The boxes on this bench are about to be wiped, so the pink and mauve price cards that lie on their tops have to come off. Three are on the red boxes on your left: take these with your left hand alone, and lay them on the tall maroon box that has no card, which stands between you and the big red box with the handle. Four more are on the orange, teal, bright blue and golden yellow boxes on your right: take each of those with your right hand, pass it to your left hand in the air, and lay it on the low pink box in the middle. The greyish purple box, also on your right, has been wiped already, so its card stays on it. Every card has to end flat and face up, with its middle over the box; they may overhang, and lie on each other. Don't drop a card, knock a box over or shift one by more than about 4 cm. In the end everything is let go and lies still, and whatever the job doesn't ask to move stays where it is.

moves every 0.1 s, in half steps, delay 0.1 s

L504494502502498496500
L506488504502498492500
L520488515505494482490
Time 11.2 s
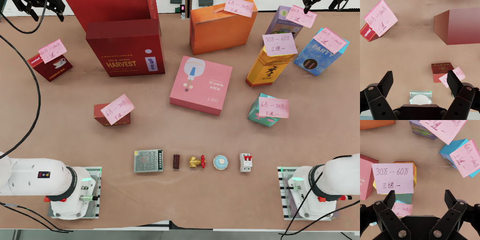C571 R620664408502600499600498508088e634596291 L375660396497600494600503501089e375594281

L533490527507492472490
L549500545509490464478
L558510560509490458487
L548514555507492466488
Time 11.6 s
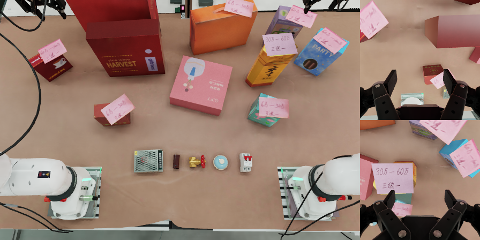C571 R620664408502600499600498508088e634596291 L381660400512599498599488506067e374595283

L550516563505494466488
L556514572505494464489
L556508572505496466489
L556504580507496466493
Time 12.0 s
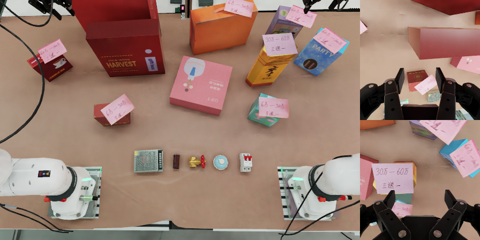C571 R620664408502600499600498508088e634596291 L389664408528596501595472510055e373597288

L556498586507496466493
L557492590507496464493
L557488594509496464500
L557486598509496464500
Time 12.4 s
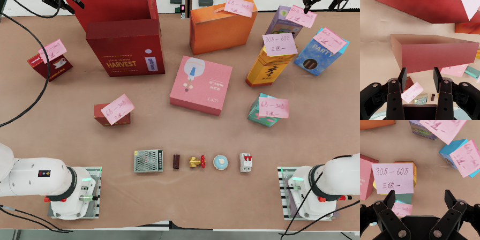C571 R620664408502600499600498508088e634596291 L397665418543590505589456512048e372600296

L555484598509496464500
L557484598511494462500
L559484600513492458500
L546486579511494466500
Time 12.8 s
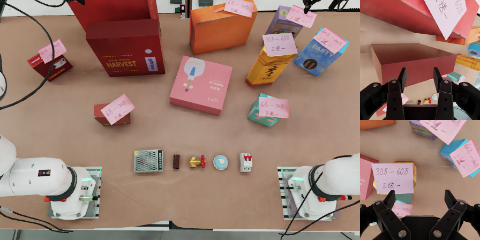C571 R620664408502600499600498508088e634596291 L406664431558581511579441514048e371604304

L542490569513492464500
L540492561515490460500
L539500551517486454500
L533514535517484452500
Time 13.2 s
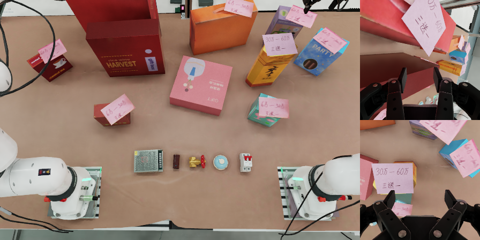C571 R620664408502600499600498508088e634596291 L412663441571567519566426514048e370607308

L528530515515482452500
L524536501515480452500
L524538491513480456500
L525536483513480458500
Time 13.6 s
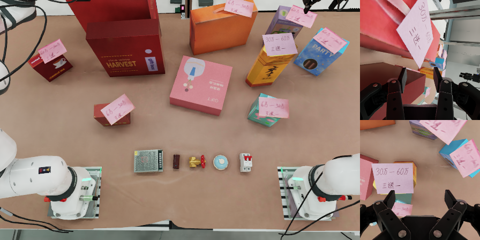C571 R620665408502600499600498508088e634596291 L416669444584546530544411514048e368608309

L527530479511484464500
L527522477511486470500
L521510481509490480500
L518500487506492486500
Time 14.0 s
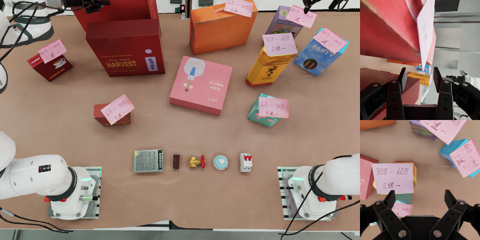C571 R620665408502600499600498508088e634596291 L420676443588530537527405512048e368608309

L516492492506492490500
L516490498506494492500
L518492499506494494500
L516494498504494494500
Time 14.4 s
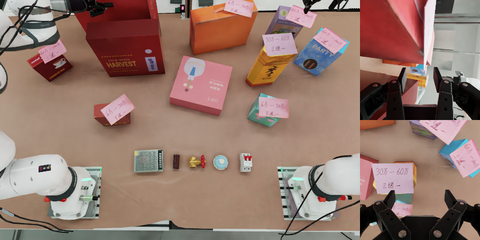C571 R620665408502600499600498508088e634596291 L423676443589526538524404512048e368608309

L516494500504494496500
L516494502504496496500
L512492502
L508492502
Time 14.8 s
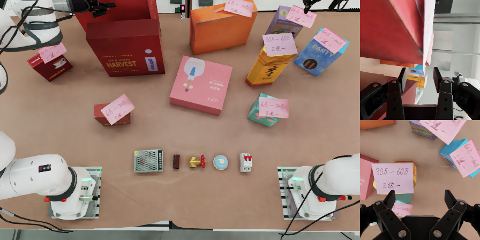C571 R620665408502600499600498508088e634596291 L425676443589525539522403512048e368608309

L504494502
L504494504
L504496502
L502496500
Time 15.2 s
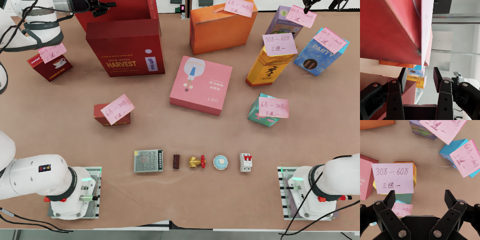C571 R620665408502600499600498508088e634596291 L425676443589524540522403511048e368608309

L502496500
hold
hold
hold
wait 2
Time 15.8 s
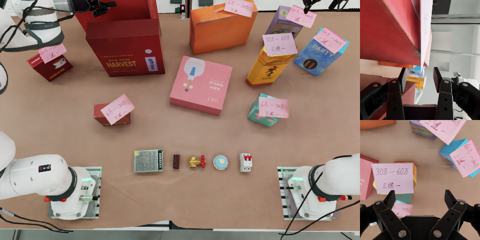C571 R620665408502600499600498508088e634596291 L425676443588524540521403510048e368608309

hold
hold
L498498498
L498498498
L498498498
L498498498
L498498498
L498498498
L500498498
L500498496
L500498496
L500498498
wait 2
L514498504
L528500509
L540502515
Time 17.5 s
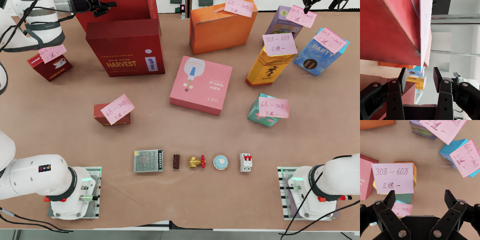C571 R620665408502600499600498508088e634596291 L426676443588523541521403510048e369608308

L549504521
L543504523
L537504525
L521502525
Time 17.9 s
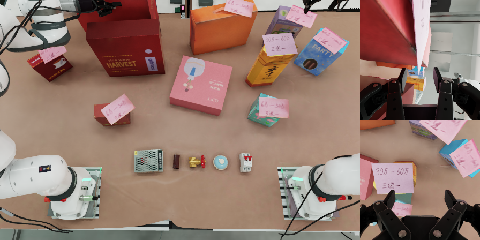C571 R620665408502600499600498508088e634596291 L432676443588524541522403510048e370608309

L511502524
L505500524500500498489
L503500524500500498489
L501498522498500498481
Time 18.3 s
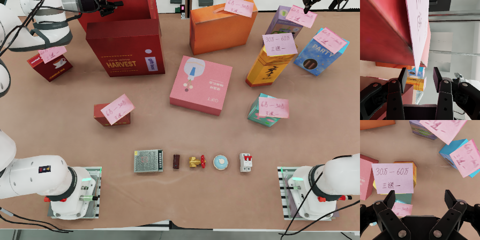C571 R620665408502600499600498508088e634596291 L433675443588524541522403510038e370608309

L499496520498500498491
L497492520498500498481
L495490518498500498489
L496490516498500498480
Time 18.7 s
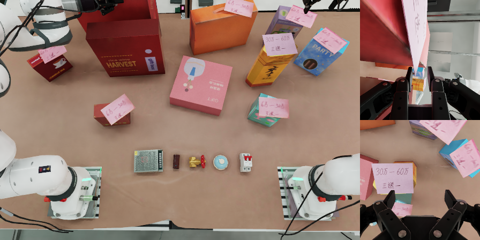C571 R620665408502600499600498508088e634596291 L433675444588524541522403509019e370608309

L494490514498500498490
L496492512498500498482
L498492512496500498491
L500492512496502498492
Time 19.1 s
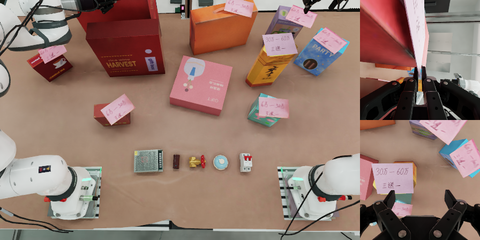C571 R620665408502600499600498508088e634596291 L432674444588524542522403509002e370608309

L500492510
L500496510
L500498508
L500500508
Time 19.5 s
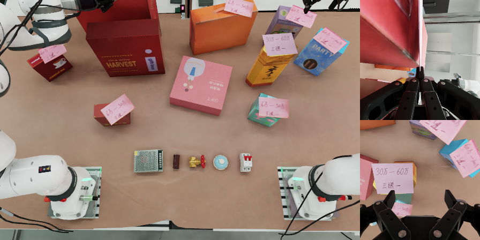C571 R620665408502600499600498508088e634596291 L432673445588523542522403509002e370608309

L500500508
L500500508
L500500508
L500488508
L500478508
L502464506
L502456502
L502456498
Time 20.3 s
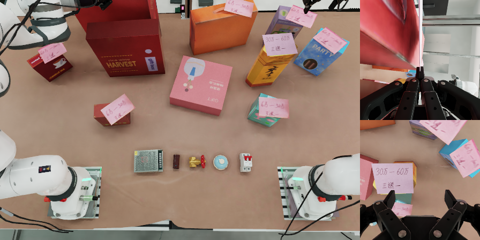C571 R620665408502600499600498508088e634596291 L432669447588522543520403510002e370607308

L502460494
L502476490498504504498
L502488490498504504498
L502498490498506504498
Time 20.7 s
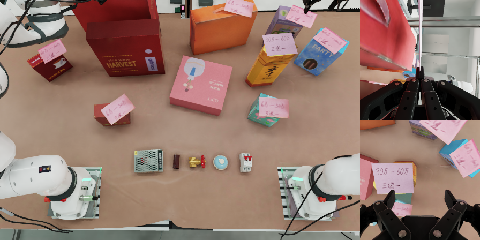C571 R620665408502600499600498508088e634596291 L432664447588521543519402509002e370607307

L502504490496506504498
L502504490496506504498
L502504490496506504498
L502504490496506504498
L502504490496506504498
L502502492498504504498
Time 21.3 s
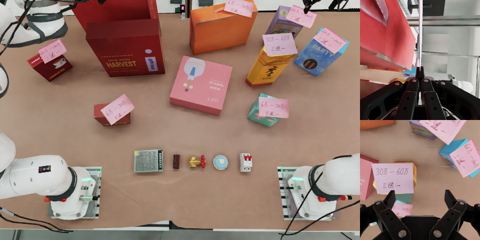C571 R620665408502600499600498508088e634596291 L432664446588522542520403510002e370606307

L502500496
hold
hold
hold
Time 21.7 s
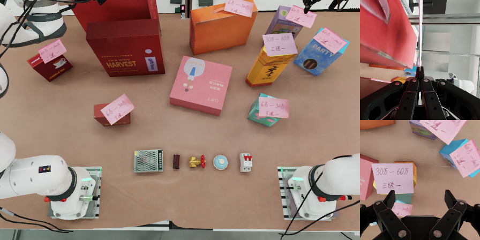C571 R620665408502600499600498508088e634596291 L432665446588523541521403510002e370606307

hold
hold
hold
hold
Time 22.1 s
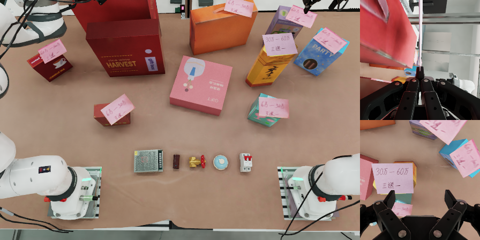C571 R620665408502600499600498508088e634596291 L432664446588524541521403510002e371606306

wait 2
L504490494
L506478488502498500498
L521474463506494502498
L534474439510492506498
L532484439510490504498
L536494427512488504498
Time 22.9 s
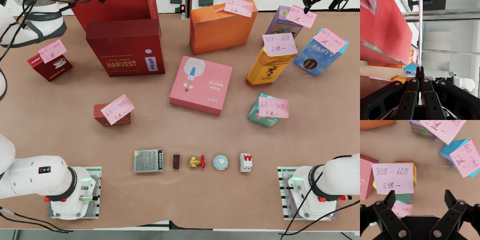C571 R620665408502600499600498508088e634596291 L436660441588525541523403509002e373603302

L536506419516486506498
L537514411516484506498
L528516423514486506498
L528520419512486506498
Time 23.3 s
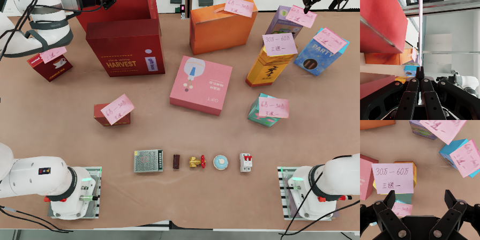C571 R620665408502600499600498508088e634596291 L443660431586524546525403505002e376598292

L526520417512484506498
L531524411510484506498
L524524423508486506498
L522528419504484504498
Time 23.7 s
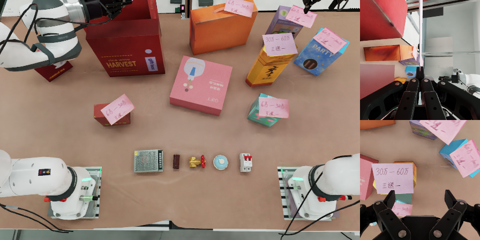C571 R620665408502600499600498508088e634596291 L448662420583525550527404503002e379595282

L518532419500480502498
L521540411496478502498
L516536422496482502498
L524542429496486494498
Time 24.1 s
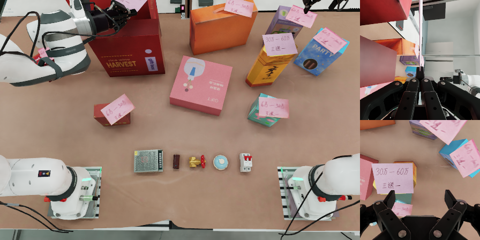C571 R620665408502600499600498508088e634596291 L453666410580526555525404509002e381593274

L530550439496486486498
L530556449496486484498
L533564463502492484498
L533558477506496486498
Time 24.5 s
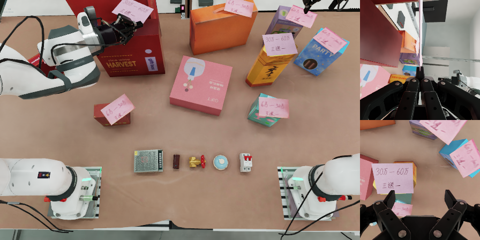C571 R620665408502600499600498508088e634596291 L458672402579522558517402513002e382593271

L528554491510498486498
L522550501510498488498
L516548506508498492498
L512544508506496496498
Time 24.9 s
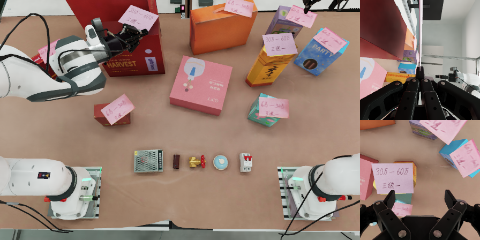C571 R620665408502600499600498508088e634596291 L462677400581515557511401510002e382593274

L506538508506496498498
L504532508506496498498
L504530508506494498498
L502526510506494498498
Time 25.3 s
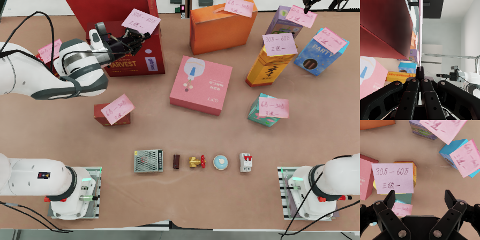C571 R620665408502600499600498508088e634596291 L463681400581514557510401510002e382594278

L500528510506494498498
L500528508506494498498
L498524508506494498498
L498520508506494500498
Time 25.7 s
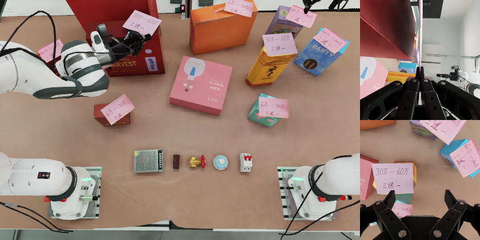C571 R620665408502600499600498508088e634596291 L463683400581513557510401509002e382594279

L496516508506494500498
L496514510506494500498
L496514510504494500498
L496514510504494500498
L496512510504494500498
L496512510504494500498
L496514510504494500498
L496514510504494500498
L496514510504494500498
L496514510504494500498
L496514510504494500498
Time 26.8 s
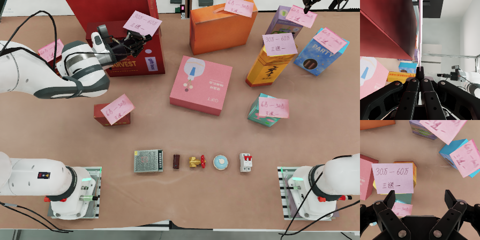C571 R620665408502600499600498508088e634596291 L463683400581513557510401509002e382595280

L496512508504494500498
L498510504
L500504502
hold
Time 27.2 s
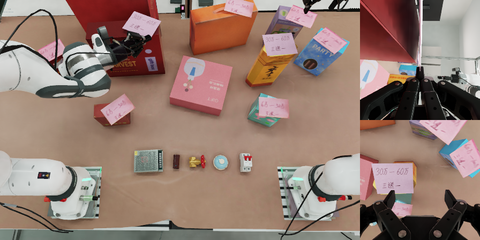C571 R620665408502600499600498508088e634596291 L463685401580513559509401509002e382595282

hold
L502496500
L502496498
L502498498
hold
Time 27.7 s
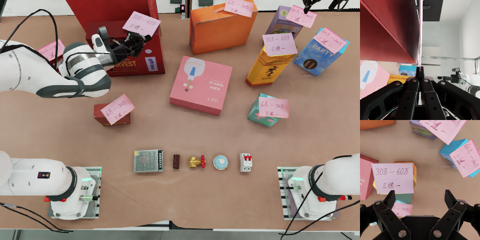C571 R620665408502600499600498508088e634596291 L463685401580512559509401508002e382595282

hold
hold
L500502498502500500514
L500506498502500500514
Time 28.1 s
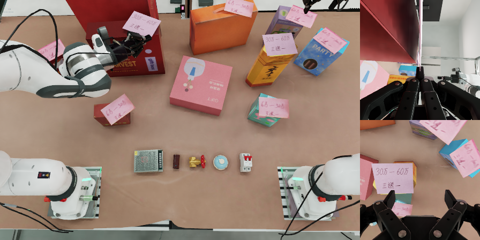C571 R620665408502600499600498508088e634596291 L463685401580512559509401508002e382595282

L500512498500500500526
L500518498500500500515
L498520496500500500512
L498520496
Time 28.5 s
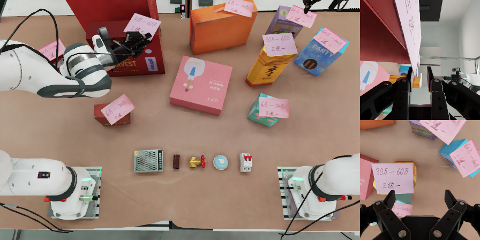C571 R620665408502600499600498508088e634596291 L463686401580512559509401507028e382595283

L492514492
L486510488
L477504479
L467502473
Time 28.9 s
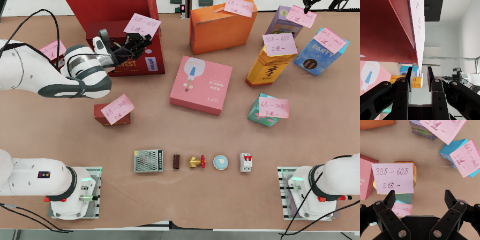C571 R620665408502600499600498508088e634596291 L462688401580512560509401507028e382596284

L457498463
L449494455
L433490450502498502500
L423488448502494502500
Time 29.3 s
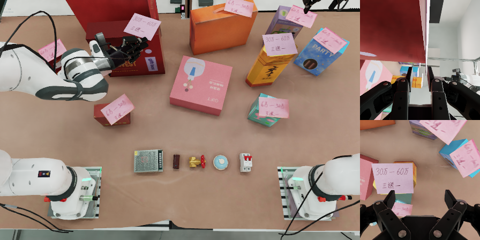C571 R620665408502600499600498508088e634596291 L456690399579511561508401508028e381595282

L411494447504492502505
L403500449506490502505
L399506453508490500505
L423502460506492500500
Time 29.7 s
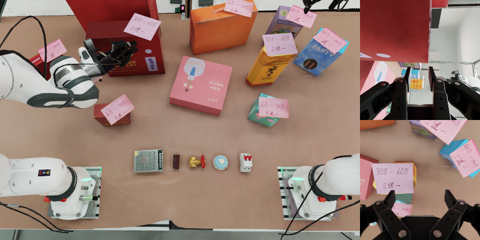C571 R620665408502600499600498508088e634596291 L444692395575510565508400506033e380594277

L425506464506492500500
L425510466506492500500
L415512466508490498500
L431508468506494498500
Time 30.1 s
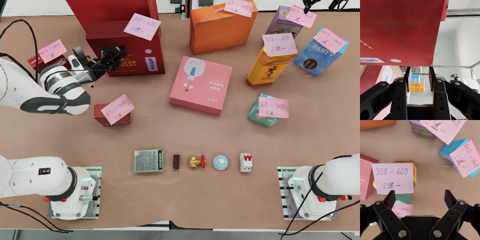C571 R620665408502600499600498508088e634596291 L432695393571507570507400503033e378593276

L429510468506494500505
L427514470506494502505
L419520470506494502505
L437518470
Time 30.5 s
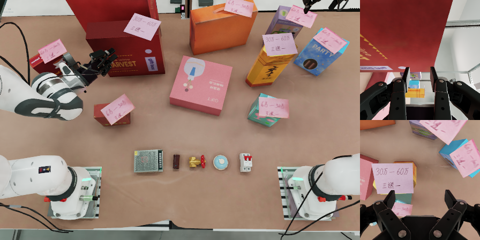C571 R620665408502600499600498508088e634596291 L420698391566504575506400500038e376593276

L437522472502498504500
L435528476502496504500
L427534478502494506500
L445530480
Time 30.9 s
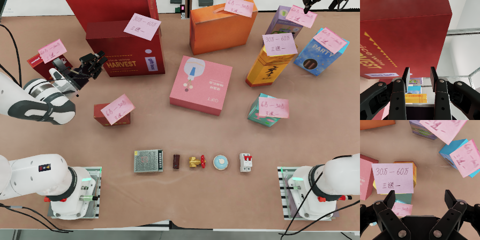C571 R620665408502600499600498508088e634596291 L408700390560503580508400498038e374593277

L440532482498496506505
L436532488496494510505
L426534490496492512505
L442530488494496512500
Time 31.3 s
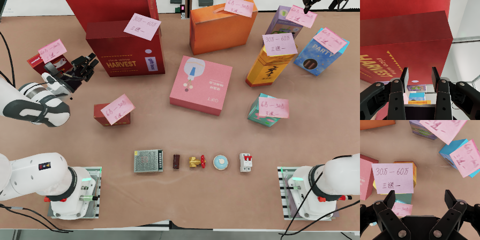C571 R620665408502600499600498508088e634596291 L397704390554505584512401498043e372594278

L438534490492492514500
L434536492488490516500
L424538496487486518500
L440530498490490514500
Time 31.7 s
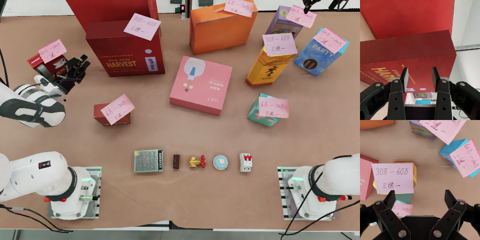C571 R620665408502600499600498508088e634596291 L387708390547511587518402502043e370594279

L434526502490486512500
L426526504490482510500
L414530505490478510500
L432526506492484508500
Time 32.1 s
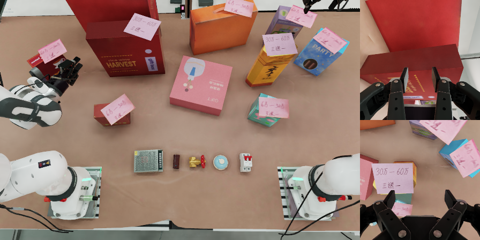C571 R620665408502600499600498508088e634596291 L376711391539515591522403507043e369594278

L430530504492484502500
L424534502494482498500
L410540501494480496500
L428536502496484498500
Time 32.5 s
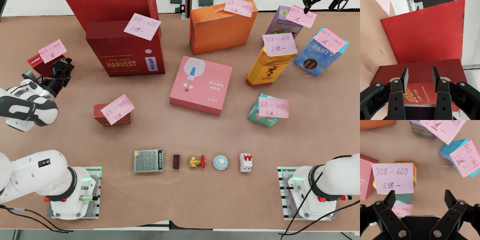C571 R620665408502600499600498508088e634596291 L365714390530517594522403511043e366594280

L428534502498484494500
L426534504500484490500
L416536502502484488500
L432532502502488490500
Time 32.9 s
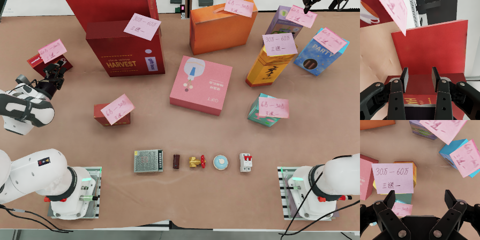C571 R620665408502600499600498508088e634596291 L353718390522516596517402512043e362596285

L428534502502488488500
L428536504504488486500
L428534506504488486500
L430536508504490484500
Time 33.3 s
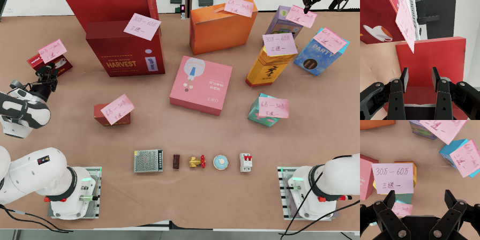C571 R620665408502600499600498508088e634596291 L342721390514512598512401510043e356600290

L440534512504492484500
L452530515504496484500
L464526515502498484500
L475520517500500484500
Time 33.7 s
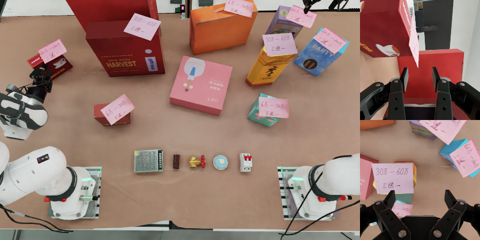C571 R620665408502600498600498508088e634596291 L332725391509508599508401507043e350604296

L483514520500500486500
L489510520500502488500
L491508518500502488500
L491508518500500488500
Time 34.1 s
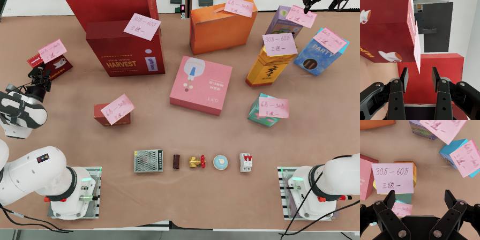C571 R620665408502600498600498508088e634596291 L330727394509507599505400506043e348606299

L493508518498500488500
L497508518498500490500
L502508514498502490500
L506506512498502492500
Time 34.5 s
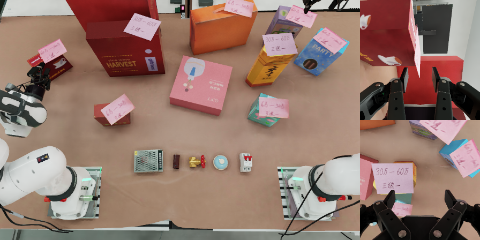C571 R620665408502600498600498508088e634596291 L328727396508506600504400505043e347607300

L508506508498502492500
L510506506498502492500
L510506506498502492500
L510506506498504492500
L510504506498504492500
L510504506498504492500
L510504504496504492500
L512506504496504492500
L512506504496504492500
L512506504496504492500
L512506504496504492500
L512506504496504492500
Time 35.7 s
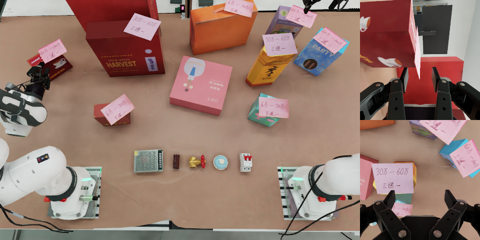C571 R620665408502600498600498508088e634596291 L328727396507506600503400505043e347608301

L512506504496504492500
L510506504498502496500
L504506502
L500504500
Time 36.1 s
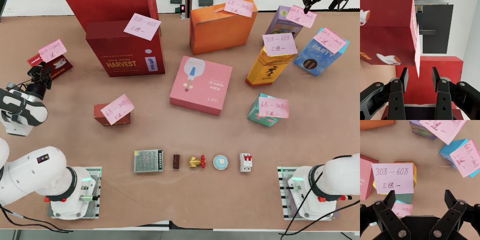C571 R620665408502600498600498508088e634596291 L329727397509506599501400506043e347608301

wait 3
L499504518
L501504534
L502506552
L506508562
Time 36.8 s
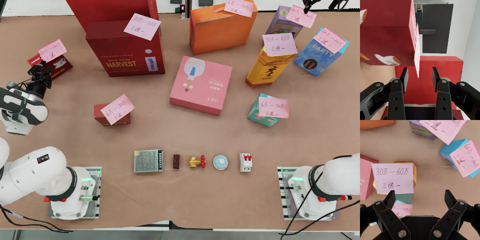C571 R620665408502600498600498508088e634596291 L329727400509505599501400505043e348609303

L506510556
L505510544
L499510526
L496510512
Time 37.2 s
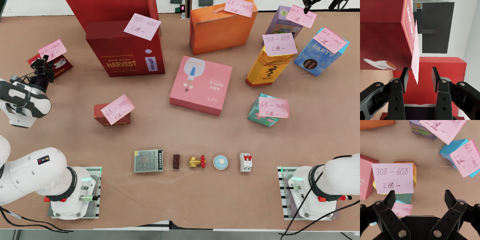C571 R620665408502600498600498508088e634596291 L331727407510505599501400505043e348610305

L494508504496498498494
L494506500496498498494
L494504500498498500486
L496502498498498500491
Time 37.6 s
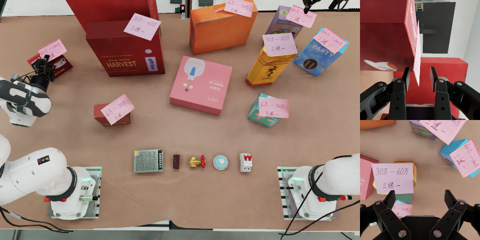C571 R620665408502600498600498508088e634596291 L331728407510506599500400506037e348611306

L496502498498498500481
L496502496498498500489
L496502496498498500480
L496502494498498500490
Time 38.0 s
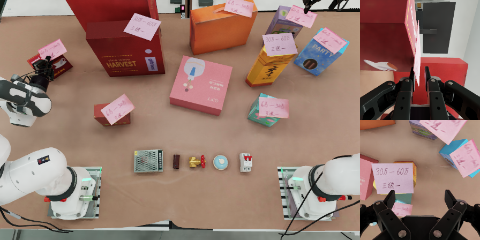C571 R620665408502600498600498508088e634596291 L331728407510506599500400506018e348611306

L496502494498498500482
L496502494498498500491
L496502494498498500492
L496502494
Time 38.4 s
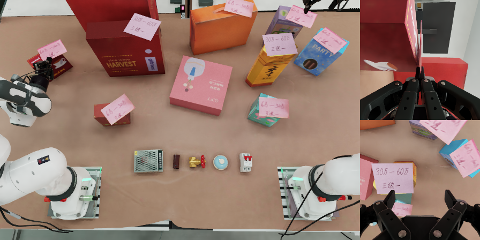C571 R620665408502600498600498508088e634596291 L331728407510506599500400506002e348611306

L496502494
L496500496
L496498496
L496498496
L496498496
L496498496
L496488496
L496480496
L498466496
L498452496
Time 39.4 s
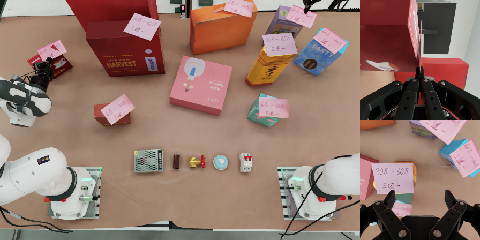C571 R620665408502600498600498508088e634596291 L330728407509507599500400507002e349610305

L500446496
L502444494
L506454492
L510466490
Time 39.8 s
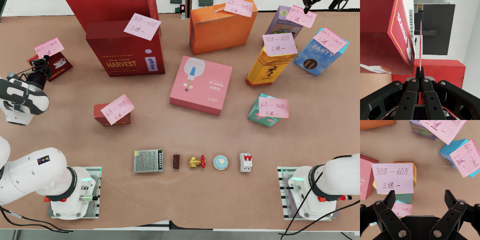C571 R620665408502600498600498508088e634596291 L329723408508507599500400507002e350608303

L510476490
L512482492
L510484492
L510484494
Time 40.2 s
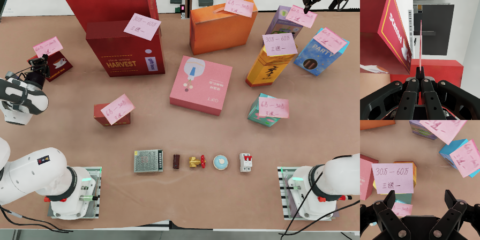C571 R620665408502600498600498508088e634596291 L329723407508507599500400507002e351607301

L510482494
L510482494
L510482494
L510482494
L510482494
L510484494
L508486496
L506492496
L504496498
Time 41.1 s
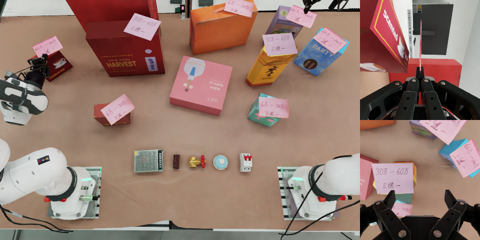C571 R620665408502600498600498508088e634596291 L330721407508507599500400507002e352606300

hold
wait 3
L506488500498506502498
L508476500496508502498
L524452499494520502498
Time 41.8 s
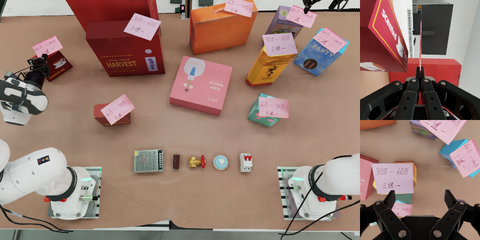C571 R620665408502600498600498508088e634596291 L330720407508507599500400507002e353604298

L538432495494530502498
L554414490496540500498
L562404484500546500498
L569402478502550498498
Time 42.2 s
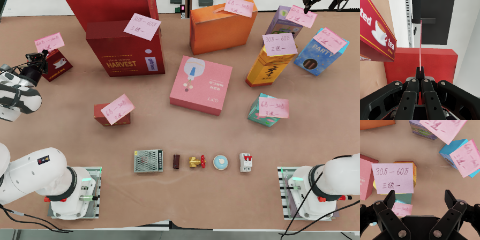C571 R620665408502600498600498508088e634596291 L338709406526509596501400509002e356600291

L571404476504552498498
L571402476506554496498
L567396478506556494498
L567398482504556496498
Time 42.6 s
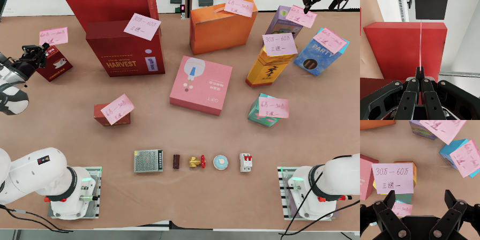C571 R620665408502600498600498508088e634596291 L350694403550507586502400507002e360596283

L568400488502556498498
L578414496500556502498
L588426505498556504498
L596450515496554508498
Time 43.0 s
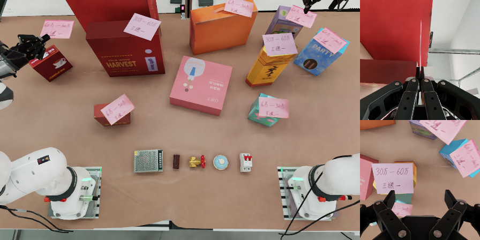C571 R620665408502600498600498508088e634596291 L361680401571506571503400506002e362595279

L599468523496552508498
L585484522496544508498
L581500524496542506498
L575514526496542504498
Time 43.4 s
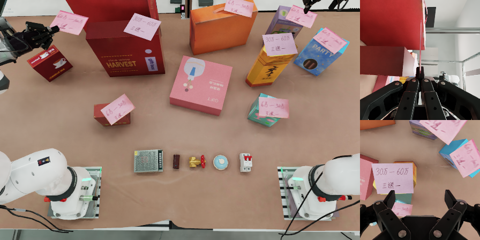C571 R620665408502600498600498508088e634596291 L376673403583511555510401505002e364595280

L563522526496538502498
L553534530496536500498
L543540527496532500498
L537542525496530500498
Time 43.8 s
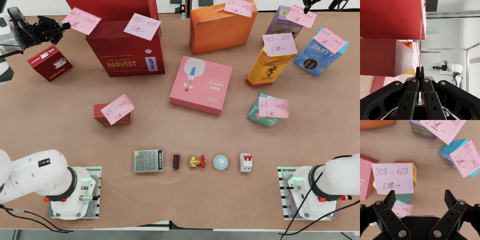C571 R620665408502600498600498508088e634596291 L387673406590513542512401504002e363596285

L527538521496526500498
L520538517496522498498
L512538512496518498498
L506538508496516498498
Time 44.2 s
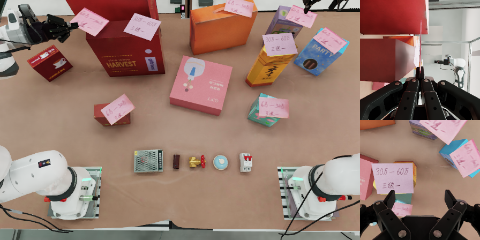C571 R620665408502600498600498508088e634596291 L391676408592513536513401504002e362599291

L504538506496514498498
L504538506498514498498
L502538504498514500498
L500538504498514500498
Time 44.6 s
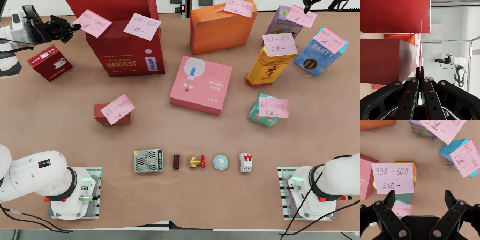C571 R620665408502600498600498508088e634596291 L393679409593514534513401505002e362600293

L498534504500512500498
L496528504500512498498
L496526502500510498498
L496524502500510498498
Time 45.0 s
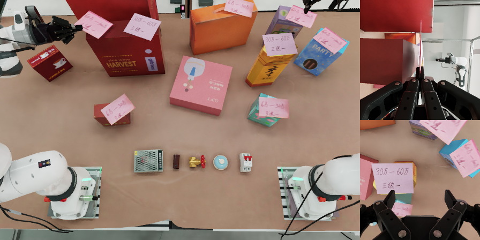C571 R620665408502600498600498508088e634596291 L393680409593514533513401505002e361600295

L496524502502510498498
L496522502502510498498
L496522502502510498498
L496522502502510498498
L496522502502510498498
L496522502502510498498
L494522502502510500498
L494520504500506500498
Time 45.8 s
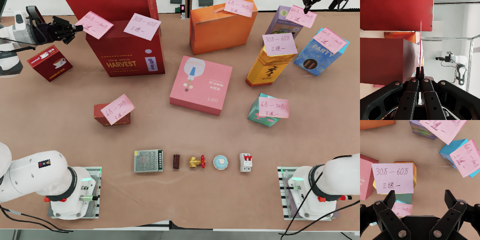C571 R620665408502600498600498508088e634596291 L393681409594513531513401505002e361601296

L492514502
L492508500
L494504496
L494502494
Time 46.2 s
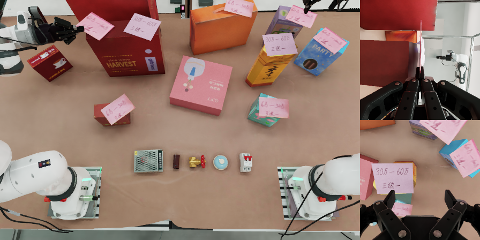C571 R620665408502600498600498508088e634596291 L393683410595513530513401505002e360602298

L494502494
L494502494
L494502494
L494502494
L496500496
hold
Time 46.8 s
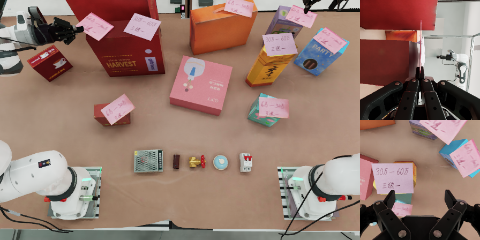C571 R620665408502600498600498508088e634596291 L392683409595514529513401505002e360602298

hold
hold
hold
L502506498500500500514
L502512498500500500513
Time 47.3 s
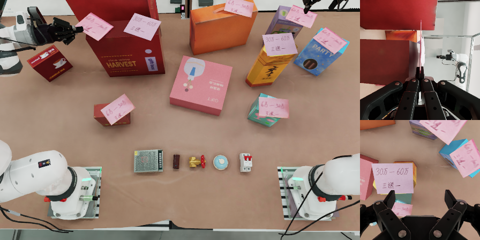C571 R620665408502600498600498508088e634596291 L392683409595513529513401505002e359603298

L502522498500500500526
L502532498500500500515
L500534498500500500512
L498534498
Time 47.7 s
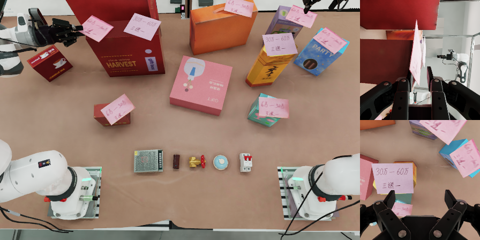C571 R620665408502600498600498508088e634596291 L392686409595513529513401504028e359603300

L490524498
L482512495
L466504491
L454500487
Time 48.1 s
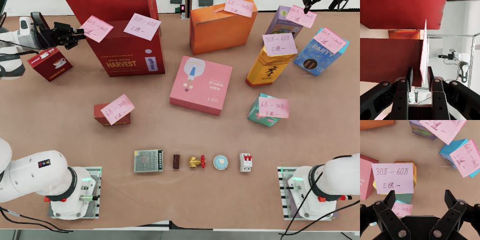C571 R620665408502600498600498508088e634596291 L391689408595513529513401504028e358604301

L442498484
L434498484
L453498481502500508500
L473498479502498516500
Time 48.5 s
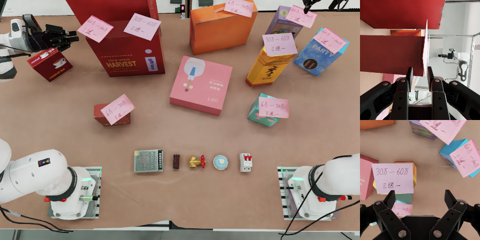C571 R620665408502600498600498508088e634596291 L382689405595514529513401505028e356604300

L507506460503500530500
L532508441503498540500
L536506441503496538500
L548508427503496538506
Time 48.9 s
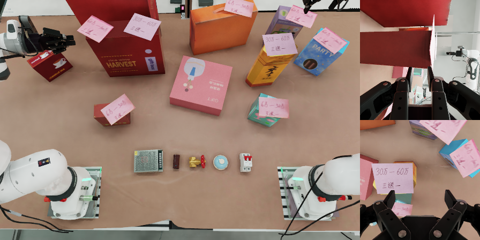C571 R620665408502600498600498508088e634596291 L381691401592526527526404503028e358601295

L552514417503496540506
L553522413503496540506
L557524410503496540500
L559526408503496540500
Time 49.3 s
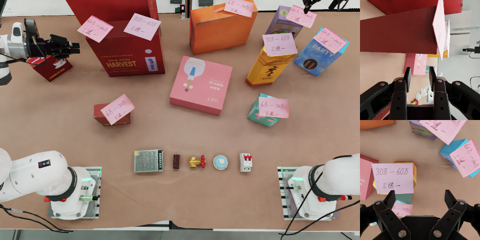C571 R620665408502600498600498508088e634596291 L388695391587541527543410502034e366596283

L561528406503496542500
L544518427501496532500
L542518427501496532506
L542520427499496532506
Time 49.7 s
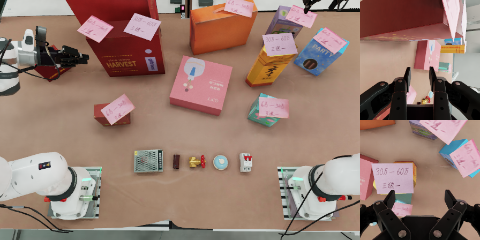C571 R620665408502600498600498508088e634596291 L396699381580554526556417499034e372592270

L548526421497494536505
L540516435497494530500
L544514433497492532500
L544516431497492534500
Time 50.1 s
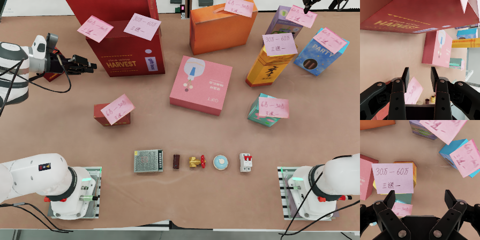C571 R620665408502600498600498508088e634596291 L403703373572565524567426498039e377592260

L550522427497492538500
L556524424499492542500
L558524424499492544500
L548520431501490542500
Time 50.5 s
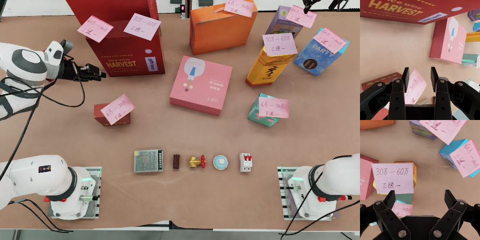C571 R620665408502600498600498508088e634596291 L413708364560577521579439499039e382593249

L548518435503490544500
L546520439503490548500
L531512455505490538500
L531512461507488540500
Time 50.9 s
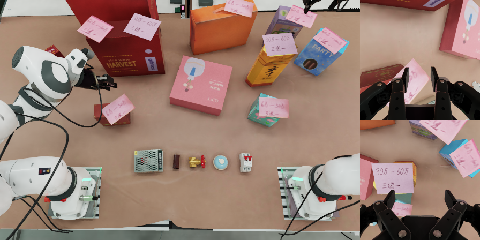C571 R620665408502600498600498508088e634596291 L423712355543588519590457499039e387595240

L529514465509488544500
L531518467508490552505
L535516469510490556505
L531510479512490556505e580548438
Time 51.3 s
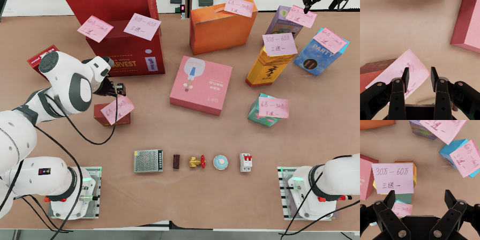C571 R620665408502600498600498508088e634596291 L430717348521596519598479498044e393598235

L526506489514492554500
L522504495514492554500
L518504495512492556500
L516502494512492556500
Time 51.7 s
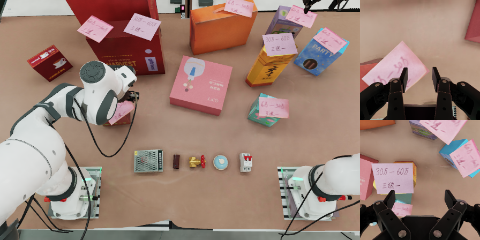C571 R620665408502600498600498508088e634596291 L437721344495597522600506496044e403603231

L516500496512494556500
L514500498512494556500
L514500502514494558500
L512500504514496558500
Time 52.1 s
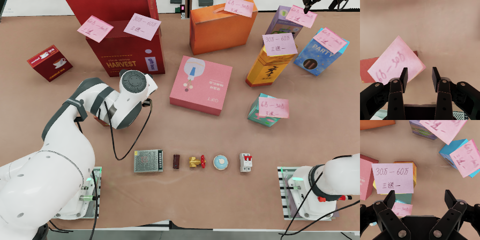C571 R620665408502600498600498508088e634596291 L441724341470593522595532494044e414609230

L514502506516496560500
L514502506516496560500
L514504508516498560500
L514506510516498560500
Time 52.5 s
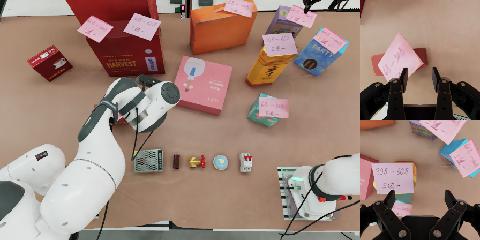C571 R620665408502600498600498508088e634596291 L443725339446581523582556493044e426618231

L514508510516500560500
L514510512514500560500
L516510512514500562500
L516512514514500562500
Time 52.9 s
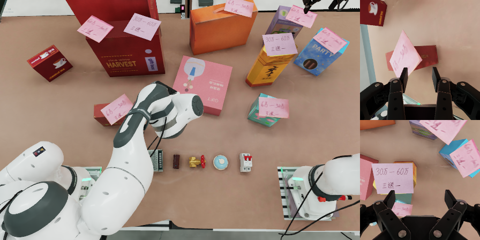C571 R620665408502600498600498508088e634596291 L445727337426563524563577492044e437630232

L516514514514500560500
L514518514512500558500
L512518514510502556500
L506518516509502550500
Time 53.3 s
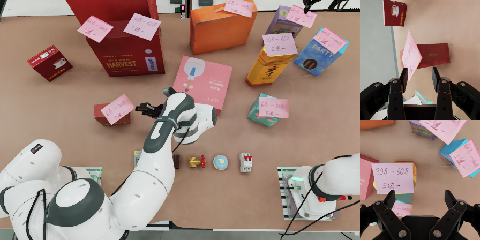C571 R620665408502600498600498508088e634596291 L446728336412540524540592494044e445644235

L504516516507502544500
L495512518505502536500
L491510518503502530500
L491506518503504522500
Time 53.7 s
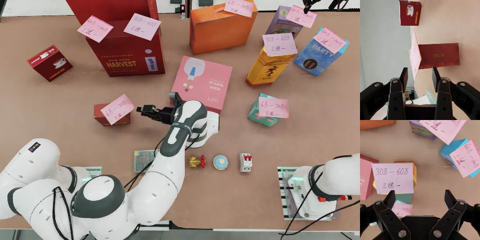C571 R620665408502600498600498508088e634596291 L445730337406523524523597495044e450655237

L490506516504504516500
L490504514504504512500
L492504512502502508500
L496504510502502506500
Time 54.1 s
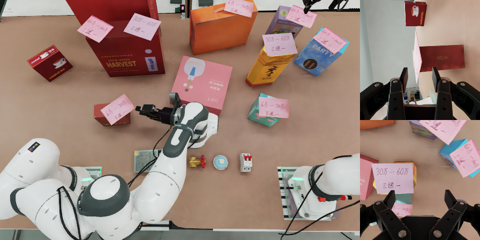C571 R620665408502600498600498508088e634596291 L444730338405519525518598496044e451658238

L496504510502502506500
L498504508502504506500
L498504508502504506500
L498504508502504506500
L498504508502504506500
L498504508502504506500
L498504508502504506500
L500502506502504504500
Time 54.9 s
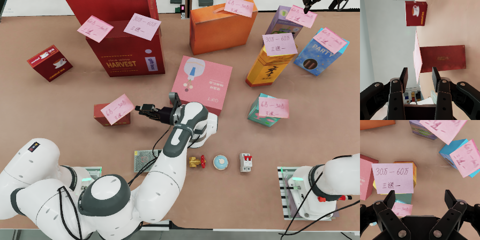C571 R620665408502600498600498508088e634596291 L443730339405517525517598495044e451659238

L504502504
L506500502
L506498502
L504498502
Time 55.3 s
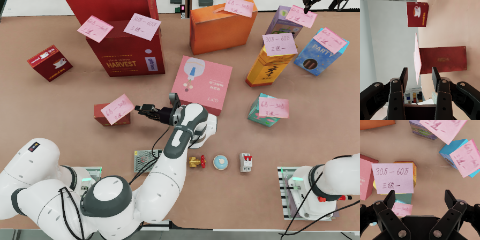C571 R620665408502600498600498508088e634596291 L443731339405516526515599495044e451661237

L504498502
L504498502
L504498502
L504498502
L504498502
L504498502
L502498502
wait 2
L498502504
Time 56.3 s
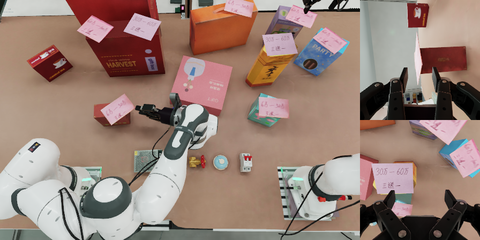C571 R620665408502600498600498508088e634596291 L443730339405516526515599496044e451661237

L498504504
L498504502
L498504502
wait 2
L482504505
L466506511
L448506514
L434506514
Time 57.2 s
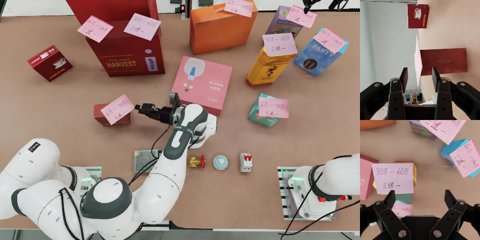C571 R620665408502600498600498508088e634596291 L441731341405516527515599496044e451661237

L440506508
L448504502
L466504497
L480502493
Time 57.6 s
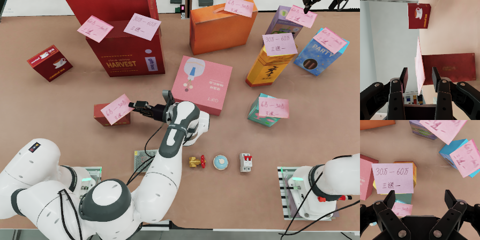C571 R620665408502600498600498508088e634596291 L434731343405515526514599496044e451661236

L488502492500500498493
L492502492498498498493
L492500492498498498484
L492498492498498498491
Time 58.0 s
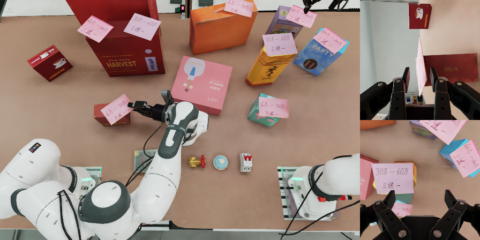C571 R620665408502600498600498508088e634596291 L434730343405515527514599496037e450661235

L494496490498498498481
L496494488498498498490
L496494488498498498480
L496494488498498498490
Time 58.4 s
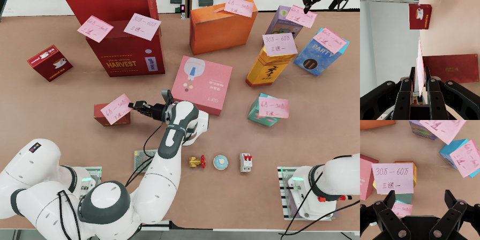C571 R620665408502600498600498508088e634596291 L435729343405515527515599496018e450661235

L494496488498498498482
L492498488498496498491
L490500486498496498491
L490502486
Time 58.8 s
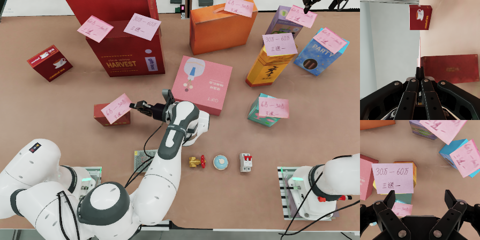C571 R620665408502600498600498508088e634596291 L435729343405515528515599497002e450661234

L490502486
L490502486
L490502486
L490502486
L490502486
L490502486
L494492488
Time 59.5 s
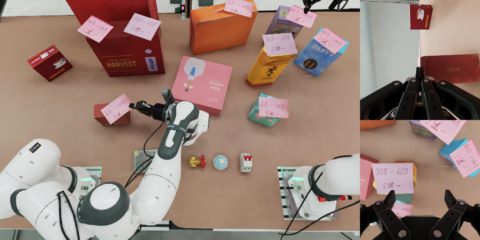C571 R620665408502600498600498508088e634596291 L434728343405515527514599497002e450660234

L496482490
L498466492
L500452494
L500450494
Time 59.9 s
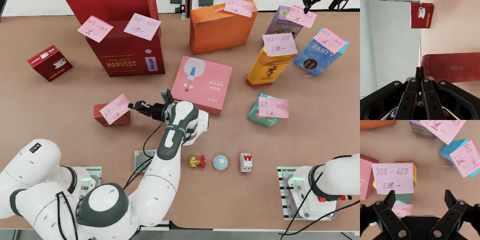C571 R620665408502600498600498508088e634596291 L434725342405515526515599497002e449659233

L498454496
L498468496
L496482498
L496490500
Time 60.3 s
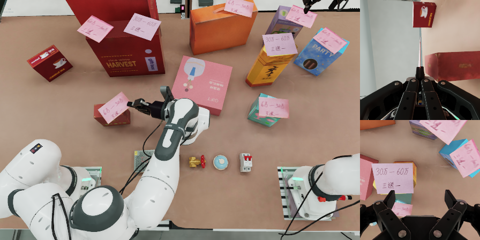C571 R620665408502600498600498508088e634596291 L435721342405517526517599497002e449656232

L496492500
L498492502
L498492502
L500492502
L500492502
L500492502
L500492502
L500492502
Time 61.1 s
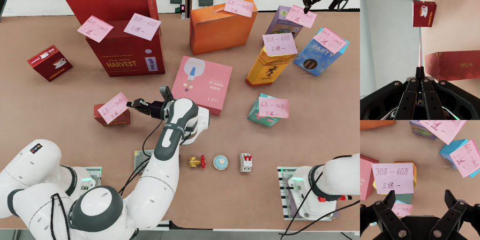C571 R620665408502600498600498508088e634596291 L434720342405516526516599497002e448656232

L500494500
hold
hold
hold
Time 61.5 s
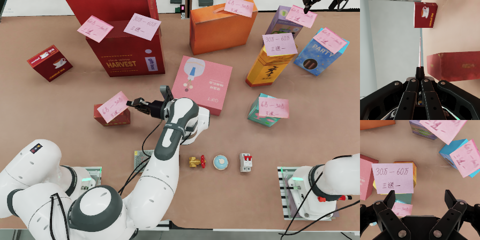C571 R620665408502600498600498508088e634596291 L434719342405516526516599496002e448655232

hold
hold
hold
hold
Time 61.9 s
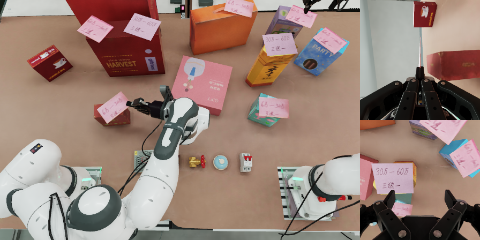C571 R620665408502600498600498508088e634596291 L434719341405516526516599495002e448654232

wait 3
R498500500502498498500 L500488502500502500498
R496500502506496496500 L500474502498506500498
R488504506512490490492 L498446500492510502498
R480510509516486484492 L498422496484516504498
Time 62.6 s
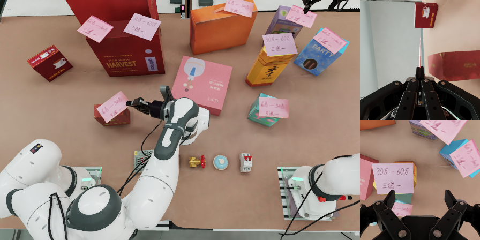C571 R620664409503600500600497509088e634596291 L434717342405515527514599495002e447653231

R482512503516486484492 L498430494484514502498
R478518501517486480490 L496426492480516501498
R478520501519486479490 L492424496478520505498
R474522503521484477491 L490414500476522509498
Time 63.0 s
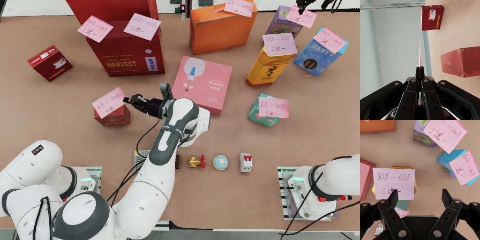C571 R616666412510599507598489516071e633596289 L434704341406513532509599487002e443646227

R478518499517488480500 L492436502480518505498
R476520501517488480490 L490434500480520507498
R476522507517488478490 L490428504480522509498
R470524513519486475490 L488416506478524513498
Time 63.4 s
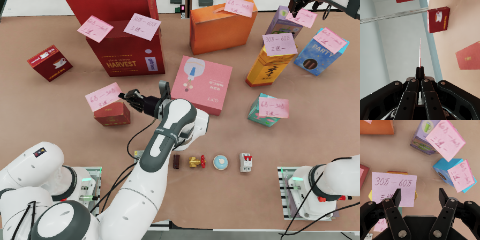C571 R611670414519597515595478521061e631596288 L433692340408510539501598478002e437638222

R476520507515490480500 L490438504482518509498
R470524515515488478491 L488436504480520509498
R467526525515488476491 L484432508480522513498
R461532537517486474491 L482418509480526515498
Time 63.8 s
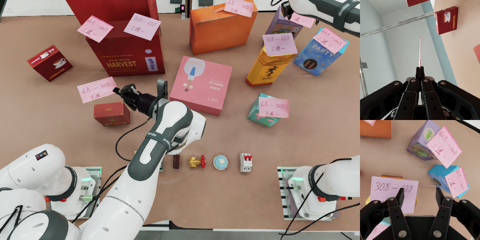C571 R607672415528593523591466525052e630596288 L431681341411506546491595470002e430632218

R465528529513488480500 L486442508484520510498
R461532539513488480494 L480444509486522510498e431450474
R461530549515486478494 L473440517488526512498e423450472
R454528561515486474494 L465432523488530514498
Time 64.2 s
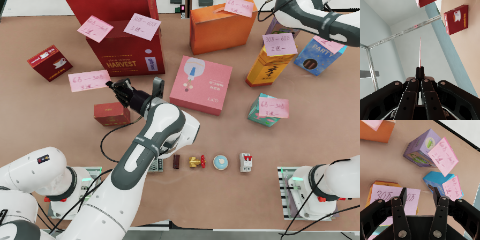C571 R602676419537588531585455528046e627597292 L428669342416502554480592467002e421626213

R442532566517482472500 L455440535492536510498
R434536570519478473500 L447450544496542506498
R442532562517480476500 L453468541498536504498
R444534554519478477500 L456488555502538496498
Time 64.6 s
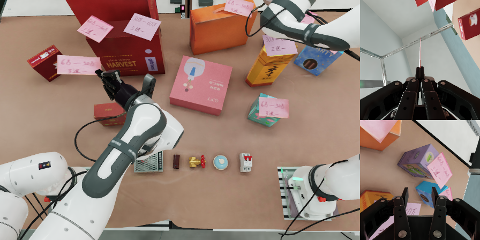C571 R594681427545579541575441532045e623601298 L421660348427499568470590469002e409621209

R447534548521476475500 L466498569508540488498
R457526537519480481500 L478498561512534486498
R455530527519480481500 L488500566515530480498
R457530521519480479500 L504498570517532478498
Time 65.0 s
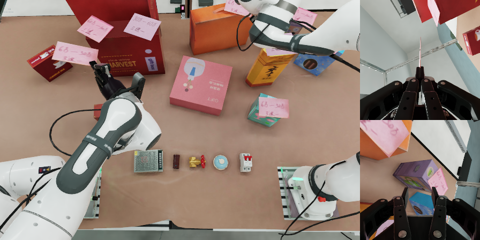C571 R587685432549570552564430533045e619604303 L416664358439502579469591474002e404618208

R464530515519480479500 L512492568517530478498
R464534509517480478500 L518490577515528476498e546522507
R466536507517480478500 L526490581513526474498e557518520
R468536507517480476500 L535492587513526472498
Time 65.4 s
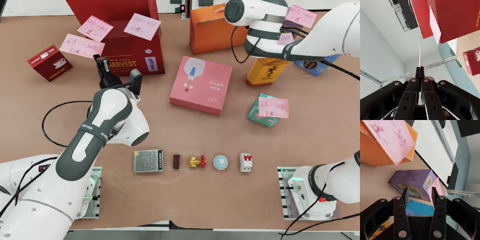C571 R582689435551559563553421532045e616606305 L418668369452505588475595481002e407618211

R478528503513486482500 L530486565511518478498
R478528503513486482500 L538486567511518478498
R480526503515486480500 L552490570509520478498
R478526503517486476500 L566496580509524476498
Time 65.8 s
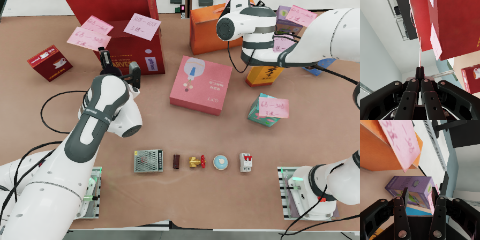C571 R577692436550550570543415530045e613608307 L421671378462509592482597483002e415618216

R484524500515490480500 L554494568509518480498
R482528499515490476500 L554498572507516480498
R480528503517488474500 L560502574507516480498
R480530505519488473500 L566504576507518478498
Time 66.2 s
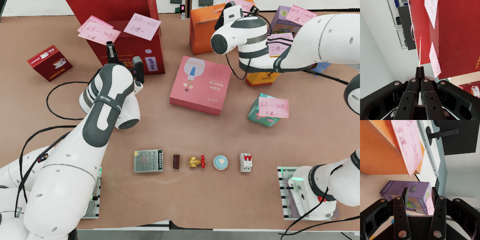C571 R574696437551540576532409526045e610611309 L427674388471512595489598484002e423619224

R480534507519488473500 L566510576505518478498
R482532507517488472500 L560512572505516480498e542500573
R484526510515490476500 L554510564503514482498e528494569
R488518510513492482500 L547504547502512484498
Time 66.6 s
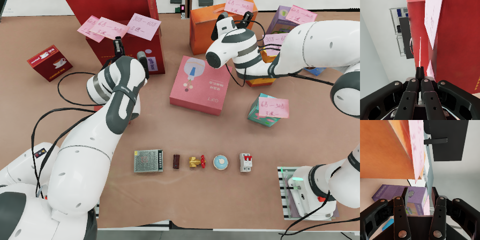C571 R571701437551527582519404520045e606615311 L433678396479512597494599486002e429620233

R492510514510494486500 L541504539500510484498
R495506518510496488500 L535504531500508486498
R497504520508496488500 L533506529500506486498
R497506520508496488500 L529504527502504488498
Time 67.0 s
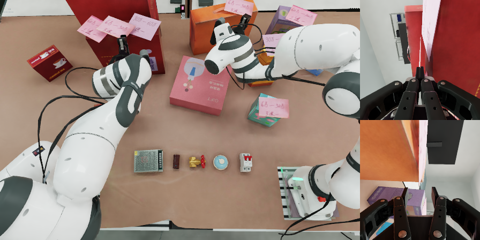C571 R571702439550522584513402517045e604617313 L436681400483514598497599485002e431619238

R495508518508496490500 L527500527502504490498
R494508514506498492500 L525494525504504490498
R496506516506498494500 L523494523504504490498
R497504518506498494500 L521498521504502490498
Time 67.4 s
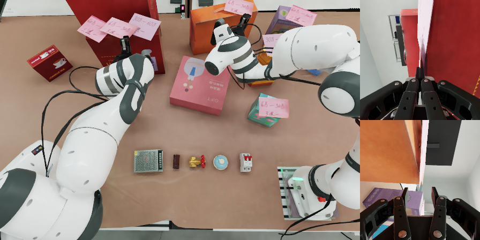C571 R571703440550519584510402516045e603619314 L437684401485515598499599485002e432619241

R499502518506498494500 L519498519504502492498
R500502514504498496500 L518498517504502492498
R498502510 L518496515502502492498
R496502506 L516494512502502492498
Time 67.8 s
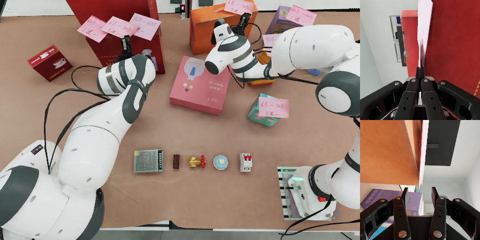C571 R571703442550518585510402515045e602620315 L438684402485514598499599486002e432619242

R496502506 L516494512502502492498
R496502506 L516494512502502492498
R496502504 L516494512502502494498
R496504504 L516494512502502494498
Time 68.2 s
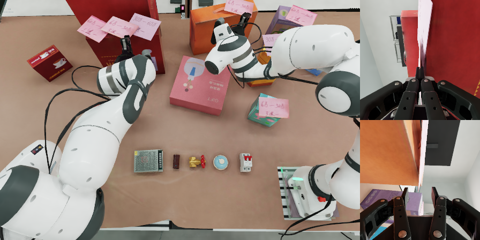C571 R571703442550518585510402515045e602620315 L438684402485514598499599486002e432619242

R496504504 L516494512502502494498
R496504504 L516494512502502492498
R496504504 L516494512502500492498
R496504504 L516494512502500492498
R496504504 L516494512502500492498
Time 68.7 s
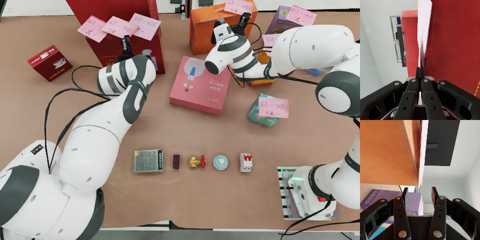C571 R571703442550517585509401515045e602620315 L438684402485514598499599486002e432619242

R496502504 L516494512502500492498
L516494512502500492498
L516494512502500492498
L516494512502500492498
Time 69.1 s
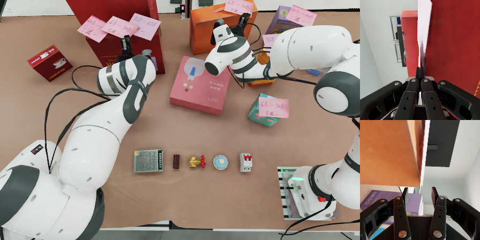C571 R571704443550517585508401514045e602620315 L438684402486514598499599486002e432619242

L514494510502500494498
L508492508
L504492504
L500492502
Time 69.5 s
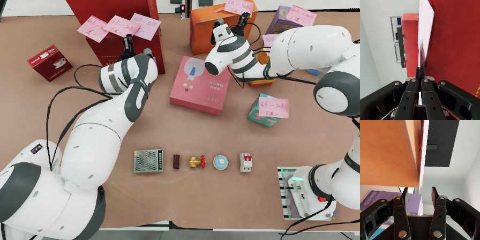C571 R571703443550516585508401514045e602621315 L440684404486514598501599486002e432619243

L498492502
L498494500
L498494500
L498494500
L498494500
R510500510 L498498500500500498514
R515502522 L498502500500500498513
R523502533 L498510500500500500526
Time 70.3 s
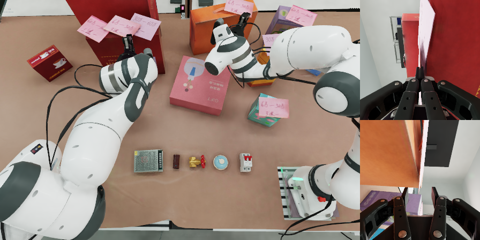C571 R572703444550515585508401513045e602621315 L440684404486514598502599486013e433619244

R525506541 L498518500500500500515
R521508537 L498520500502500500512
R515512532 L498518498
R509512522496498502500 L498508492
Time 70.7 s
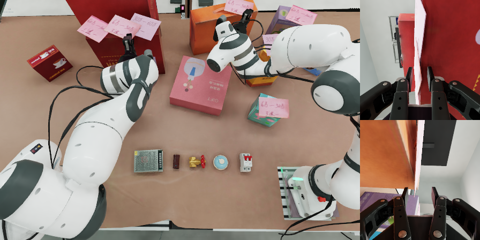C571 R575702448551513585507401511045e602622317 L440688403486515598503599485028e433619244

R504510514496498502500 L498500484
R500510508494496502492 L499496470
R498508506494496504492 L499494454
R498506504494496504483 L500492434
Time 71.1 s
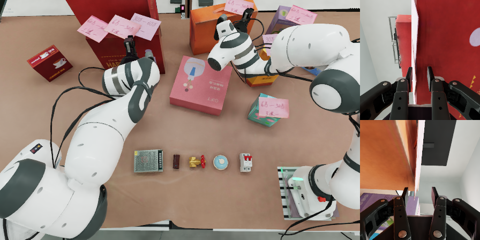C571 R575703449551513585507401511038e602623317 L442689402487515598503599485028e433620242

R498504502494498504491 L498490422
R498502502494498504481 L494478430504496504500
R498502500494498502490 L490470442506496506500e470500431
R498502498494498502480 L485464458506496506500e474502443
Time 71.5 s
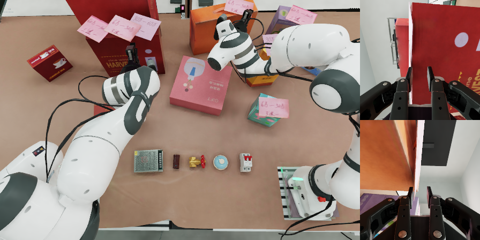C571 R575702449551513585507401511019e602623317 L444690393489516598505599484028e430619236

R498502496494498502490 L481466467506496506500
R498502496494498502481 L479474475504496506500
R498502496494498502491 L481478479504496506500
R498492496494498502492 L480482483504496506500
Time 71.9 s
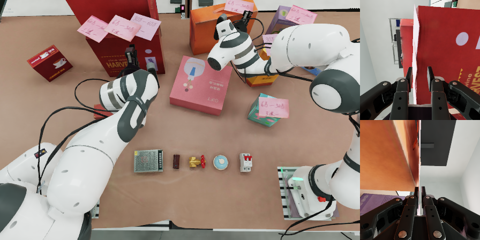C571 R575702449551513585507401511002e602623317 L444687390489515598505599485028e427618232

R498482496494498502500 L482486487502496506500
R498474496494498502500 L484486488502496506500
R500470496494498502500 L484486490504496506500
R500470496494498502498 L484486490504496506500
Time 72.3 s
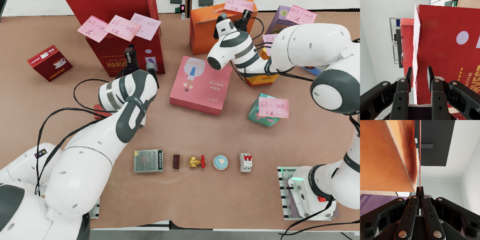C571 R575700449551513585507401510002e602622317 L444687390488515598505599485028e427618232

R502474494492498502498 L484486488504496506500
R502484492492498502498 L484486488504496506500
R504486492492498502498 L486486488504496506500
R506486490490498502498 L486486490504496506500
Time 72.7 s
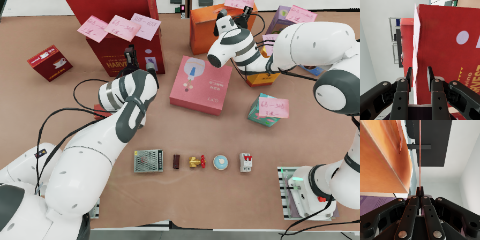C571 R574696450550512586507401510002e603621316 L444687389488516598505599485028e426618232

R506486490490498502498 L486486490504496506500
R506490490490500502498 L486486490504496506500
R508496488490500502498 L486486490504496506500
R510502488490500502498 L486486490504496508500
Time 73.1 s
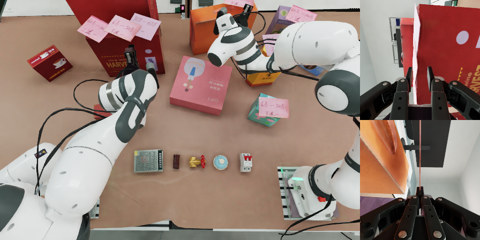C571 R574694450550512586507401510002e603620315 L444687389488516598505599485028e426618232

R510504488490500502498 L486486490504498508500
R510504488490500502498 L486486490504498506500
R510506488490500502498 L486486490504498506500
R510504488490500502498 L486486490504498506500
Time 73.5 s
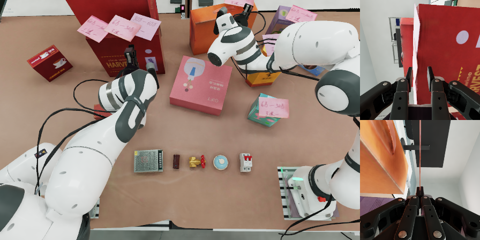C571 R573694450550512586507401510002e603620315 L444687389488516598505599485028e426618232

R510504488492500502498 L486486490504498506500
R510504486492502502498 L486486490504498506500
R510506486492502502498 L486486490504498506500
R510506486492502502498 L488486490504498506500
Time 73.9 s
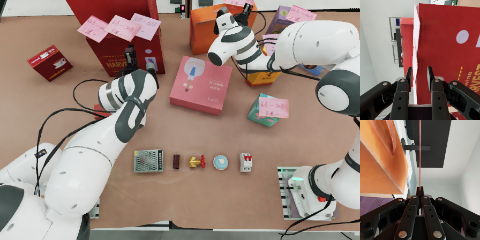C571 R573694450549512586507401510002e603620315 L443687389488516598504599485028e426618231

R510506486492502504498 L490488492504498504500
R510506486492502504498 L494490494
R508504488494500502498 L496492498
R508502490 L496492500
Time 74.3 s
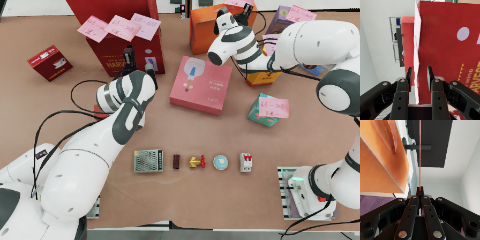C571 R574694450550514586507401511002e603620315 L442686388487515598503599485028e425617230

R508504490 L496492500
R506504490 L496492500
R506504492 L498494500
R506502492 L498494500
R506502492 L498494500
R506502492 L498494500
R506502492 L498494500
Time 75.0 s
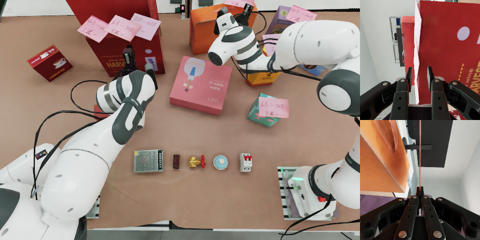C571 R574694450550514586507401512002e604619315 L442686388487515598503599485028e425618230

R506502492 L498494500
R506502492 L498496500
R506500494
R504500496
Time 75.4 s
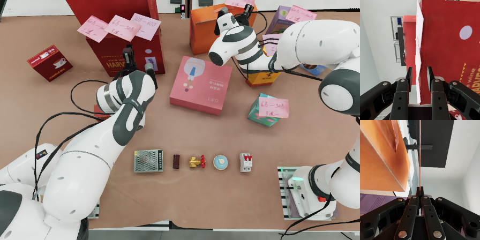C571 R575694449549515586507401513002e604618315 L442685388486513598502599487028e426619229

hold
L502504498
L502506498
L502506498
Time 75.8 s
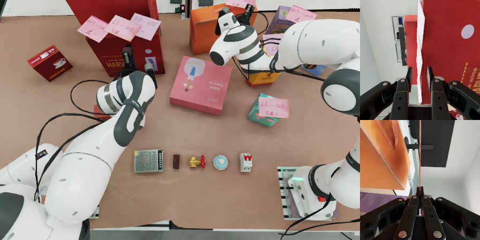C571 R575694448550516585508401514002e605617314 L442684388486513598502599487028e426619228

L502506498
R498492498496500502498 L506498494494502498500
R496480494494498504498 L512490490490502496500
R495462476486496510498 L534484487484502492500
R493448458480492513498 L556480486476504487500
R496444438475490517498 L580486490470506485500
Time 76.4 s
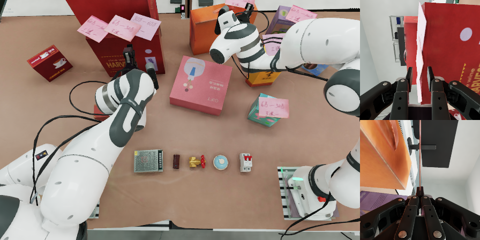C571 R573692447548523585511403520002e607614311 L445682386486517598505598483028e424618227

R498444424473488517498 L596492495466510483500
R500454420475488517498 L598504503464510483500
R502462416473488517498 L598512509458512483505
R502470416471488517498 L600514511454514483505
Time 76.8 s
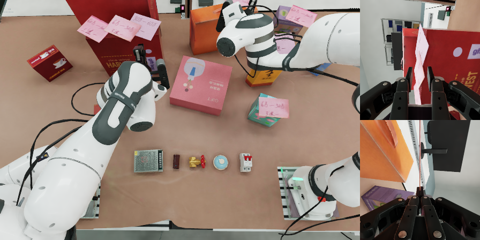C571 R571684437540539583519408535002e615605302 L459679384491527596509596474028e419613229

R504476430476490515498 L586516514456512483505
R502476434473490517498 L588512515454516483500
R502478434469488519498 L590510515452518483500
R501484450476490515498 L570508514460514485500
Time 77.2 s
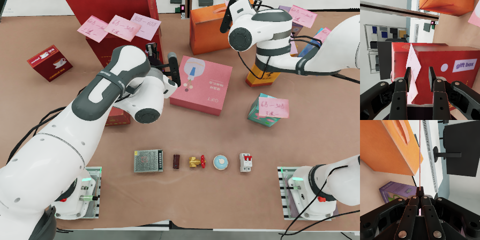C571 R570682426530556577525417550002e621599292 L472680383500543590512590457033e412604240

R501480454476488515498 L574504512458518483500
R501484454473488519498 L580502512456520483500
R495490454467484523498 L588494511454524483500
R495488456467482523498 L592490513451526481500
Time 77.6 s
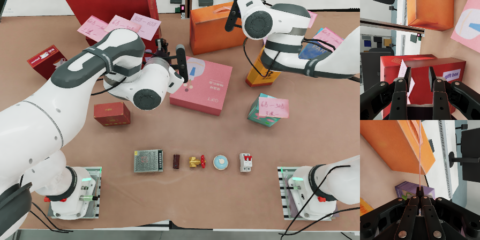C571 R569679419518570569529429564002e625595285 L483679383511557582511581442033e402598254

R491492458467478523498 L588486517451528477500
R489498460469476525498 L583484518449530474500
R483508457471474525498 L576482518451532475500
R479516457473472525498 L571478520451532475500
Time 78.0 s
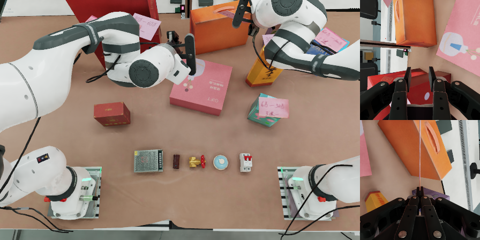C571 R565679413499583556529446579002e628594280 L495677382527569567508568427033e391595272

R471526453477470525498 L567472520453532473500
R465532449479470525498 L565466520455530471500e399554675
R458536441483468526498 L561464522455530469500e405568669
R454538437485468526498 L557464524457530469500
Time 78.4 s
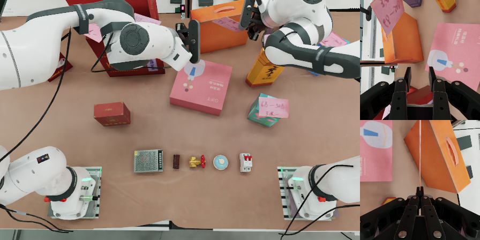C571 R560683406479587544522461589002e629593277 L505673381543576548501553415033e380598290

R465526451491478518498 L537472525467522475500
R469522453496480516498 L533474527469520475500
R469518457496484514498 L527478527473516477500
R469516457496484514498 L525476529475516479500
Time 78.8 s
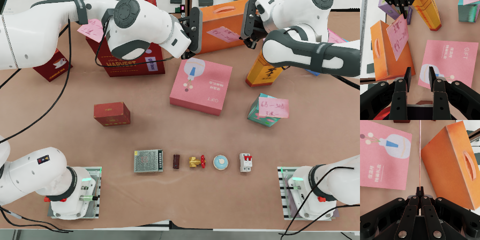C571 R555687399465586537514466593002e630593276 L512671381555577533496542409033e374604303

R479510469498488508498 L513480530480510483500
R481506471498492508498 L511484534482508485500
R483504473500492506498 L507488536482506487500
R483504473500494506498 L505490536484506488500
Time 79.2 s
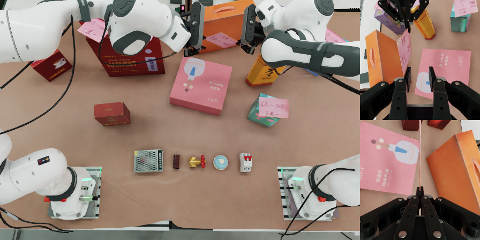C571 R552689395460585534511468594002e630593275 L516670380560576526492538408033e372609310

R483502475500494506498 L503490538484504488500
R483502475498494506498 L503492538486504488500
R487500482498494504498 L497494540486502490500
R487498482 L497498542488502492500
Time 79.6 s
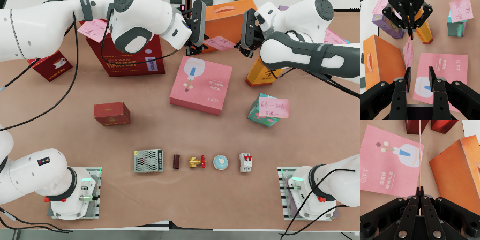C571 R550690392457584533509468594002e630593274 L518669380563575522491535407033e372611313

R487498480 L499502542488500492500
R487498480 L497504544490500494500
R488496484 L493504544490500494500
R490496488 L489502544492498494500
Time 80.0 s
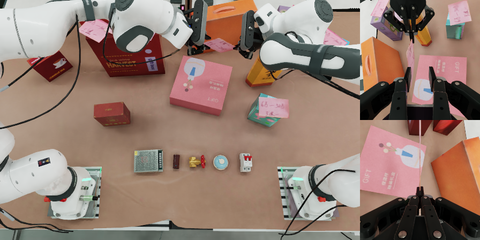C571 R550691391457584532508468594002e630593274 L520670380564574520490534407033e372612314

R492496492 L487500544492498494500
R492496494 L485500544492498494500
R492496494 L485498544492498494500
R492496494 L485498544492498494500
R492496494 L485498544492498494500
R492496494 L485498544492498494500
R492496494 L485498544492498494500
R494498496 L487502540492498496500
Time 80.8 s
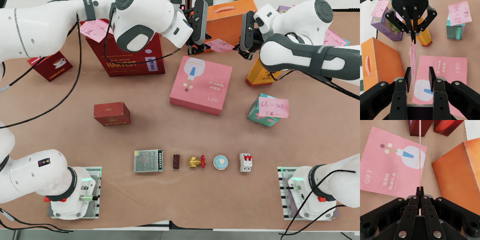C571 R549690390456584532508468594002e631592273 L519669382564574521491534406033e372613316

R498498498 L489506528492500496500
L494510514494500496500
L496510504
L498508500
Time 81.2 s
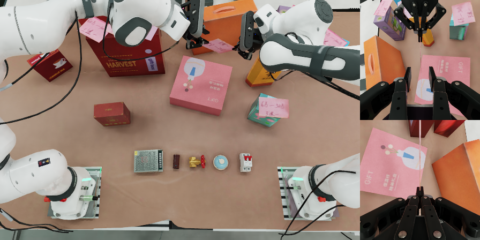C571 R549690390456584532508468594002e631592273 L518669385565573519492532406033e371616318

L498506500
L498504500
L498504500
L498504500
L498504500
L498504500
L508516502
L520528505
L530540509
L538542511
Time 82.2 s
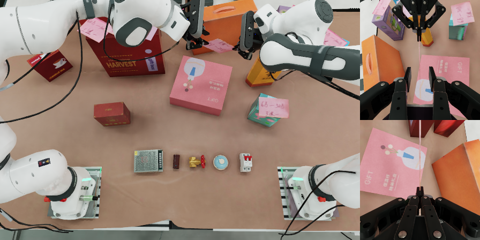C571 R549690390456584532508468594002e631592273 L519672385565574518491531405033e372617319

L542536513
L534522513
L528516515
L522512517504496496500
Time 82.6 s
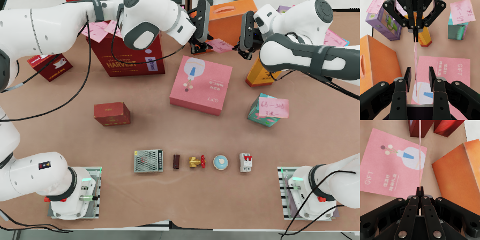C571 R549690390456584532508468595002e631592273 L523677385565575516490530405033e376619321

L520512517504496496500
L520514515504496496500
L520512513502496496500
L520510513502496496500
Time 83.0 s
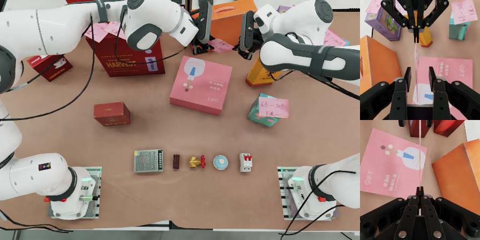C571 R549690390456584532508469595002e631592273 L525679386565574517490530405033e378621322

L520510513502496496500
L518506513502496496500
L514504512502496496500
L512502510502496496491
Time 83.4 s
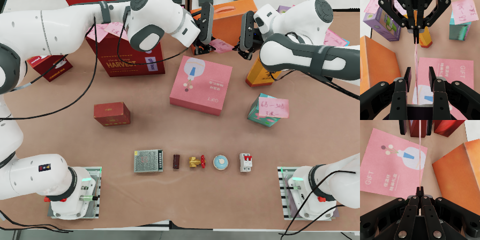C571 R549690390456584532508469595002e631592273 L527680387565574516489530405033e379622323

L510500510504496496491
L508500510504496496484
L508500510504496496492
L508500508504496496486
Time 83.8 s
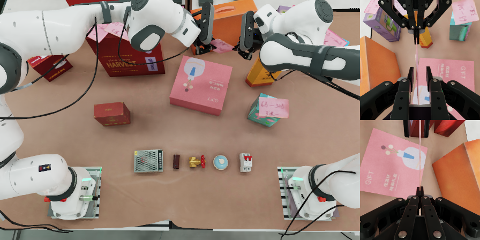C571 R549690390456584532508469595002e631592273 L527681387565574516490530405017e379622323

L508500508502496496492
L508500508502496496493
L508500506502496498500
L508500506502496498500
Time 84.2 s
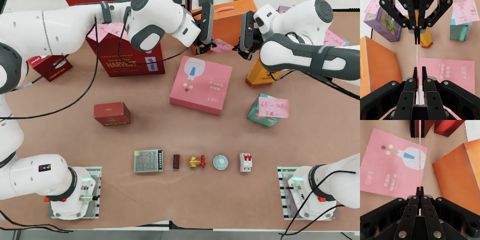C571 R549690390456584532508469595002e631592273 L527681387565574516490530405009e379622324

L508500506502496498500
L508500506502496498500
L508500506502496498500
L506500506502496498500
L506500504
L502500504500496498490
L500498504500498498490
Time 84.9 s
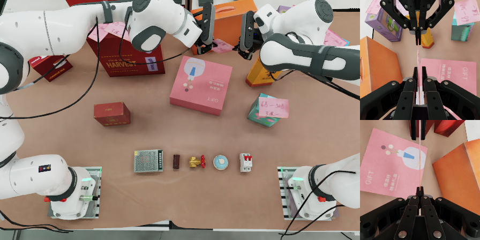C571 R549690390456584532508469595002e631592273 L528681388565574518491531405009e380622324

L500498504500498498491
hold
hold
hold
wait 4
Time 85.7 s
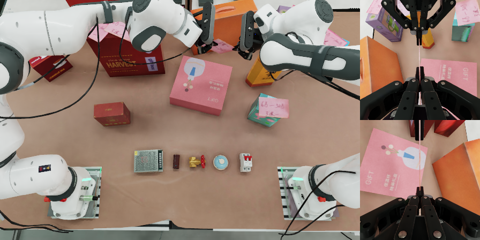C571 R549690390456584531508469595002e631592273 L528681388565574518491531405002e380623324

hold
hold
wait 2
R498502500500500502540
R498502500500500502540
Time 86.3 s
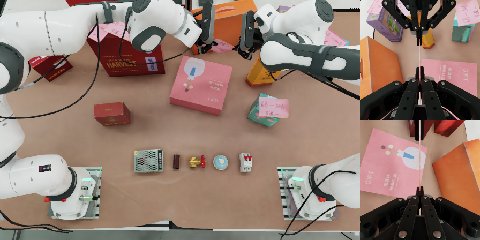C571 R549690390456584532508469595002e631592273 L528681388566573518492531405002e380623324

R498502500500500502540
R498502500500500502528 L496502498
R498502500500500502514 L496502496
L498502496
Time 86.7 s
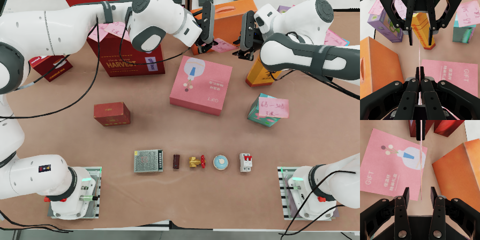C571 R549690390456584532509469595044e631592273 L528680389566573518492531405002e380623324

L498502496
L498502496
L498502496
L498502496
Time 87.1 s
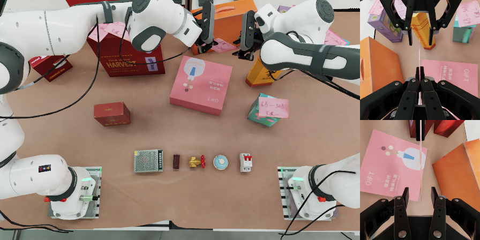C571 R549690390455584531509469595044e631592273 L528680389566573518492531405002e380623324

L498502496
L498502496
L498502496
L498502496
L498502496
R506492496500502502500 L498502496
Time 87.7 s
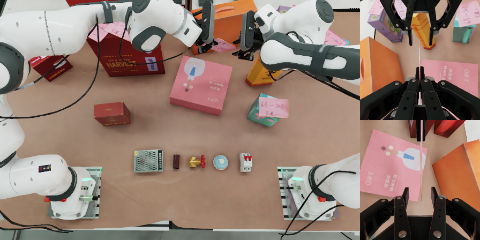C571 R549690389455584532509469595044e631592273 L528680389566573519492531405002e380623324

R512480490498504504500 L498502496
R525468481492510512500 L496502498
R537458471486516516500
R547456457475522521500 L496504500502500502498
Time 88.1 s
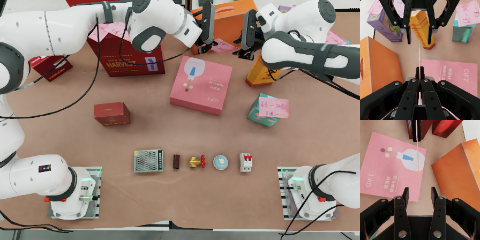C571 R550688390453582532514471595044e632592271 L528681388566573518492531405002e380623324

R554456446469524527500 L494510500504500502498
R556464440463528529500 L492518498508500506498
R556472438461528531500 L492526496512500508498
R554482438459528531500 L492536490516498512498
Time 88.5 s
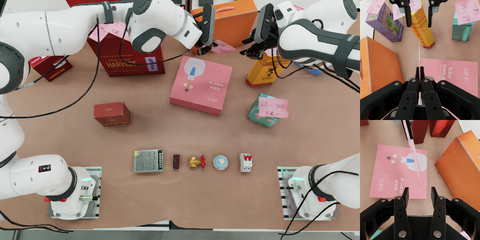C571 R557684384445579526529488595044e638592265 L528683388565574519490533406002e381623324

R554488438457528531500 L494540486520498515498
R554494438457528529500 L497540482522498517498
R556498440457526529500 L497536480524496517498
R560502438457526531500 L497536482525496519498
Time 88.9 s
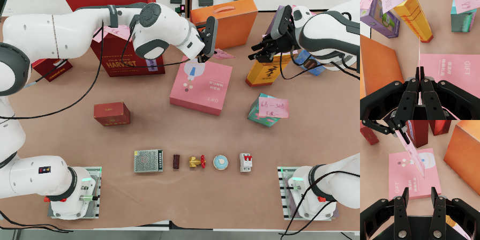C571 R565684378437575519541512590044e643592260 L528691384559577523486538409002e384621322

R566504436455526531500 L494538484525494519498
R572508432457524531500 L494540486526496517498
R576510430459524533500 L494542488524496517498
R558504444469518525500 L492526494520496511498
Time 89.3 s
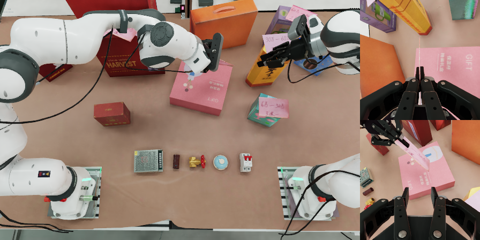C571 R574688370428568513548536580044e647593256 L529700380551580532482546413002e390619319

R558506444473516525500 L490524496518498509498
R558510442473514525500 L490522498518498509498
R558512444475514525500 L488522498518498509498
R566516442477514527500 L488520494518498507498
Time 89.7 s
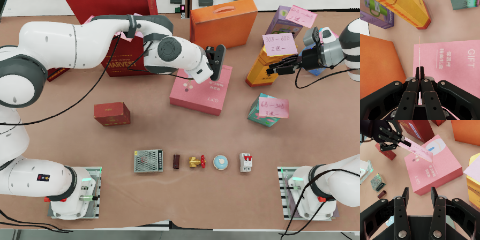C571 R583693364421561510549552570044e651593253 L529706379547580537479551417002e395618316

R568518440479514527500 L488518492518500507498
R570520438481514529500 L488516492518500507498
R551510451487510522500 L488504494514500504498
R551510453487512524500 L486502494514500504498
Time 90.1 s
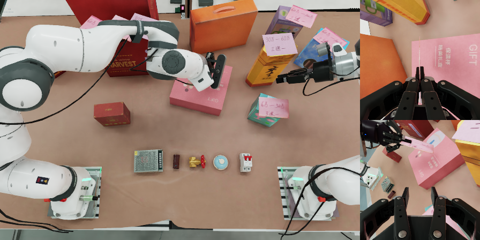C571 R593699356415552510547565560044e653594251 L529711378544579543477556420002e398618315

R551514453487514524500 L484500494516502504498
R559520450485516528500 L482504491518502505498
R549514459489512522500 L484502492514500504498
R551522459485514524500 L484500490514500504498
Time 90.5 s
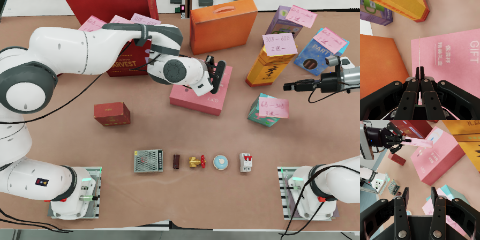C571 R600703350411543514544573552044e654595251 L529714377543577547475560424002e400618314

R553530460483514524500 L482500489516502504498
R557538458481514523500 L478500491518502505498
R565550454475516525500 L476504487520502507498
R567556452471518527500 L474506485522502507498
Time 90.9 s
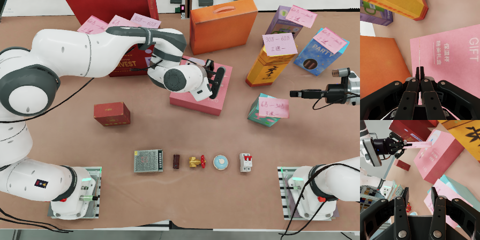C571 R607708345408534519539582543044e655594254 L528716376543575551472565429002e402617312

R555548460475514523500 L476502487520502507498
R555552458471516525500 L472504487522500509498
R555554460469518529500 L470504487524502509498
R555556462465520533500 L468510485526502509498
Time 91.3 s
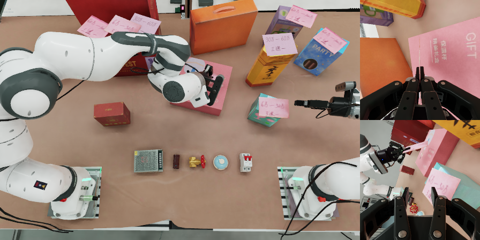C571 R614715338406524524531591529044e653594269 L527719374542571557468570436002e403616311

R555560466463518531500 L468514483524502509498
R547554475469512523500 L472508487520500509498e515476462
R535552479471508521500 L474512489518500509498e515480466
R524542485473506523500 L474512491518500507498
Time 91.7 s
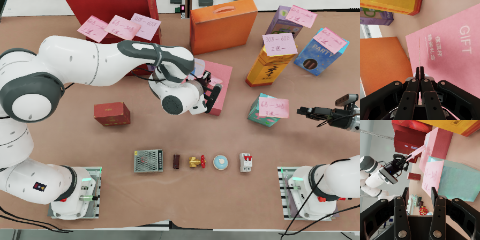C571 R620722334406516531521597513044e650598292 L525724372541567562465574443002e405616309

R516530488477506523500 L476510491516500504498
R506524492479506521500e511556592 L476510491512500504498
R500516496483504518500 L480508495510500504498
R494508500487504518500 L482508497508500502498
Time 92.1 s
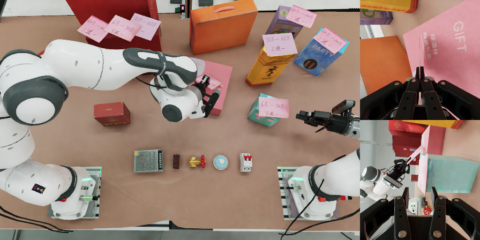C571 R621728332406512533514599502044e648605307 L523727371540564565463577448002e407616308

R492500504490504516500 L484508498506498502498
R490496506492502514500 L486508498
R488494508494502512500 L488508498
R488490508496500512500 L492506498
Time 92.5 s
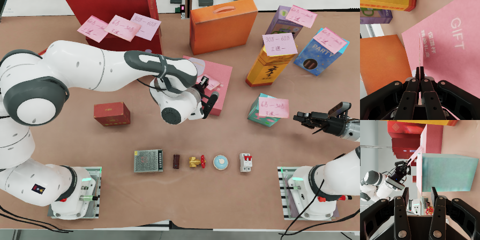C571 R619730332407511534511599499044e649608311 L522728371540563567463577449002e407616308

R492488506496500510500 L492506498
R496488504496500510500 L492504498
R500488504496500510500 L492504498
R500488504496500510500 L492504498
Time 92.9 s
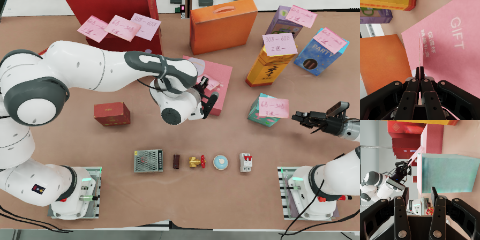C571 R618730332407510534510599499044e648609312 L522728371540563567463578449002e407616308

R500488502496500510500 L492504496
R500488502496500510500 L492504496
R500490502496500510500 L494504496
R500490502496500510500 L494500498
R500490502496500510500 L494500498
R500490502496500508500 L494500500
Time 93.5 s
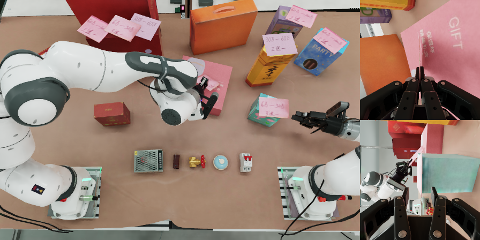C571 R618730332406510534510599499044e648609312 L522729371539563567463578449002e408616308

R500488504496500508500 L494500500
R502490504496500508500 L494500498
R502490504496500508500 L496500498
R502492504496500508500 L496500498
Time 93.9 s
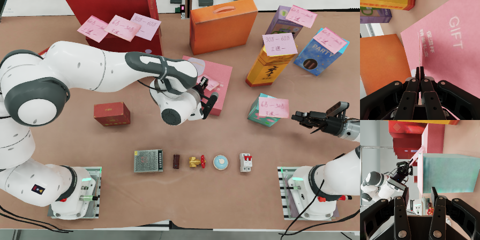C571 R617729332406509534509600499044e648609312 L522729371539563567463578449002e408616308

R504492502496500506500 L496500498
R504494502496500506500 L496500498
R504494502496500506500 L494500498
R504494502496500506500 L496498498
R504494502496500506500 L496498498
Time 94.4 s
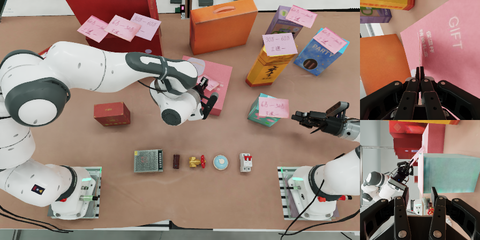C571 R617729332406509534509600499044e648609312 L522729371539563567462578449002e408616307

R504492502496500506500 L496496500
R504492504496500506500 L496496500
R504494502496500506500 L494496500
R502494502496500506500 L496496500
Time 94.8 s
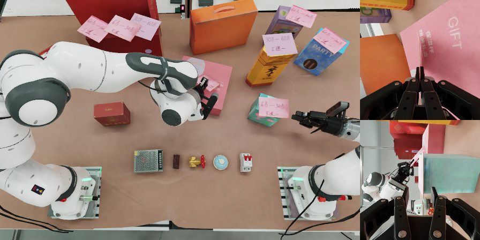C571 R618729333406508534509600499044e649609313 L522729371539563567462578449002e408616307

R502494500496500504500 L496496500
R502496500 L496496500
R502494500 L496496500
R502494500 L496496500
R486496508 L496500500502500500514
R472498513 L496504498502500500513
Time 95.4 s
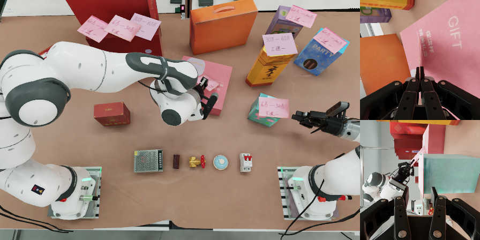C571 R618729333406508534508600499044e648609313 L522729371539563567462578449002e408616307

R455498517 L496516498500500500526
R443500516 L496528496500500500515
R446500510 L492540490500500500512
R452500503 L490548484
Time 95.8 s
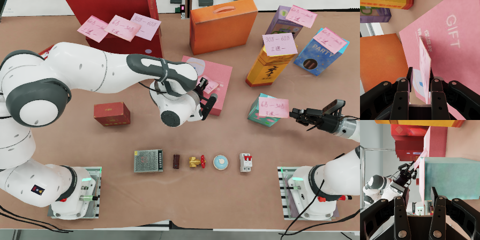C571 R613729336407506535506600499044e647609314 L521731371539562568463578450028e408616307

R468500497 L483550471
R480498495 L479548463
R488498496496500500494 L471534455
R492496496496500500494 L466520447
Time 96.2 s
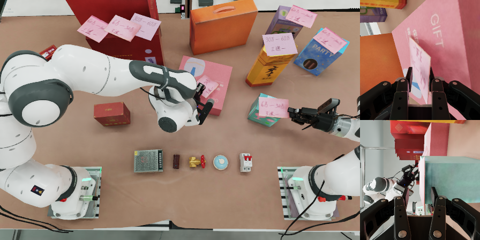C571 R610730337406506534506600499044e645610314 L517737366539562568463578450028e409617307

R492496494496500500485 L460508443
R492496494496500500490 L456494441
R494496494496500500481 L459478449
R494496494496500500489 L465468459
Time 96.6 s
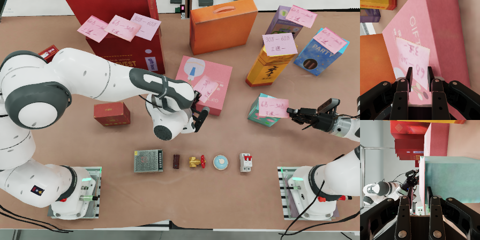C571 R610730337406506534506600499028e645610314 L513740359539563567463577449028e408615305

R496496492496500500481 L473464469
R496496492496500500489 L477466475
R496496492496500500482 L481474481
R496496492496500500491 L484482486
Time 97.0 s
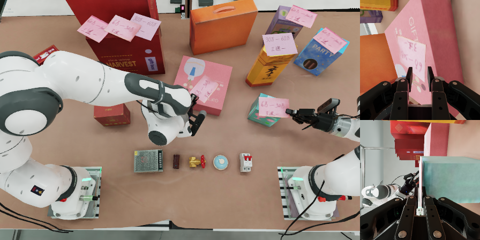C571 R610730337406506534506600499009e645610314 L510737355540562568463578450028e407611301

R496486492496500500491 L486488490
R496476492 L490490492
R496468494 L492492492
R496460494 L492492494
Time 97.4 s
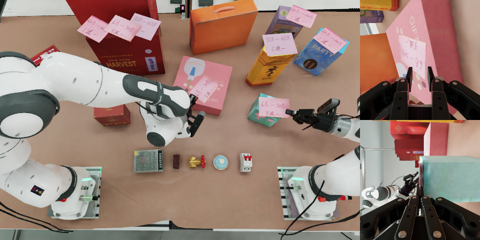C571 R610729337407507535506600497002e645609313 L510736355540562568462579451028e406610300

R494458494 L492492494
R492456492 L492492494
R490464490 L492492494
R490466488 L492492494
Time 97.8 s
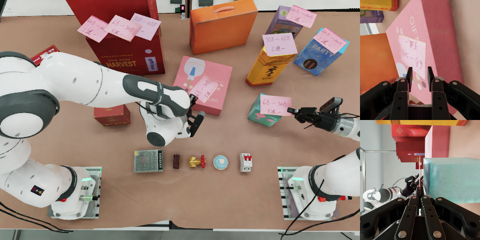C571 R611725337407507536506600497002e646605308 L509736355540562568462579451028e406610300

R490468488 L492492494
R490470486 L494494496
R492474488 L496498496
R492478488
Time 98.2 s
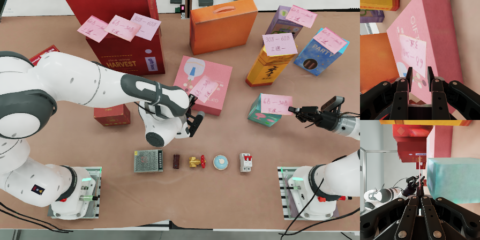C571 R610723337407507536506600497002e647603304 L509735354540562568463579451028e405609300

R492482488
R492486488
R492488488500494498498
R494488492
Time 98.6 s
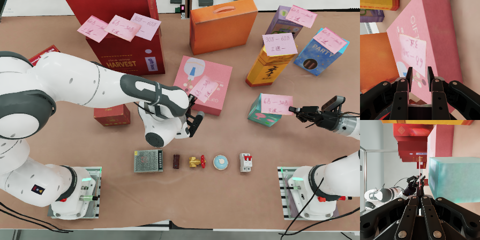C571 R610722337407507536506600497002e647602302 L508735354540562568463578450028e405609299

R494490494
R494490494
R496490494
R496492492
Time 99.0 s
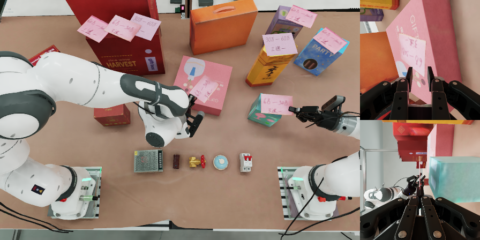C571 R610722337407507536507600497002e647601300 L508735354539562568464578449028e405609299

R496492494
R494480494498496500498 L502492498
R494470496 L502482496500502498500
R482442509494490504498 L508460494502502492500
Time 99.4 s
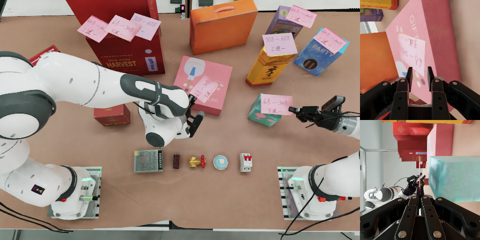C571 R610722336407508535507600496002e647600298 L508735353539562568463578450028e405608299

R469418523492486508498 L510440494504502488500
R441398542486478512498 L522418495507504478505
R416390556480470515498 L532404497509502470505
R404410553480474509498 L530406499511502468506
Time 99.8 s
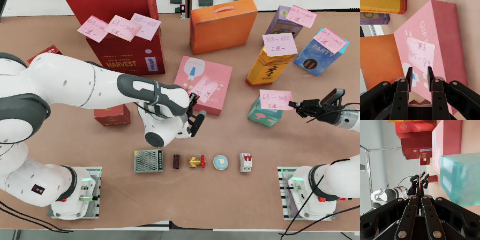C571 R604710341404504528500599488002e647596288 L512726353544558569467581452032e403606295

R400436551480480503498 L526414499513502470500
R401458545482490499498 L520424499513502474500
R427474534486494500498 L512444502511502480500
R427478532490502498498 L512442504513502480500
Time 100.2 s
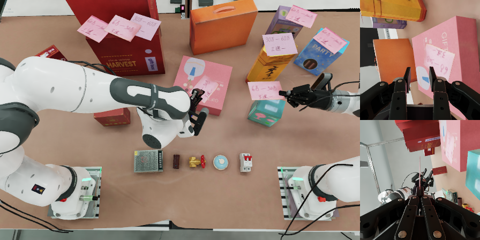C571 R590702347402504519500598478002e646594279 L517715352550550570476586455034e401603290

R425478534492508496498 L512438504515502478500
R413476535492512494498 L516430504517502476500
R425476522494508496498 L512442502515502480500
R423470522496510496498 L514438500515502480500
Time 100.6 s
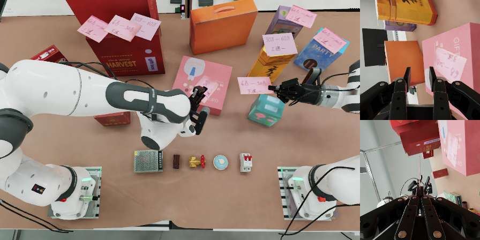C571 R579701352403508522502596474002e645593275 L519707352553543573482590460034e400601287

R425466528498516496498 L516434502515502478500
R417466536500520496498 L520426503517502476500
R429470522500514498498 L516438502515502478500
R429468520502512498498 L518440505515504478500
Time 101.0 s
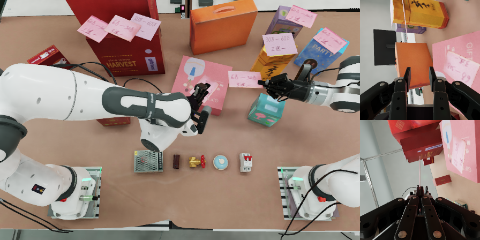C571 R569698356405510530502596473002e646592269 L521699352556536575487593465034e399600284

R437468524502512498498 L520442507515504480500
R439470528504514498498 L520446507513504480500
R445472524504510498498 L520452505511504482500
R451472525506508498498 L522458507511504482500
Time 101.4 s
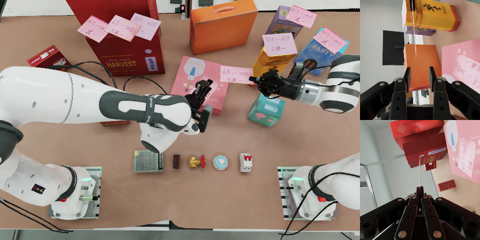C571 R561695359407511536500596471002e645592267 L523694353558529576492595469034e399599283

R457476527508506498498 L524462511508504484500
R461478527508506498498 L526468511508504486500
R465480523508504496498 L526470511506504486500
R467482521508504496498 L528474511506504486500
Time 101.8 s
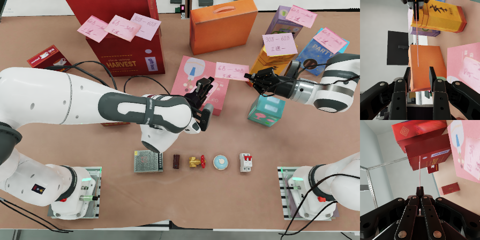C571 R557693361408510539499596472002e645592266 L524691354558526577494596472034e399599282

R469484519508502496498 L528476509504506486500
R469484519508502498498 L528482509504506488500
R469484519506502498498 L528486511502506488500
R473486519506502496498 L528490513502504490500
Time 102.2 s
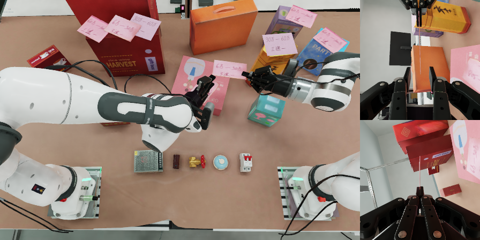C571 R554692362409510540498596472002e644592266 L525689355559524577496596474034e399599282

R475490517506500496498 L526492511502504490500
R480490513506500496498 L524496511502504490500
R482492513506500498498 L522498511500504490500
R484494512 L522498509500504490500
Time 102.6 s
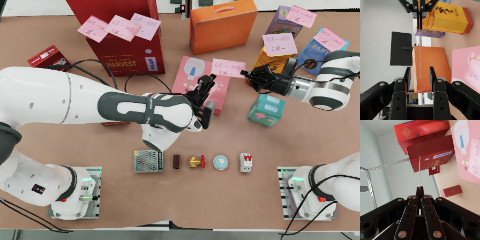C571 R553691363409511540499596472002e644592266 L525688355559523577496596474034e399599282

R484494512 L522500509500504490500
R484494512 L522500509500504490500
R484494512 L522500509500504490500
R484494512 L522500509500504490500
R484496510 L522500509500504490500
R488500508 L522502509500504492500
R494504506 L518504509
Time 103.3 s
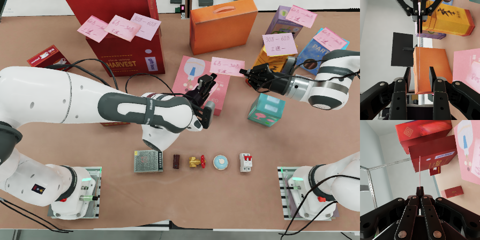C571 R552689363409509540499597475002e644592266 L527687355560521577499597474034e399599283

R498508506 L512506506
R500508506 L508502502
R500508506 L506500500
R500508506 L504498500
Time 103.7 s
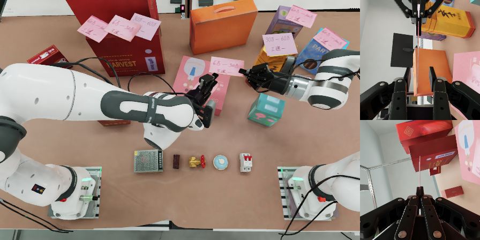C571 R552689363409509540499597475002e644592266 L528688356561521577500596474034e400600285

R500508506 L504498500
R500508506 L514500512
R498508506 L523502523
R498506506 L535506535
R498506504 L539510539
R498504502 L539514537
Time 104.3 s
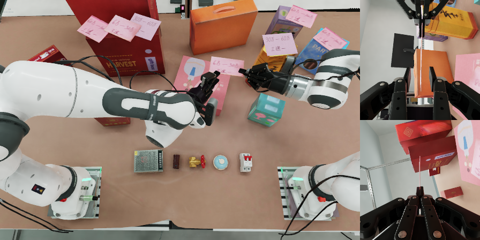C571 R552690364409510540500597475002e643592267 L530687359561520577501596474034e401601288

L529512527
L527510523504502506500
L523506519504502506500
L524502517504502506500
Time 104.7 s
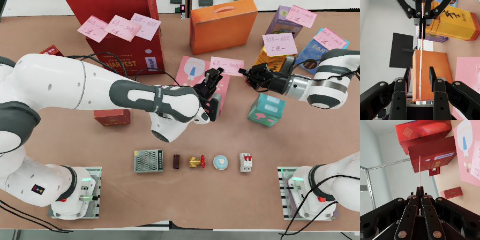C571 R552690364409510541500597475002e643592267 L534689363561521576502596473034e403604292

L522502517504504506500
L520502513504504506500
L518504513504504506500
L518504513504504506500
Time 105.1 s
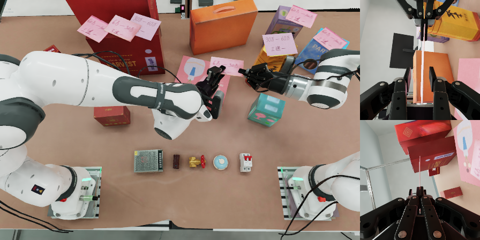C571 R551690364409510540500597475002e643592267 L536689365561520577502596473034e404606294

L516504508504502506500
L514504506502502506500
L512502502502502506490
L508502502502502506490
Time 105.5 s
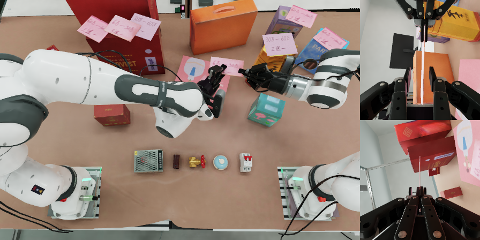C571 R551690364409510540500597475002e643592267 L537689366561520576502596473034e405607296

L506502502504502508483
L506502502504502508492
L506502502502502506486
L506502502502502506492
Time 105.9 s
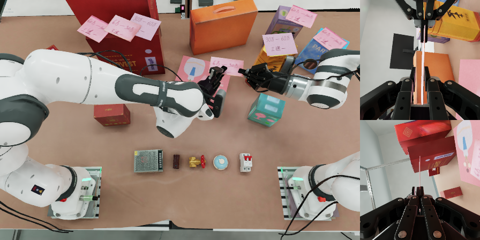C571 R551690364409510540500597475002e643592267 L537689366561520576502596474017e405607296

L506502500502502506493
L506500500502502506500
L506500500502502506500
L506500500502502506500
L504500500502502506500
L504500500502502506500
L504500500502502506500
L504500500502502506500
L504500500502502506490
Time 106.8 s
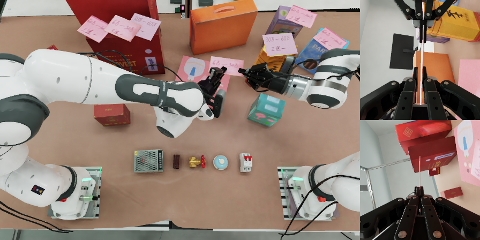C571 R551690364409510541500597475002e643592267 L537690366561520576501596474010e405607296

L504500500502502506490
L504500500500502504491
L504496502
L504496502
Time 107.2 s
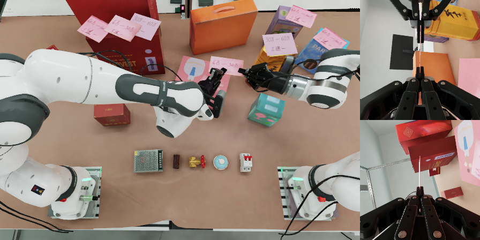C571 R551690364409510541499597475002e643592267 L537690366561521576499597474002e405607296

L504496502
L504496502
L504496502
L504496500
L504496500
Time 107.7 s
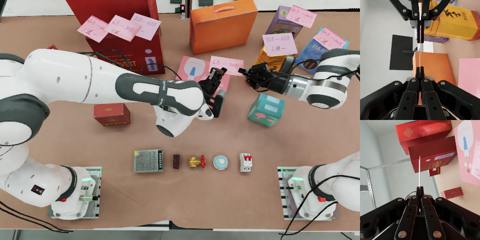C571 R551690364409510541499597475002e643592267 L537690366562521576498597474002e405607296

L504496500
L502496500
L502496500
L502496500
L502496500
L502496500
L502496500
L502496500
R500500496500500500540 L502496500
R500500496500500500540 L502496500
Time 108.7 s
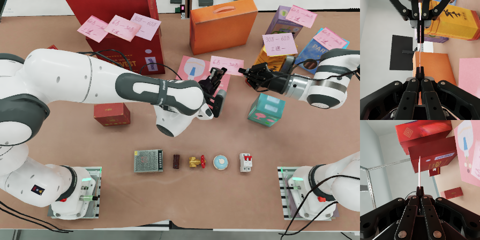C571 R551690364409510541499597475002e643592267 L537690367562521576498597474002e405607296

R500500496500500500540 L502496500
R500498500500500500528 L498504498
R502496502500500500514 L492514498
R502494504 L490518498
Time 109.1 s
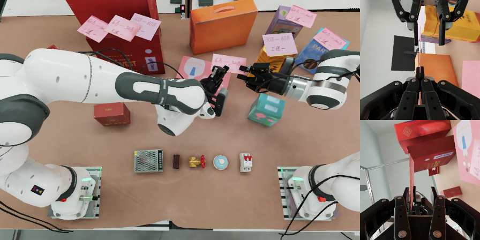C571 R551691363409510540500597475043e643592267 L539687367562520576499597475002e405607296

R502494504 L490518498
R502494504 L490516498
R502494504 L490516498
R502494504 L490514498
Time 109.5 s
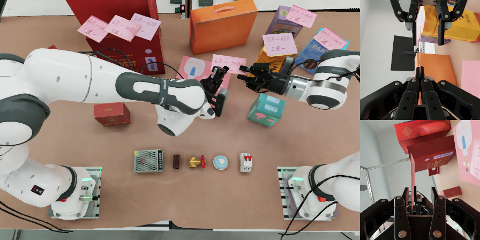C571 R551691363409510540500597475044e643592267 L539688367562520576499597475002e405607296

R502494504 L490510498
R502494504 L490506498
R502494504 L490502500
R502494504 L492500500
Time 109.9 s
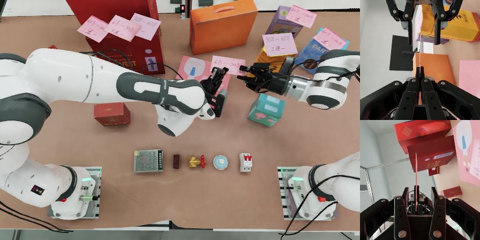C571 R551691363409510540500597475044e643592267 L539690367562521576499596474002e406607297

R502494504 L492500500
R514494500 L492500500
R526496495500502498500 L492500500
R556498492502504492500 L492500500
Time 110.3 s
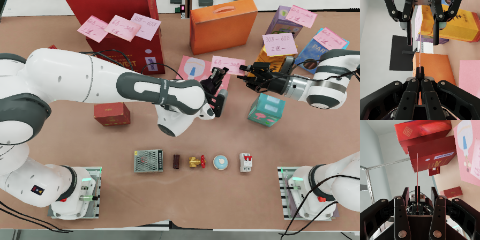C571 R551691364409511540500597475044e644592266 L539690367562521576499596474002e406607297

R584498488504506488500 L492500500
R574494486504504490500 L492498500
R584494488506504490500 L490498502
R588498491506504486500 L488498504
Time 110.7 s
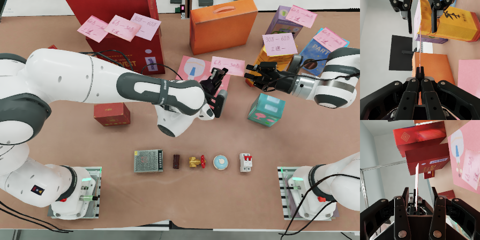C571 R561691365411516542507597478044e647592262 L538690366562522576498596473002e405607297

R598506495509504482500 L488498506498498500498
R602508503509504482500 L486504508496498500498
R602510505508502484500 L484510508494496500498
R600512507508502484500 L484516506492496502498
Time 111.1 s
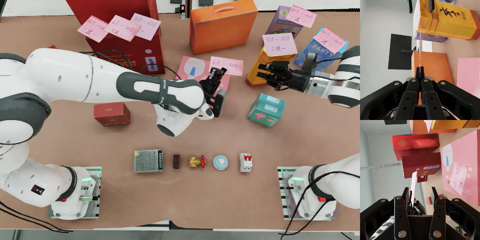C571 R575693367413523544518597484044e650593257 L537692367561523576499596472002e405607297

R600516509506504488500 L484526504488496502498
R598518509504506490500 L486532504488496502498
R596516511502506494500 L488536506486496502498
R596514511500510500500 L490542506486496502498
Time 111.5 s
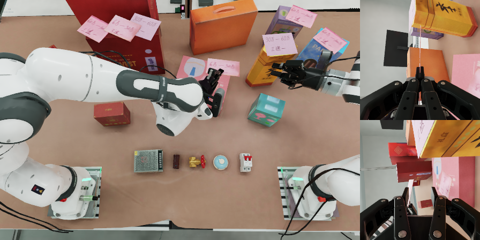C571 R590696370416528547524596486044e652594254 L534695368558527577499595467002e405608297

R594512511498512506500 L494546508484496502498
R594510511496514512500 L494548508484496502498
R594514509494518514500 L496548508484496502498
R594520509492520516500 L498548508484494502498
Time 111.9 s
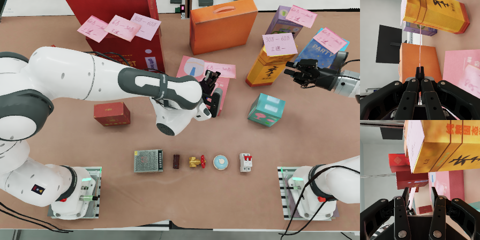C571 R604697373420527554521596484044e653594254 L532702368555533576499592461002e405609299

R592526507492522516500 L502546510486494502498
R590530507492524514500 L502544510486494502498
R592530509494526512500 L504542512486494502498
R592530513496526510500 L502542514486494502498
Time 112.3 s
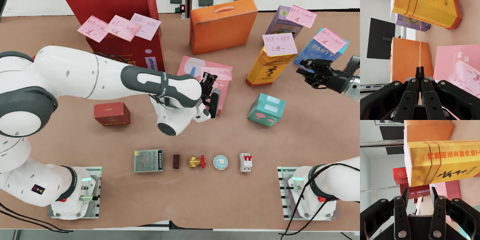C571 R619700375427525563514597478044e653594255 L530709369552539576499589455002e406611301

R592526517500528508500 L502540514484496502498
R595526523504532506500 L502540514484496502498
R595526529506534504500 L500538516484496502498
R597526531508534504500 L500538516484496502498
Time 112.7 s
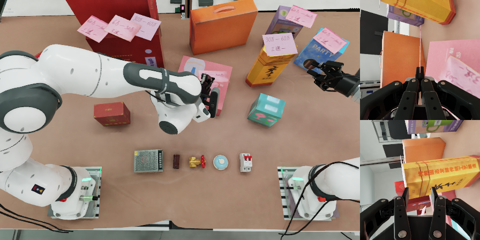C571 R632703377436524573509597476044e653593257 L527715370548545575499586449002e407613304

R599528535510534502500 L500538514484496502498
R601528537512534500500 L500538514484496502498
R603532539512534500500 L502540512486498502498
R603534541514532498500 L502542512486498500498
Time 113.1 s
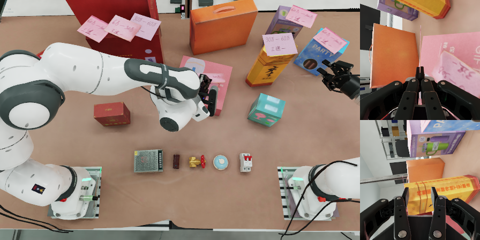C571 R646706381449520584504598480044e652593264 L525720371545551573500582443002e407614306

R603534543514532498500 L504544512486498500498
R599536547514532496500 L504544510488498500498
R589536545512528496500 L508540510490498500498
R577534542512524496500 L510534508492500500498
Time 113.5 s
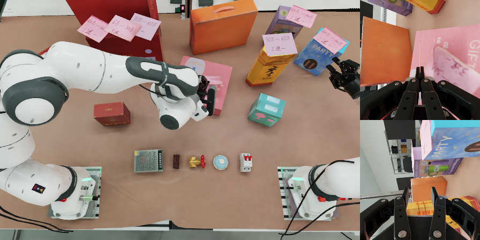C571 R658708387462513592501599486044e651594277 L523727372543555571500579439002e407617308

R563528534510520496500 L512526506494500498498
R553524532508516496500 L512522506
R541518529508514496500 L514518506
R533512529508512496500 L514514508
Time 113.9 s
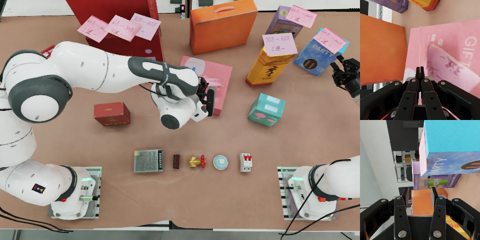C571 R665711391469511595501599489044e648596288 L523730372542557571500578437002e408618310

R525512527508510496500 L514510508
R521512525506508498500 L516508508
R519512521506506498500 L516506508
R517512521504506498500 L516506506
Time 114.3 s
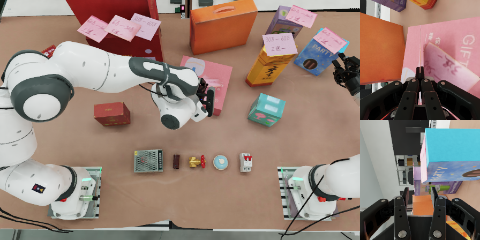C571 R667711395471508595501600491044e647597292 L523732372542557570500577436002e408619311

R515510520504506498500 L516508506
R513510518504506498500 L516506506
R512508514504506498500 L516504508
R512508508 L518500509
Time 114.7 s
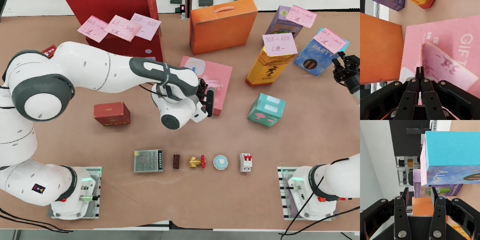C571 R667712397472508596501600492044e647598294 L522733372542558570500577436002e408620311

R510508506 L518498509
R510508504 L518498509
R510508504 L518498509
R510508504 L518498509
R510508504 L518498509
R510508504 L518498509
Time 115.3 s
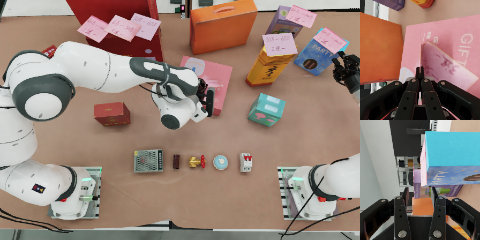C571 R668712397473508596501600492044e646599295 L523733372542558570500577436002e408620312

R508508502 L516498506
R506508500 L514500502
R506504500 L510500500
R506500500 L506500498
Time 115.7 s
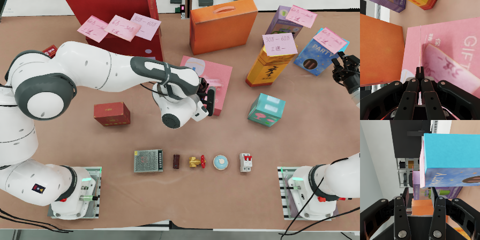C571 R668713397474507596502600493044e646599297 L524733373543557570500577437002e409621312

R506496500 L506498498
R504496500 L504496498
R504496500 L504496498
R504496500 L504496498
R504496500 L504496498
R504496500 L504496498
R504496500 L502498498
R504496500
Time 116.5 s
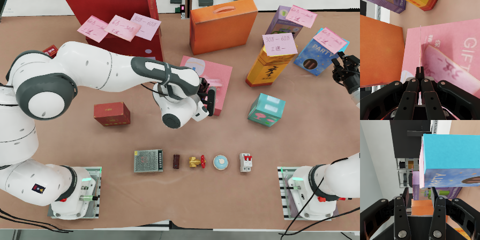C571 R668713398474507596502600493044e646600297 L525733373544557570500578437002e409621312

R502496498
R502498498
hold
hold
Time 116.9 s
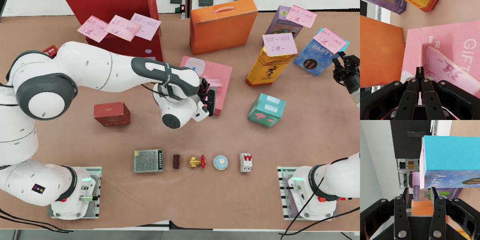C571 R669713398475507596502600493044e646600297 L525733373544556570501578437002e409621312

hold
hold
R492500516 L500500498498500500514
R487500532 L500502498498500502513
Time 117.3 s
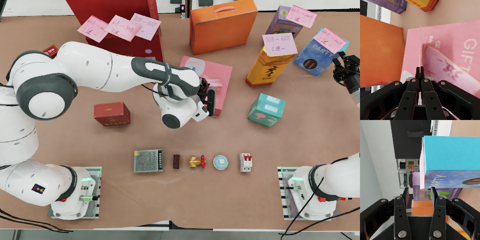C571 R669713398475507596502600493044e646600298 L525733373544556570501578437002e409621312

R483502548 L498508498498500502526
R482508556 L498514496498500502515
R485514550 L498520490498500502512
R487518542494498500500 L500524484
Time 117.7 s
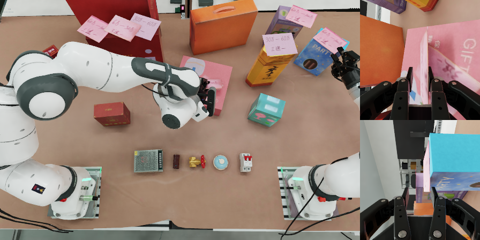C571 R667711404475504597502600496044e645600300 L525734373544557570501577437028e409622312

R491520526492498502500 L501522472
R496516516492500502500 L499520464
R498514508492500502494 L497512454
R498510506494500502494 L494506446
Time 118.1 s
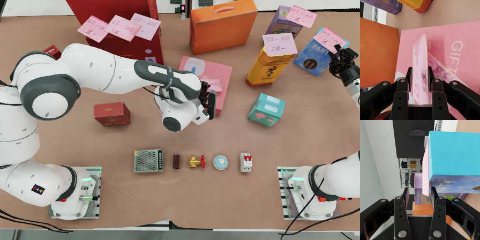C571 R666712406474505597503600496044e644602302 L526738369544558568500576435028e411623312

R496510504494500502485 L492500442
R498508504494500502490 L490494440
R498508502494500502481 L485482450
R498508502494500502489 L481472457
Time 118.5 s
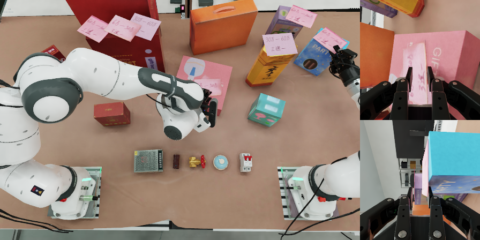C571 R666712406474505597503600496028e644602302 L528740360545558568500576435028e412622311

R498508500494500502480 L477466467504496502500
R498508500494500502490 L475462475504494502500
R498508500494500502482 L473466481504494502500
R498508500494500502491 L470472483502494502500
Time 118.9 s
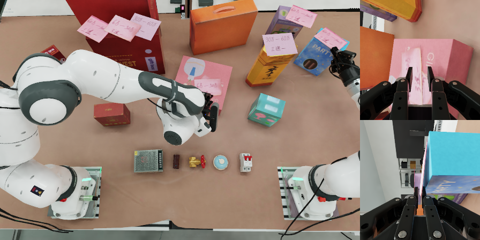C571 R666712406474505597503600496008e644602302 L529737357546557568500577436028e413621309

R498498500494500502492 L470478487502492504500
R498488500494500504500 L470482491502492504500
R496474502 L472484493502492504500
R496464502 L472484493500492504500
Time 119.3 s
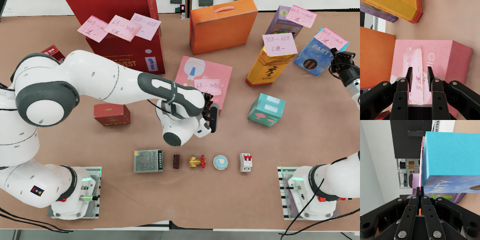C571 R666713407475507596502600493002e644601301 L528736356547556568500577436028e412620309

R496460500 L472484493500494504500
R496458496 L472484493500494504500
R494466494 L472484493500494504500
R492468492 L472484493500494504500
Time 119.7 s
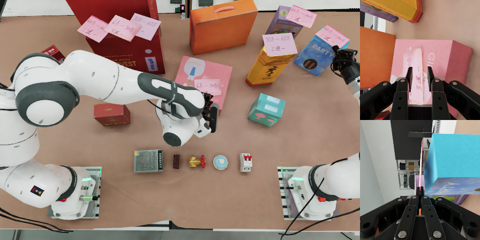C571 R667710408476507597502600494002e644600298 L528737356546556568500577436028e412620308

R490470490 L472484493500494504500
R490472488 L476484493502494504500
R488474488 L482486495
R488478488 L488492498
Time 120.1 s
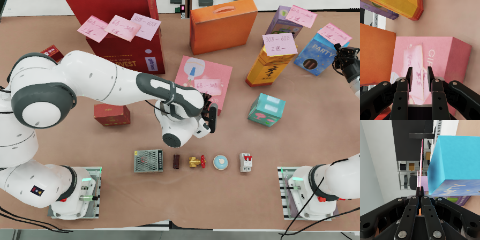C571 R667708408476507597502600494002e644599296 L526735355544557569501577436028e412618307

R488484486 L494498500
R486486486 L496502502
R486488486 L498504504
R486488486 L498504504
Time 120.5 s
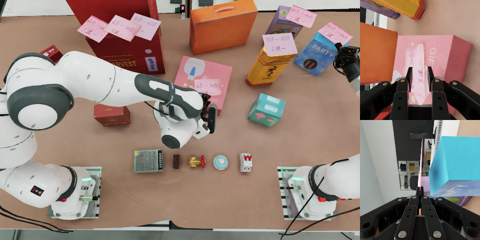C571 R667707408476507597502600494002e645598295 L525734355544556570501577437028e411617306

R486488486 L498504504
R488488486 L498504504
R490488488 L498504504
R492490490 L500504502
R494494490
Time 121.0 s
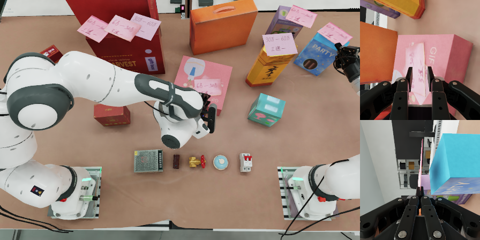C571 R667706407475507597502600493002e645598294 L525734355544556570501577437028e411617306

R494496492
R494496494 L502504498
R494496494 L502504498
R494496494 L502504500
R494496494
R496496494
R496496494
R496496494 L502504500
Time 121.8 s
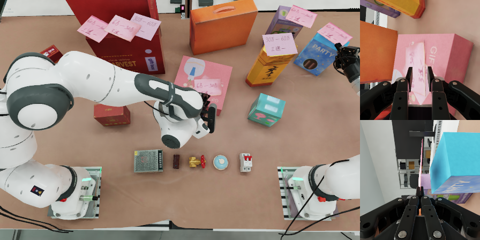C571 R666706407475507596502600493002e645598293 L525734355543556570502577437028e411617306

R496496496 L502504500
R496498496 L502504500
R498498496 L502504500
R498498496 L502504500
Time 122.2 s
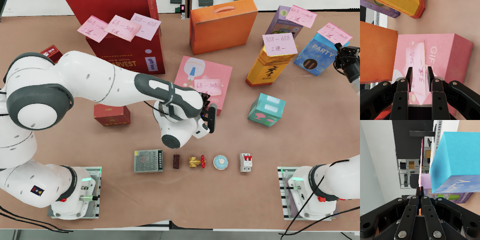C571 R666706407475507596501600493002e645597293 L525734355543557570501578437028e411617306

R498498496 L502504500
R498498496 L502504500
R492486494500496500498 L502500498
R488474492498494500498 L502494496
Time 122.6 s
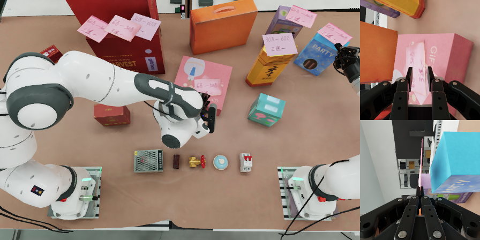C571 R666706407474507596502600493002e646597291 L525734355543557570501578437028e411617306

R472454483500486504498 L500482496
R457434473500480506498 L500470496500500498500
R465442475502484506498 L498470498
R457440471504484508498 L498460502
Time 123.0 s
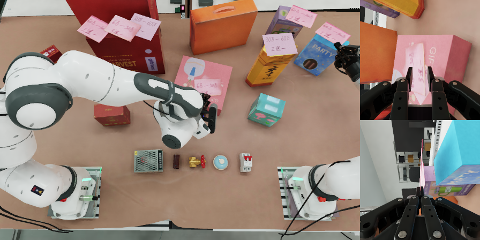C571 R661700404465508593501600491002e647595285 L525733354543557570501577436028e410616306

R445442464506480508498 L498452504502500496500
R433444460506476510498 L498444504
R451458471506482508498 L496452500
R449456470506484508498 L498452500502500496505
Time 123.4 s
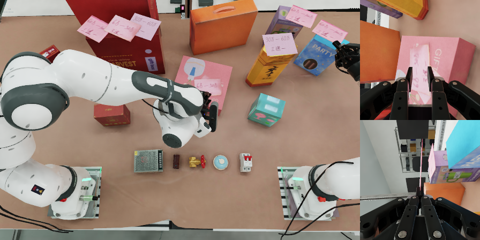C571 R653693399455505589498600493002e650593275 L526728356543556571503577437028e409615305

R441454466508482508498 L498452500504500496505
R429448462508478510498 L498448502504500494500
R443454472508482508498 L498456502
R437452472508482510498 L496452504504500494500
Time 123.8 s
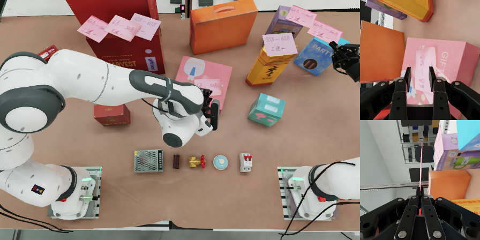C571 R645688394447502585495600495002e651593268 L526724356543554572504578438033e408613303

R429452470510482510498 L496452504506500492500
R417450466510478510498 L498446504508500490500
R435460474508482508498 L496454502506500490500
R433458474506484506498 L496450500508500490500
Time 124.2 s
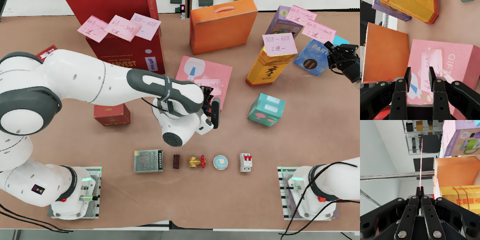C571 R635683390439497580492600498002e653593262 L527720357544552573505580440033e408612302

R427458474504482506498 L494448498508502488500
R413454471504480506498 L494442498510504486500
R433464478504486504498 L492448498508502486500
R431468478500486502498 L494446498508506486500
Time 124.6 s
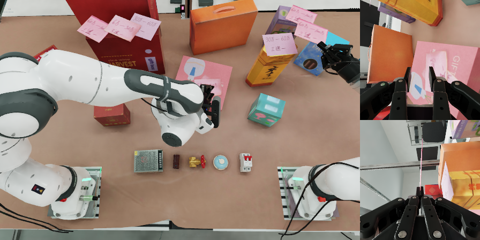C571 R624678386433493574489599499002e653594256 L527715357545550574507581441033e406610300

R427472478498486500498 L494442498510508486500
R415470478496484500498 L496438498510510486500
R432474482496488500498 L496448496506508488500
R428476484494488498498 L496448494506510488500
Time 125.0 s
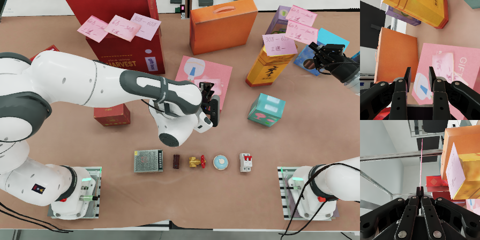C571 R614675383428494569490599497002e654594251 L527710358547546575508583444033e405608297

R424478484492488498498 L496446494506510488500
R410478483490486496498 L496442492506512488500
R430482490492490498498 L496450492504510488500
R426484492490490496498 L494448492504512488500
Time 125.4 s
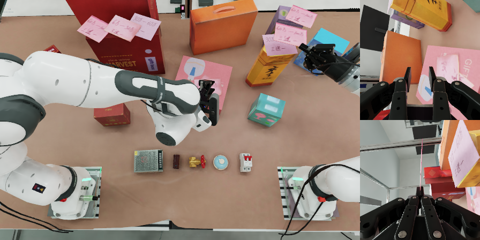C571 R602673380422499563493599492002e654595247 L527706358550544575508584446033e403606295

R424488494488492496498 L494446492504512488500
R410490491484490494498 L494442492506512488500
R428488498488492496498 L494450494504510490500
R424490500484492496498 L494448492506510488500
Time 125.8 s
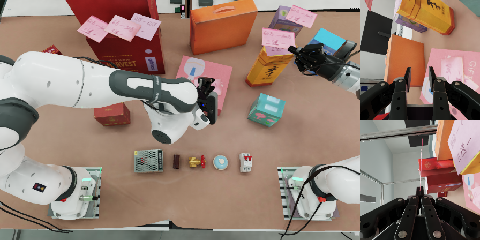C571 R591673376418506557498599486002e654596245 L526701358553541574509584447033e401604293

R422494504482492493498 L496446492504512488500
R408498503478490491498 L496442492506514488500
R424496508482492493498 L494450492504512490500
R420504506480492495498 L494448494504510490500
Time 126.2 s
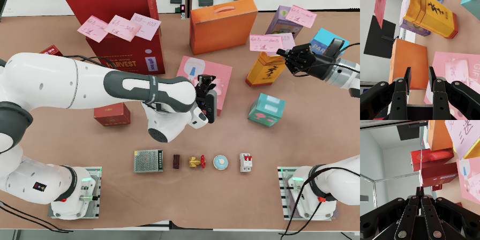C571 R581674374415515551504597478002e654596245 L527696358556538573509585449033e400602290

R418514504476490495498 L494446494504510490500
R408528499472488495498 L496442494504512490500
R404540497470486495498 L498442498506514490500
R408550499470486495498 L500444500506512490500
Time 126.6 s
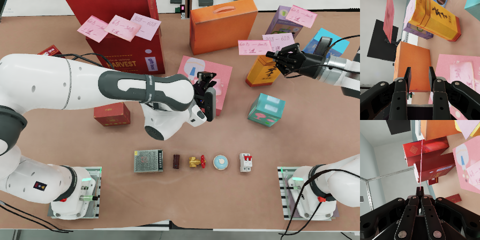C571 R571675371413521545506595468002e653595247 L527691359559536572509586450033e398600288

R420554504472486497498 L502448500504512490500
R436550508476490497498 L504456498502510490500
R444542508480492497498 L506462498502510492500
R448534506484492500498 L508466502500508492500
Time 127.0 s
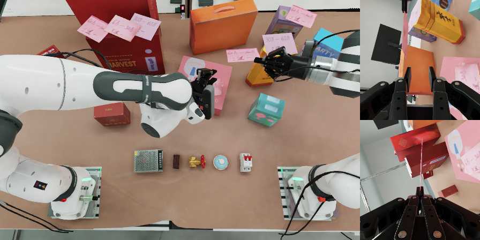C571 R563681369411526538509591459002e650594252 L527688359561534572509587452033e397600286

R452526505488494500498 L510468502500508492500
R454520505490494502498 L510470502500508492500
R456518505490496502498 L512472502500508492500
R460516507490496504498 L512474502500508492500
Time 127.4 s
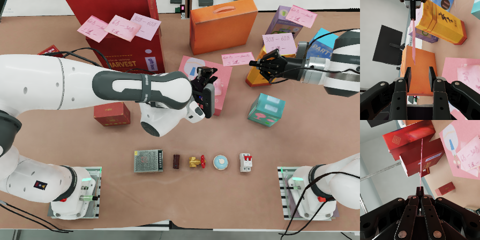C571 R560683367411528535511589456002e649593255 L527686360561533572509588453033e397599286

R460512507490498504498 L512478502498508492500
R458510509492498504498 L512480504498508494500
R460508511494498504498 L512482502498508494500
R464508513494500504498 L512484502498508494500
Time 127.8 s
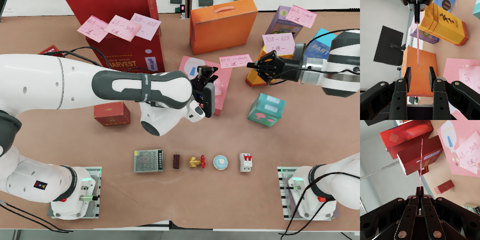C571 R558684366410529533512588455002e648593256 L528685361562532572509588453033e397599286

R468508515494500504498 L512484500498508494500
R472508515494500504498 L510486500498508494500
R471508517494500504498 L510486500498508494500
R472506515494500504498 L510486500498508494500
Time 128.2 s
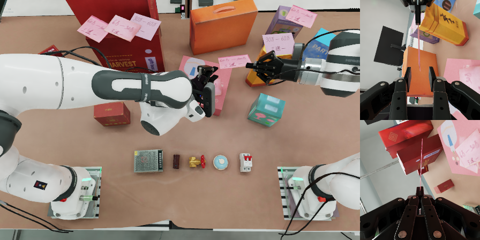C571 R557684366410529533512588455002e648593256 L528685361562532572509588453033e397599286

R472506515494500504498 L510486500498508494500
R472508515494500504498 L510486500496508494500
R472508515494500504498 L508488502496506494500
R472508515494500504498 L506490502498504496500
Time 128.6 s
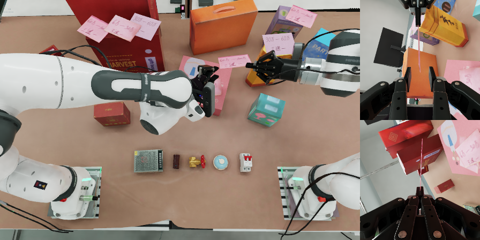C571 R557684366410529533512588454002e648593256 L528685361563532571509588453033e397599286

R472508515494500504498 L506490502498504496500
R472508515 L506492500
R476508513 L506492500
R484512512 L506492500
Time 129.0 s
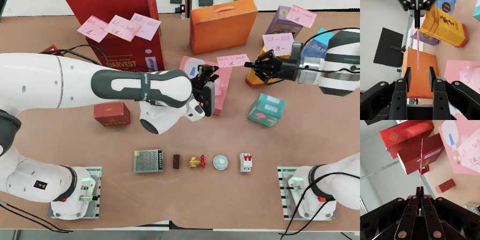C571 R555683367410528533511588453002e647592258 L528684361563532571509588453033e397599286

R492510508 L506492500
R498506504 L506492500
L506492502
L504494502
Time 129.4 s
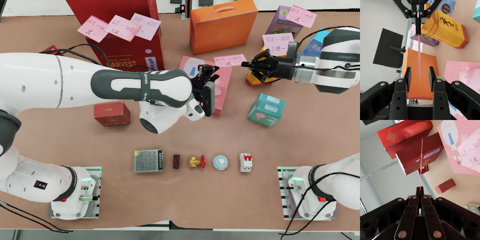C571 R553685368410529532511587452002e645592260 L529684361564531570510587452033e397599286

L502496500
L502498498
L502498496
L502498498
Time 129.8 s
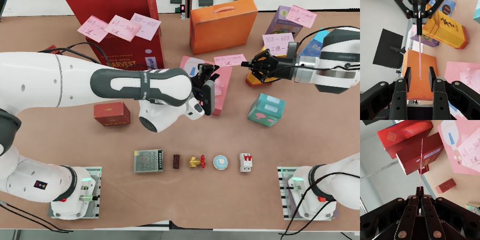C571 R553685368410529532510587452002e645592260 L529684361565531570510587452033e397600287

R504500498
R504500498
R504502498 L512504508
R504502498 L523508521500504498500
R504502498 L535514533
R504502498 L541522537498504496500
R504502498 L543530537
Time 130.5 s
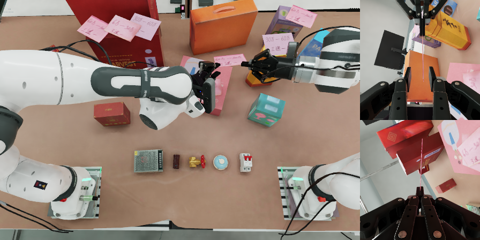C571 R553685368410529532510587452002e645592260 L531683364566530569510588453033e397601289

R504502498 L537528525
R504502498 L533526521
R504502498 L532520517500504500500
R504502498 L530514517
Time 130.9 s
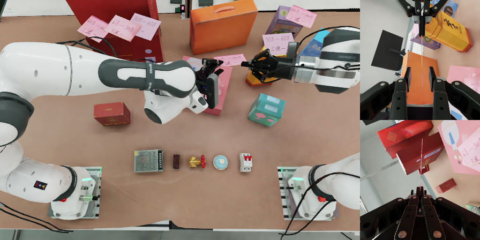C571 R553685368410529532510587452002e645592260 L534686368567530568511586451033e399604295

L528514517
L524514515
L524516513
L524516513
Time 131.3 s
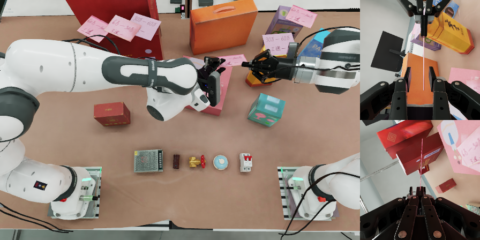C571 R554685368410528532510587452002e645592260 L536686370567530568512586451033e400606297

L522514511
L520514507
L516512504504504504491
L514512502504504504491
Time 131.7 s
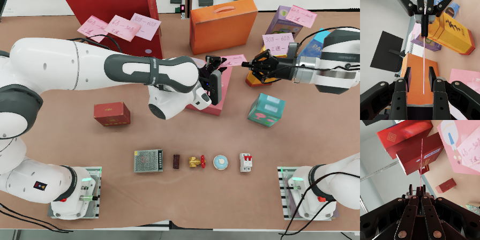C571 R554685368410528532510587452002e645592260 L537687371568529568512586450033e401607299

L512512502504502504484
L512512502502502504492
L512510502502502502486
L512510502502502502493
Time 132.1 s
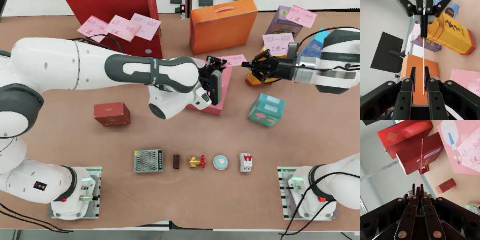C571 R554685368410528532510587452002e645592260 L537687372568529567511586451016e401607299

L510510502502502502494
L510508504
L510506504
L510506504
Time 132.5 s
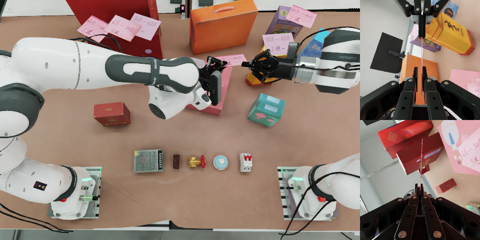C571 R554685368410528532510587452002e645592260 L538687371568529567511586451010e401607300

L510506504
L510506502
L510506502
L510506502
L508506502502500502490
L508504502502500502490
L508504502502500502490
L506500504
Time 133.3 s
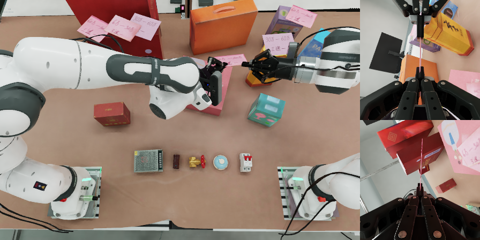C571 R554685368410528533510587452002e645592260 L538688371568530567511586450002e401608300

L504500504
L504500504
L504500504
L504500504
L504500504
L504500504
L504500504
L504500502
hold
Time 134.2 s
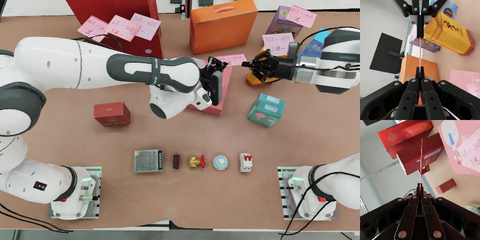C571 R554685368410528533510587452002e645592260 L538688372568530567510587451002e402608300

hold
R496498498
R496498498
R496498498
R496498498
R496498498
R496498496
R496498496500500500540
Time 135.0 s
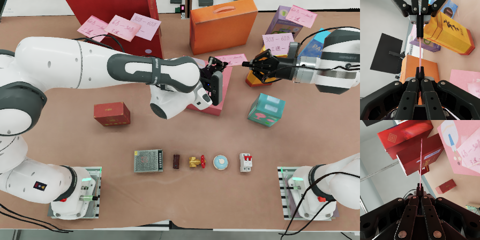C571 R554685368410529533510587452002e645592260 L538688372568529567510587452002e402608301

R496498496500500500540
R496498496500500500540
R500498500500500500528 L496504498
R504498504500502500514 L492508500
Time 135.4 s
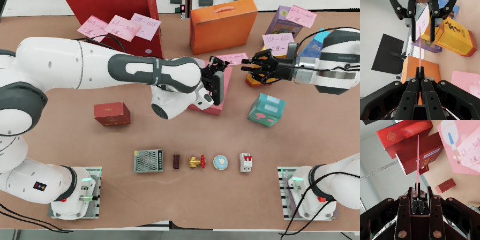C571 R553685367410529532511587452042e645592260 L540687372569528567511587452002e402608301

R504498504 L492508502
R504498504 L492508502
R504498504 L492506502
R504498504 L492506502
R504498504 L492504502
R504498504 L492504500
R504498504 L492504500
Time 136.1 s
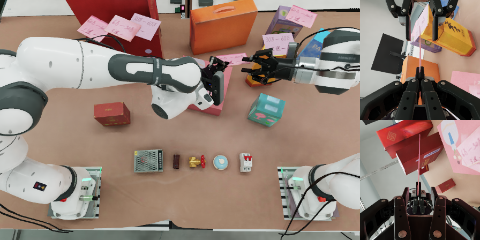C571 R553685368410529532511587453044e645592260 L540688372568529567511587452002e402609301

L492504498
L492504498
L492504498
R514498498 L492504498
R526494497500498500500 L492504498
R554484502504494496500 L492504498
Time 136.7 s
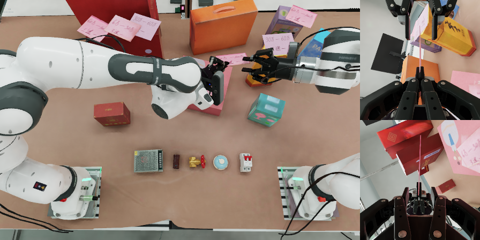C571 R554685368410529533511587453044e646592259 L539688372568529567511587452002e402609301

R576476504508490492500 L494504498
R568476504506492494500 L494504498
R574472514508490494507 L490506500
R576476518508486492507 L486510500498498502498
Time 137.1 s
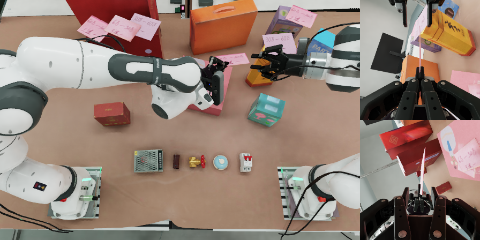C571 R564682370411531533516589457044e648593256 L539688372568529567511587452002e402609301

R583478526508484488506 L484512500
R567480528506486492500 L486510500
R567480540506486490500 L482516497498496500498
R567482544508484488500 L480524497498494500498
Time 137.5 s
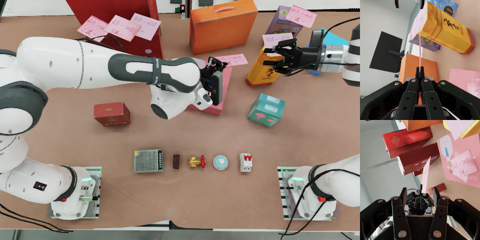C571 R574678373411534530522590463050e650593254 L538690372567530568511586451002e402609301

R574484554508482486500 L476532497496490500498
R563492550504484488500 L480526497498492498498
R564500556502484488508 L482532495498490498498
R566508562502482488508 L482540495498488496498
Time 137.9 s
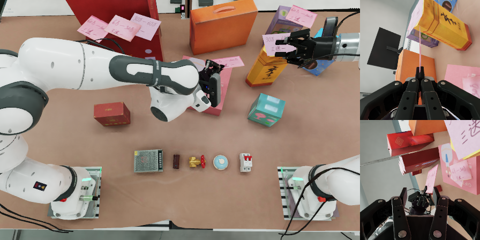C571 R584673378411536528528592471050e650593255 L535694372565532569511586450002e402609301

R574510568504480486508 L480550493496484496498
R564514560502482488500 L486542492496488496498
R568518564504480488500 L488544490498486496498
R570520564504478490500 L486542492500486496498
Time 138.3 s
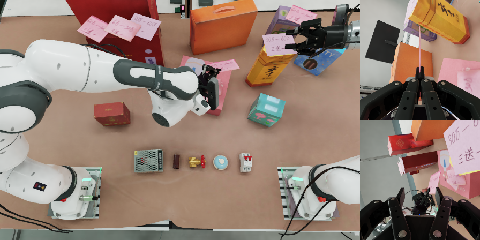C571 R592670386411538524532592476058e648593263 L532701372560533573514585449002e403610303

R580518570504476492500 L482548493502484498498
R568522560502480492500 L486538494502488498498
R572536562502480494500 L484540494498488498498
R572546562500476498500 L480540495494488498498
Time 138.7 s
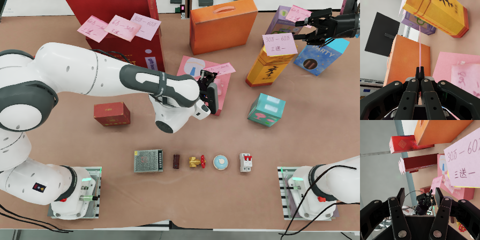C571 R601669394409537520533593482058e645593274 L530708371555534577516585451002e405612304

R578550566502474500500 L476544497492486500498
R568550558500478500500 L482534497494488498498
R566566560500476502500 L484536496492490498498
R560574560502474506500 L484540494490490498498
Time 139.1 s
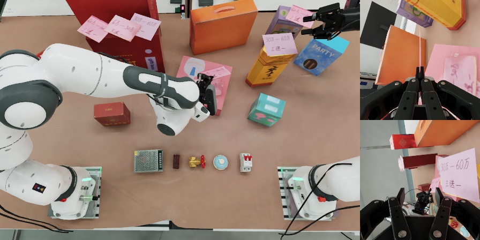C571 R610672400407535513534593487058e643596289 L526715372550538578518583448002e406614306

R562582562502470512500 L480548491488488498498
R554576554500476510500 L486536494492490498498
R549586549502476510500 L488538494492492498498
R539586543502474510500 L492536494494494496498
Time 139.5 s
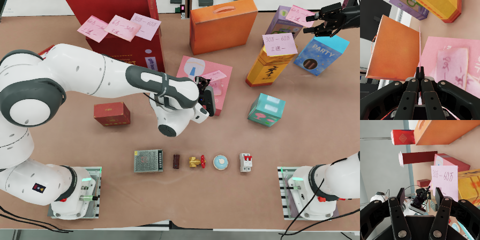C571 R616679407405530505530595493058e641604306 L524722371546543577520580443002e407616308

R533578537504474510500 L492534494494494496498
R531572533502476510500 L494530494496494496498
R519564527502480510500 L498524496498494494498
R509556518500484510500 L500518496498494494498
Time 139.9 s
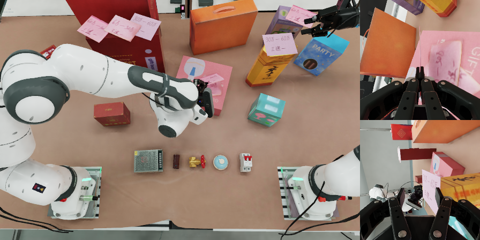C571 R618687412404527497527596499058e642613318 L522728371544546577519579442002e407618309

R502548512500486508500 L502514496498496494498
R500542506500488508500 L504510496500496492498
R502536504500488508500 L506508496500496492498
R506532502498490508500 L508504496500496492498
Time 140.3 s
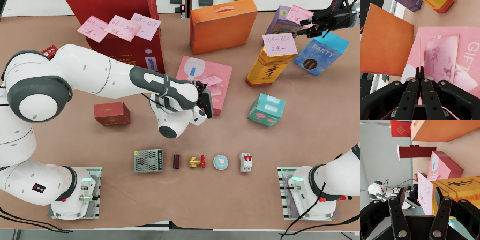C571 R616690414404526494526597502058e642617323 L521731371543547577520578441002e408619310

R504530500496492508500 L510504496500498492498
R502530498496494508500 L510504498502498492498
R502528496496494506500 L510502498502498492498
R506526494496494506500 L510498498502498492498
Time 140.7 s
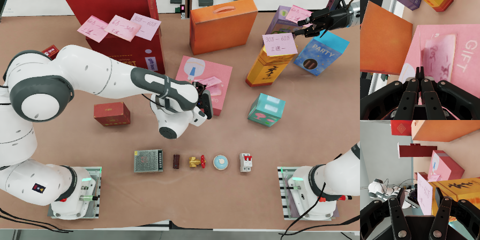C571 R614691414403525492525597503058e642618324 L521732371542548577520578441002e408619311

R510526496496496506500 L512496498502498492498
R512526496496496506500 L512496498502500492498
R512526496496496506500 L512496498502500492498
R512526494496496506500 L512496498500500492498
R512526494496496506500 L512496498500500492498
R512526494496496506500 L512496498500500492498
R512526494496496506500 L512496498500500492498
R512526494496496506500 L512496498500500492498
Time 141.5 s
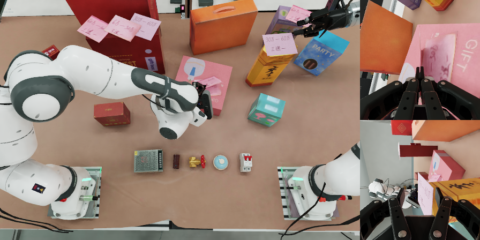C571 R614691414403525492524597503058e642619324 L521732371542547577521578441002e409620311

R512524496496496504500 L512496498502500494498
R512518500 L512496498
R508510504 L510496498
R502500504 L508496500
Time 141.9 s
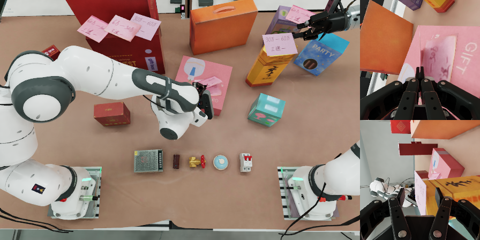C571 R616695413403523490523597501058e643621326 L521732370543547577523577441002e409620311

R500496502 L506496502
R500494500 L504496504
R500496500 L502498502
hold
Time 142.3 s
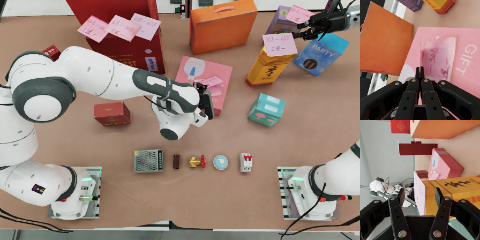C571 R616695414403523490523597502058e643622326 L522732370543546578523578441002e409620311

hold
hold
hold
R482498497 L500496500500500498514
R466498495 L500496500500500500513
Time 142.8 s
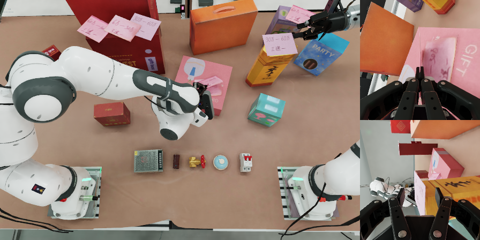C571 R615694414403523490522597502058e642622327 L522732370544546578523578441002e409620311

R448498492 L500500500500500500526
R438500490 L500504500500500500515
R442500490 L500512498500500500512
R450500491 L500518498
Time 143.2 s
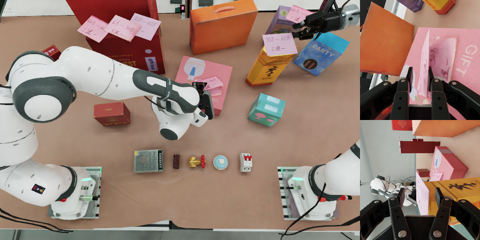C571 R609694413403521487521598503058e641622327 L522732370544545578523578441028e410620311

R468498491500506498500 L504522490
R484494494500508498500 L506524484
R494494494500508498494 L513518474
R498494494500508498494 L515512468
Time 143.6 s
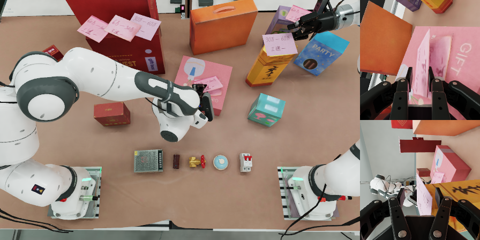C571 R606694413403521486521598503058e639621326 L523735368543546578523578441028e411622311

R502494494500508498482 L519506461
R504492494500508498487 L519502455
R508492496500508498474 L517500450
R510490496498508498485 L516500446
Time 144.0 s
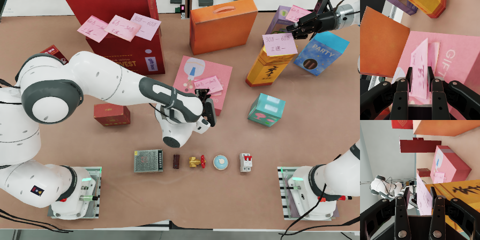C571 R606694413403521487521598503040e640621326 L527736363545544577523578442028e414623310

R512490494498508498472 L507494452
R510490494498508498483 L501490460496494504500
R508490494498506498474 L493488468496494504500
R504490494498506498487 L489486476496494504500
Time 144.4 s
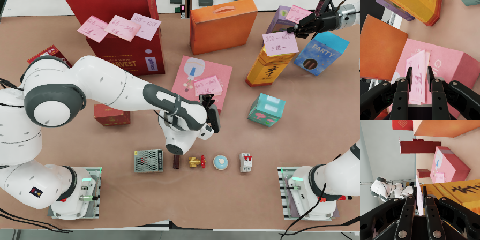C571 R608694413403521488521598503012e640621326 L530735356547543577524578442028e416623309

R502480492498506498488 L485486482498494506500
R500472492498506496500 L482488485498494506500
R500466492498506496500 L480490489498494506500
R500464492496504496500 L478490491498496506500
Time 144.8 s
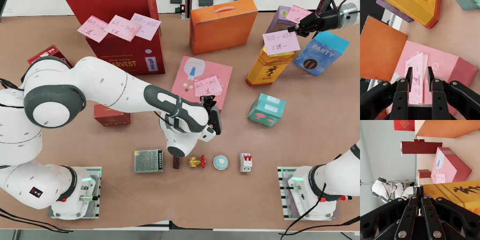C571 R608691414403521488521598504002e640620325 L531734355547543577524577442028e416623308

R500466490496504496498 L478492493498496506500
R500470490496504496498 L478492493498496506500
R500478488496504496498 L478492493498496506500
R500480488494504496498 L478492493498496506500
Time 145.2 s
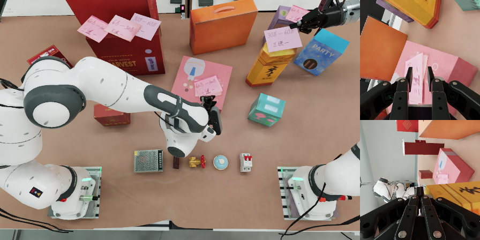C571 R608687414403521489521598504002e640618324 L531734355547543577524577442028e416623308

R500480486494504496498 L478492493498496506500
R500478486494504496498 L480490493500496506500
R500482486496502496498 L482488495500498506500
R498486486496502496498 L486488498
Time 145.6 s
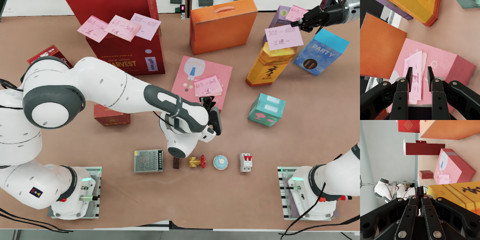C571 R608685414403521489521598504002e641617323 L530734354545545577525577441028e416622308

R498492486496502496498 L488492500
R498494486494502496498 L490494500
R498496486494502496498 L490496502
R498496486494502496498 L492496502
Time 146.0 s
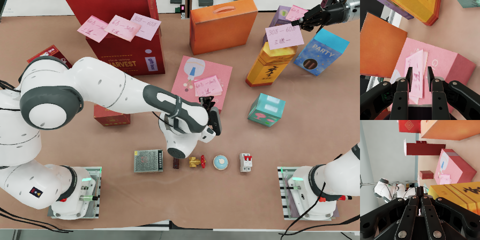C571 R608684414403521489521598504002e641617323 L529734354544545578524577441028e415621307

R498496486494502496498 L494496502
R498496486496502496498 L496496500
R498496486496502496498 L496496500
R498496486496502496498 L498496500
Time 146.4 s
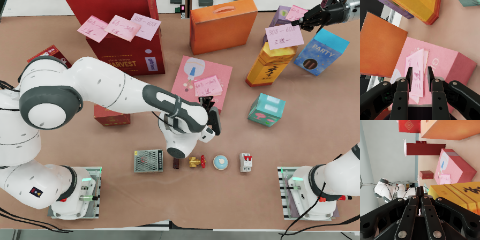C571 R608684414403521489521598504002e641617323 L529734354544545578524577441028e415621307

R498496486496502496498
R498496486496502496498
R498496486496502496498
R498498486
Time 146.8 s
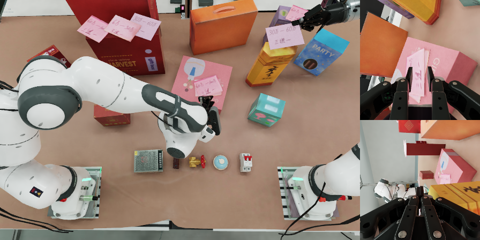C571 R608683414403521490521598503002e640617322 L529733354544545578524578442028e415621307

R498502488
R498506492
R498508494
R498508496
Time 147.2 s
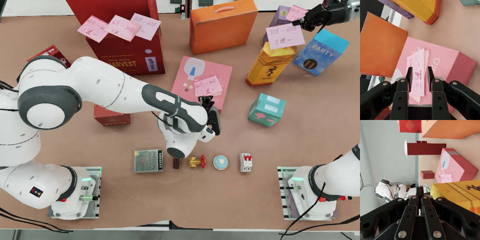C571 R608683413403521490521598502002e640615321 L529733354544545578524578441028e415621307

R498508496
R500508496
R496498496498500494498 L498492498
R494486496498502492498 L498484496502500498500
R470474493496504484498 L496462500506500494500
R448466490497506474498 L496444502510498490500
R424472488497508468498 L496430514514496484500
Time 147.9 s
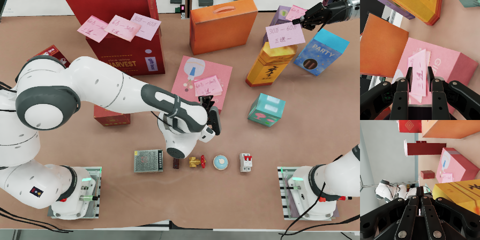C571 R605680413404525490525597500002e638612318 L529730354544544578524578442028e414619306

R407478481499510466498 L495422522517494480500
R409488479499510468498 L495426524517494478500
R411500473499514472498 L497428528517496474506
R417510474499516474498 L501428532517496472506
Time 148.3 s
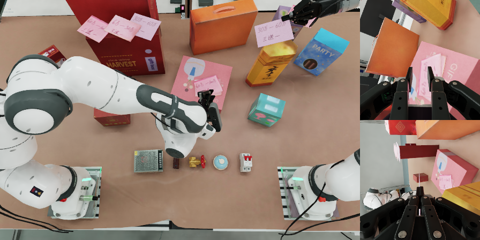C571 R591675412408539494540592498002e634605308 L528720357543536583530580449028e412615303

R425514474499516476498 L505432532517498470505
R423518472499518476498 L503430530517500470500
R419518470497520478498 L503426528517500470500
R421518470497520480498 L501428524515500470500
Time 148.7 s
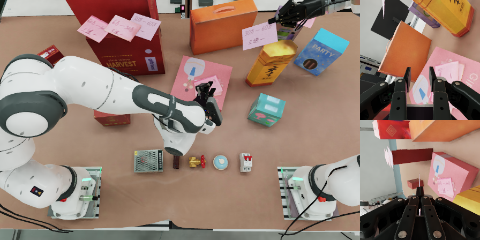C571 R578677409413549501549587493002e632599298 L527711363544526586540580455034e410613301

R419518466495522480498 L499422518517502470500
R419518464493522480498 L498420514519504471500
R425516466493522482498 L498422510519504473500
R427514466491520482498 L498426512519504473500
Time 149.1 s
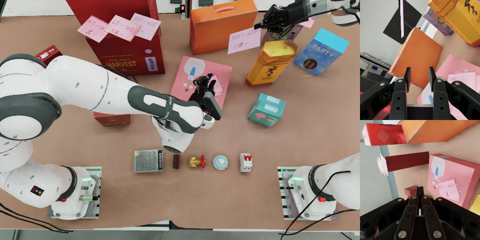C571 R565680405418556508555582483002e631596290 L526701366544515588549579462034e409611299

R437512472492518484498 L502432512517506474500
R447510476492516486498 L506440512515506476500
R460508485494512488498 L506452510513506480500
R470504489496510490498 L510462510510506484500
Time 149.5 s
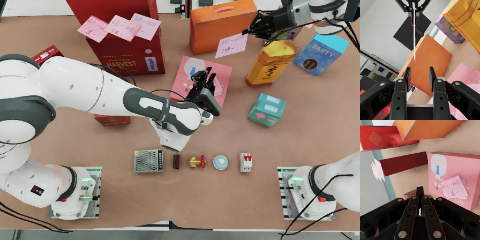C571 R555682401422562512557578474002e630595286 L525693368545506589555577467034e407609297

R476502493498508492498 L514470510508506486500
R480500493500506492498 L516474510508506486500
R480500493500504492498 L518476513506506486500
R482498493502504494498 L518478513506508486500
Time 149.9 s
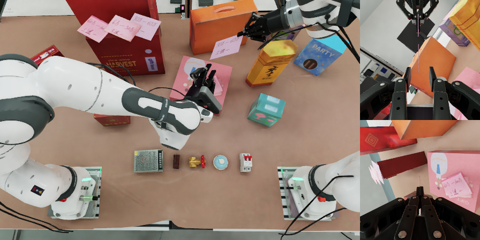C571 R551683400424563513558576470002e630595285 L524691370544503590556577469034e407608297

R486498496502504494498 L520480513504508488500
R486498496502502494498 L522482515504506488500
R484496496 L524482517504506488500
R488496498 L524484513504506488500
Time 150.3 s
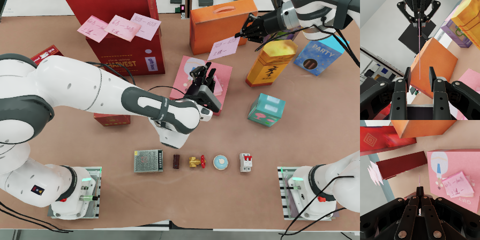C571 R549683399424564513558575469002e629595285 L524690371544502590557577470034e407608297

R492496500 L524488511504508490500
R496496502 L522490509502508490500
R498496502 L522492509502506490500
R498496502 L522492509502506490500
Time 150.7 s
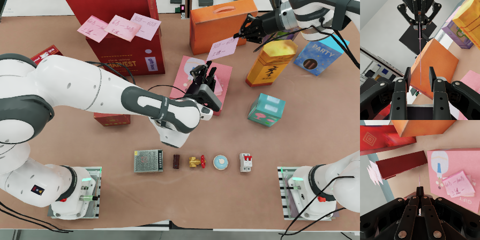C571 R548683399425565514559575469002e629595285 L524689371545502589557577470034e407608297

R498496502 L522492509502506490500
L522494507502506490500
L522494507502506490500
L522494507502506490500
L522494507502506490500
L522494507502506490500
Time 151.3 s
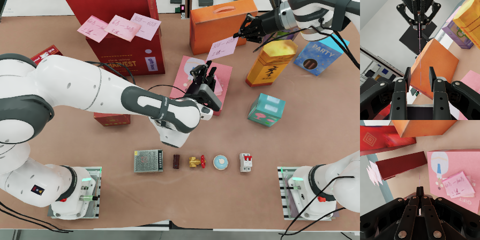C571 R548683399426565514560574470002e629595284 L525688371545501589557576470034e407608297

L520496507502506492500
L516502504500504494500
L512508502
L512510500
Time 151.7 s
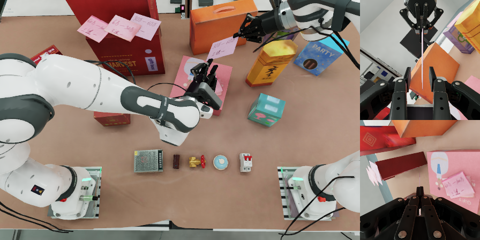C571 R548683399426566514560574470002e629595284 L526687372547499588559575470034e407609298

L512510500
L520510515
L525510527
L533512541
L537516545
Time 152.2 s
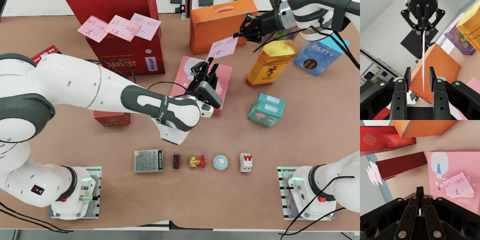C571 R548683399426566514560574470002e629595284 L527686375546497588560574471034e407610299

L537520545498502502500
L531520531
L529520525
L529518519
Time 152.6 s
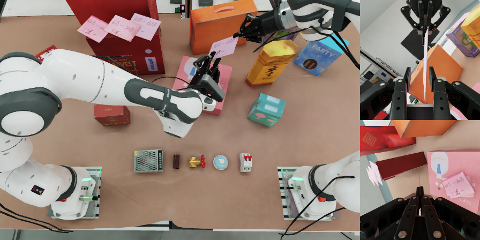C571 R548683399426566514560574470002e629595284 L529686381546497589562573470034e408612302

L530516517500504506500
L528514517500504506500
L524516515500502506500
L524516515500502506500
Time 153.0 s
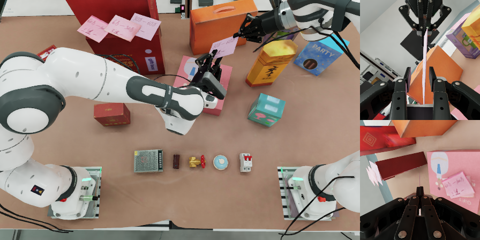C571 R548683399426566514560574470002e629595284 L531686383547496588562573470034e409614303

L524516515500502506500e518516507
L524516513500502508500e518514503
L522514509500502508500
L518514505500502506490
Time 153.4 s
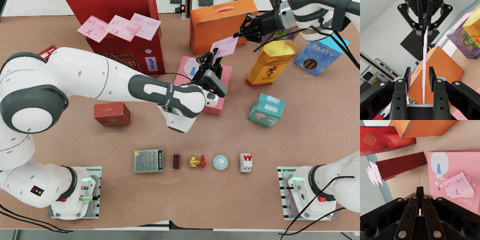C571 R548683399426566514560574470002e629595284 L532686385547496588562573471034e410614304

L516514502498502506490
L512516502498502506483
L512516502498502506493
L512516502498502506487
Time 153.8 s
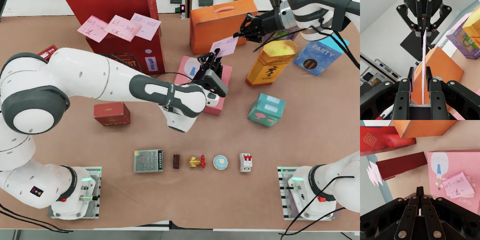C571 R548683399426565514560574470002e629595284 L532686385547496588561573470017e410614303

L512514502498502506493
L512514502498502506493
L512512502
L510512502
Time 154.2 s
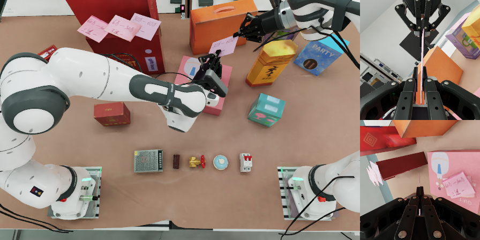C571 R548682399426565514560574470002e629595284 L532686385547497588561573470010e410614303

L510512502
L510512502
L510512502
L510512502
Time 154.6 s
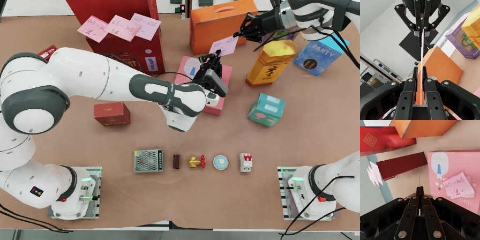C571 R548683399426565515560574470002e629595284 L533687385548497588561573469010e410615303

L510512502
L508512502500500504489
L508512502500500504489
L508510502500500504490
L506506502
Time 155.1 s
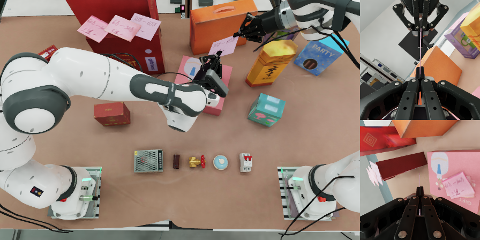C571 R548683399426566514560574470002e629595284 L533687385548498588560573469002e411615304

L504506502
L504506502
L504506502
L504506502
L504506502
L504506502
L504506502
L504504502
L504502500
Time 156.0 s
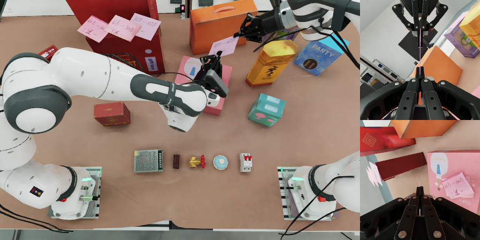C571 R548683399426566514560574470002e629595284 L533688385548498588560574469002e411615304

R496498496 L502502500
R496496496
R496496496
R496496496
R496496496
R496496496
R496496496
R496496496
R496496496
R496496496
R496496496
R496496496
R496496496
R496496496
R496496496
R496496496
R496496496
R496496496500500502540
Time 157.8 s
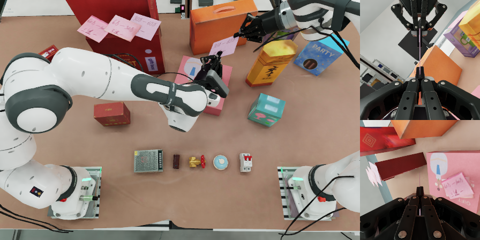C571 R548683399426566514560574470002e629595284 L534688385548498588559575470002e411616304

R496496496500500502540
R496496496500500502540
R506500506500504500528
R514502512500506500515 L496498500
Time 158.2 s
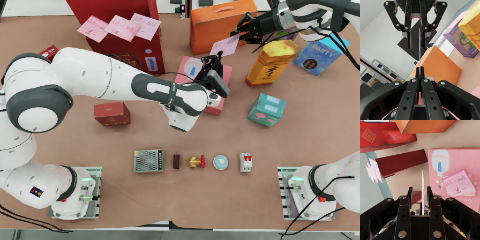C571 R546682397425565513560574471042e629595284 L534688385548498588559574469002e411616304

R518504515500506500500 L496496498
R518504515500506500500 L496496498
R518504515500506500500 L496496498
R518504515500506500500 L496496498
R518504515500506500500 L496496498
R516504512 L496496498
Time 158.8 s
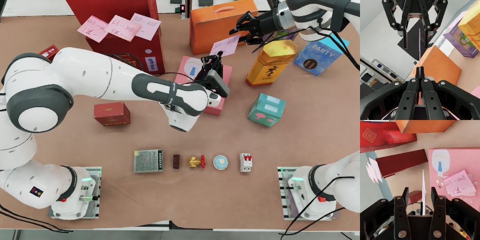C571 R546682398425565513560574471044e629595284 L534689385548498588559574469002e411616304

R512504510 L496496498
R508504506 L496496498
R504504504 L496496498
R502504504 L496496498
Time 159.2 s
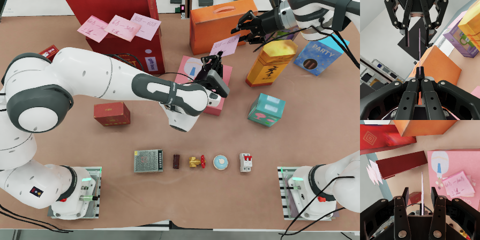C571 R548682399426565514560574471044e630594284 L534689385548498588559574469002e411616304

R508498502 L496496498
R514494502 L496496498
R530484501500504500506 L496496498
R544474499500504500506 L494496500
R566468498498506500521 L488506502498498504498
R582466494498506500516 L480514503496498508498
R592468493496504500533 L466538513490498516498
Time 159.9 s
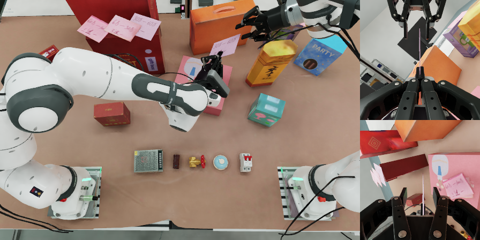C571 R554678401425564517558576469063e633594282 L534689385548498588559575469002e411616305

R596472493496504502520 L451560521483498524498
R586478491498500500523 L441574528481498529498
R576482488498496498509 L435580532479496533498
R566486488500492498505 L435580530479496533498
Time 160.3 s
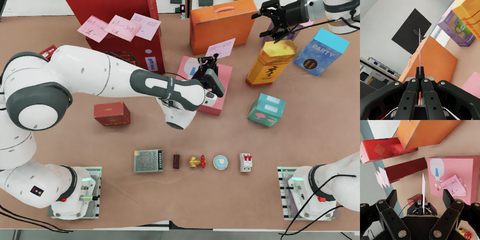C571 R568673402424563518556577467088e637593279 L529699389547511588550579464002e410616306

R560486490500490496500 L437580528479496535498
R562486494500492494500 L439580526479496537498
R552488498500492492500 L449568523481498533498
R548486499500494492500 L451560521481498535498
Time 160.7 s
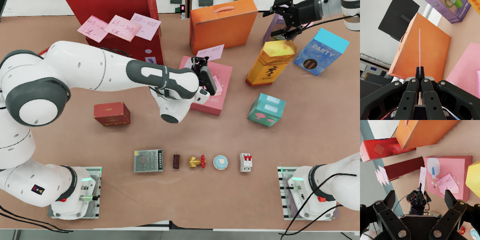C571 R576671401424563516556576468088e640593277 L520710393542527587536583457002e407616308

R544488501500494492500 L455556523479498539498
R538492501500496494500 L459548523477498543498
R530496501500496494500 L463540523475498543498
R520498501500496494500 L469536519477500539498
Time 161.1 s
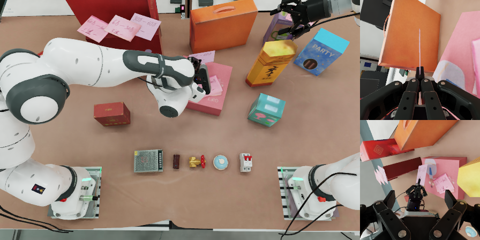C571 R581670401425564516557576469088e641593276 L513718396532544584519584448002e406616309

R514500498500496494500 L473536517479502535498
R510498500500496496500 L480540513481502529498
R508498500500496496500 L486542510483502524498
R508498500500496496500 L492542508487502518498
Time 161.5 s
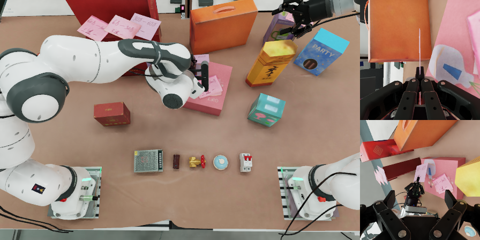C571 R582670401425564516558576469088e641593276 L508722397523556580505581442002e406617310

R508498500500496496500 L498542508490502512498
R508498500500496496500 L502544508490502508498
R508498500500496496500 L504542508492500506498
R508500500 L506540508492500504498
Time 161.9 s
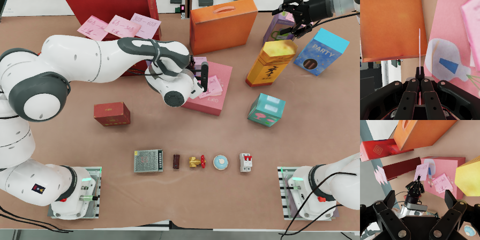C571 R582670401425564515558575469088e641593276 L507725397521559578501580440002e406618310

R506500502 L508536508492500504498
L508532508494500502498
L508530508
R500504502 L508526508
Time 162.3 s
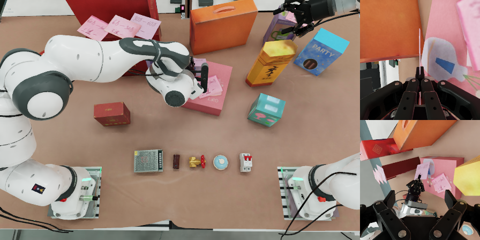C571 R583669401425565515559575470088e641593276 L507728397520560577500579439002e406619312

R500504502 L508522508
R500504502 L508520508
R500504502 L508518508
L508516508
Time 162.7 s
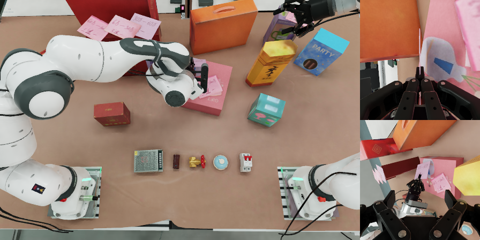C571 R583669401425565515559575470088e641593276 L507729398520561577500579438002e407620312

L508512506
L508510506
L506510504
L506510504
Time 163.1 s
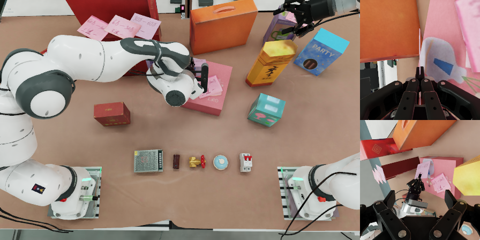C571 R583670401426565515559575470088e641593276 L507729398520561577500578438002e407620313

L506510504
L506510504
L506510504
L506510504
L506510502
L504508502
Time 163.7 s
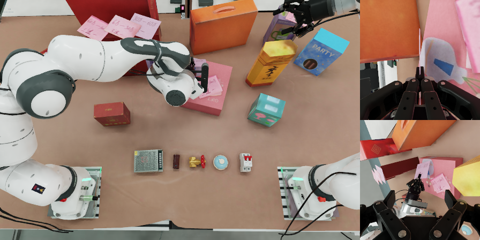C571 R583670401426565515559574470088e641593276 L507730398520561577500578438002e407621313

L502506500
hold
hold
hold
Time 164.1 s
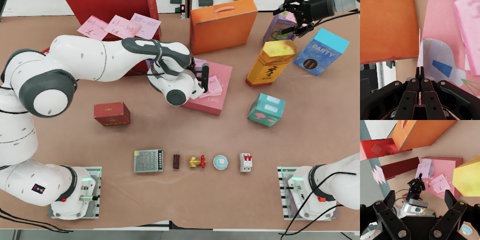C571 R583670401426565515559574470088e641593276 L508731398520561576500578437002e407622314

hold
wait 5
L498494500500500500514
L498494500500500500513
L498498500500500500526
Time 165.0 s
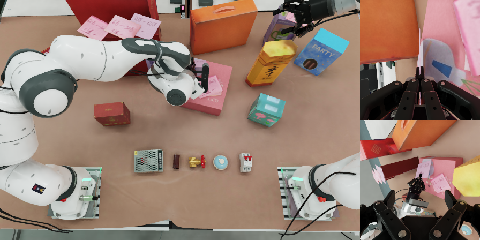C571 R583670401426565515560574470088e641593276 L508731398520562576500578437013e407622314

L498504500500500500515
L498512498500500502512
L498522496
L498528488
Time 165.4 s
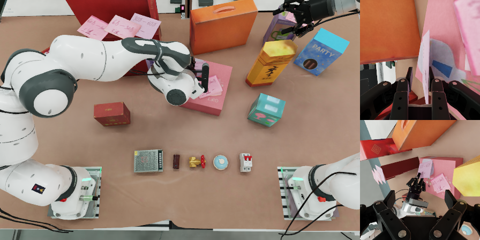C571 R583670401426565515560574470088e641593276 L508731398520562576500578437028e408622314

L499534480
L499530468
L497522460
L495514450
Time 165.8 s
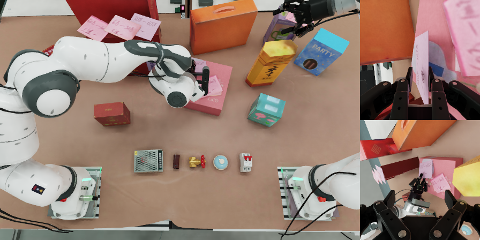C571 R583670401426565515560574470088e641593276 L509736395521563574498576436028e409623314

L492504444504496498500
L488498440506494496500
L486490436506494496500
L482470435508496496500
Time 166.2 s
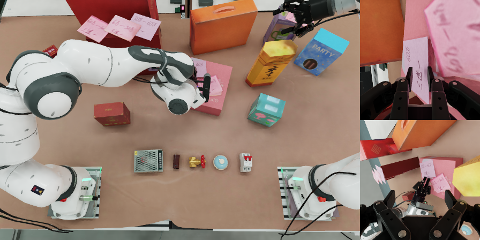C571 R583670401426565515560574470088e641593276 L510739387521565574497575434028e410622312

L480454433508496496500
L478422443508496496517
L475400449508494498517
L473382461508494498540
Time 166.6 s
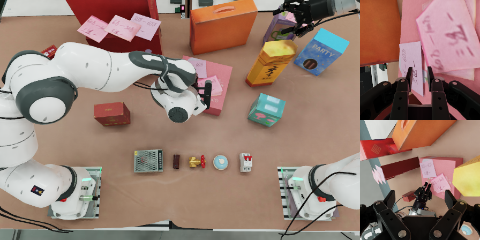C571 R583670401426565515560574470088e641593276 L511734379522564573498576435040e409617308

L469376469508494500529
L467394477508496502540
L467416481506498502532
L466452487504498504519
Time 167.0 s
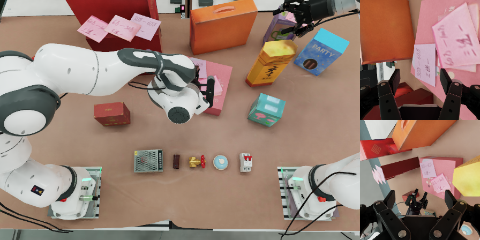C571 R583670401426565515560574470088e641593276 L511717376521562576500577437081e406610300

L470478489502498504507
L472494491
L476500491
L478498491
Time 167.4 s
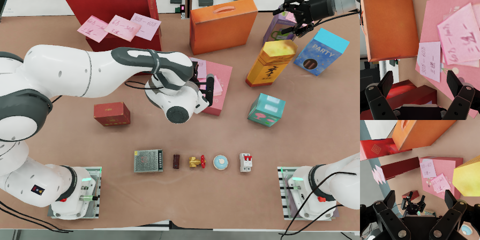C571 R583670401426565515560574470088e641593276 L510715376521562576500578437088e404608298

L480496493
L482494493
L482494493
L482494493
L482494493
L482494493
L482494493
L484492496
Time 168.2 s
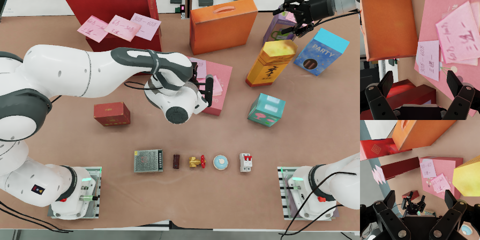C571 R583670401426565515560574470088e641593276 L509716375520562576500577436088e404607298

L488492498
L494492500
L496494500
L498496500
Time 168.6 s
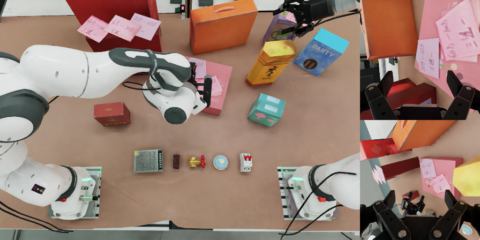C571 R583670401426565515559574470088e641593276 L508715375520562576499577437088e403607297

L498496500
hold
L498496500
L498496500
L498496500
L498498502
L498498502
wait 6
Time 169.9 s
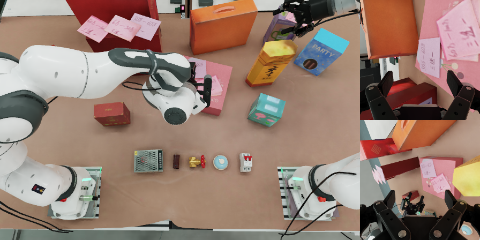C571 R583670401426565515559574470088e641593276 L508714375520562576499578437088e403606297

hold
hold
hold
hold
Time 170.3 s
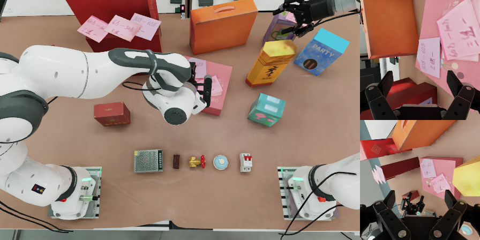C571 R583670401426565515559574470088e641593276 L508714375520562576499578437088e403606297

hold
hold
hold
hold
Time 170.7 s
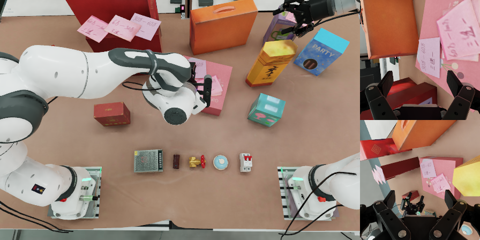C571 R583670401426565515559574470088e641593276 L508714375520562576499578437088e403606297

done
